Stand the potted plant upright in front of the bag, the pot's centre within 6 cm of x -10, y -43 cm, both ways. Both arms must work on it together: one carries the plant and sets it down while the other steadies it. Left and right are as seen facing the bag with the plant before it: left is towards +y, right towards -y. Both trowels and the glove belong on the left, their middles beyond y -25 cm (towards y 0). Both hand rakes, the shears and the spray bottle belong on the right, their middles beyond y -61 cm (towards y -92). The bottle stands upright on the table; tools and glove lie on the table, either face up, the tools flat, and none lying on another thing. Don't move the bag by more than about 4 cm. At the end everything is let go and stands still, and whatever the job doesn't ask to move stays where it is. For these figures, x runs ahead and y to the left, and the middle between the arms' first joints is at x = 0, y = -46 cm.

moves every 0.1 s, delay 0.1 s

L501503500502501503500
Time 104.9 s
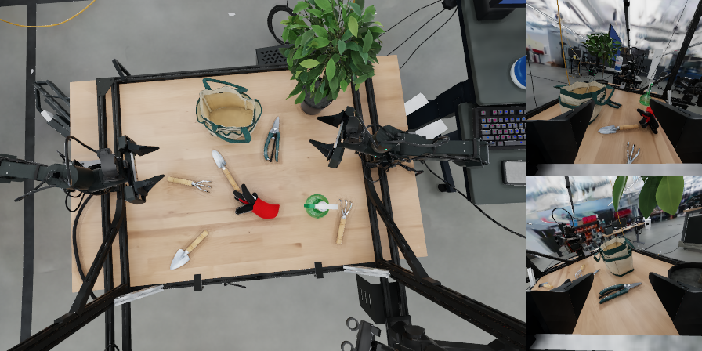C584 R539679305406516531534525591080 L432667278595499530530482406080

L503512499506502510500
L505526497510505520500
L503538496512509528500
L499547496512512534500
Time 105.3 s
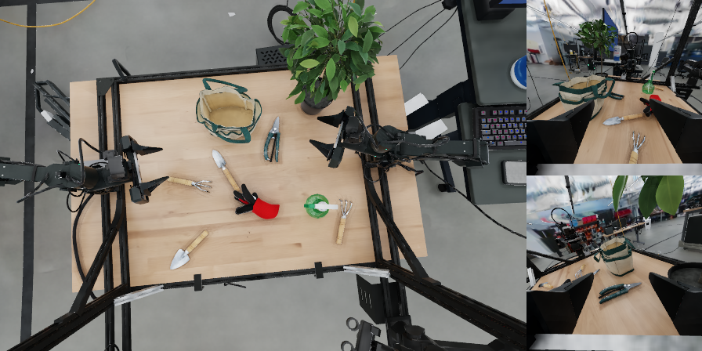C584 R539679305406516531534525591080 L434674277595514527527497404080

L492551494509515537500
L485550492504517537500
L479546489498517535500
L477537486493516530500
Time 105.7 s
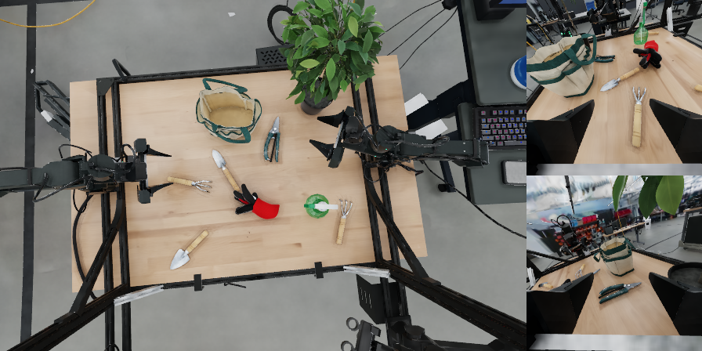C584 R539679305406516531534524591080 L429696274578562508499515401080

L478526486491514524500
L482517488491510517500
L489509492494506510500
L496504496497502504500
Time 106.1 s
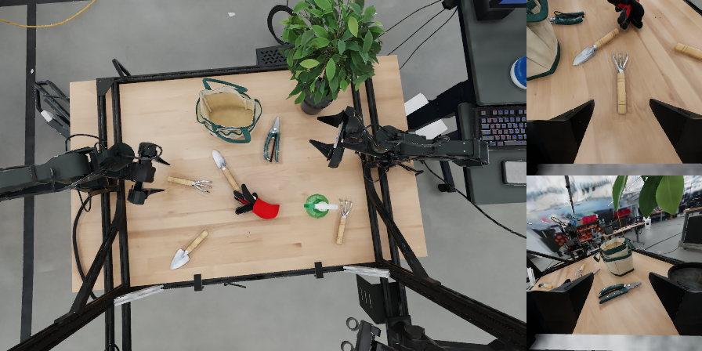C584 R539679305406516531534524591080 L423704270561579492483503402080

hold
hold
hold
hold
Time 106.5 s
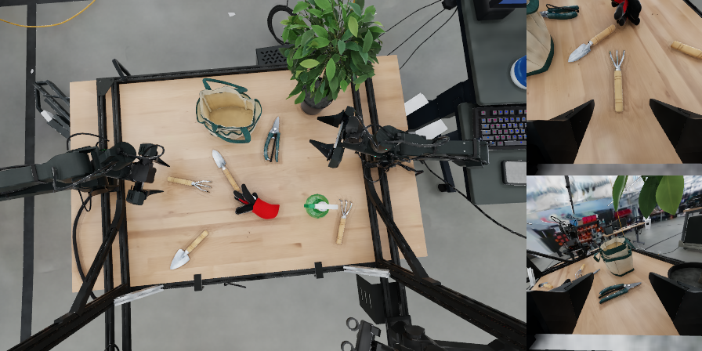C584 R539679305406516531534524591080 L422704269559580490482501402080

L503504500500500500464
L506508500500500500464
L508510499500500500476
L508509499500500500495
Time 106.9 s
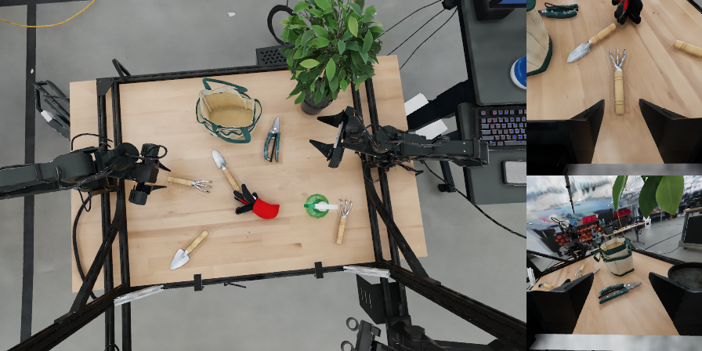C584 R539679305406516531534524591080 L424706269559580490481501402047

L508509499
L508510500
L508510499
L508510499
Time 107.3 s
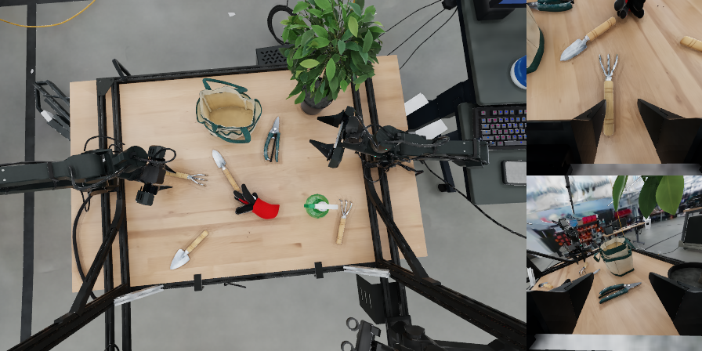C584 R539679305406516531534524591080 L427711269558581489481500402045

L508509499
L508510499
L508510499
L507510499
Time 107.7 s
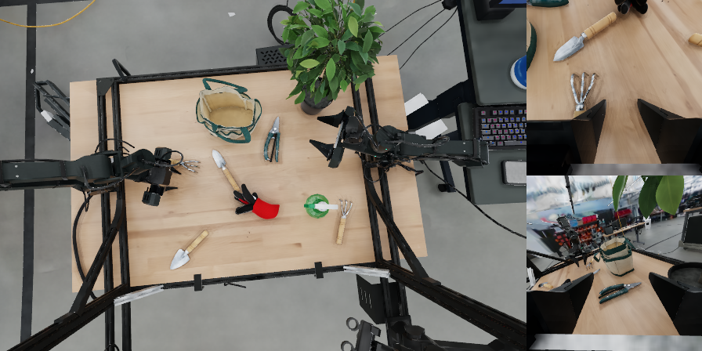C584 R539679305406516531534524591080 L430715268558581489481500402045

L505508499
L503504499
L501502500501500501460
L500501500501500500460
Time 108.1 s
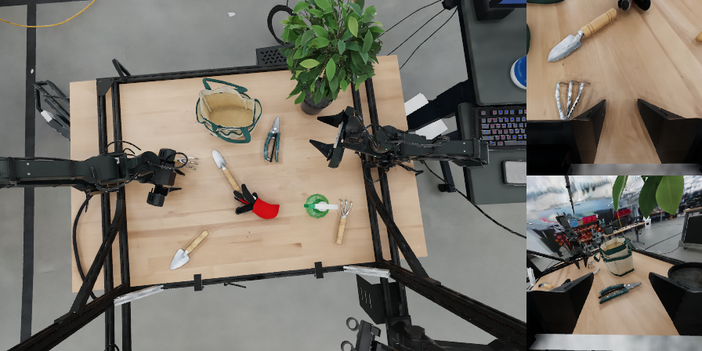C584 R539679305406516531534524591080 L432718268558581489481500402032

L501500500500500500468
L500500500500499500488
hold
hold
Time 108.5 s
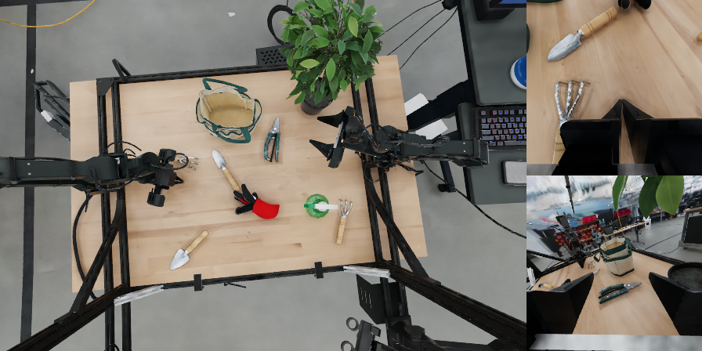C584 R539679305406516531534524591080 L432718268558581490482501402000

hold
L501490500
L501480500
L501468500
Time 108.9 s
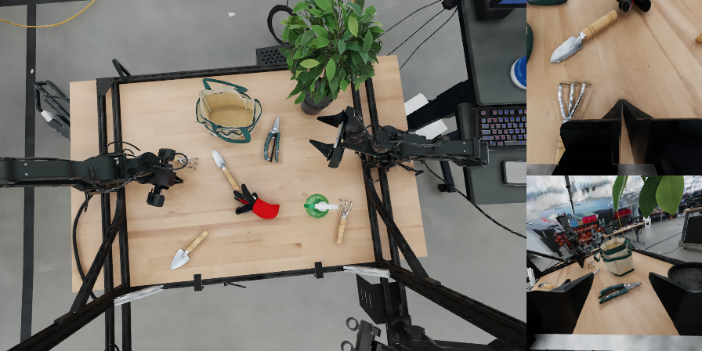C584 R539679305406516531534524591080 L432715268558581490482501402000

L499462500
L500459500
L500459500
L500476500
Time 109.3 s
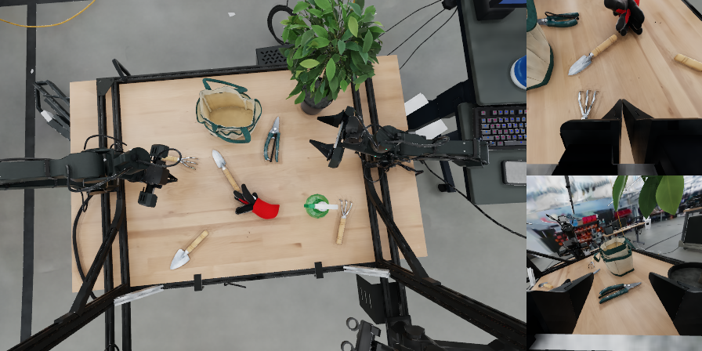C584 R539679305406516531534524591080 L432698268558581490482501402000

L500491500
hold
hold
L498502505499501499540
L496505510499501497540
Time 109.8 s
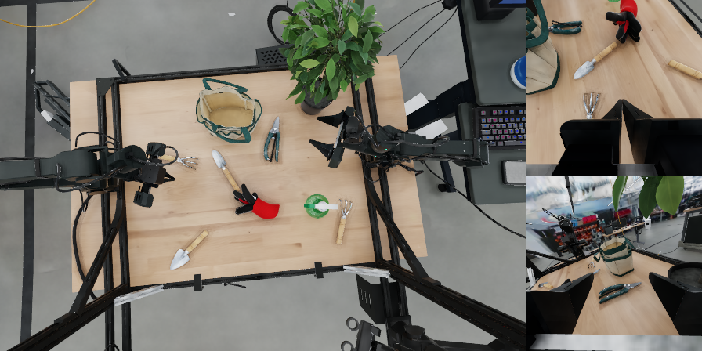C584 R539679305406516531534524591080 L431696269558581490483500402009

L495506512499501496535
L495506511499501496515
L495505512500501497500
L495506511500501497500
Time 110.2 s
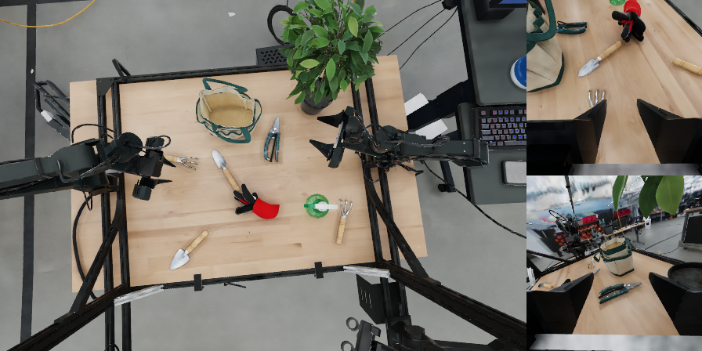C584 R539679305406516531534524591080 L429699273562577488481500402043

L495506512499500497500
L495505511499501496500
L497503507
L497503506499500498500
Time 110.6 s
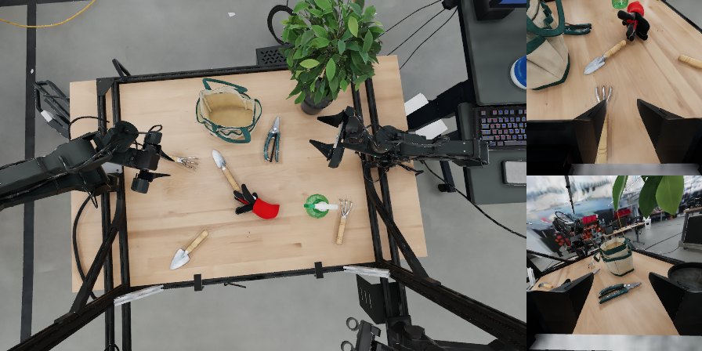C584 R539679305406516531534524591080 L428700278566574487479502402043

L497504508499500499500
L497504508499500498500
L497504506500501498500
L497504506
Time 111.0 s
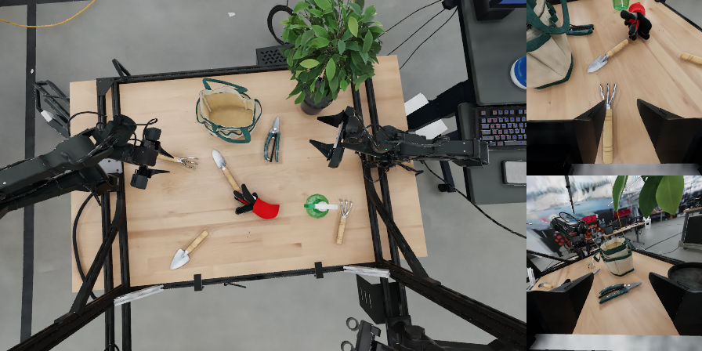C584 R539679305406516531534524591080 L427701281568572487480500402043

L498503506499501498500
L498502506
L498503504
L498503504500500499500
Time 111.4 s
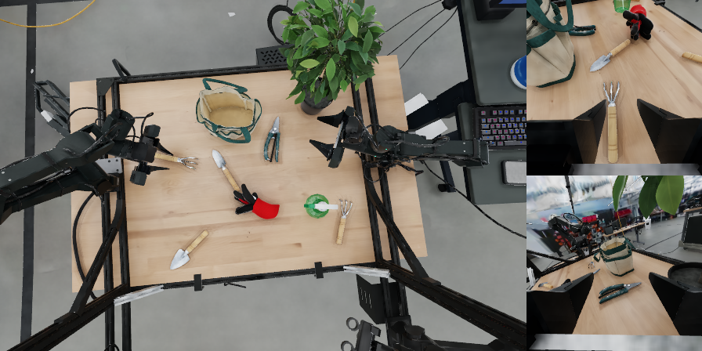C584 R539679305406516531534524591080 L426702283569571486479501402043

L498502504
L498502504
L498502504
L499502504500500499500
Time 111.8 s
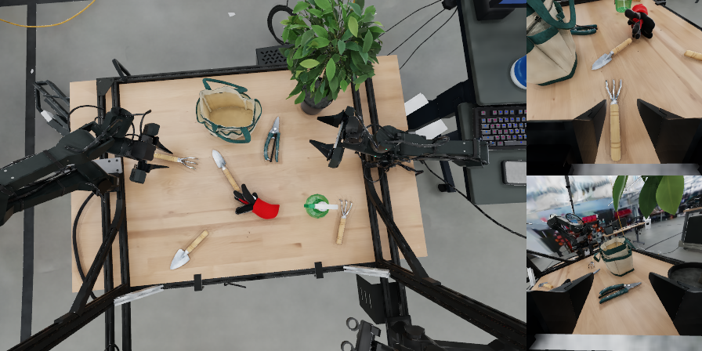C584 R539679305406516531534524591080 L425703284570570486479501402043

L499502503
L498502503
L498502504
L499502504
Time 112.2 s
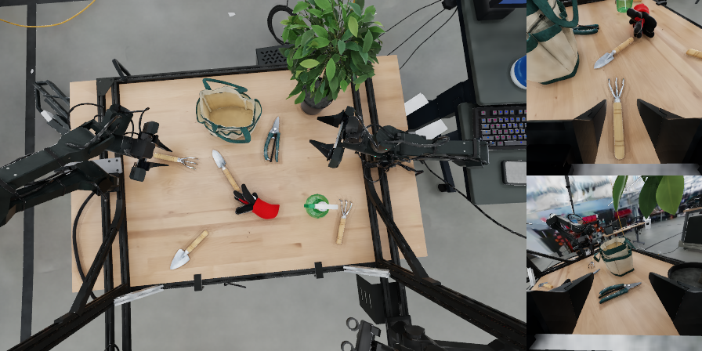C584 R539679305406516531534524591080 L424704286570570486479501402043

L499502503
L499501504
L499501503
hold
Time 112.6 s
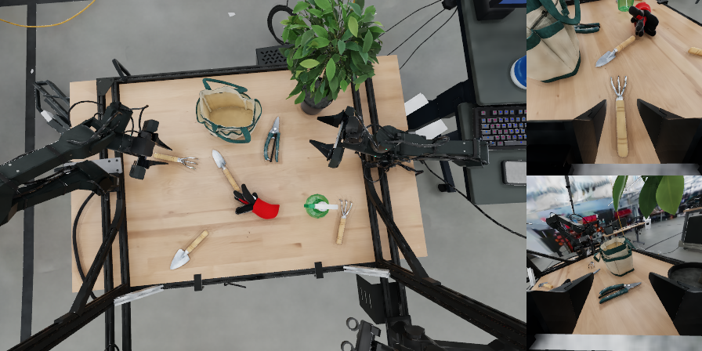C584 R539679305406516531534524591080 L424704288570570486479501402043

hold
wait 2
L501505499
L502511499
L502514499
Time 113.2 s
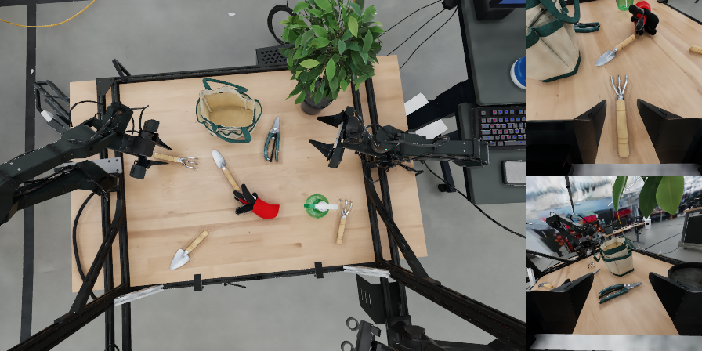C584 R539679305406516531534524591080 L424706287570570486479501402043

L501514499499499500500
L501514499
L500514499
L500514500
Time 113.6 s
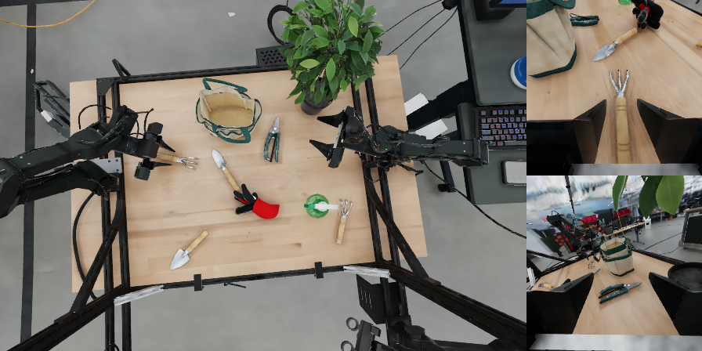C584 R539679305406516531534524591080 L425711287570570486480500402043

L500514500
L500510500
L500506500
L500503500500500500460
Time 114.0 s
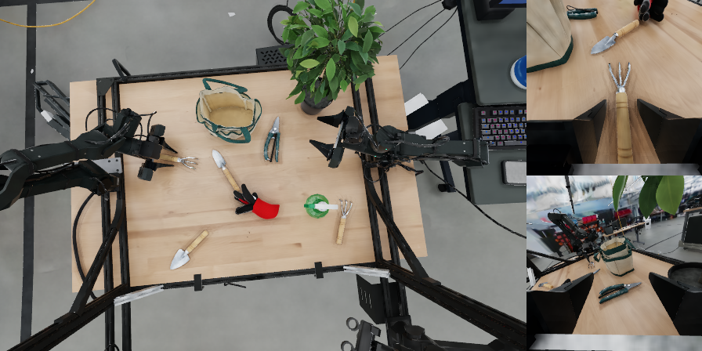C584 R539679305406516531534524591080 L425716287570570486480500402043

L500501500500499500460
L500500500500499500469
L500500500500500500485
L500500500501500500485
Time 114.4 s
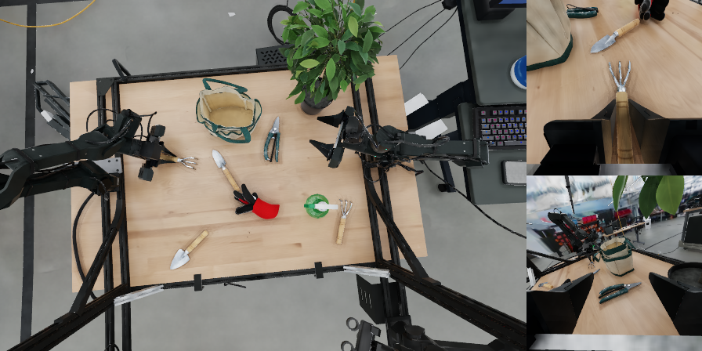C584 R539679305406516531534524591080 L425717287571569486480500402016

L500500500501500500485
L503491500
L507482500
L517478498
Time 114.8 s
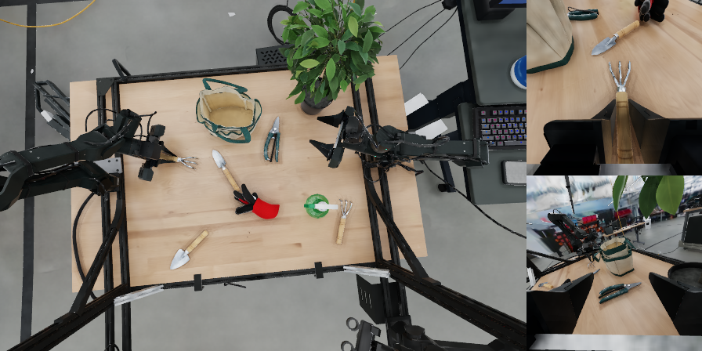C584 R539679305406516531534524591080 L426713287571570486480501402016

L524479497
L528479497
L529479498
L518488499
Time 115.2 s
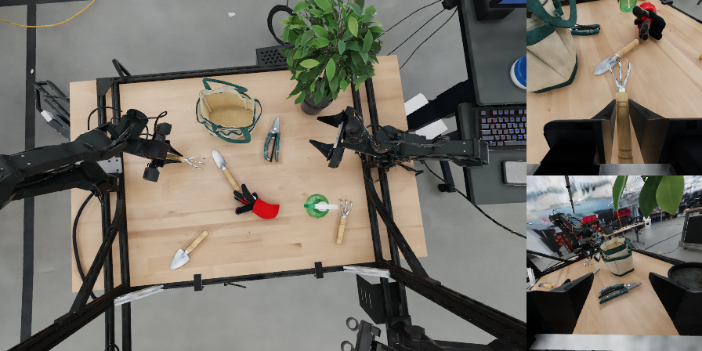C584 R539679305406516531534524591080 L436705286570570486480501402016

L506495500
hold
hold
hold
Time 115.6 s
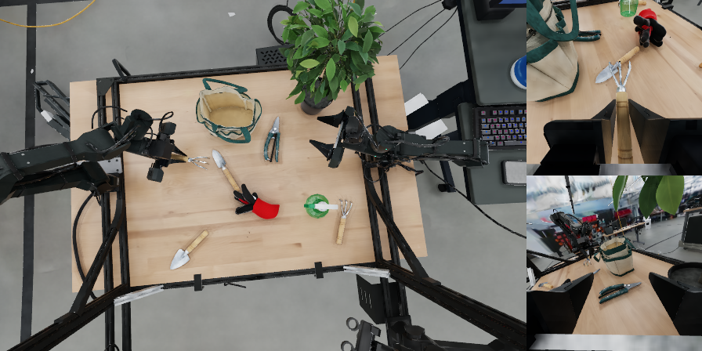C584 R539679305406516531534524591080 L438704286570570486481500402016

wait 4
L505498501500500501490
L518492501500499503490
L535485500500496504490
L551478496500493505490
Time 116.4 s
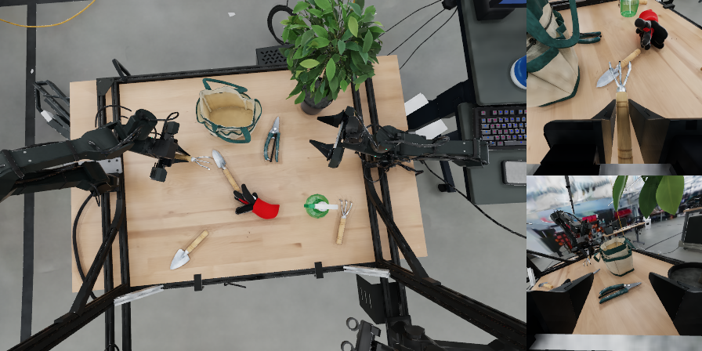C584 R539679305406516531534524591080 L442702286569571487481501402016

L563473487501492504490
L570470476501491501490
L569471465500490498490
L561473459500491496490
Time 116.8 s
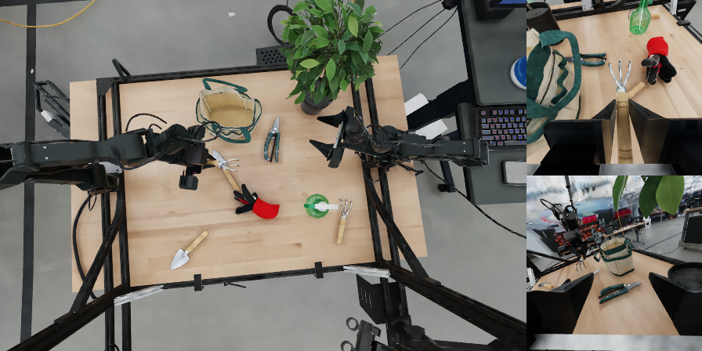C584 R539679305406516531534524591080 L471690277567574496494500400016

L547478462499492496490
L528487475499495497490
L512495489
L502501498
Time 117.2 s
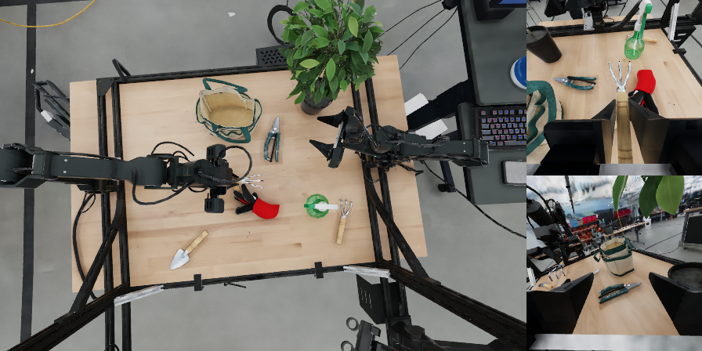C584 R539679305406516531534524591080 L484685266570571500501499400016

hold
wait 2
L504500500
L515502502
L530502504500498500490
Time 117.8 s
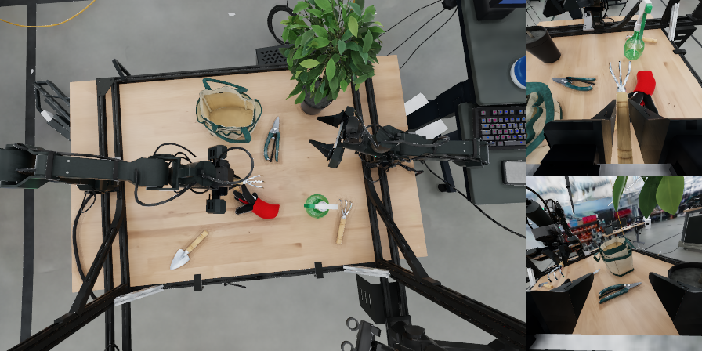C584 R539679305406516531534524591080 L485685266570571500501499400016

L543506506
L552511507500497499490
L557518509500497498490
L558525510500497499490
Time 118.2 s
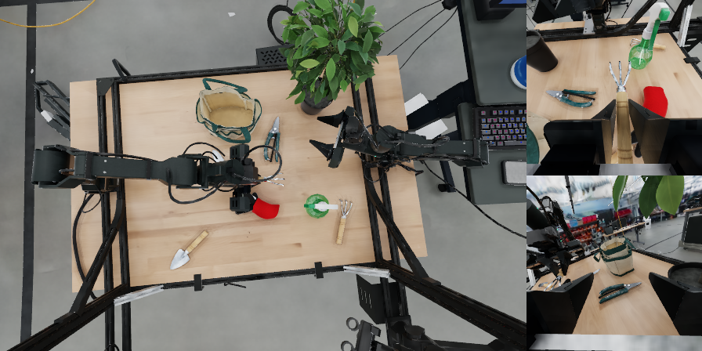C584 R539679305406516531534524591080 L505690269571571503504500400016

L554528511500497499490
L547531510
L539530509500498499490
L529524507
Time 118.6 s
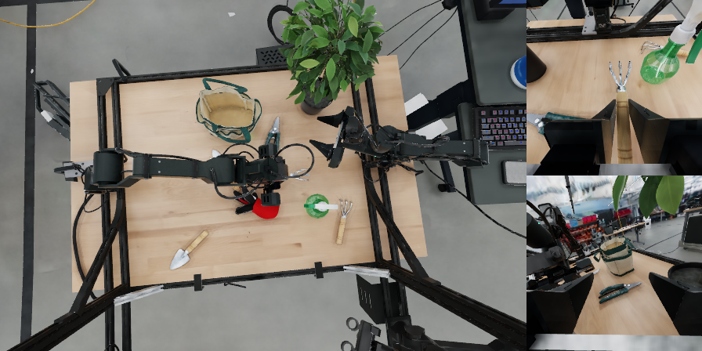C584 R539679305406516531534524591080 L523701273571570505507500400016

L517515504
L508505502
L502501501
hold
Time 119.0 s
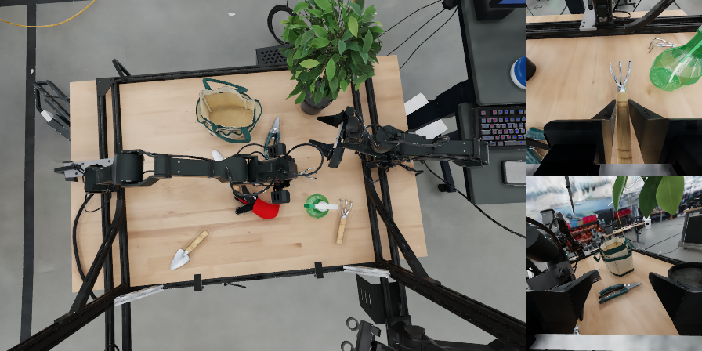C584 R539679305406516531534524591080 L529707274571570506508500400016

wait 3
L504504500500499500490
L507506500
L509508500
L510509501
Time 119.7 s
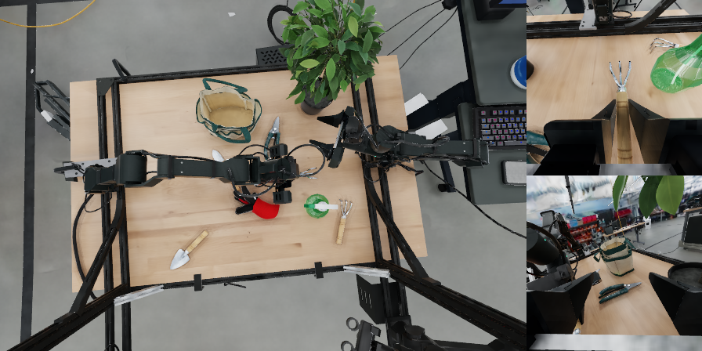C584 R539679305406516531534524591080 L530709274571570506509500400016

L510509501
L509508500
L509509500
L510508502
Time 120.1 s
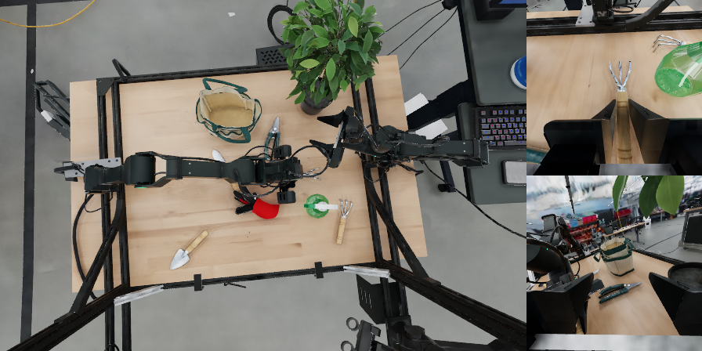C584 R539679305406516531534524591080 L535713274571570506509500400016

L507506500
L504504500
L502502500500499499529
L501500500500499499529
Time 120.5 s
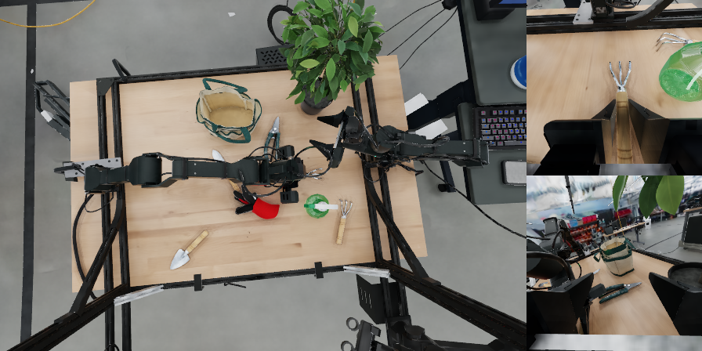C584 R539679305406516531534524591080 L536715275571570506509500400020

L500500500500500500523
L500500500500500500505
hold
hold
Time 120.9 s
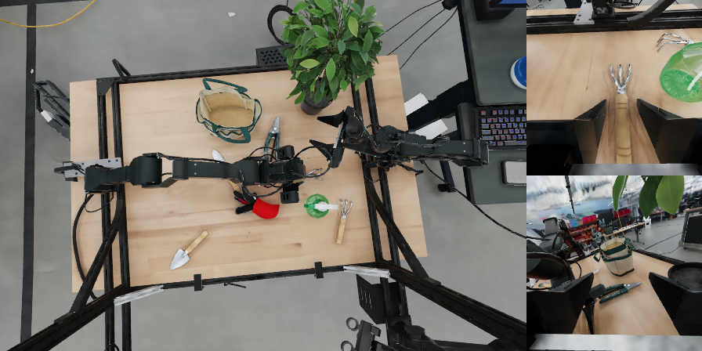C584 R539679305406516531534524591080 L537715275571570507510500400043

hold
L493494499
L487487499
L476474497
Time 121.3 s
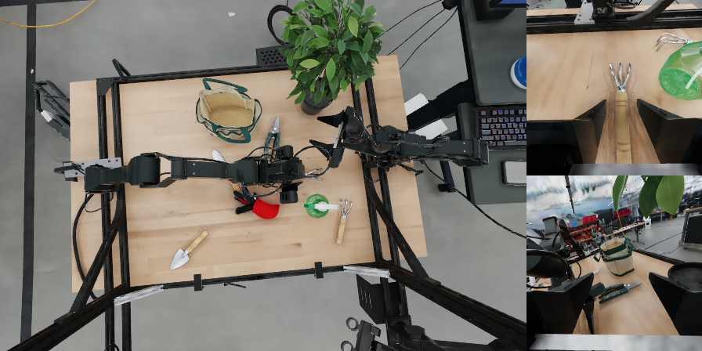C584 R539679305406516531534524591080 L534713275571570507510500400043

L468463497
L476453498500500500537
L488448499500500500536
L496467500500500500524
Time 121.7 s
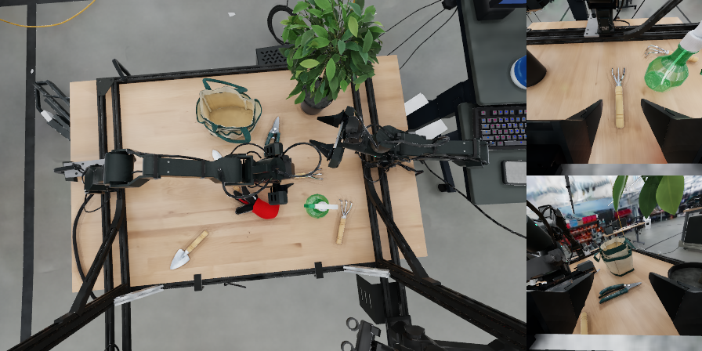C584 R539679305406516531534524591080 L526698274571570507509500400064

L500488500500500499506
hold
L500502500
hold
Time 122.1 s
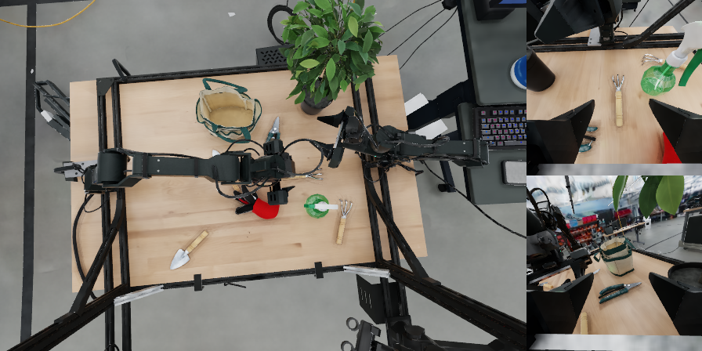C584 R539679305406516531534524591080 L525692274572569507510500400079

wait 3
L491506479500508504500
L468519431501525511500
L444528397502538516500
L445524412502533514500
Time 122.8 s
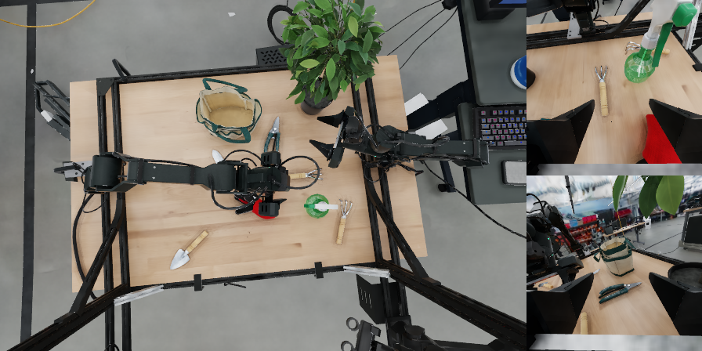C584 R539679305406516531534524591080 L517696257565576493489501401079

L471511460501516507500
L494500494
L500499503
hold
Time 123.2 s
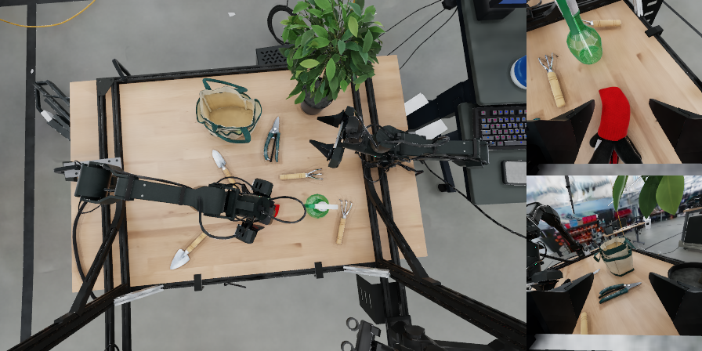C584 R539679305406516531534524591080 L506701241555581481468500405079

hold
hold
L501504501
L502509502
L502512503500501499500
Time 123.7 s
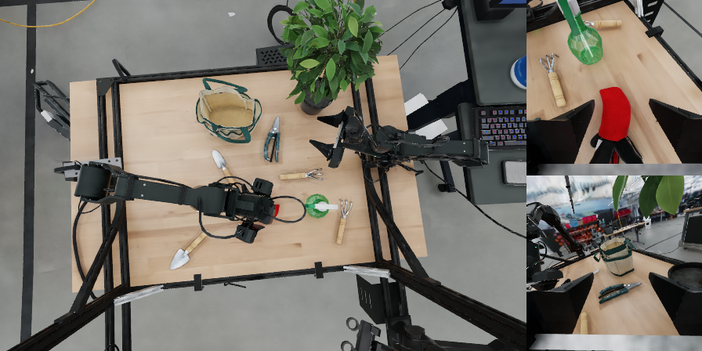C584 R539679305406516531534524591080 L507701241555581481468500405079

L502513503
L501513502
L500512501
L500512500
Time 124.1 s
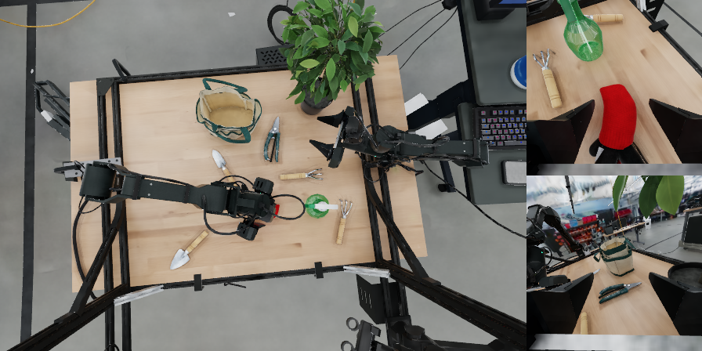C584 R539679305406516531534524591080 L507706242556581480467500406079

L500513500
L500513500
L499513501
L499510500
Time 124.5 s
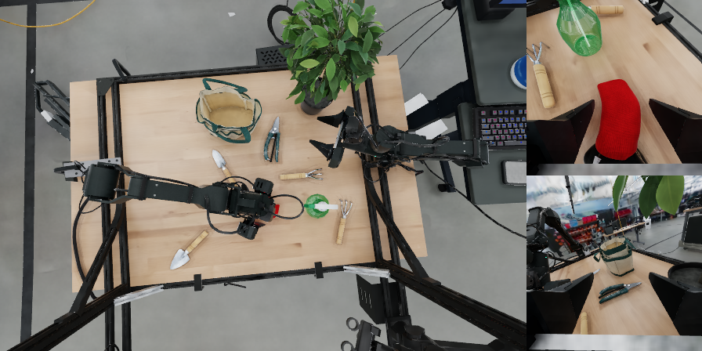C584 R539679305406516531534524591080 L507711242556581480467500406079

L499507500
L500503500500501500460
L500502501500500500460
L500500501500500500460
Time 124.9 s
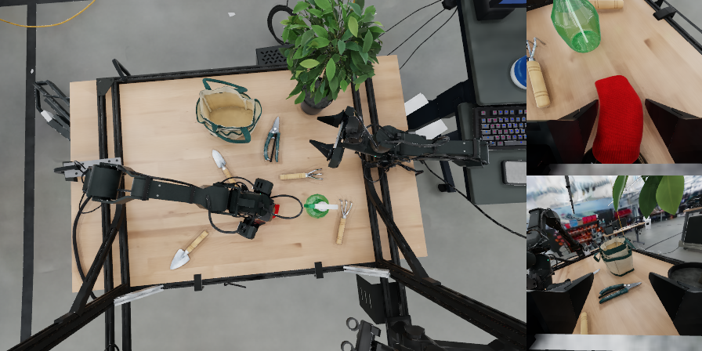C584 R539679305406516531534524591080 L507713242556581480466500406051

L499500500500500500460
L500500500500500500460
L500501500500500501460
L500500500500500500460
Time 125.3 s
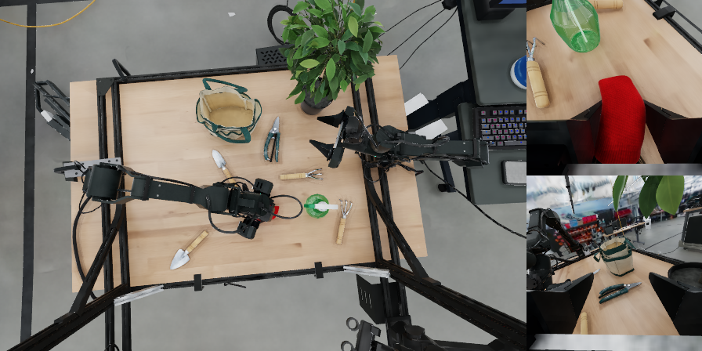C584 R539679305406516531534524591080 L507713242555581480466500406049

L497491500
L493482500
L484477497
L476479495
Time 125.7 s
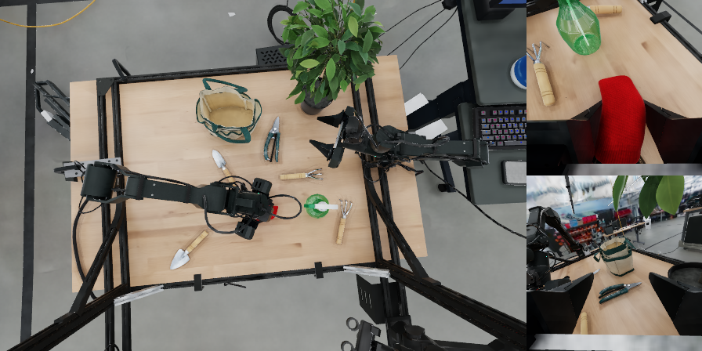C584 R539679305406516531534524591080 L504707242556581480466500406049

L472480494
L472481494
L483488497
L494496499
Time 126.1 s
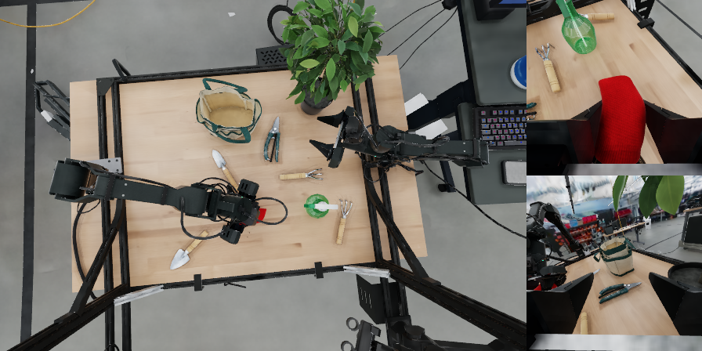C584 R539679305406516531534524591080 L495701240556581480466500406049

hold
hold
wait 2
L497499499501502500490
L485499494501507501490
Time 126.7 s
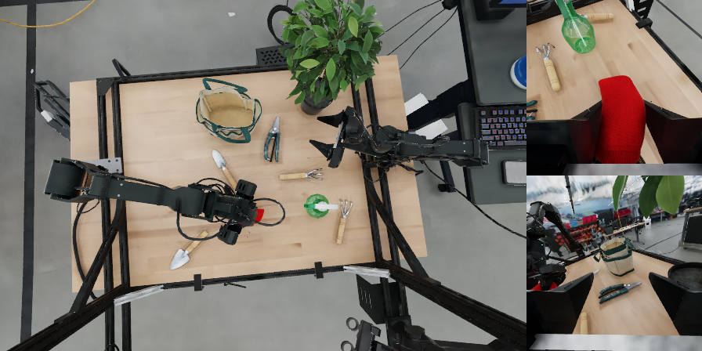C584 R539679305406516531534524591080 L494700240556581480466500406049

L468499491501513502490
L452501486502519503490
L440502484502524503490
L430504483502527502490
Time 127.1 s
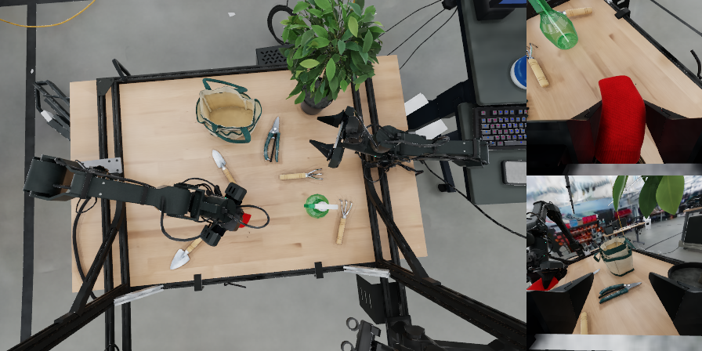C584 R539679305406516531534524591080 L477700235547583470445501417049

L424507484501529501490
L422509486500529500490
L424511489499527500490
L431512492498524500490
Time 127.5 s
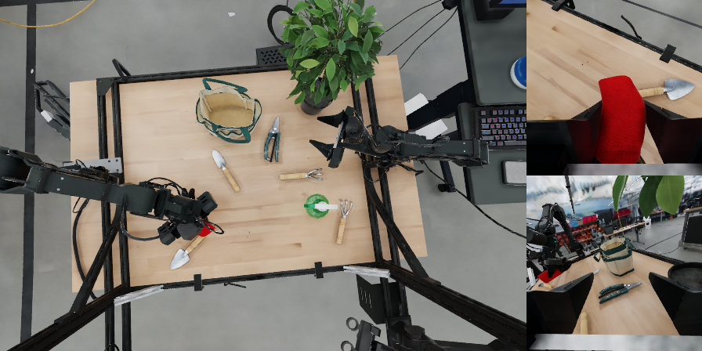C584 R539679305406516531534524591080 L450702230534583456420501440049

L441512494498521499490
L455510496498516499490
L473506498499510499490
L490503500499504500490
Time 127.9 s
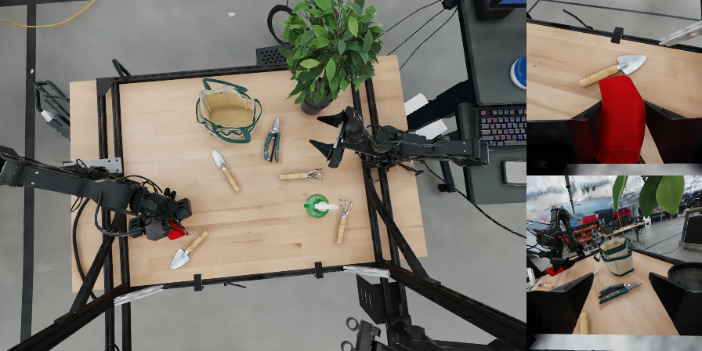C584 R539679305406516531534524591080 L428706227521581446406501465049

L498500500
hold
hold
hold
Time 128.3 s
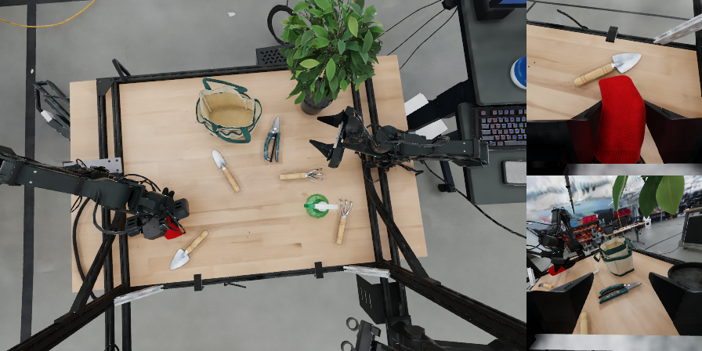C584 R539679305406516531534524591080 L428706227521581445406500465049

L500504499
L500510499
L499512500
L500512500
L500512500
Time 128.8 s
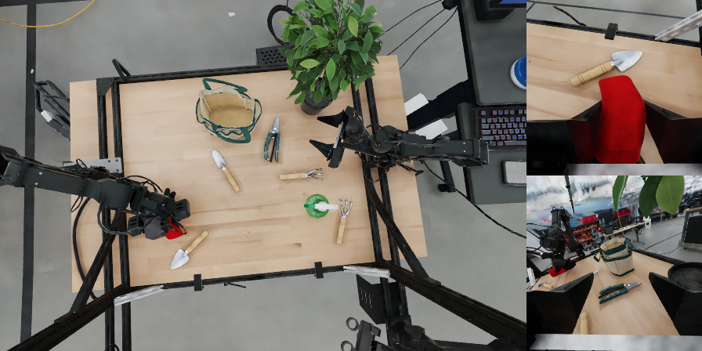C584 R539679305406516531534524591080 L428710227521581445406501465049

L500512500
L499509500
L500505500
L500502500500500500532
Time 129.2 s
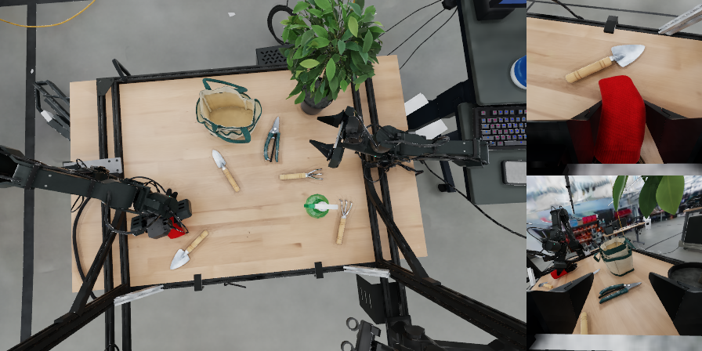C584 R539679305406516531534524591080 L428713227521581445406501465049

L500501500500500500532
L499501500501500500527
L499501500501500500508
hold
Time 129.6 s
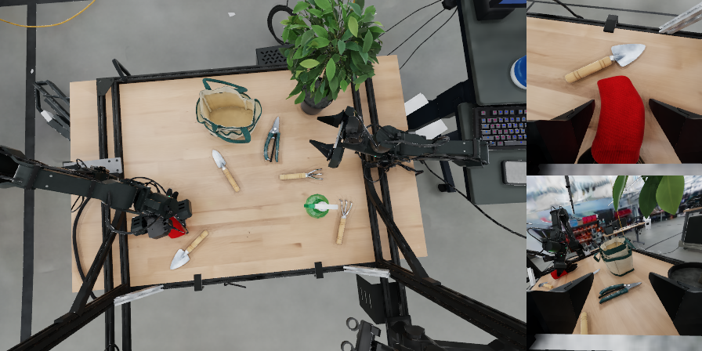C584 R539679305406516531534524591080 L428713227521581446406501466079

hold
hold
L498493505
L496485510
L494476516
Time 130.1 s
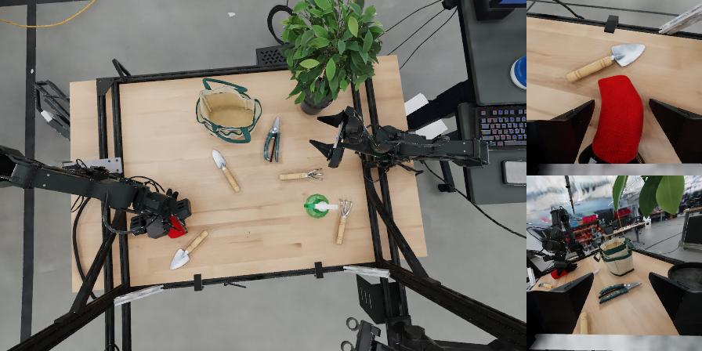C584 R539679305406516531534524591080 L427711229521581446406501465079

L492470520
L494465518
L495463515
L497461508
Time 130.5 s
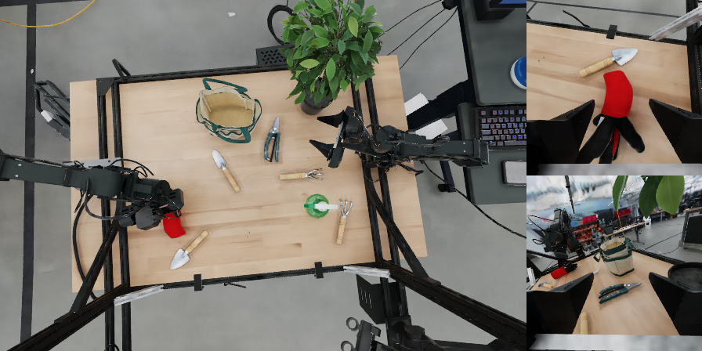C584 R539679305406516531534524591080 L424698236521581446406501465079

L498460504
L500476501
L500492500
hold
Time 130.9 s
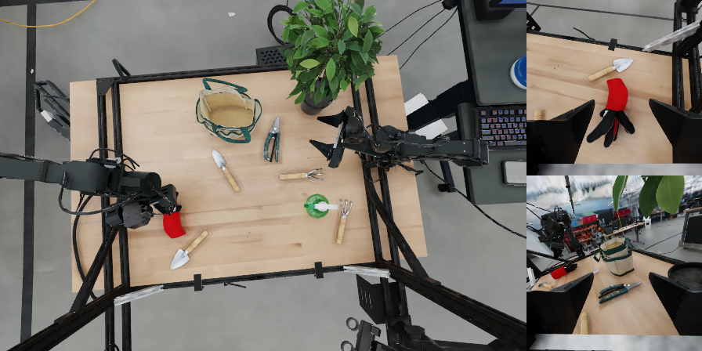C584 R539679305406516531534524591080 L424688237521581446406501465079

hold
hold
L501499500500501500500
L504498497501506500500
L508498494502511500500
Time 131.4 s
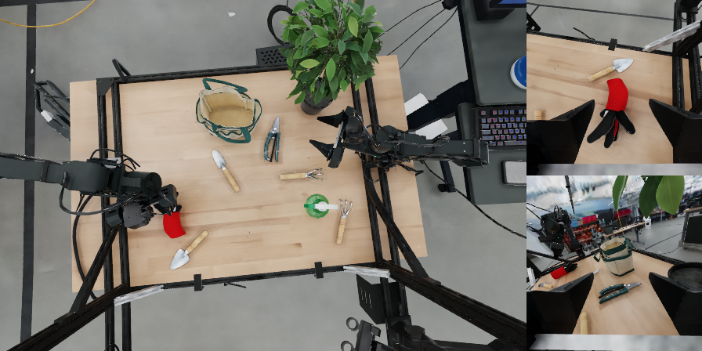C584 R539679305406516531534524591080 L424688237520581446406501466079

L512498490503517500500
L516499487503521500500
L519501484503525500500
L520506482503527500500
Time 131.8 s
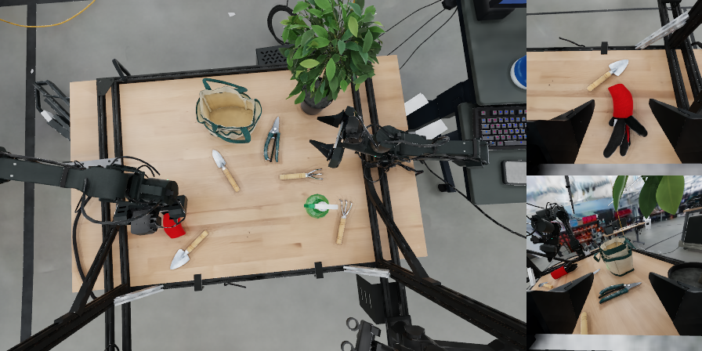C584 R539679305406516531534524591080 L429687232507584446401502490079

L521510480502529500500
L521515478501530500500
L520519476500530500500
L517522476499529501500
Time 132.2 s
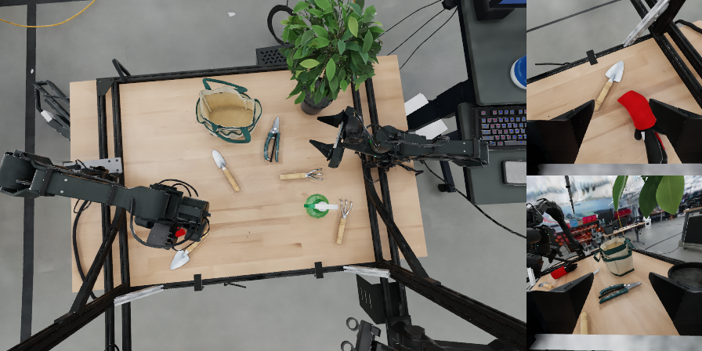C584 R539679305406516531534524591080 L439693223483585450406502535079

L514524478498526502500
L511524480497523502500
L507522483497520501500
L505518488498515501500
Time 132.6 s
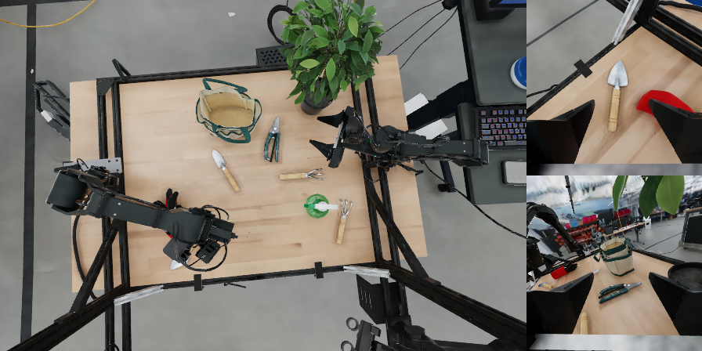C584 R539679305406516531534524591080 L443703215466583456423502563079

L502511492499509501500
L501504497499503500500
hold
hold
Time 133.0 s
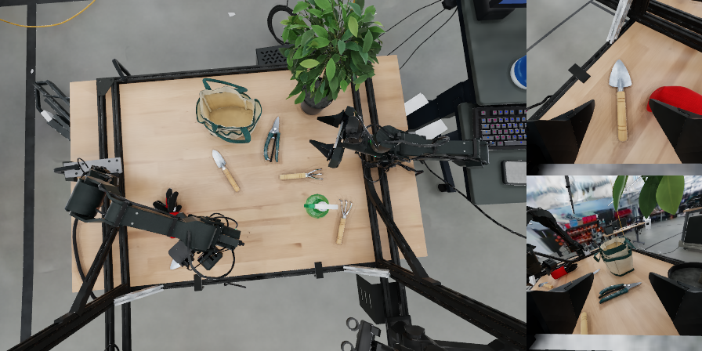C584 R539679305406516531534524591080 L444706213462582457427502569079

hold
hold
L501505502500500501465
L503510505500499501465
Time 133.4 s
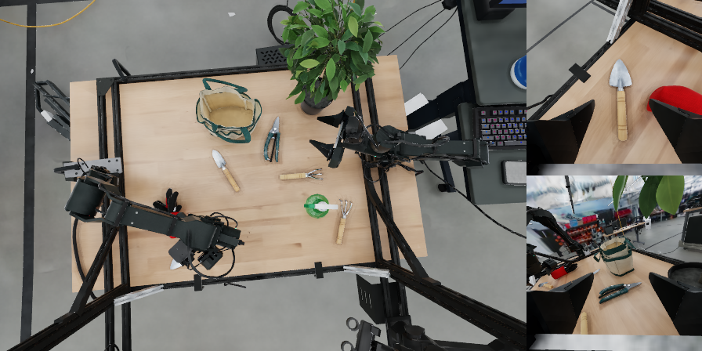C584 R539679305406516531534524591080 L444706213462582457427502569073

L504513505500498500477
L503514504500498500495
L502514502
L501515502
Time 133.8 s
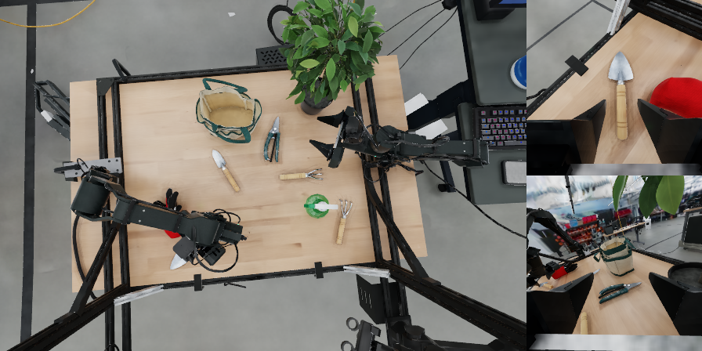C584 R539679305406516531534524591080 L445711215463582457426502567045

L500515501
L500515500
L499510500
L499506500
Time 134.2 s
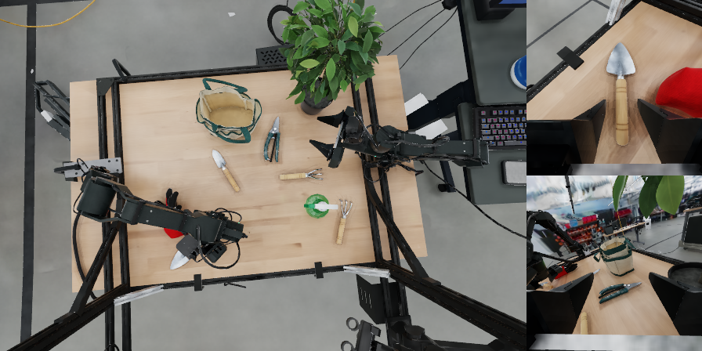C584 R539679305406516531534524591080 L445717215463582456426502567045

L500503500500500500460
L500502500500500500460
L499501500500500500468
L500500500500500500485
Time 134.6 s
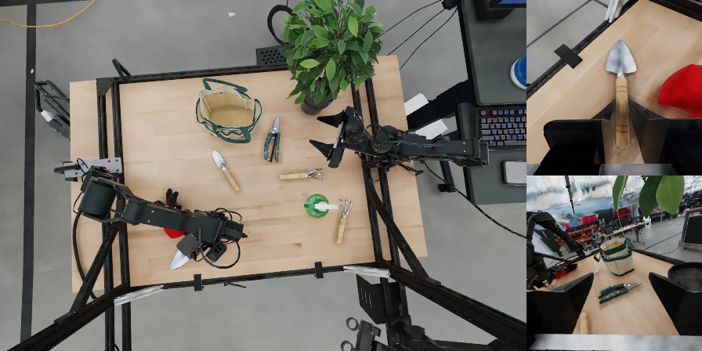C584 R539679305406516531534524591080 L445717215463582456426502567016

L500500500500500500485
L501500500500500500485
L498491498
L496482496
L489470486
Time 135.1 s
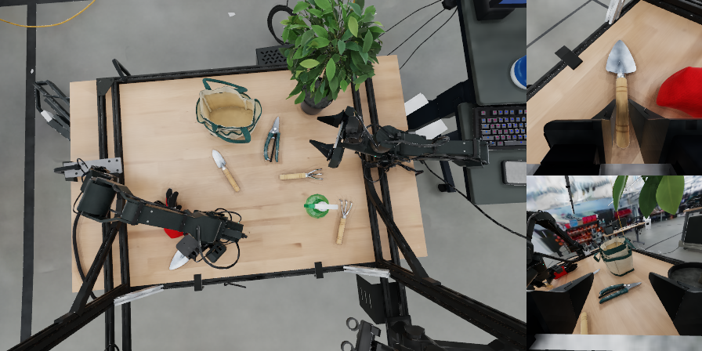C584 R539679305406516531534524591080 L444714214463582457426502567016

L481463477
L486476483
L495492495
hold
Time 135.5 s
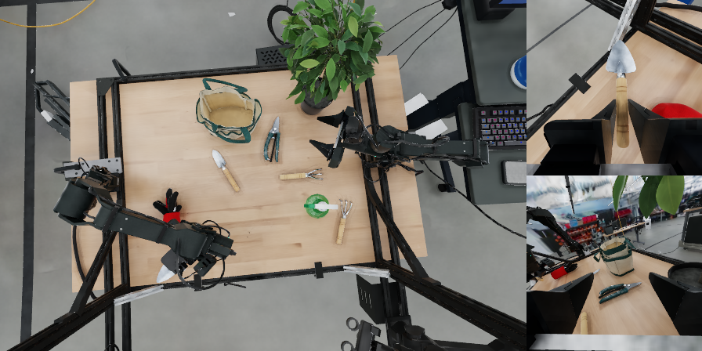C584 R539679305406516531534524591080 L440705209462582456426501567016

hold
hold
L498504498500507500490
L496508496500515500490
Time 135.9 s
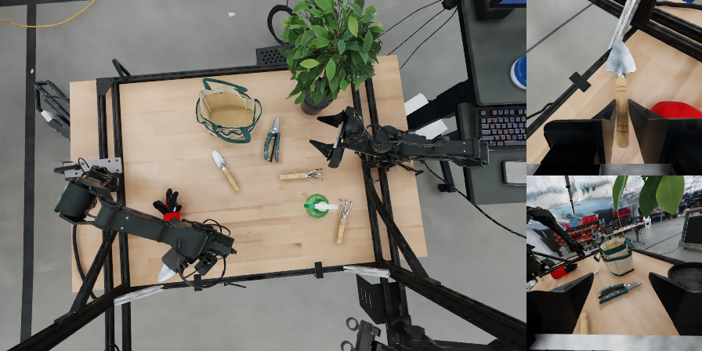C584 R539679305406516531534524591080 L440705208462582457427502569016

L496510496500518500490
L496510496500518499490
L496510497500518499490
L497511498500518499490
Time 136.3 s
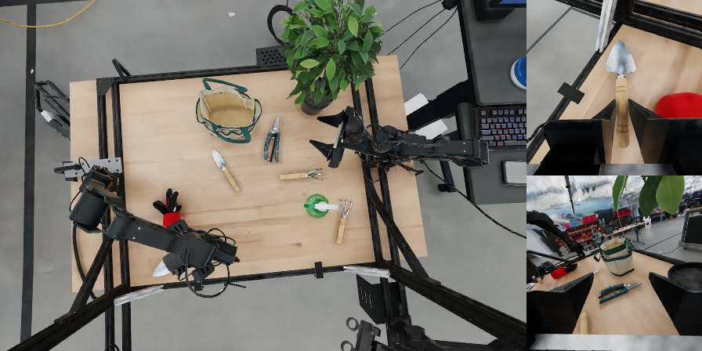C584 R539679305406516531534524591080 L438710207453582469447502585016

L498511498500517500490
L498511498501515500490
L499511499500509500490
L500513500500503500490
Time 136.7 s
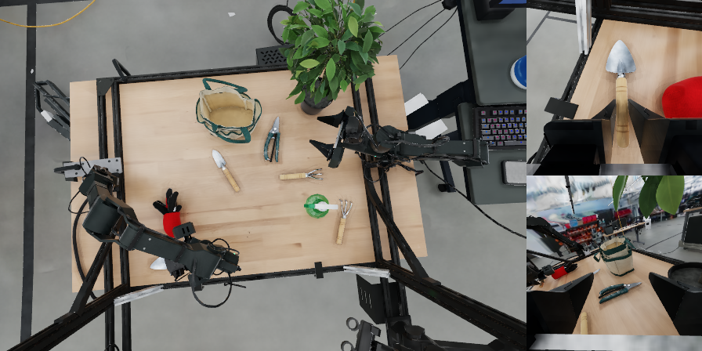C584 R539679305406516531534524591080 L437714206447583479466502594016

L500510501
L500505500
L500502499500500500529
L500501500500500500529
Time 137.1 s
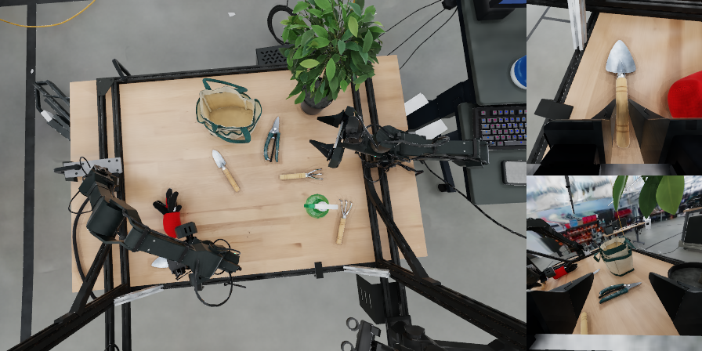C584 R539679305406516531534524591080 L437717206448582479466502594018

L499500500500500500524
L500500500500500500505
hold
hold
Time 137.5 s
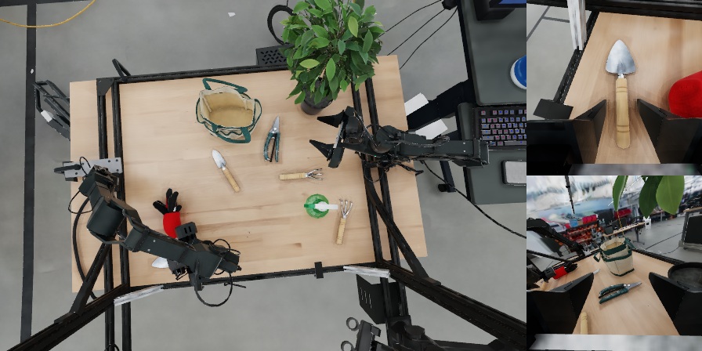C584 R539679305406516531534524591080 L437717206448583479466502594043

hold
L500491500
L500482500
L500466500
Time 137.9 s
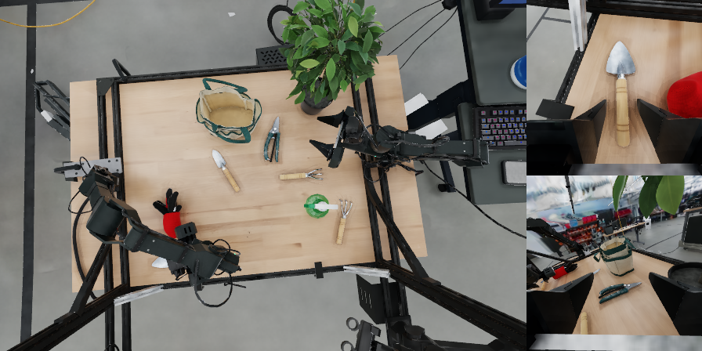C584 R539679305406516531534524591080 L437715206447582479466502594043

L500455501
L500470500
L500489500
hold
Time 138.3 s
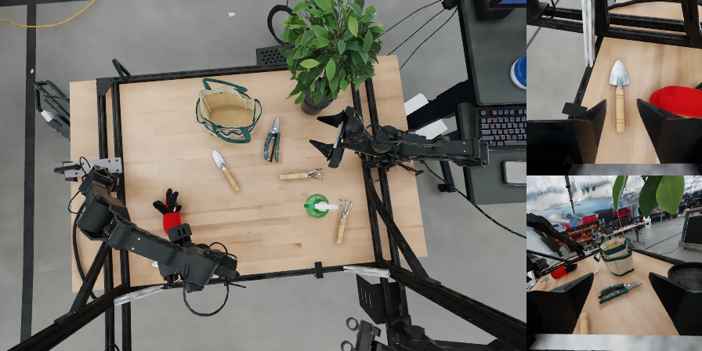C584 R539679305406516531534524591080 L437702206448583479466502594043

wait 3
L502501501501498500500
L506501505502494499500
L513503512504488498500
L521504520506482497500
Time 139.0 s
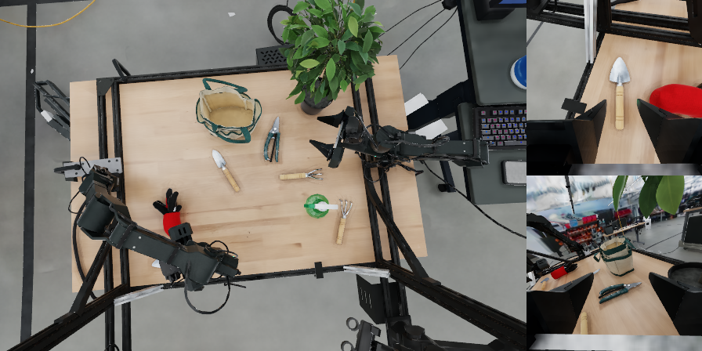C584 R539679305406516531534524591080 L439703208450584477458500591043

L526504525507477496500
L530504531508472495500
L532505537509468495500
L532505543509465496500
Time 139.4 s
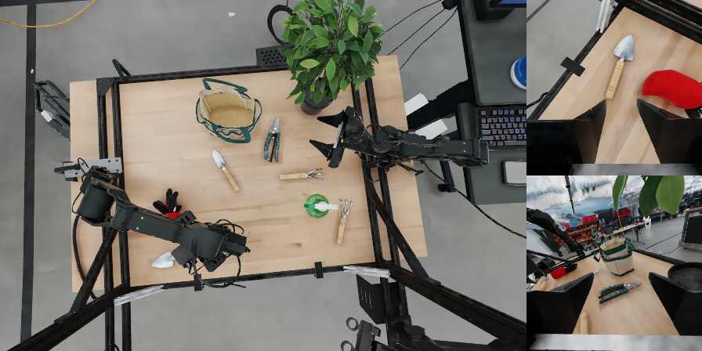C584 R539679305406516531534524591080 L449704218463588471432495573043

L531504546509463496500
L530503550508460496500
L528503552507460496500
L525502553507460496500
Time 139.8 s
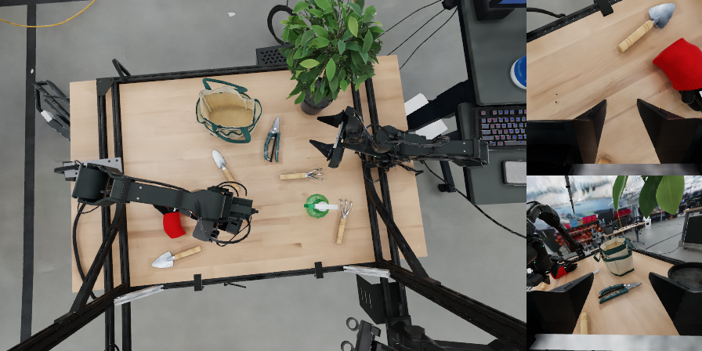C584 R539679305406516531534524591080 L462706238484593468404493528043

L520500553506461497500
L517500551504463496500
L513499547503467496500
L510499543503471497500
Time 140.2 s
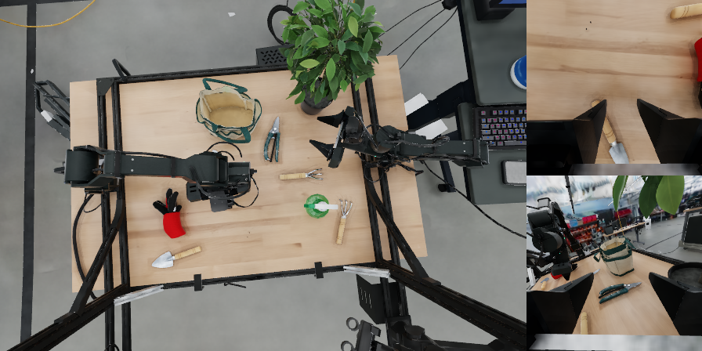C584 R539679305406516531534524591080 L470706261507596473405498470043

L506499534502476498500
L504499526501482498500
L502500515501490499500
L501499506500496499500
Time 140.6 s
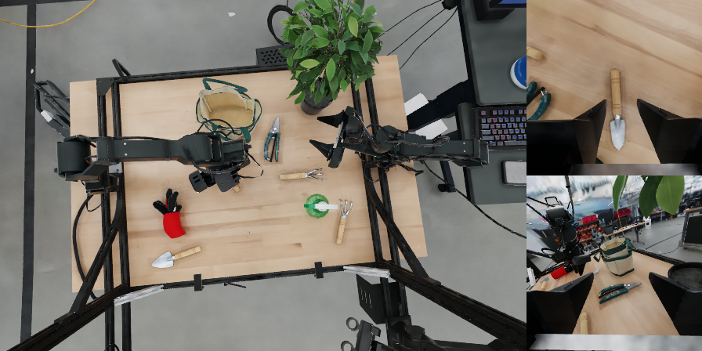C584 R539679305406516531534524591080 L472706272515596478416501446043

hold
hold
hold
hold
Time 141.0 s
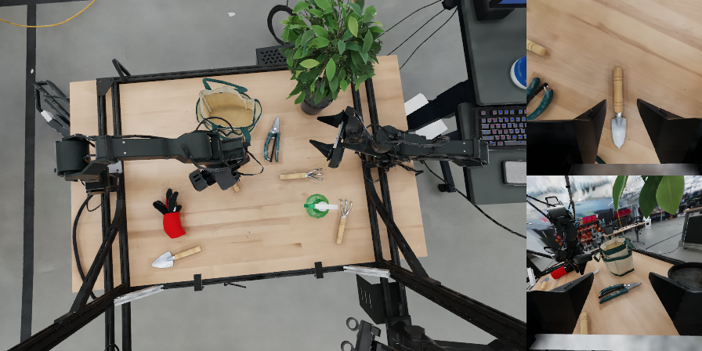C584 R539679305406516531534524591080 L472706272516596478416501446043

L502506499
L505510498500499500500
L504514497501498501500
L504514497501497501500
L503514497
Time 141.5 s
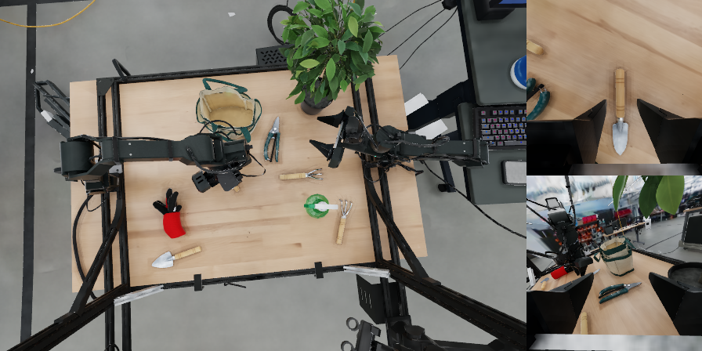C584 R539679305406516531534524591080 L474710271516596479417501444043

L503514497
L503514497
L503514498
L501510498
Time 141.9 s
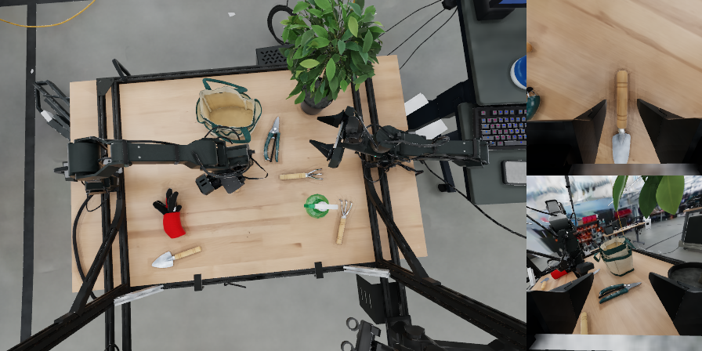C584 R539679305406516531534524591080 L475715270516596479418501443043

L500507499
L500502499500500500460
L500501500500500500460
L499501500500500500469
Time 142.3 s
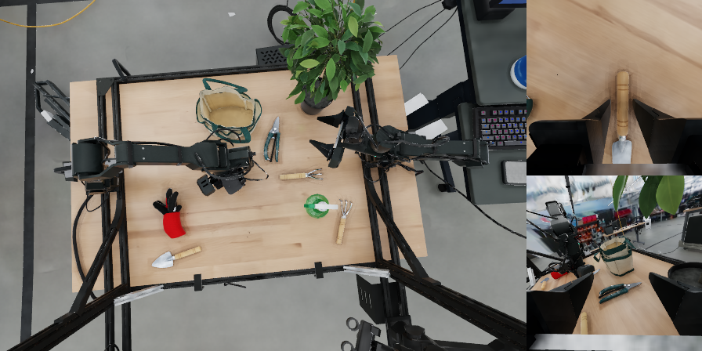C584 R539679305406516531534524591080 L475717270516596479417501444023

L499501500500500500485
L500501500500500500485
L500500500500500500485
L496492500
L493483501
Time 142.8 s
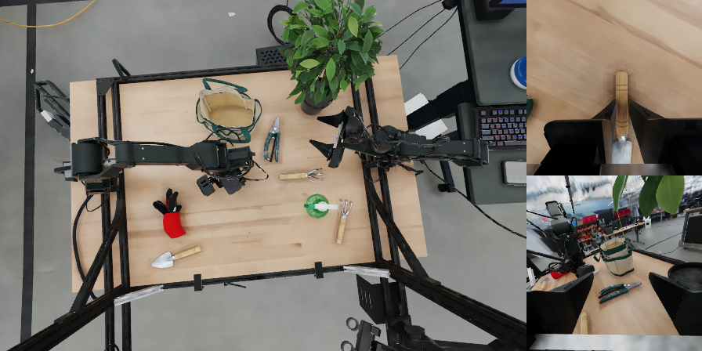C584 R539679305406516531534524591080 L475717270516596479417501444016

L484478503
L477477504
L473479504
L472479504
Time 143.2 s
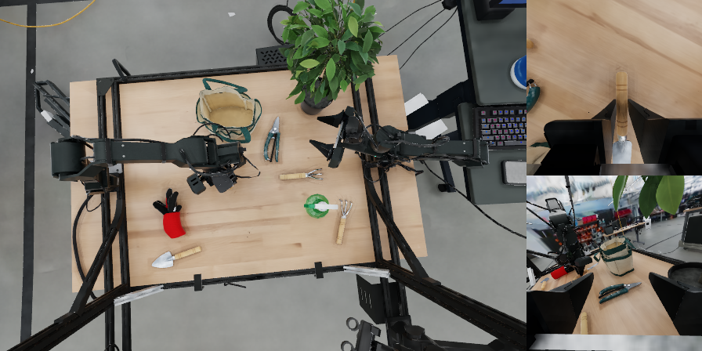C584 R539679305406516531534524591080 L466708271516597479418501443016

L484488503
L495495501
hold
hold
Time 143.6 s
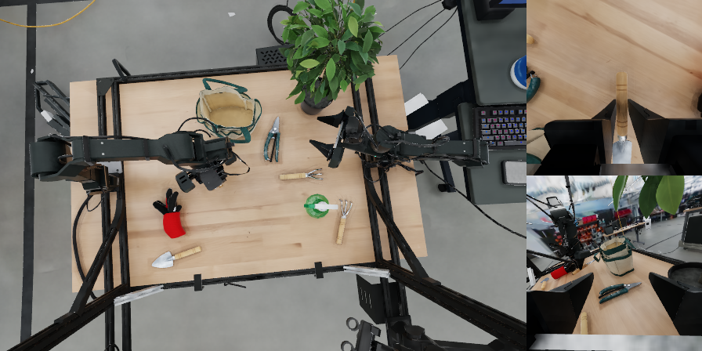C584 R539679305406516531534524591080 L462705272516597479418501443016

hold
L494502501500497500490
L489503502499494500490
L486503503499493500490
L487503503500493500490
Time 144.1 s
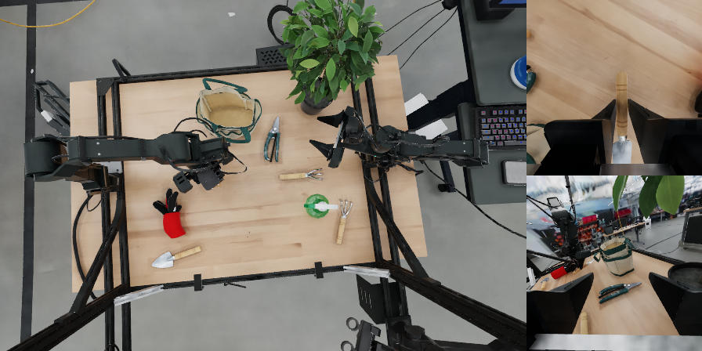C584 R539679305406516531534524591080 L458705272517596479421501439016

L487503502500493500490
L486503502500493500490
L486503502500493500490
L487503503500493499490
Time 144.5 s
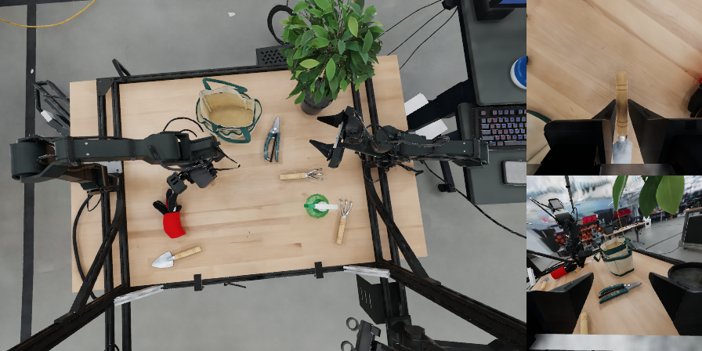C584 R539679305406516531534524591080 L453707273519596481427501431016

L486503503500493499490
L486504503500493500490
L487503502500493500490
L486503502500493500490
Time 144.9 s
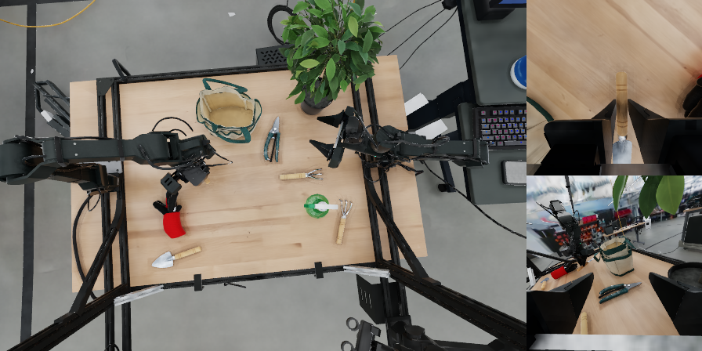C584 R539679305406516531534524591080 L448708274521596483433501425016

L486503502500493500490
L486504502500493500490
L486504503500493500490
L486503503500493500490
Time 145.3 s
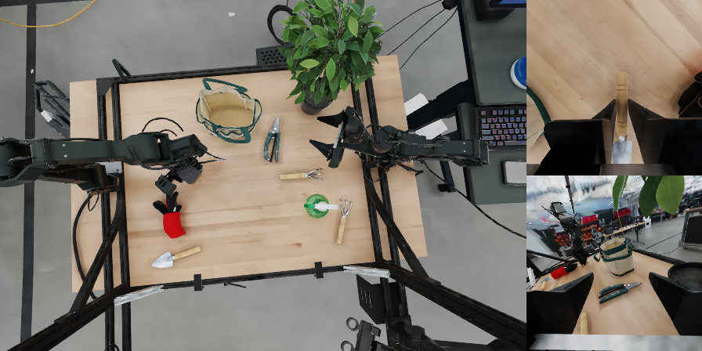C584 R539679305406516531534524591080 L442709275522596485441501419016

L486503503500492500490
L486504502500493500490
L487505502500493500490
L487505502500493500490
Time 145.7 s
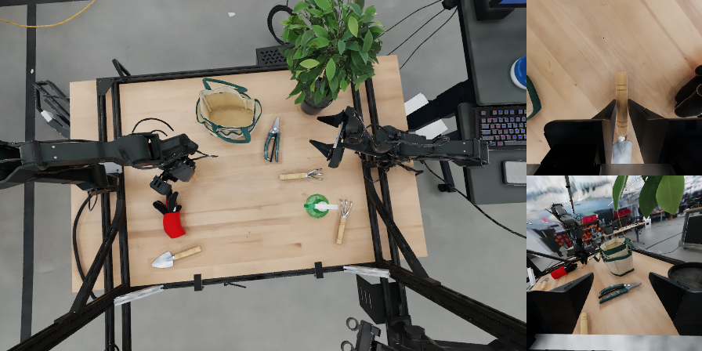C584 R539679305406516531534524591080 L437711276524596487449500414016

L488507503500493500490
L488508502500493500490
L493511501500496500490
L497513500
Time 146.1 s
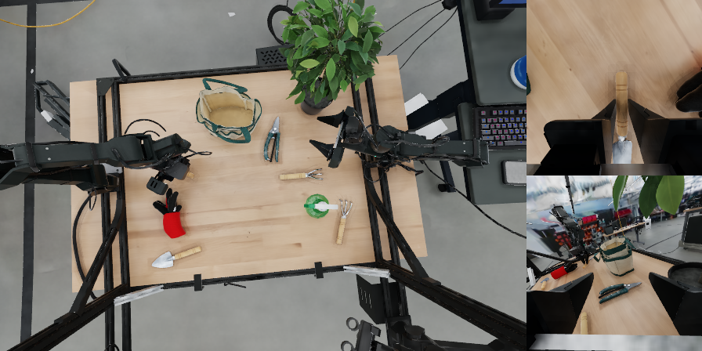C584 R539679305406516531534524591080 L432714277525596489459500409016

L499510500
L500506500
L501502500500500499529
L501500500500500499529
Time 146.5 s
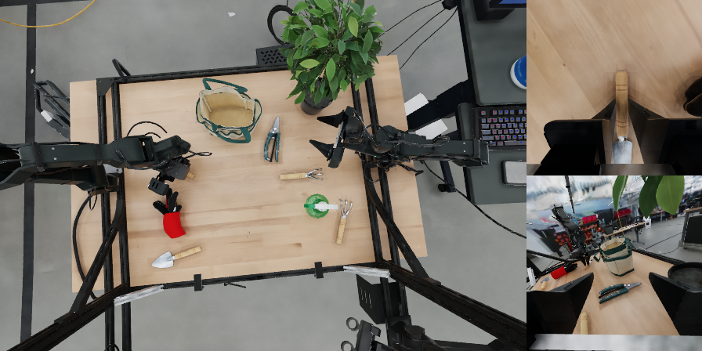C584 R539679305406516531534524591080 L432717277525596489458501409020

L500500500500500500524
L500500500500500500505
hold
hold
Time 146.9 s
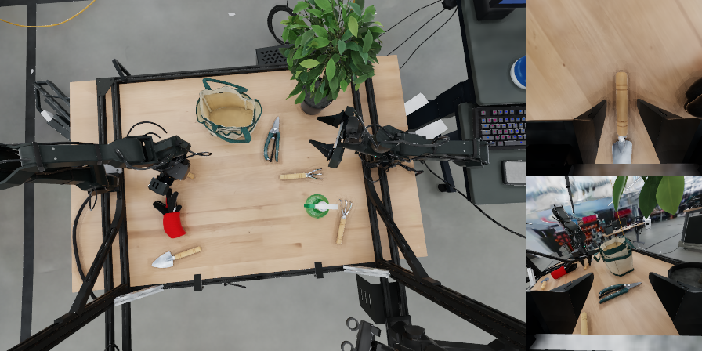C584 R539679305406516531534524591080 L432717277525596489458501409043

hold
L498491501
L495483502
L492467504
L488455505
L493469503
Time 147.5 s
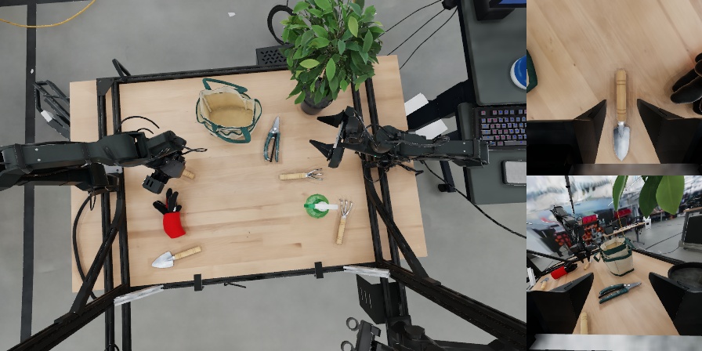C584 R539679305406516531534524591080 L429705278525596489459501409043

L496490500
hold
hold
hold
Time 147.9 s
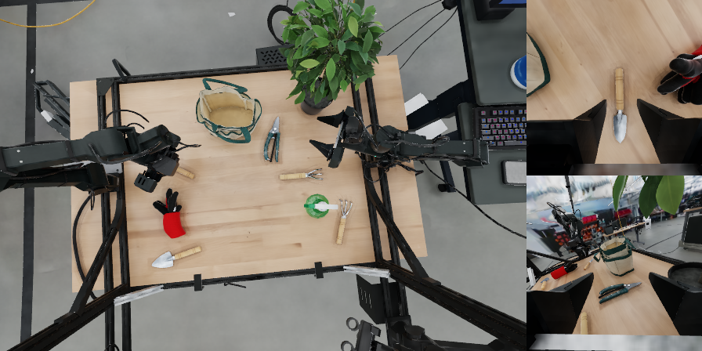C584 R539679305406516531534524591080 L428703278525596489458501409043

L501500500
L506500501501499498500
L512501501502498495500
L517501501502498493500
L521501500502498491500
L525500499503497489500
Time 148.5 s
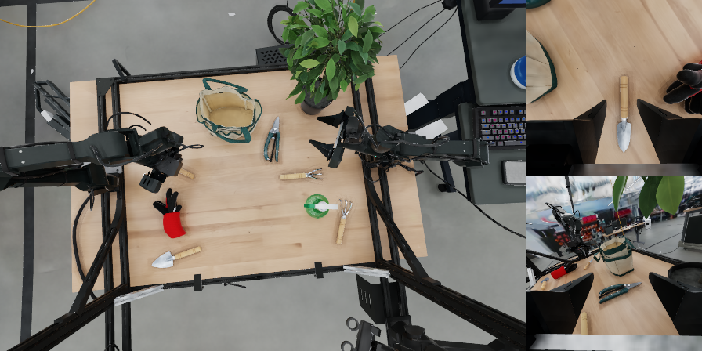C584 R539679305406516531534524591080 L434703279534594492461507408043

L529499497503496487500
L531497496502496485500
L533494494501496484500
L534491491500496482500
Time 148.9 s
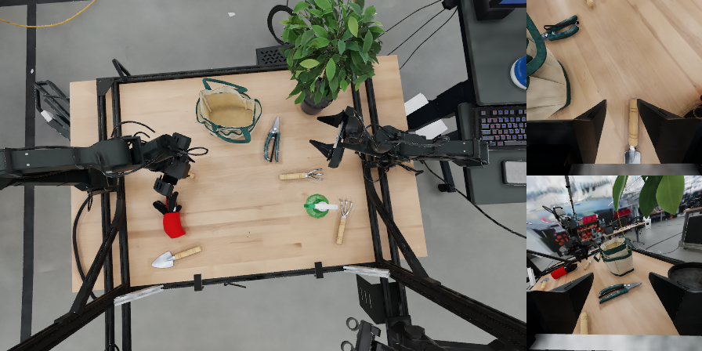C584 R539679305406516531534524591080 L447701277552585497468517407043

L534488488499496481500
L533485486497496480500
L531481484496497480500
L527479482495497480500
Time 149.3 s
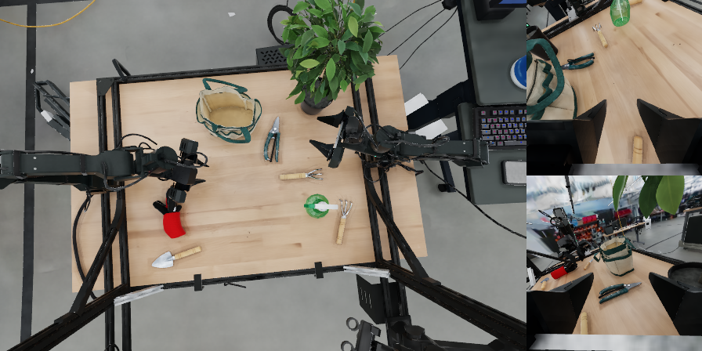C584 R539679305406516531534524591080 L458696272571570499477521405043

L524477480493497480500
L520475479492498480500
L516474479491500481500
L512474479490500482500
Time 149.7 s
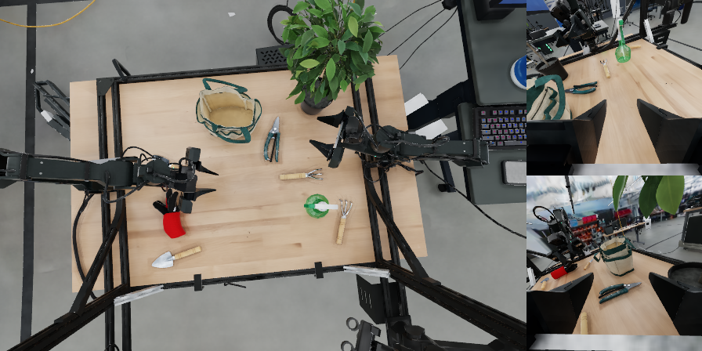C584 R539679305406516531534524591080 L469685263589544494486517402043

L508474480490500483500
L505476481490501485500
L502478483491502487500
L500482486492501489500
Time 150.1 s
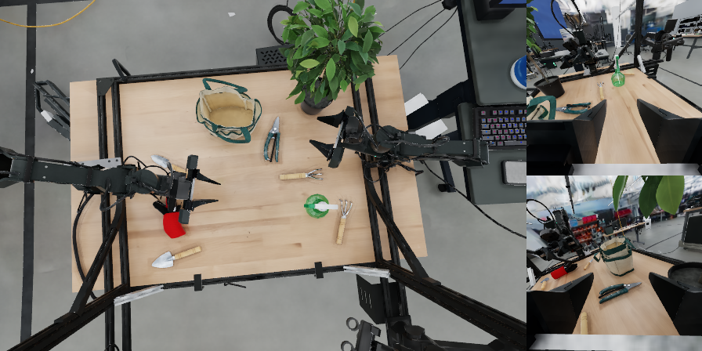C584 R539679305406516531534524591080 L471675256597523489487506401043

L499485489493501491500
L500489492495501494500
L500494496497501496500
L500497498
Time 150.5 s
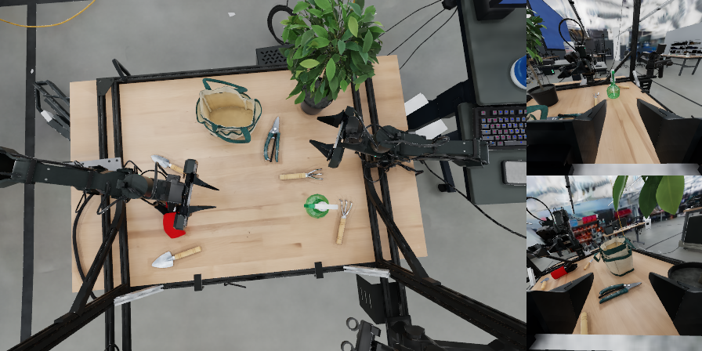C584 R539679305406516531534524591080 L471671252598513486486501401043

hold
hold
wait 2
R500501502500501499500
R500504506498505497500
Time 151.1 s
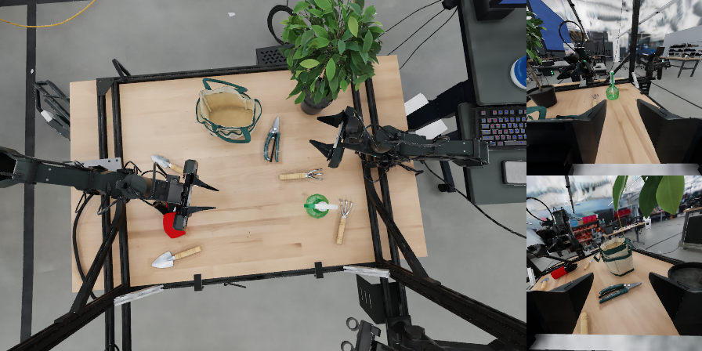C584 R539679305406517531534524591080 L471670252598512486486500401043

R501508512497510495500
R503512518496515494500
R505514522496518492500
R507515525497521491500
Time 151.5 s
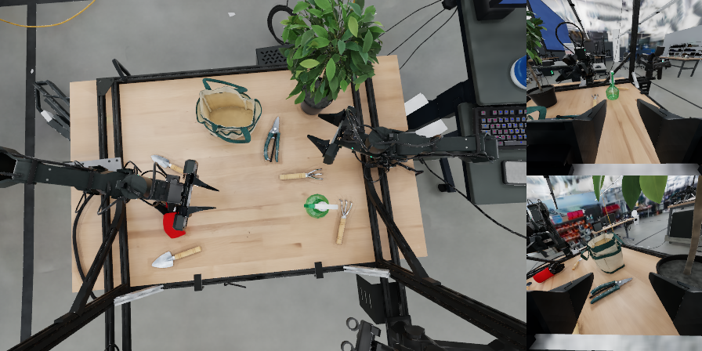C584 R540684311415527546552524582080 L471670252598512486486500401043

R509514526499524491500
R511512525502525492500
R512510524505525493500
R512507521507524494500
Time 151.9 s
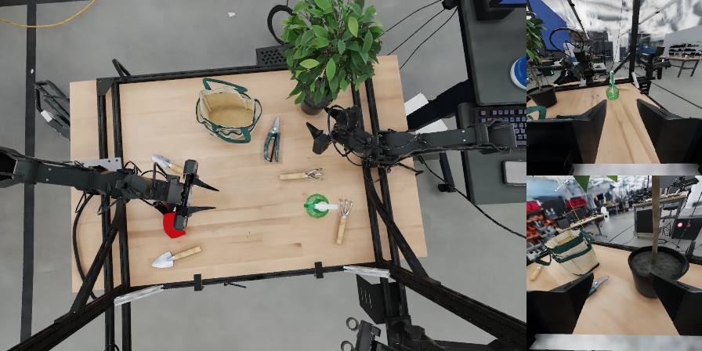C584 R544689320436534568576517563080 L471670252598512486486500401043

R512503517509522495500
R511500513511519496500
R510498510512516497500
R508497507511513499500
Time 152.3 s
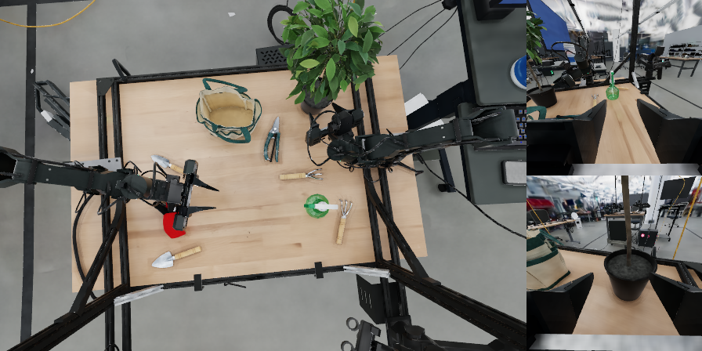C584 R549691327463526589593500538080 L471670252598512486486500401043

R505497504508509499500
R503498502505505500500
hold
hold
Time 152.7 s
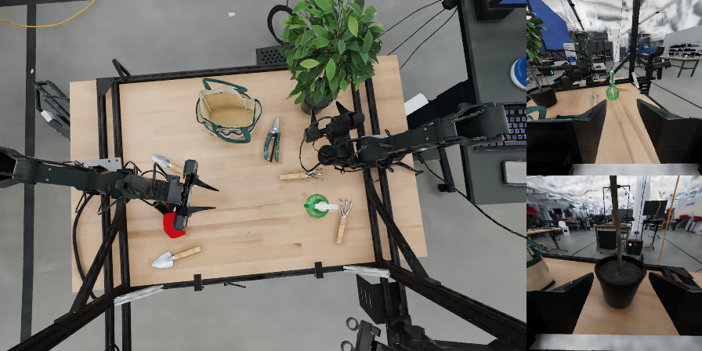C584 R550690328471519594595498530080 L471670252598512486486500401043

hold
hold
hold
hold
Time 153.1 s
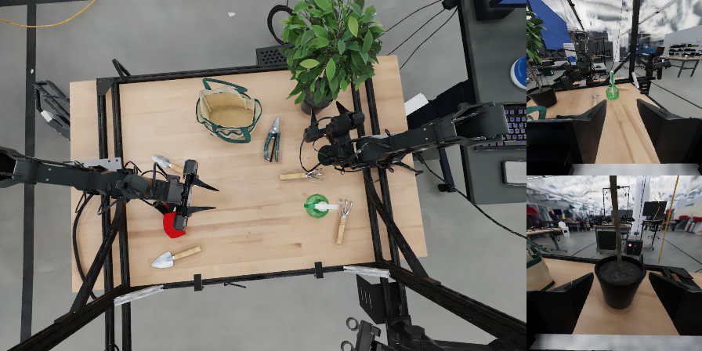C584 R550690328471519594595498530080 L471670252598512486486500401043

R498500505500500500462
R497500510500500500462
R496501513500500499475
R496501513500500499494
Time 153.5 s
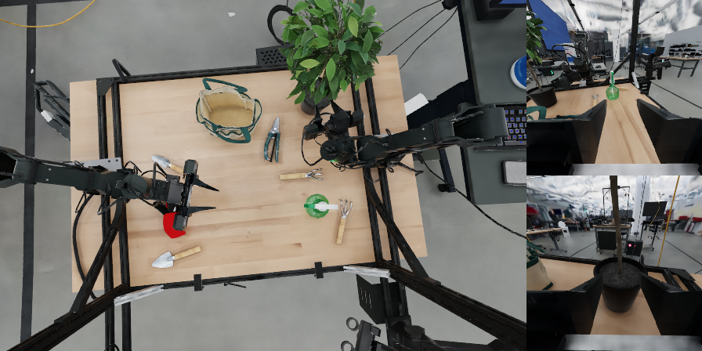C584 R549690331471519594595497530043 L471670252598512486486500401043

R496501512
R496501512
R496501513
R496502513
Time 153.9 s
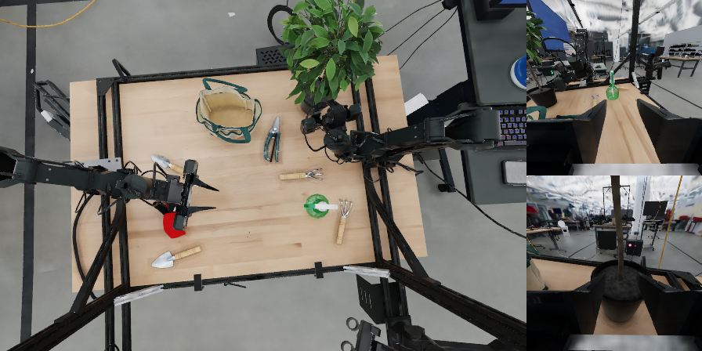C584 R548690336471519594595498530043 L471670252598512486486500401043

R496502512
R496502512
R496502512
R496502513
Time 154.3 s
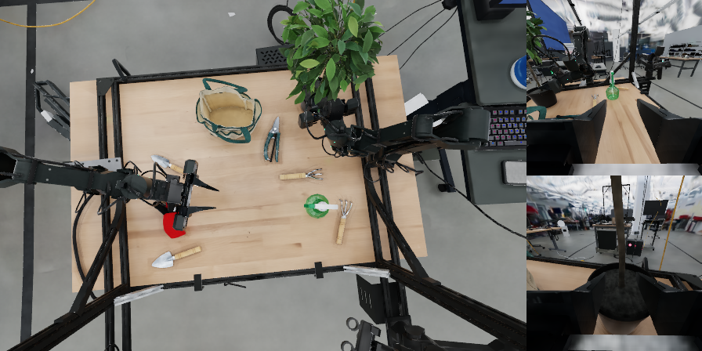C584 R546691341471520594595498530043 L471670252598512486486500401043

R496502513
R497503513
R498503509
R499504505
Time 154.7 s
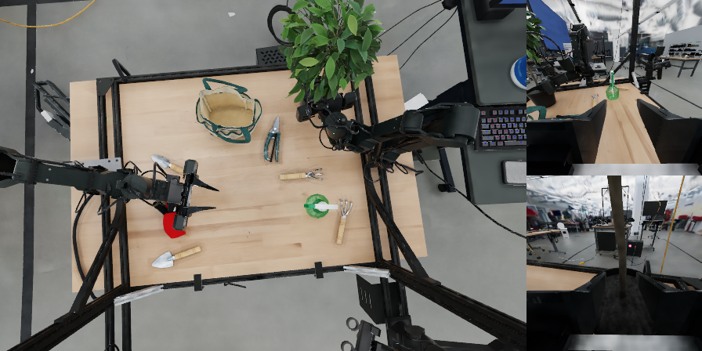C584 R545691346471518594596499529043 L471670252598512486486500401043

R500503502500500499460
R500503500500500499460
R500500500500500500500
R500500500500500500520
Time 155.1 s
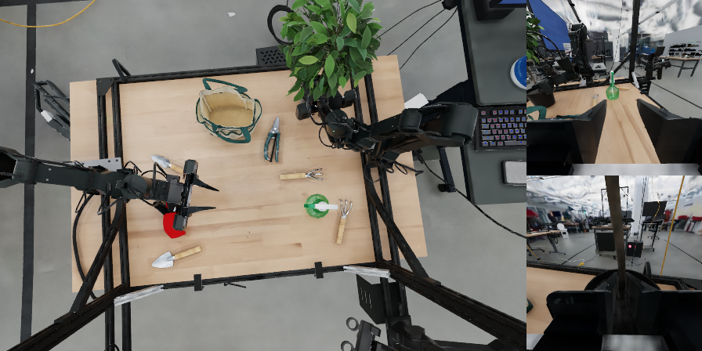C584 R545690347472517595596500528009 L471670252598512486486500401043

R500499500500500500522
R501496499500500499517
R501496499
R500498499
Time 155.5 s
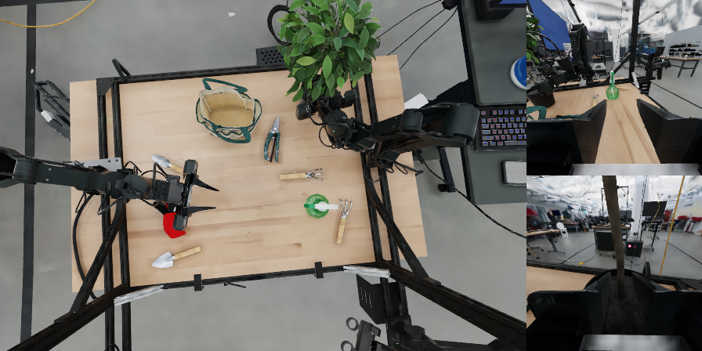C584 R545690347472519594596498529030 L471670252598512486486500401043

hold
hold
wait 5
R500496500499499500500
R500492500499498499500
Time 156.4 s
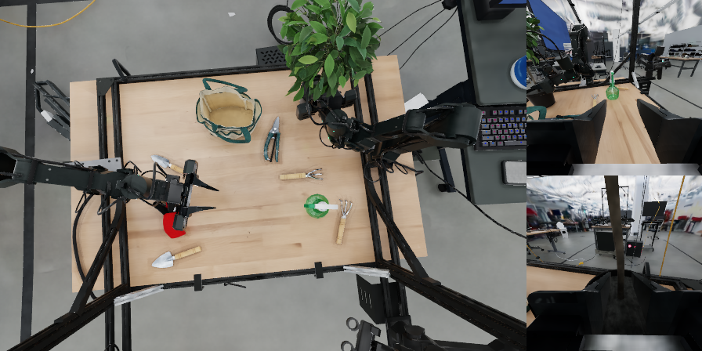C584 R545689346472519594596498529030 L471670252598512486486500401043

R499494500
R499497500
R499498500500500500471
R499499500500500500471
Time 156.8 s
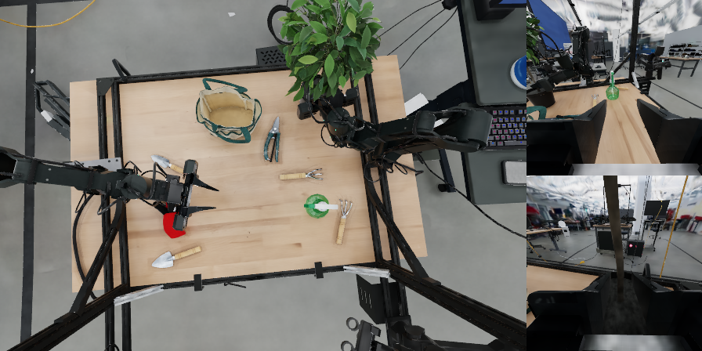C584 R545688346470520594595498531024 L471670252598512486486500401043

R499499500500500500483
R500500500500500500492
R500499500500500500492
R500500500500500500492
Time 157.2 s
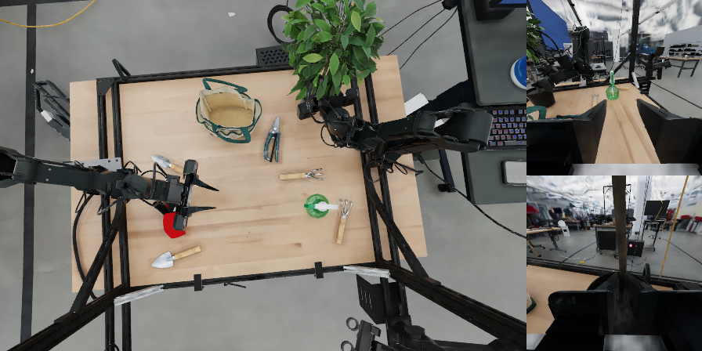C584 R545688346471520593595497531009 L471670252598512486486500401043

R499493499
R498487498
R490478487
R483473477
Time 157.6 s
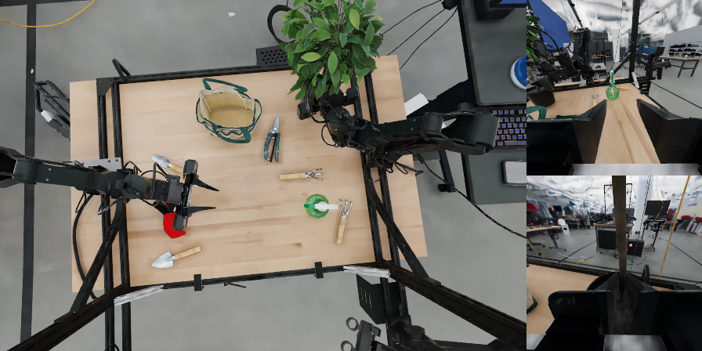C584 R544685345470521593595496531009 L471670252598512486486500401043

R479471471
R479472471
R488482483
R496492494
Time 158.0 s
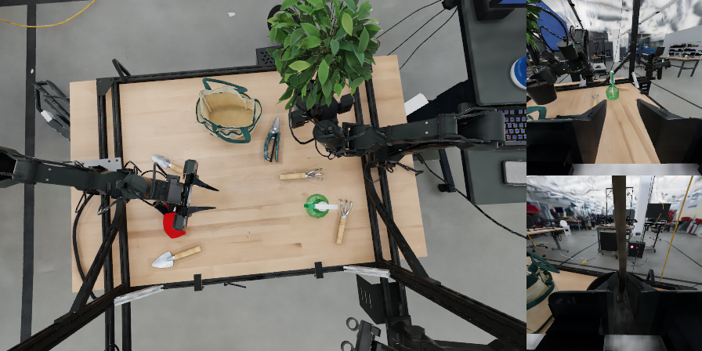C584 R536675335470520593595497531009 L471670252598512486486500401043

hold
hold
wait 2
R490500493499495500492
R466502472498481500492
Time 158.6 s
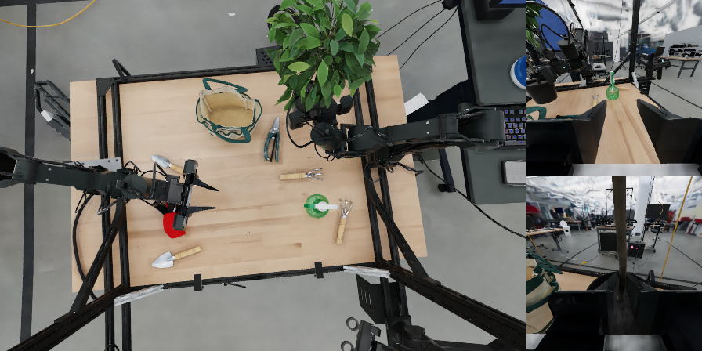C584 R536674334470520593595496532009 L471670252598512486486500401043

R440502442497464499492
R429500414498453499492
R436497399500450500492
R454494403501456501492
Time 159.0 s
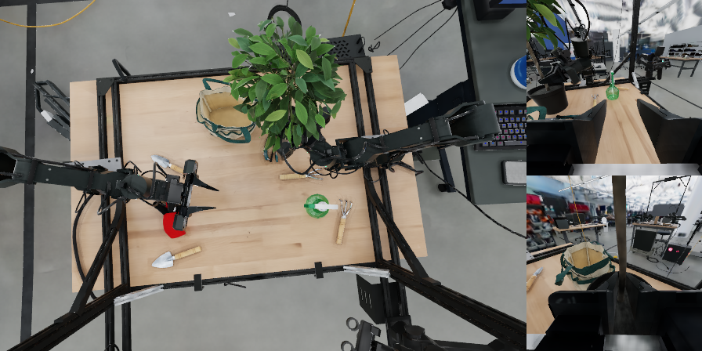C584 R514676309429523567568497573009 L471670252598512486486500401043

R475495433502470501492
R491497471501487501492
R499499495
hold
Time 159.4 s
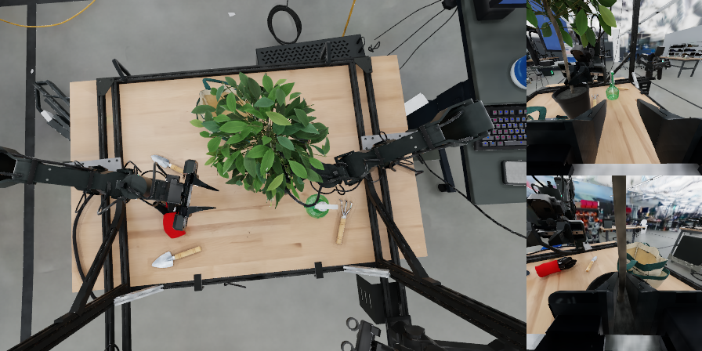C584 R504675286410522538539496592009 L471670252598512486486500401043

hold
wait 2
R497499497500498500492
R489500490499494499492
R478500478499488499492
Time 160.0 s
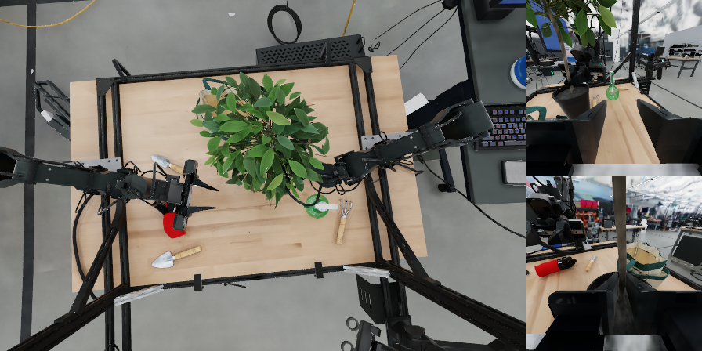C584 R503675285410523536536497593009 L471670252598512486486500401043

R470500469499483500492
R466502461499478500492
R464502457499475501492
R465502455500474501492
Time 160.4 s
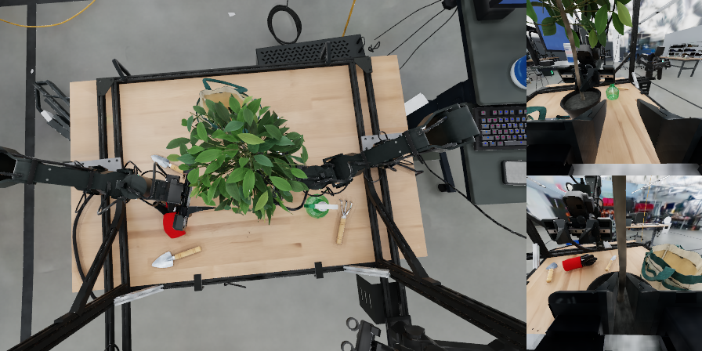C584 R490677271404525509509499600009 L471670252598512486486500401043

R469502456500475502492
R474503460500477502492
R480503465500480503492
R486502474501484502492
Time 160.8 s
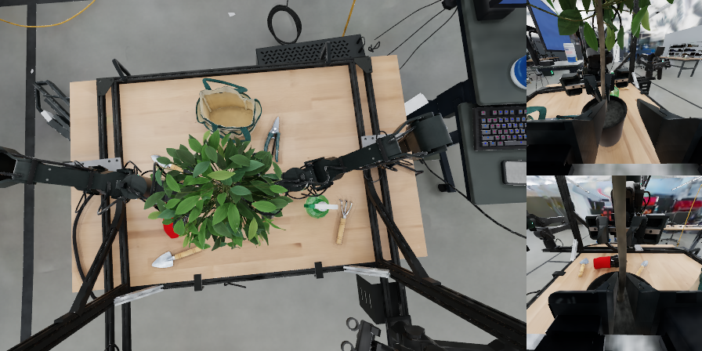C584 R481678257405523481481500598009 L471670252598512486486500401043

R492500484500490502492
R496499493500496501492
R499499498
R500498499
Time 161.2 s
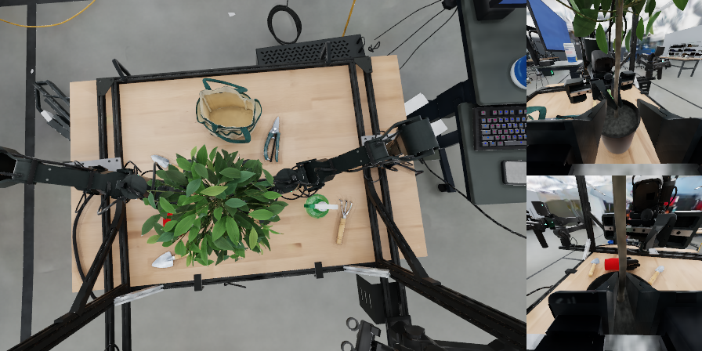C584 R478679252407522471470500595009 L471670252598512486486500401043

hold
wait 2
L505500502
L510500503
L509499502
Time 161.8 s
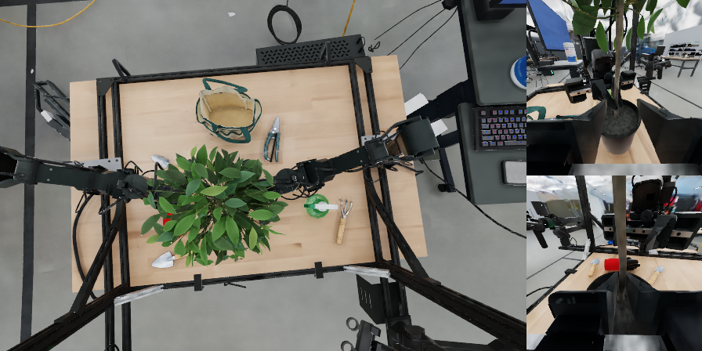C584 R478679252407522471470500595009 L473671253598512486486500401043

L508499501
L509499501
L509499502
L508500501
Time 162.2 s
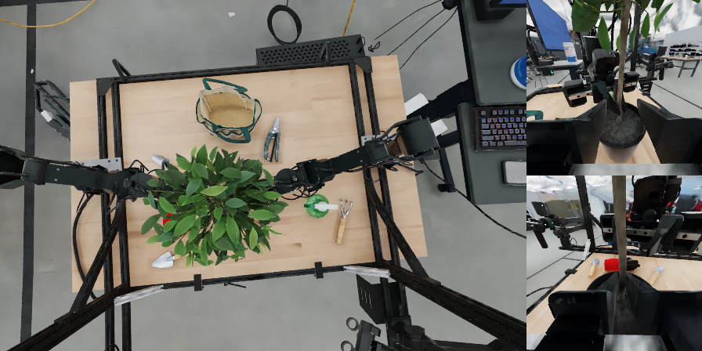C584 R478679252407522471470500595009 L476670253598512486486500401043

L508500501500500501500
L507499500
L506500500
L506500500
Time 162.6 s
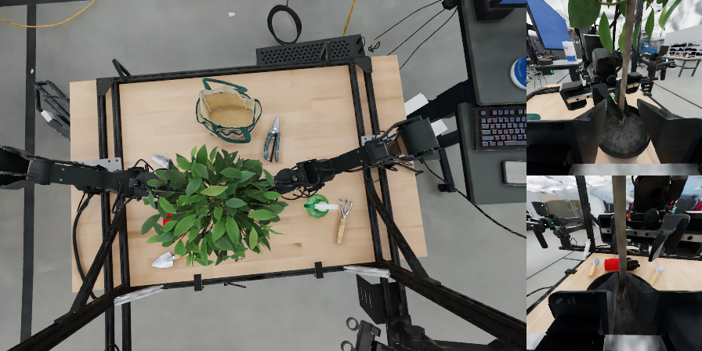C584 R478679252407522471470500595009 L479671253598513486486500401043

L506500500
L505501499
L505500499
L505499499
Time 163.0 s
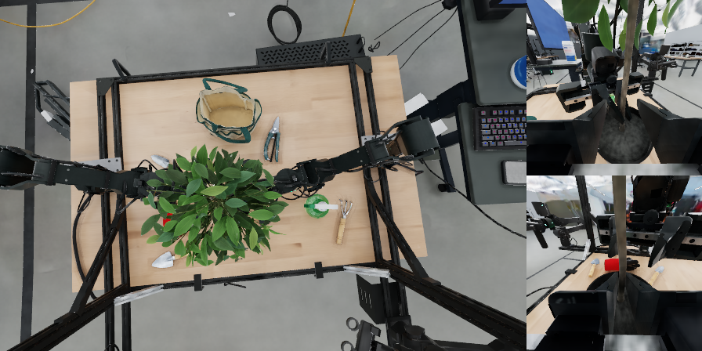C584 R478679252407522471470500595009 L481671253598513486486500401043

L505499500
L505500500
L505500499
L505500499
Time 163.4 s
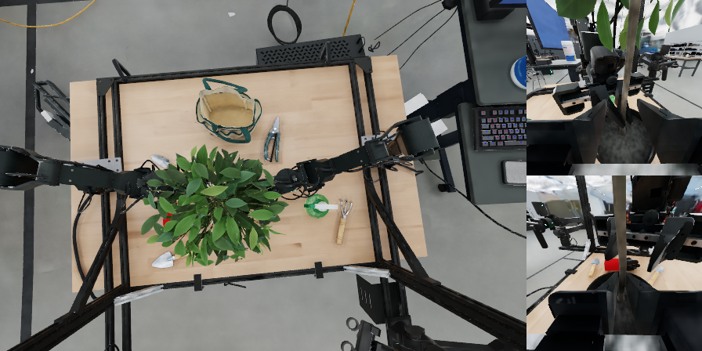C584 R478679252407522471470500595009 L483671253598513486486500401043

L505500500
L504500499
L504500499
L503500500
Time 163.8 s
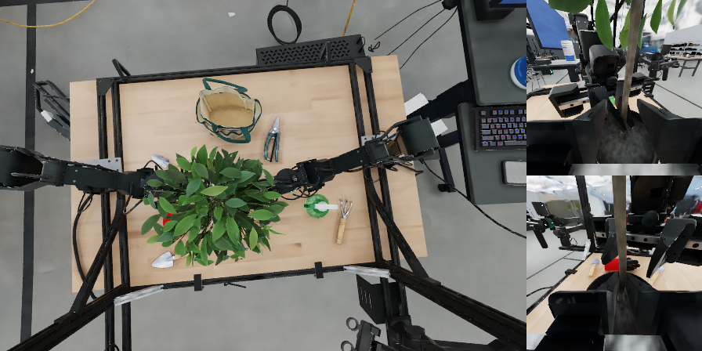C584 R478679252407522471470500595009 L484671253598513486486500401043

L502499500500500499460
L500500500500500500460
L500500500500500500469
L500499500500500500489
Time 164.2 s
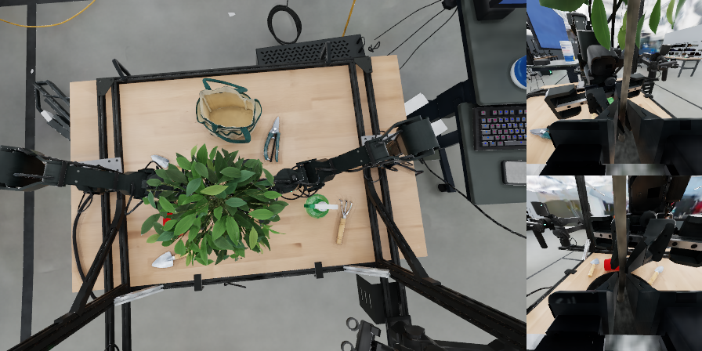C584 R478679252407522471470499595009 L485671252598513485485500401010

L500499501500499500492
L500499500500499500492
L500500500500500500492
hold
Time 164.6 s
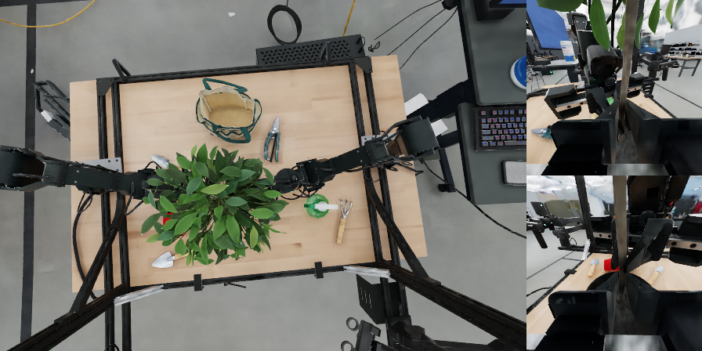C584 R478679252407522471470500595009 L485671252598513486486500401009

hold
hold
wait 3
R500506500 L500505500
R499510500 L500511501
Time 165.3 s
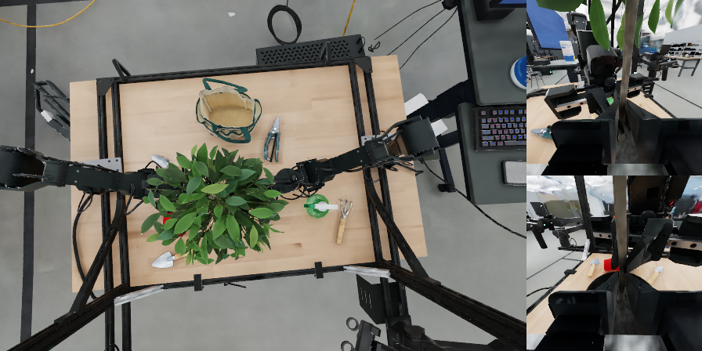C584 R478679252407522471470500595009 L485672252598513486486500401009

R500514500 L500514500
R500513500 L500514500
R500514500 L500514500
R500515500 L500514500
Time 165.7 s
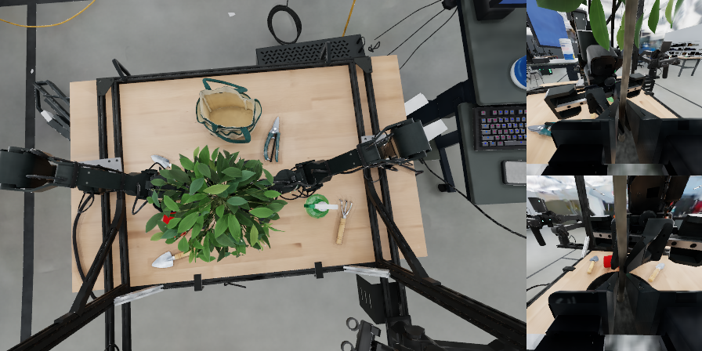C584 R478684252407522471470500595009 L485677252598513486485500401009

R500513500 L500511500
R500512500 L500509500
R500507500 L500505500
R500504501 L500503501
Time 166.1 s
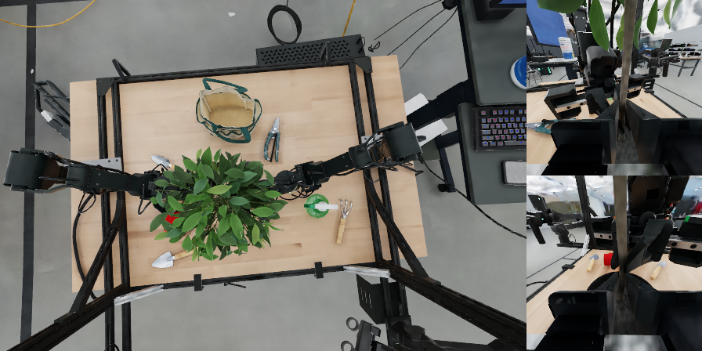C584 R478688251407520471470500595009 L485680252598512485485500401009

R500504502
R500504501
R500505501500500499534 L500501501501499500534
R500504501500500499534 L500502501501499500534
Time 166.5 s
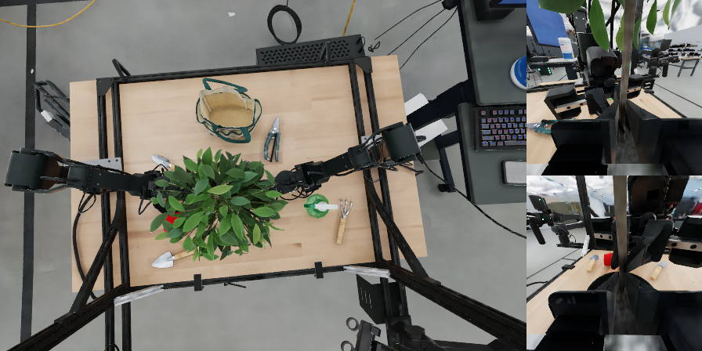C584 R477688251407520470470500595015 L485680252598512486486500401015

R500504502500500499527 L500502500500500501526
R501504501500500499507 L499500499500501500507
R501504501
hold
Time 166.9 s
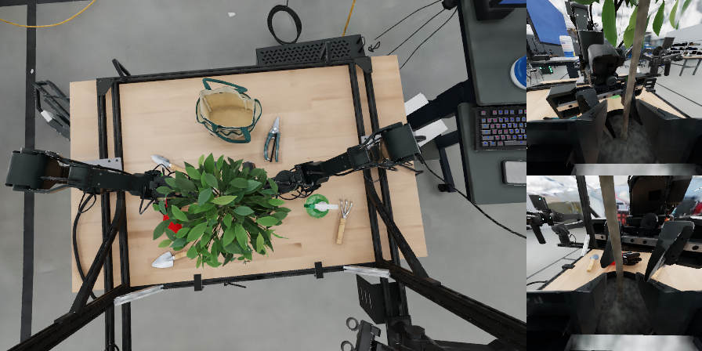C584 R478688252407520470470500595042 L485681253598513486486500401041

hold
R509494503 L491495501
R518488506 L482489502
R531480509 L467480504
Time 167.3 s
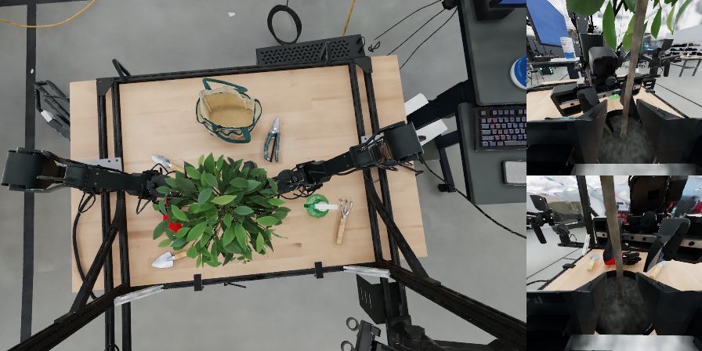C584 R480687252407521470469500595042 L482679253598513486486500401041

R539475512 L457474506
R543473513500500500521 L452472507
R543472513500500500521 L452472506
R530480510500500500512 L471484503
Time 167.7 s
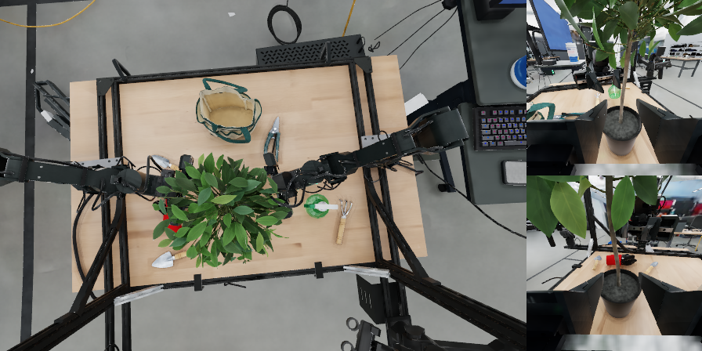C584 R495676257407520470469500595055 L466668256598512487487500401041

R518488505 L490495500
R512492503
R512492504
R512492504
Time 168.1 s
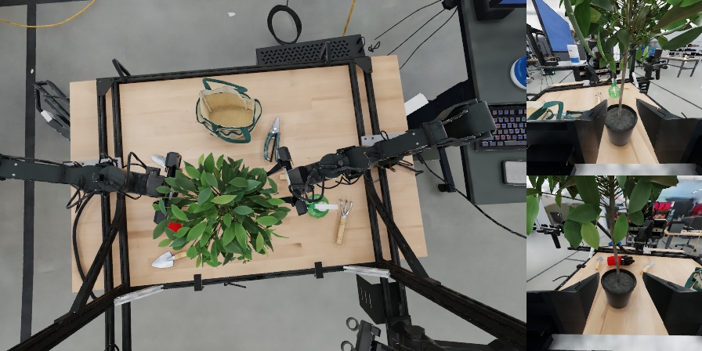C584 R503671259407520470469500595062 L461666256598513486486500401041

R512492504
R511493503
R508495502
R507495502
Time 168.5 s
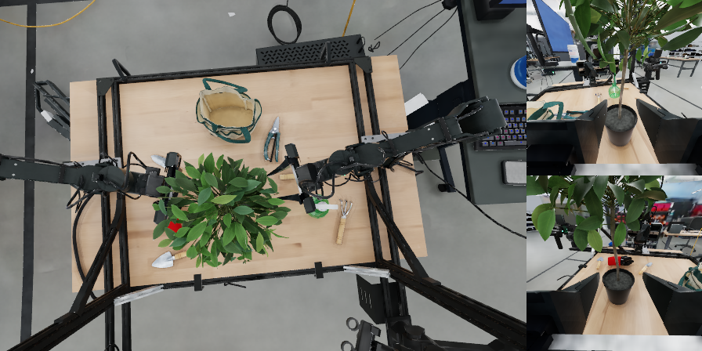C584 R507668261407520470469500595062 L461666256598512486486500401041

R508494502
R508494502
R507496502
R506496502
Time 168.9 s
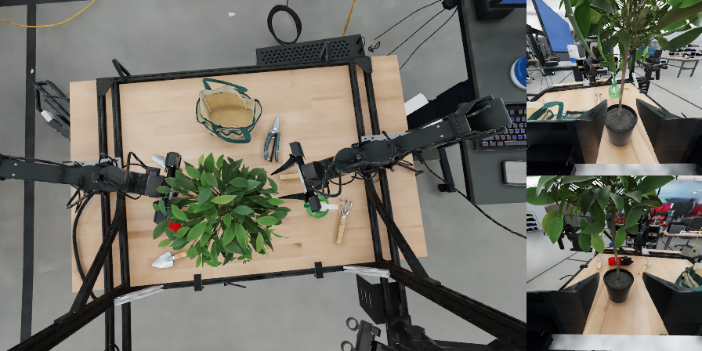C584 R510666261407520470469500595062 L461665256598512486486500401041

R506496502
R505496501
R504497502
R504498501
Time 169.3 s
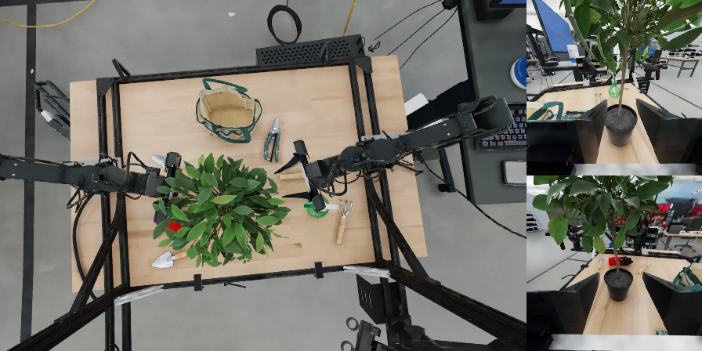C584 R512664262407520470469500595062 L461665256598512486486500401041

R504496501
R504498502
R504497502
R504497501
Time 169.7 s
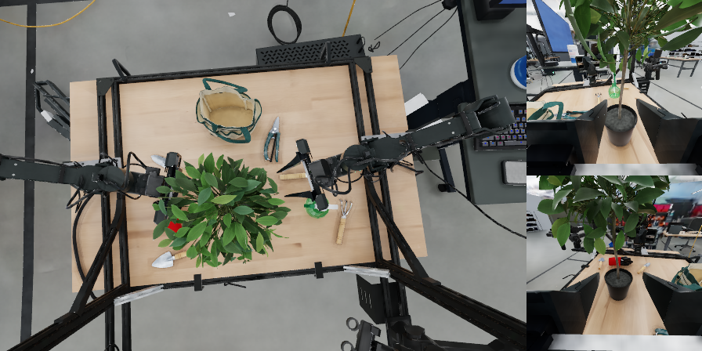C584 R514663263407520470469500595062 L461665256598512486486500401041

R504498501
R503498501
R504498501
R504497501
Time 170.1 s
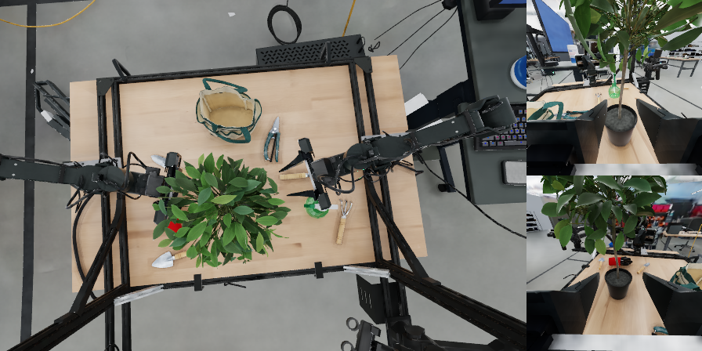C584 R515662263407520470469500595062 L461665256598512486486500401041

R503497501
R502498501
hold
hold
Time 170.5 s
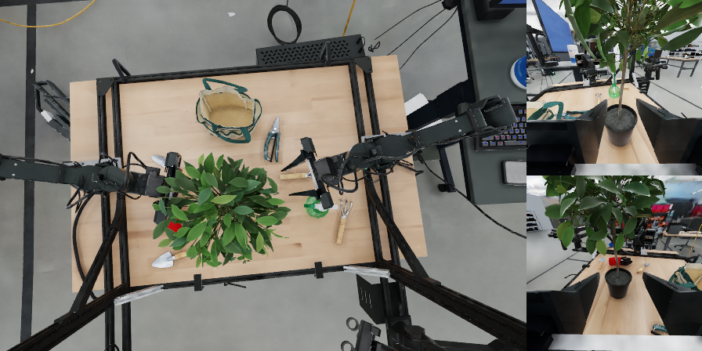C584 R516662263407520470469500595062 L461665256598512486486500401041

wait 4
R499501501502500499500
R498502501505500499500
R496502502507500500500
R495504503509500500500
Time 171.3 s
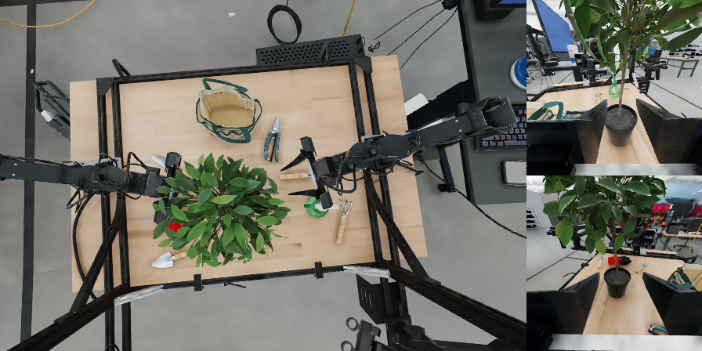C584 R515662264407522470469497595062 L461665256598512486486500401041

R494505504511500499500
R493506505514499498500
R492507506516499498500
R492507506517499498500
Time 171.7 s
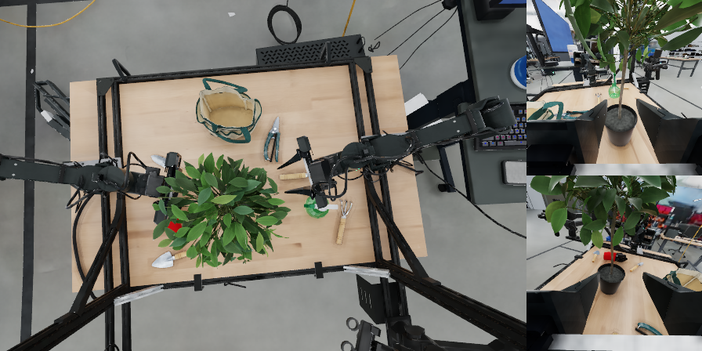C584 R513664265408528473468481593062 L461665256598512486486500401041

R491508507518498497500
R491509508519497497500
R491511510521497496500
R491511510522496496500
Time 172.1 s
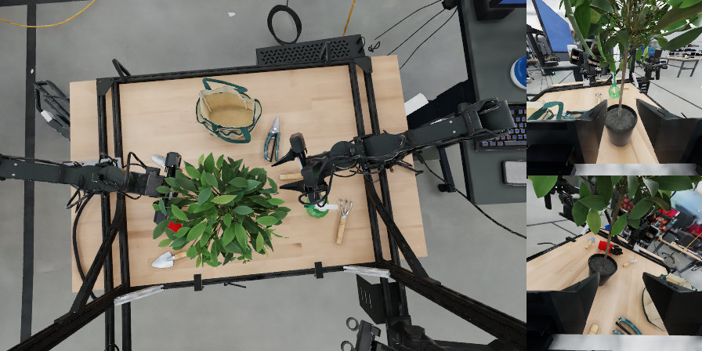C584 R510667268410537478463460584062 L461665256598512486486500401041

R490511510523495495500
R490512512523494495500
R490512512524493494500
R491513513525492493500
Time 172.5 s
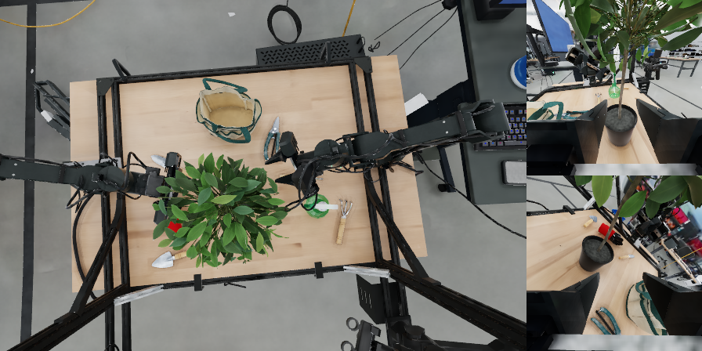C584 R506672273415550485452437562062 L461665256598512486486500401041

R491513513525491493500
R492513514524490493500
R493514514524488492500
R493515515524487491500
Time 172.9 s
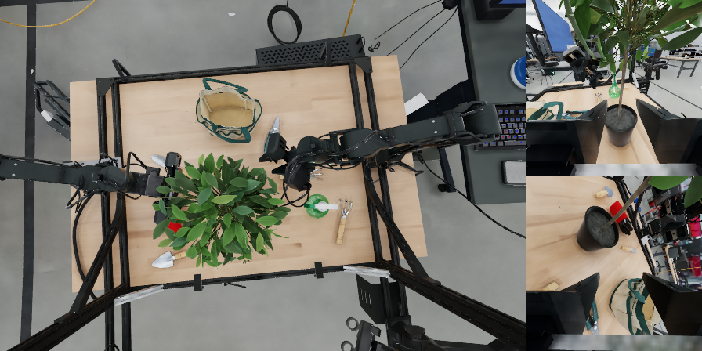C584 R503677278422562491438427530062 L461665256598512486486500401041

R494515515523487491500
R495514515522486491500
R495514515521485490500
R496514515521484489500
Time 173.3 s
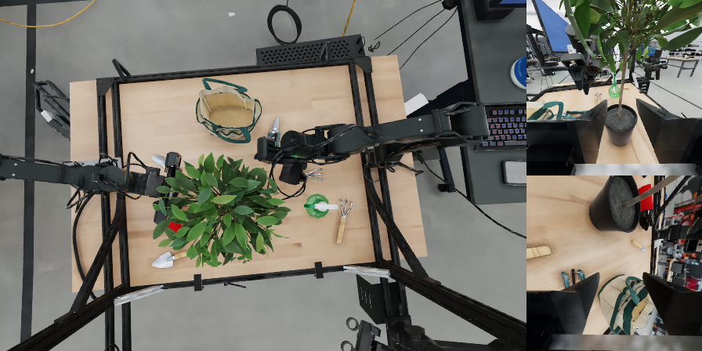C584 R501683283431572496428431500062 L461665256598512486486500401041

R497515515520484489500
R498514515518483489500
R498514516517483489500
R499513515516483489500
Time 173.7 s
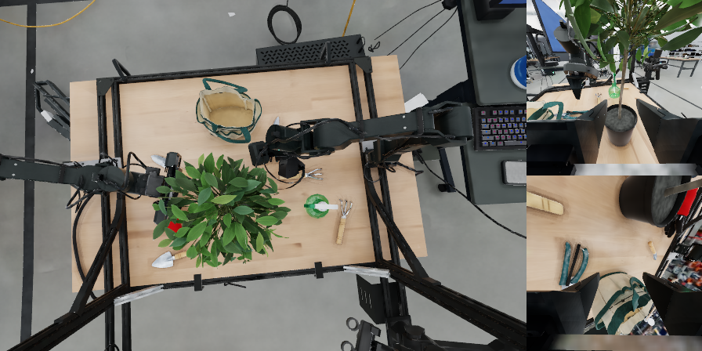C584 R500689290444583502423449462062 L461665256598512486486500401041

R500513514515482488500
R501512513513482488500
R501512514512483489500
R502512513511483490500
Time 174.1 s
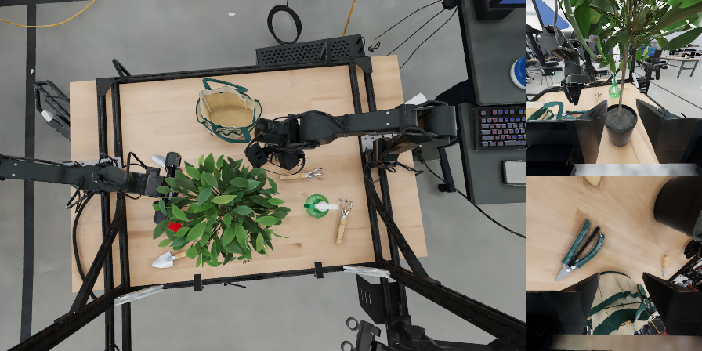C584 R500694295457590504430470436062 L461665256598512486486500401041

R502511513509483490500
R502510512508484490500
R503510511507485490500
R503509509506485491500
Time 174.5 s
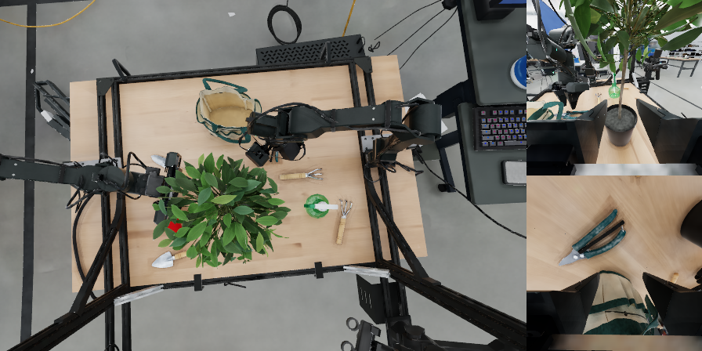C584 R501697299467594506442484420062 L461665256598512486486500401041

R502507509505486492500
R503507509504488493500
R503506508503490494500
R502506506503491494500
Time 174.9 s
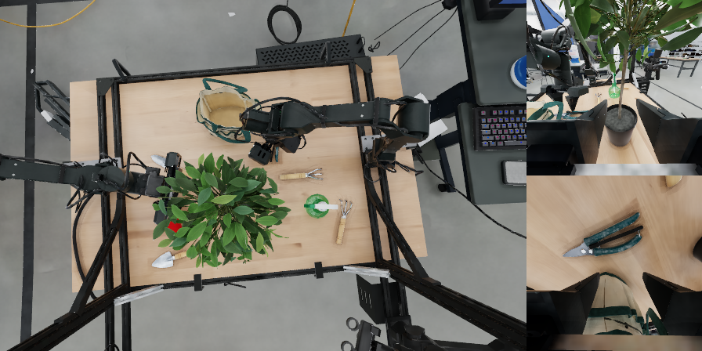C584 R502701303476597506457495410062 L461665256598512486486500401041

R501504505502492495500
R502504504502493496500
R501502503501495498500
R501502501501497499500
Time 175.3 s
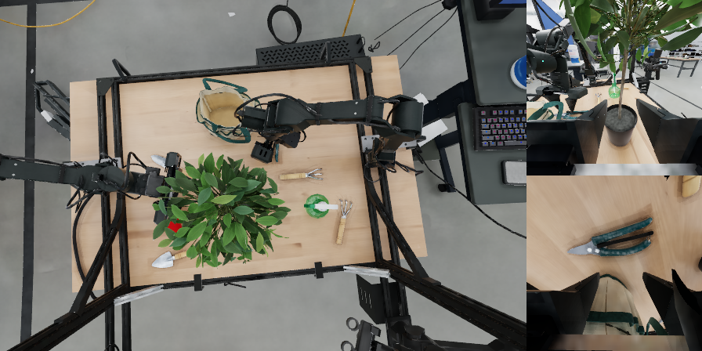C584 R503702305481598506466499406062 L461665256598512486486500401041

hold
hold
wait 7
R498504500
R497510500
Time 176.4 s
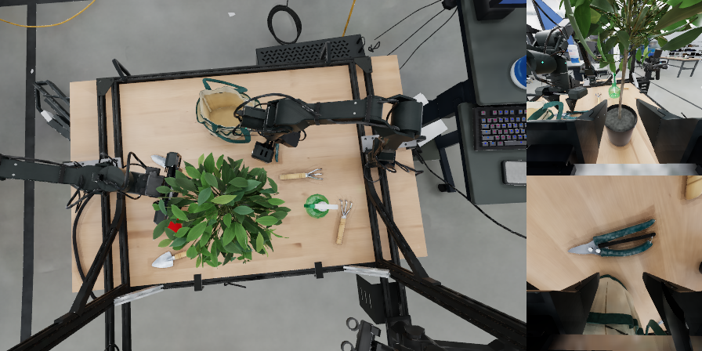C584 R503703305481598506467500406062 L461665256598512486486500401041

R497513500
R497514500500499499500
R497514501
R497513501
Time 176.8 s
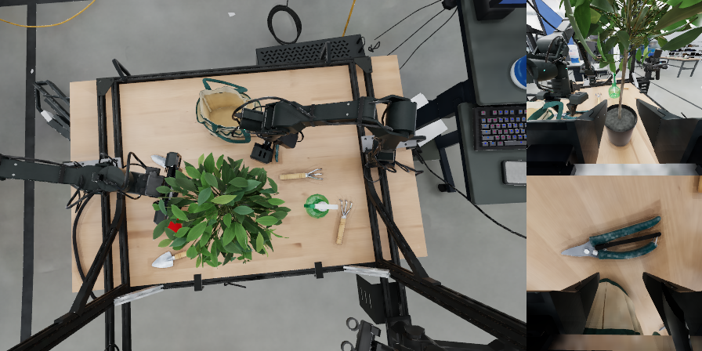C584 R502708305482598506467500405062 L461665256598512486486500401041

R497513501
R497514501
R497513500
R497513501
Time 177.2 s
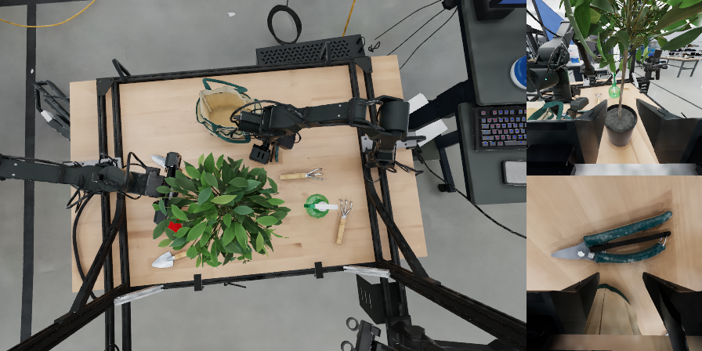C584 R501713305482598506468500405062 L461665256598512486486500401041

R498509501
R499506501
R505503499
R511502497
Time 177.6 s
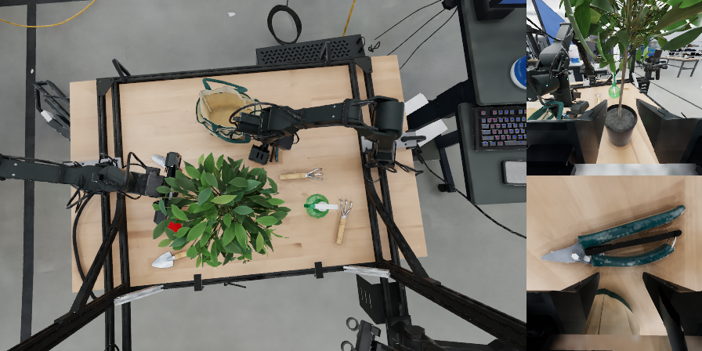C584 R500716305482598506468500405062 L461665256598512486486500401041

R514500497
R513500497
R513500497
R514501497
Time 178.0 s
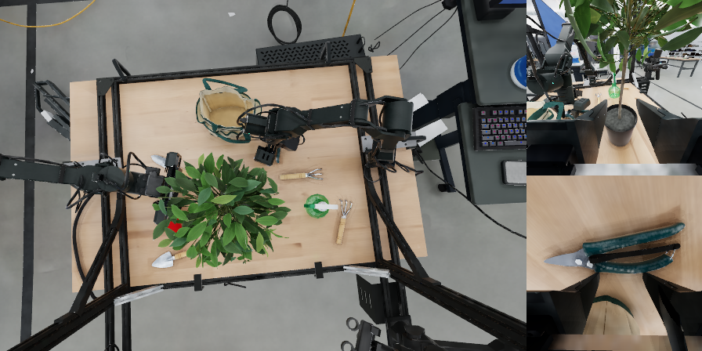C584 R506716304482598506468500405062 L461665256598512486486500401041

R514501497
R514501498
R514501497
R514500497
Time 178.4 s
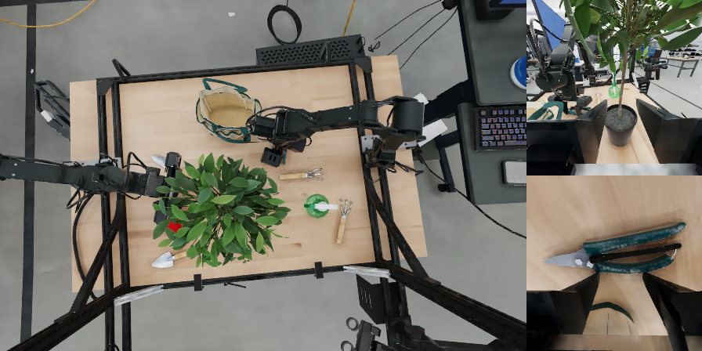C584 R511716303482598506468500405062 L461665256598512486486500401041

R514500497
R514501497
R514501497
R514501498
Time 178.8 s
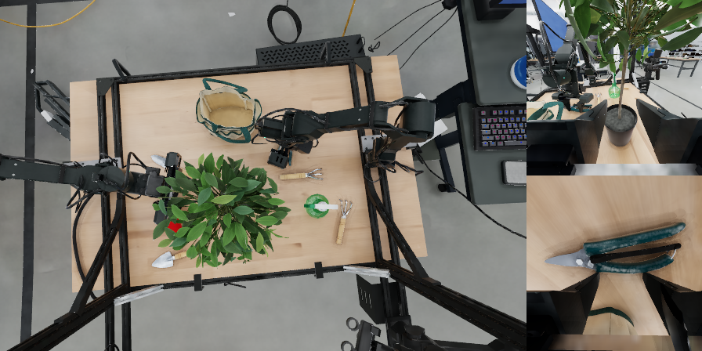C584 R517716302482598506468500405062 L461665256598512486486500401041

R514500497
R513500497
R507490499
R500480500
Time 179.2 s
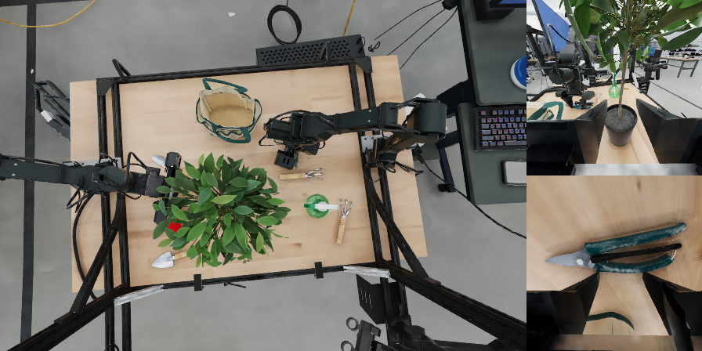C584 R521716301482598506468500405062 L461665256598512486486500401041

R495466501
R494459502
R495472501
R498491500
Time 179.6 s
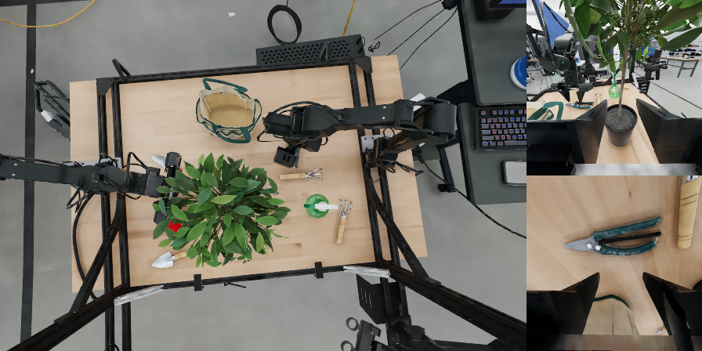C584 R519702302482598506468500405062 L461665256598512486486500401041

hold
hold
hold
hold
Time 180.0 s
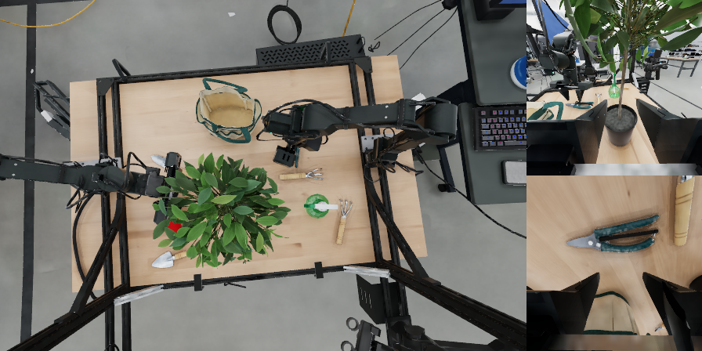C584 R519702302482598506468500405062 L461665256598512486486500401041

hold
hold
hold
hold
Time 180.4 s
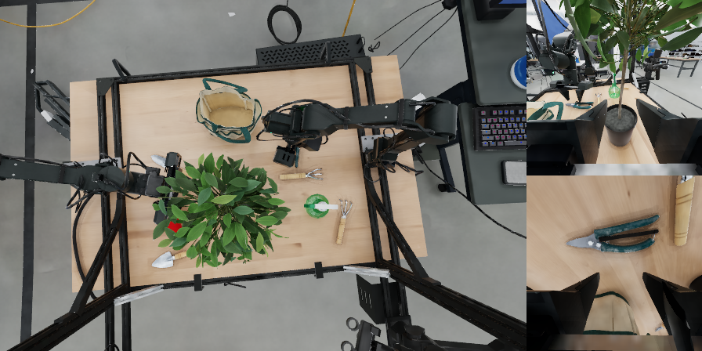C584 R519702302482598506468500405062 L461665256598512486486500401041

hold
hold
hold
hold
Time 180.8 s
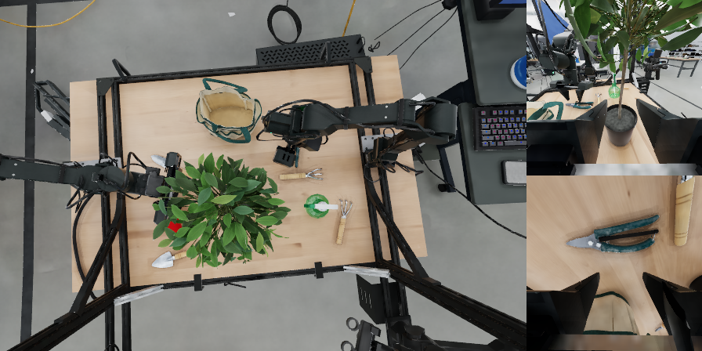C584 R519702302482598506468500405062 L461665256598512486486500401041

hold
hold
hold
hold
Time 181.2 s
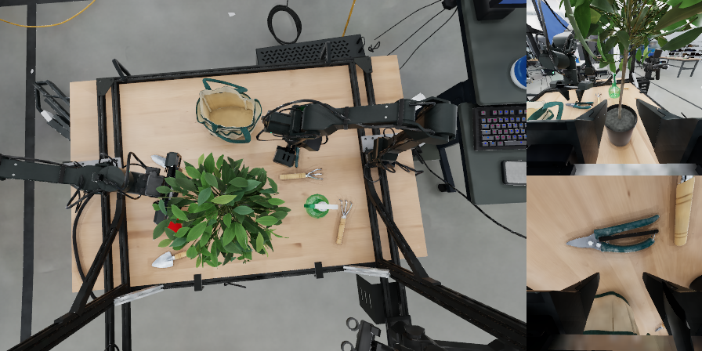C584 R519702302482598506468500405062 L461665256598512486486500401041

done
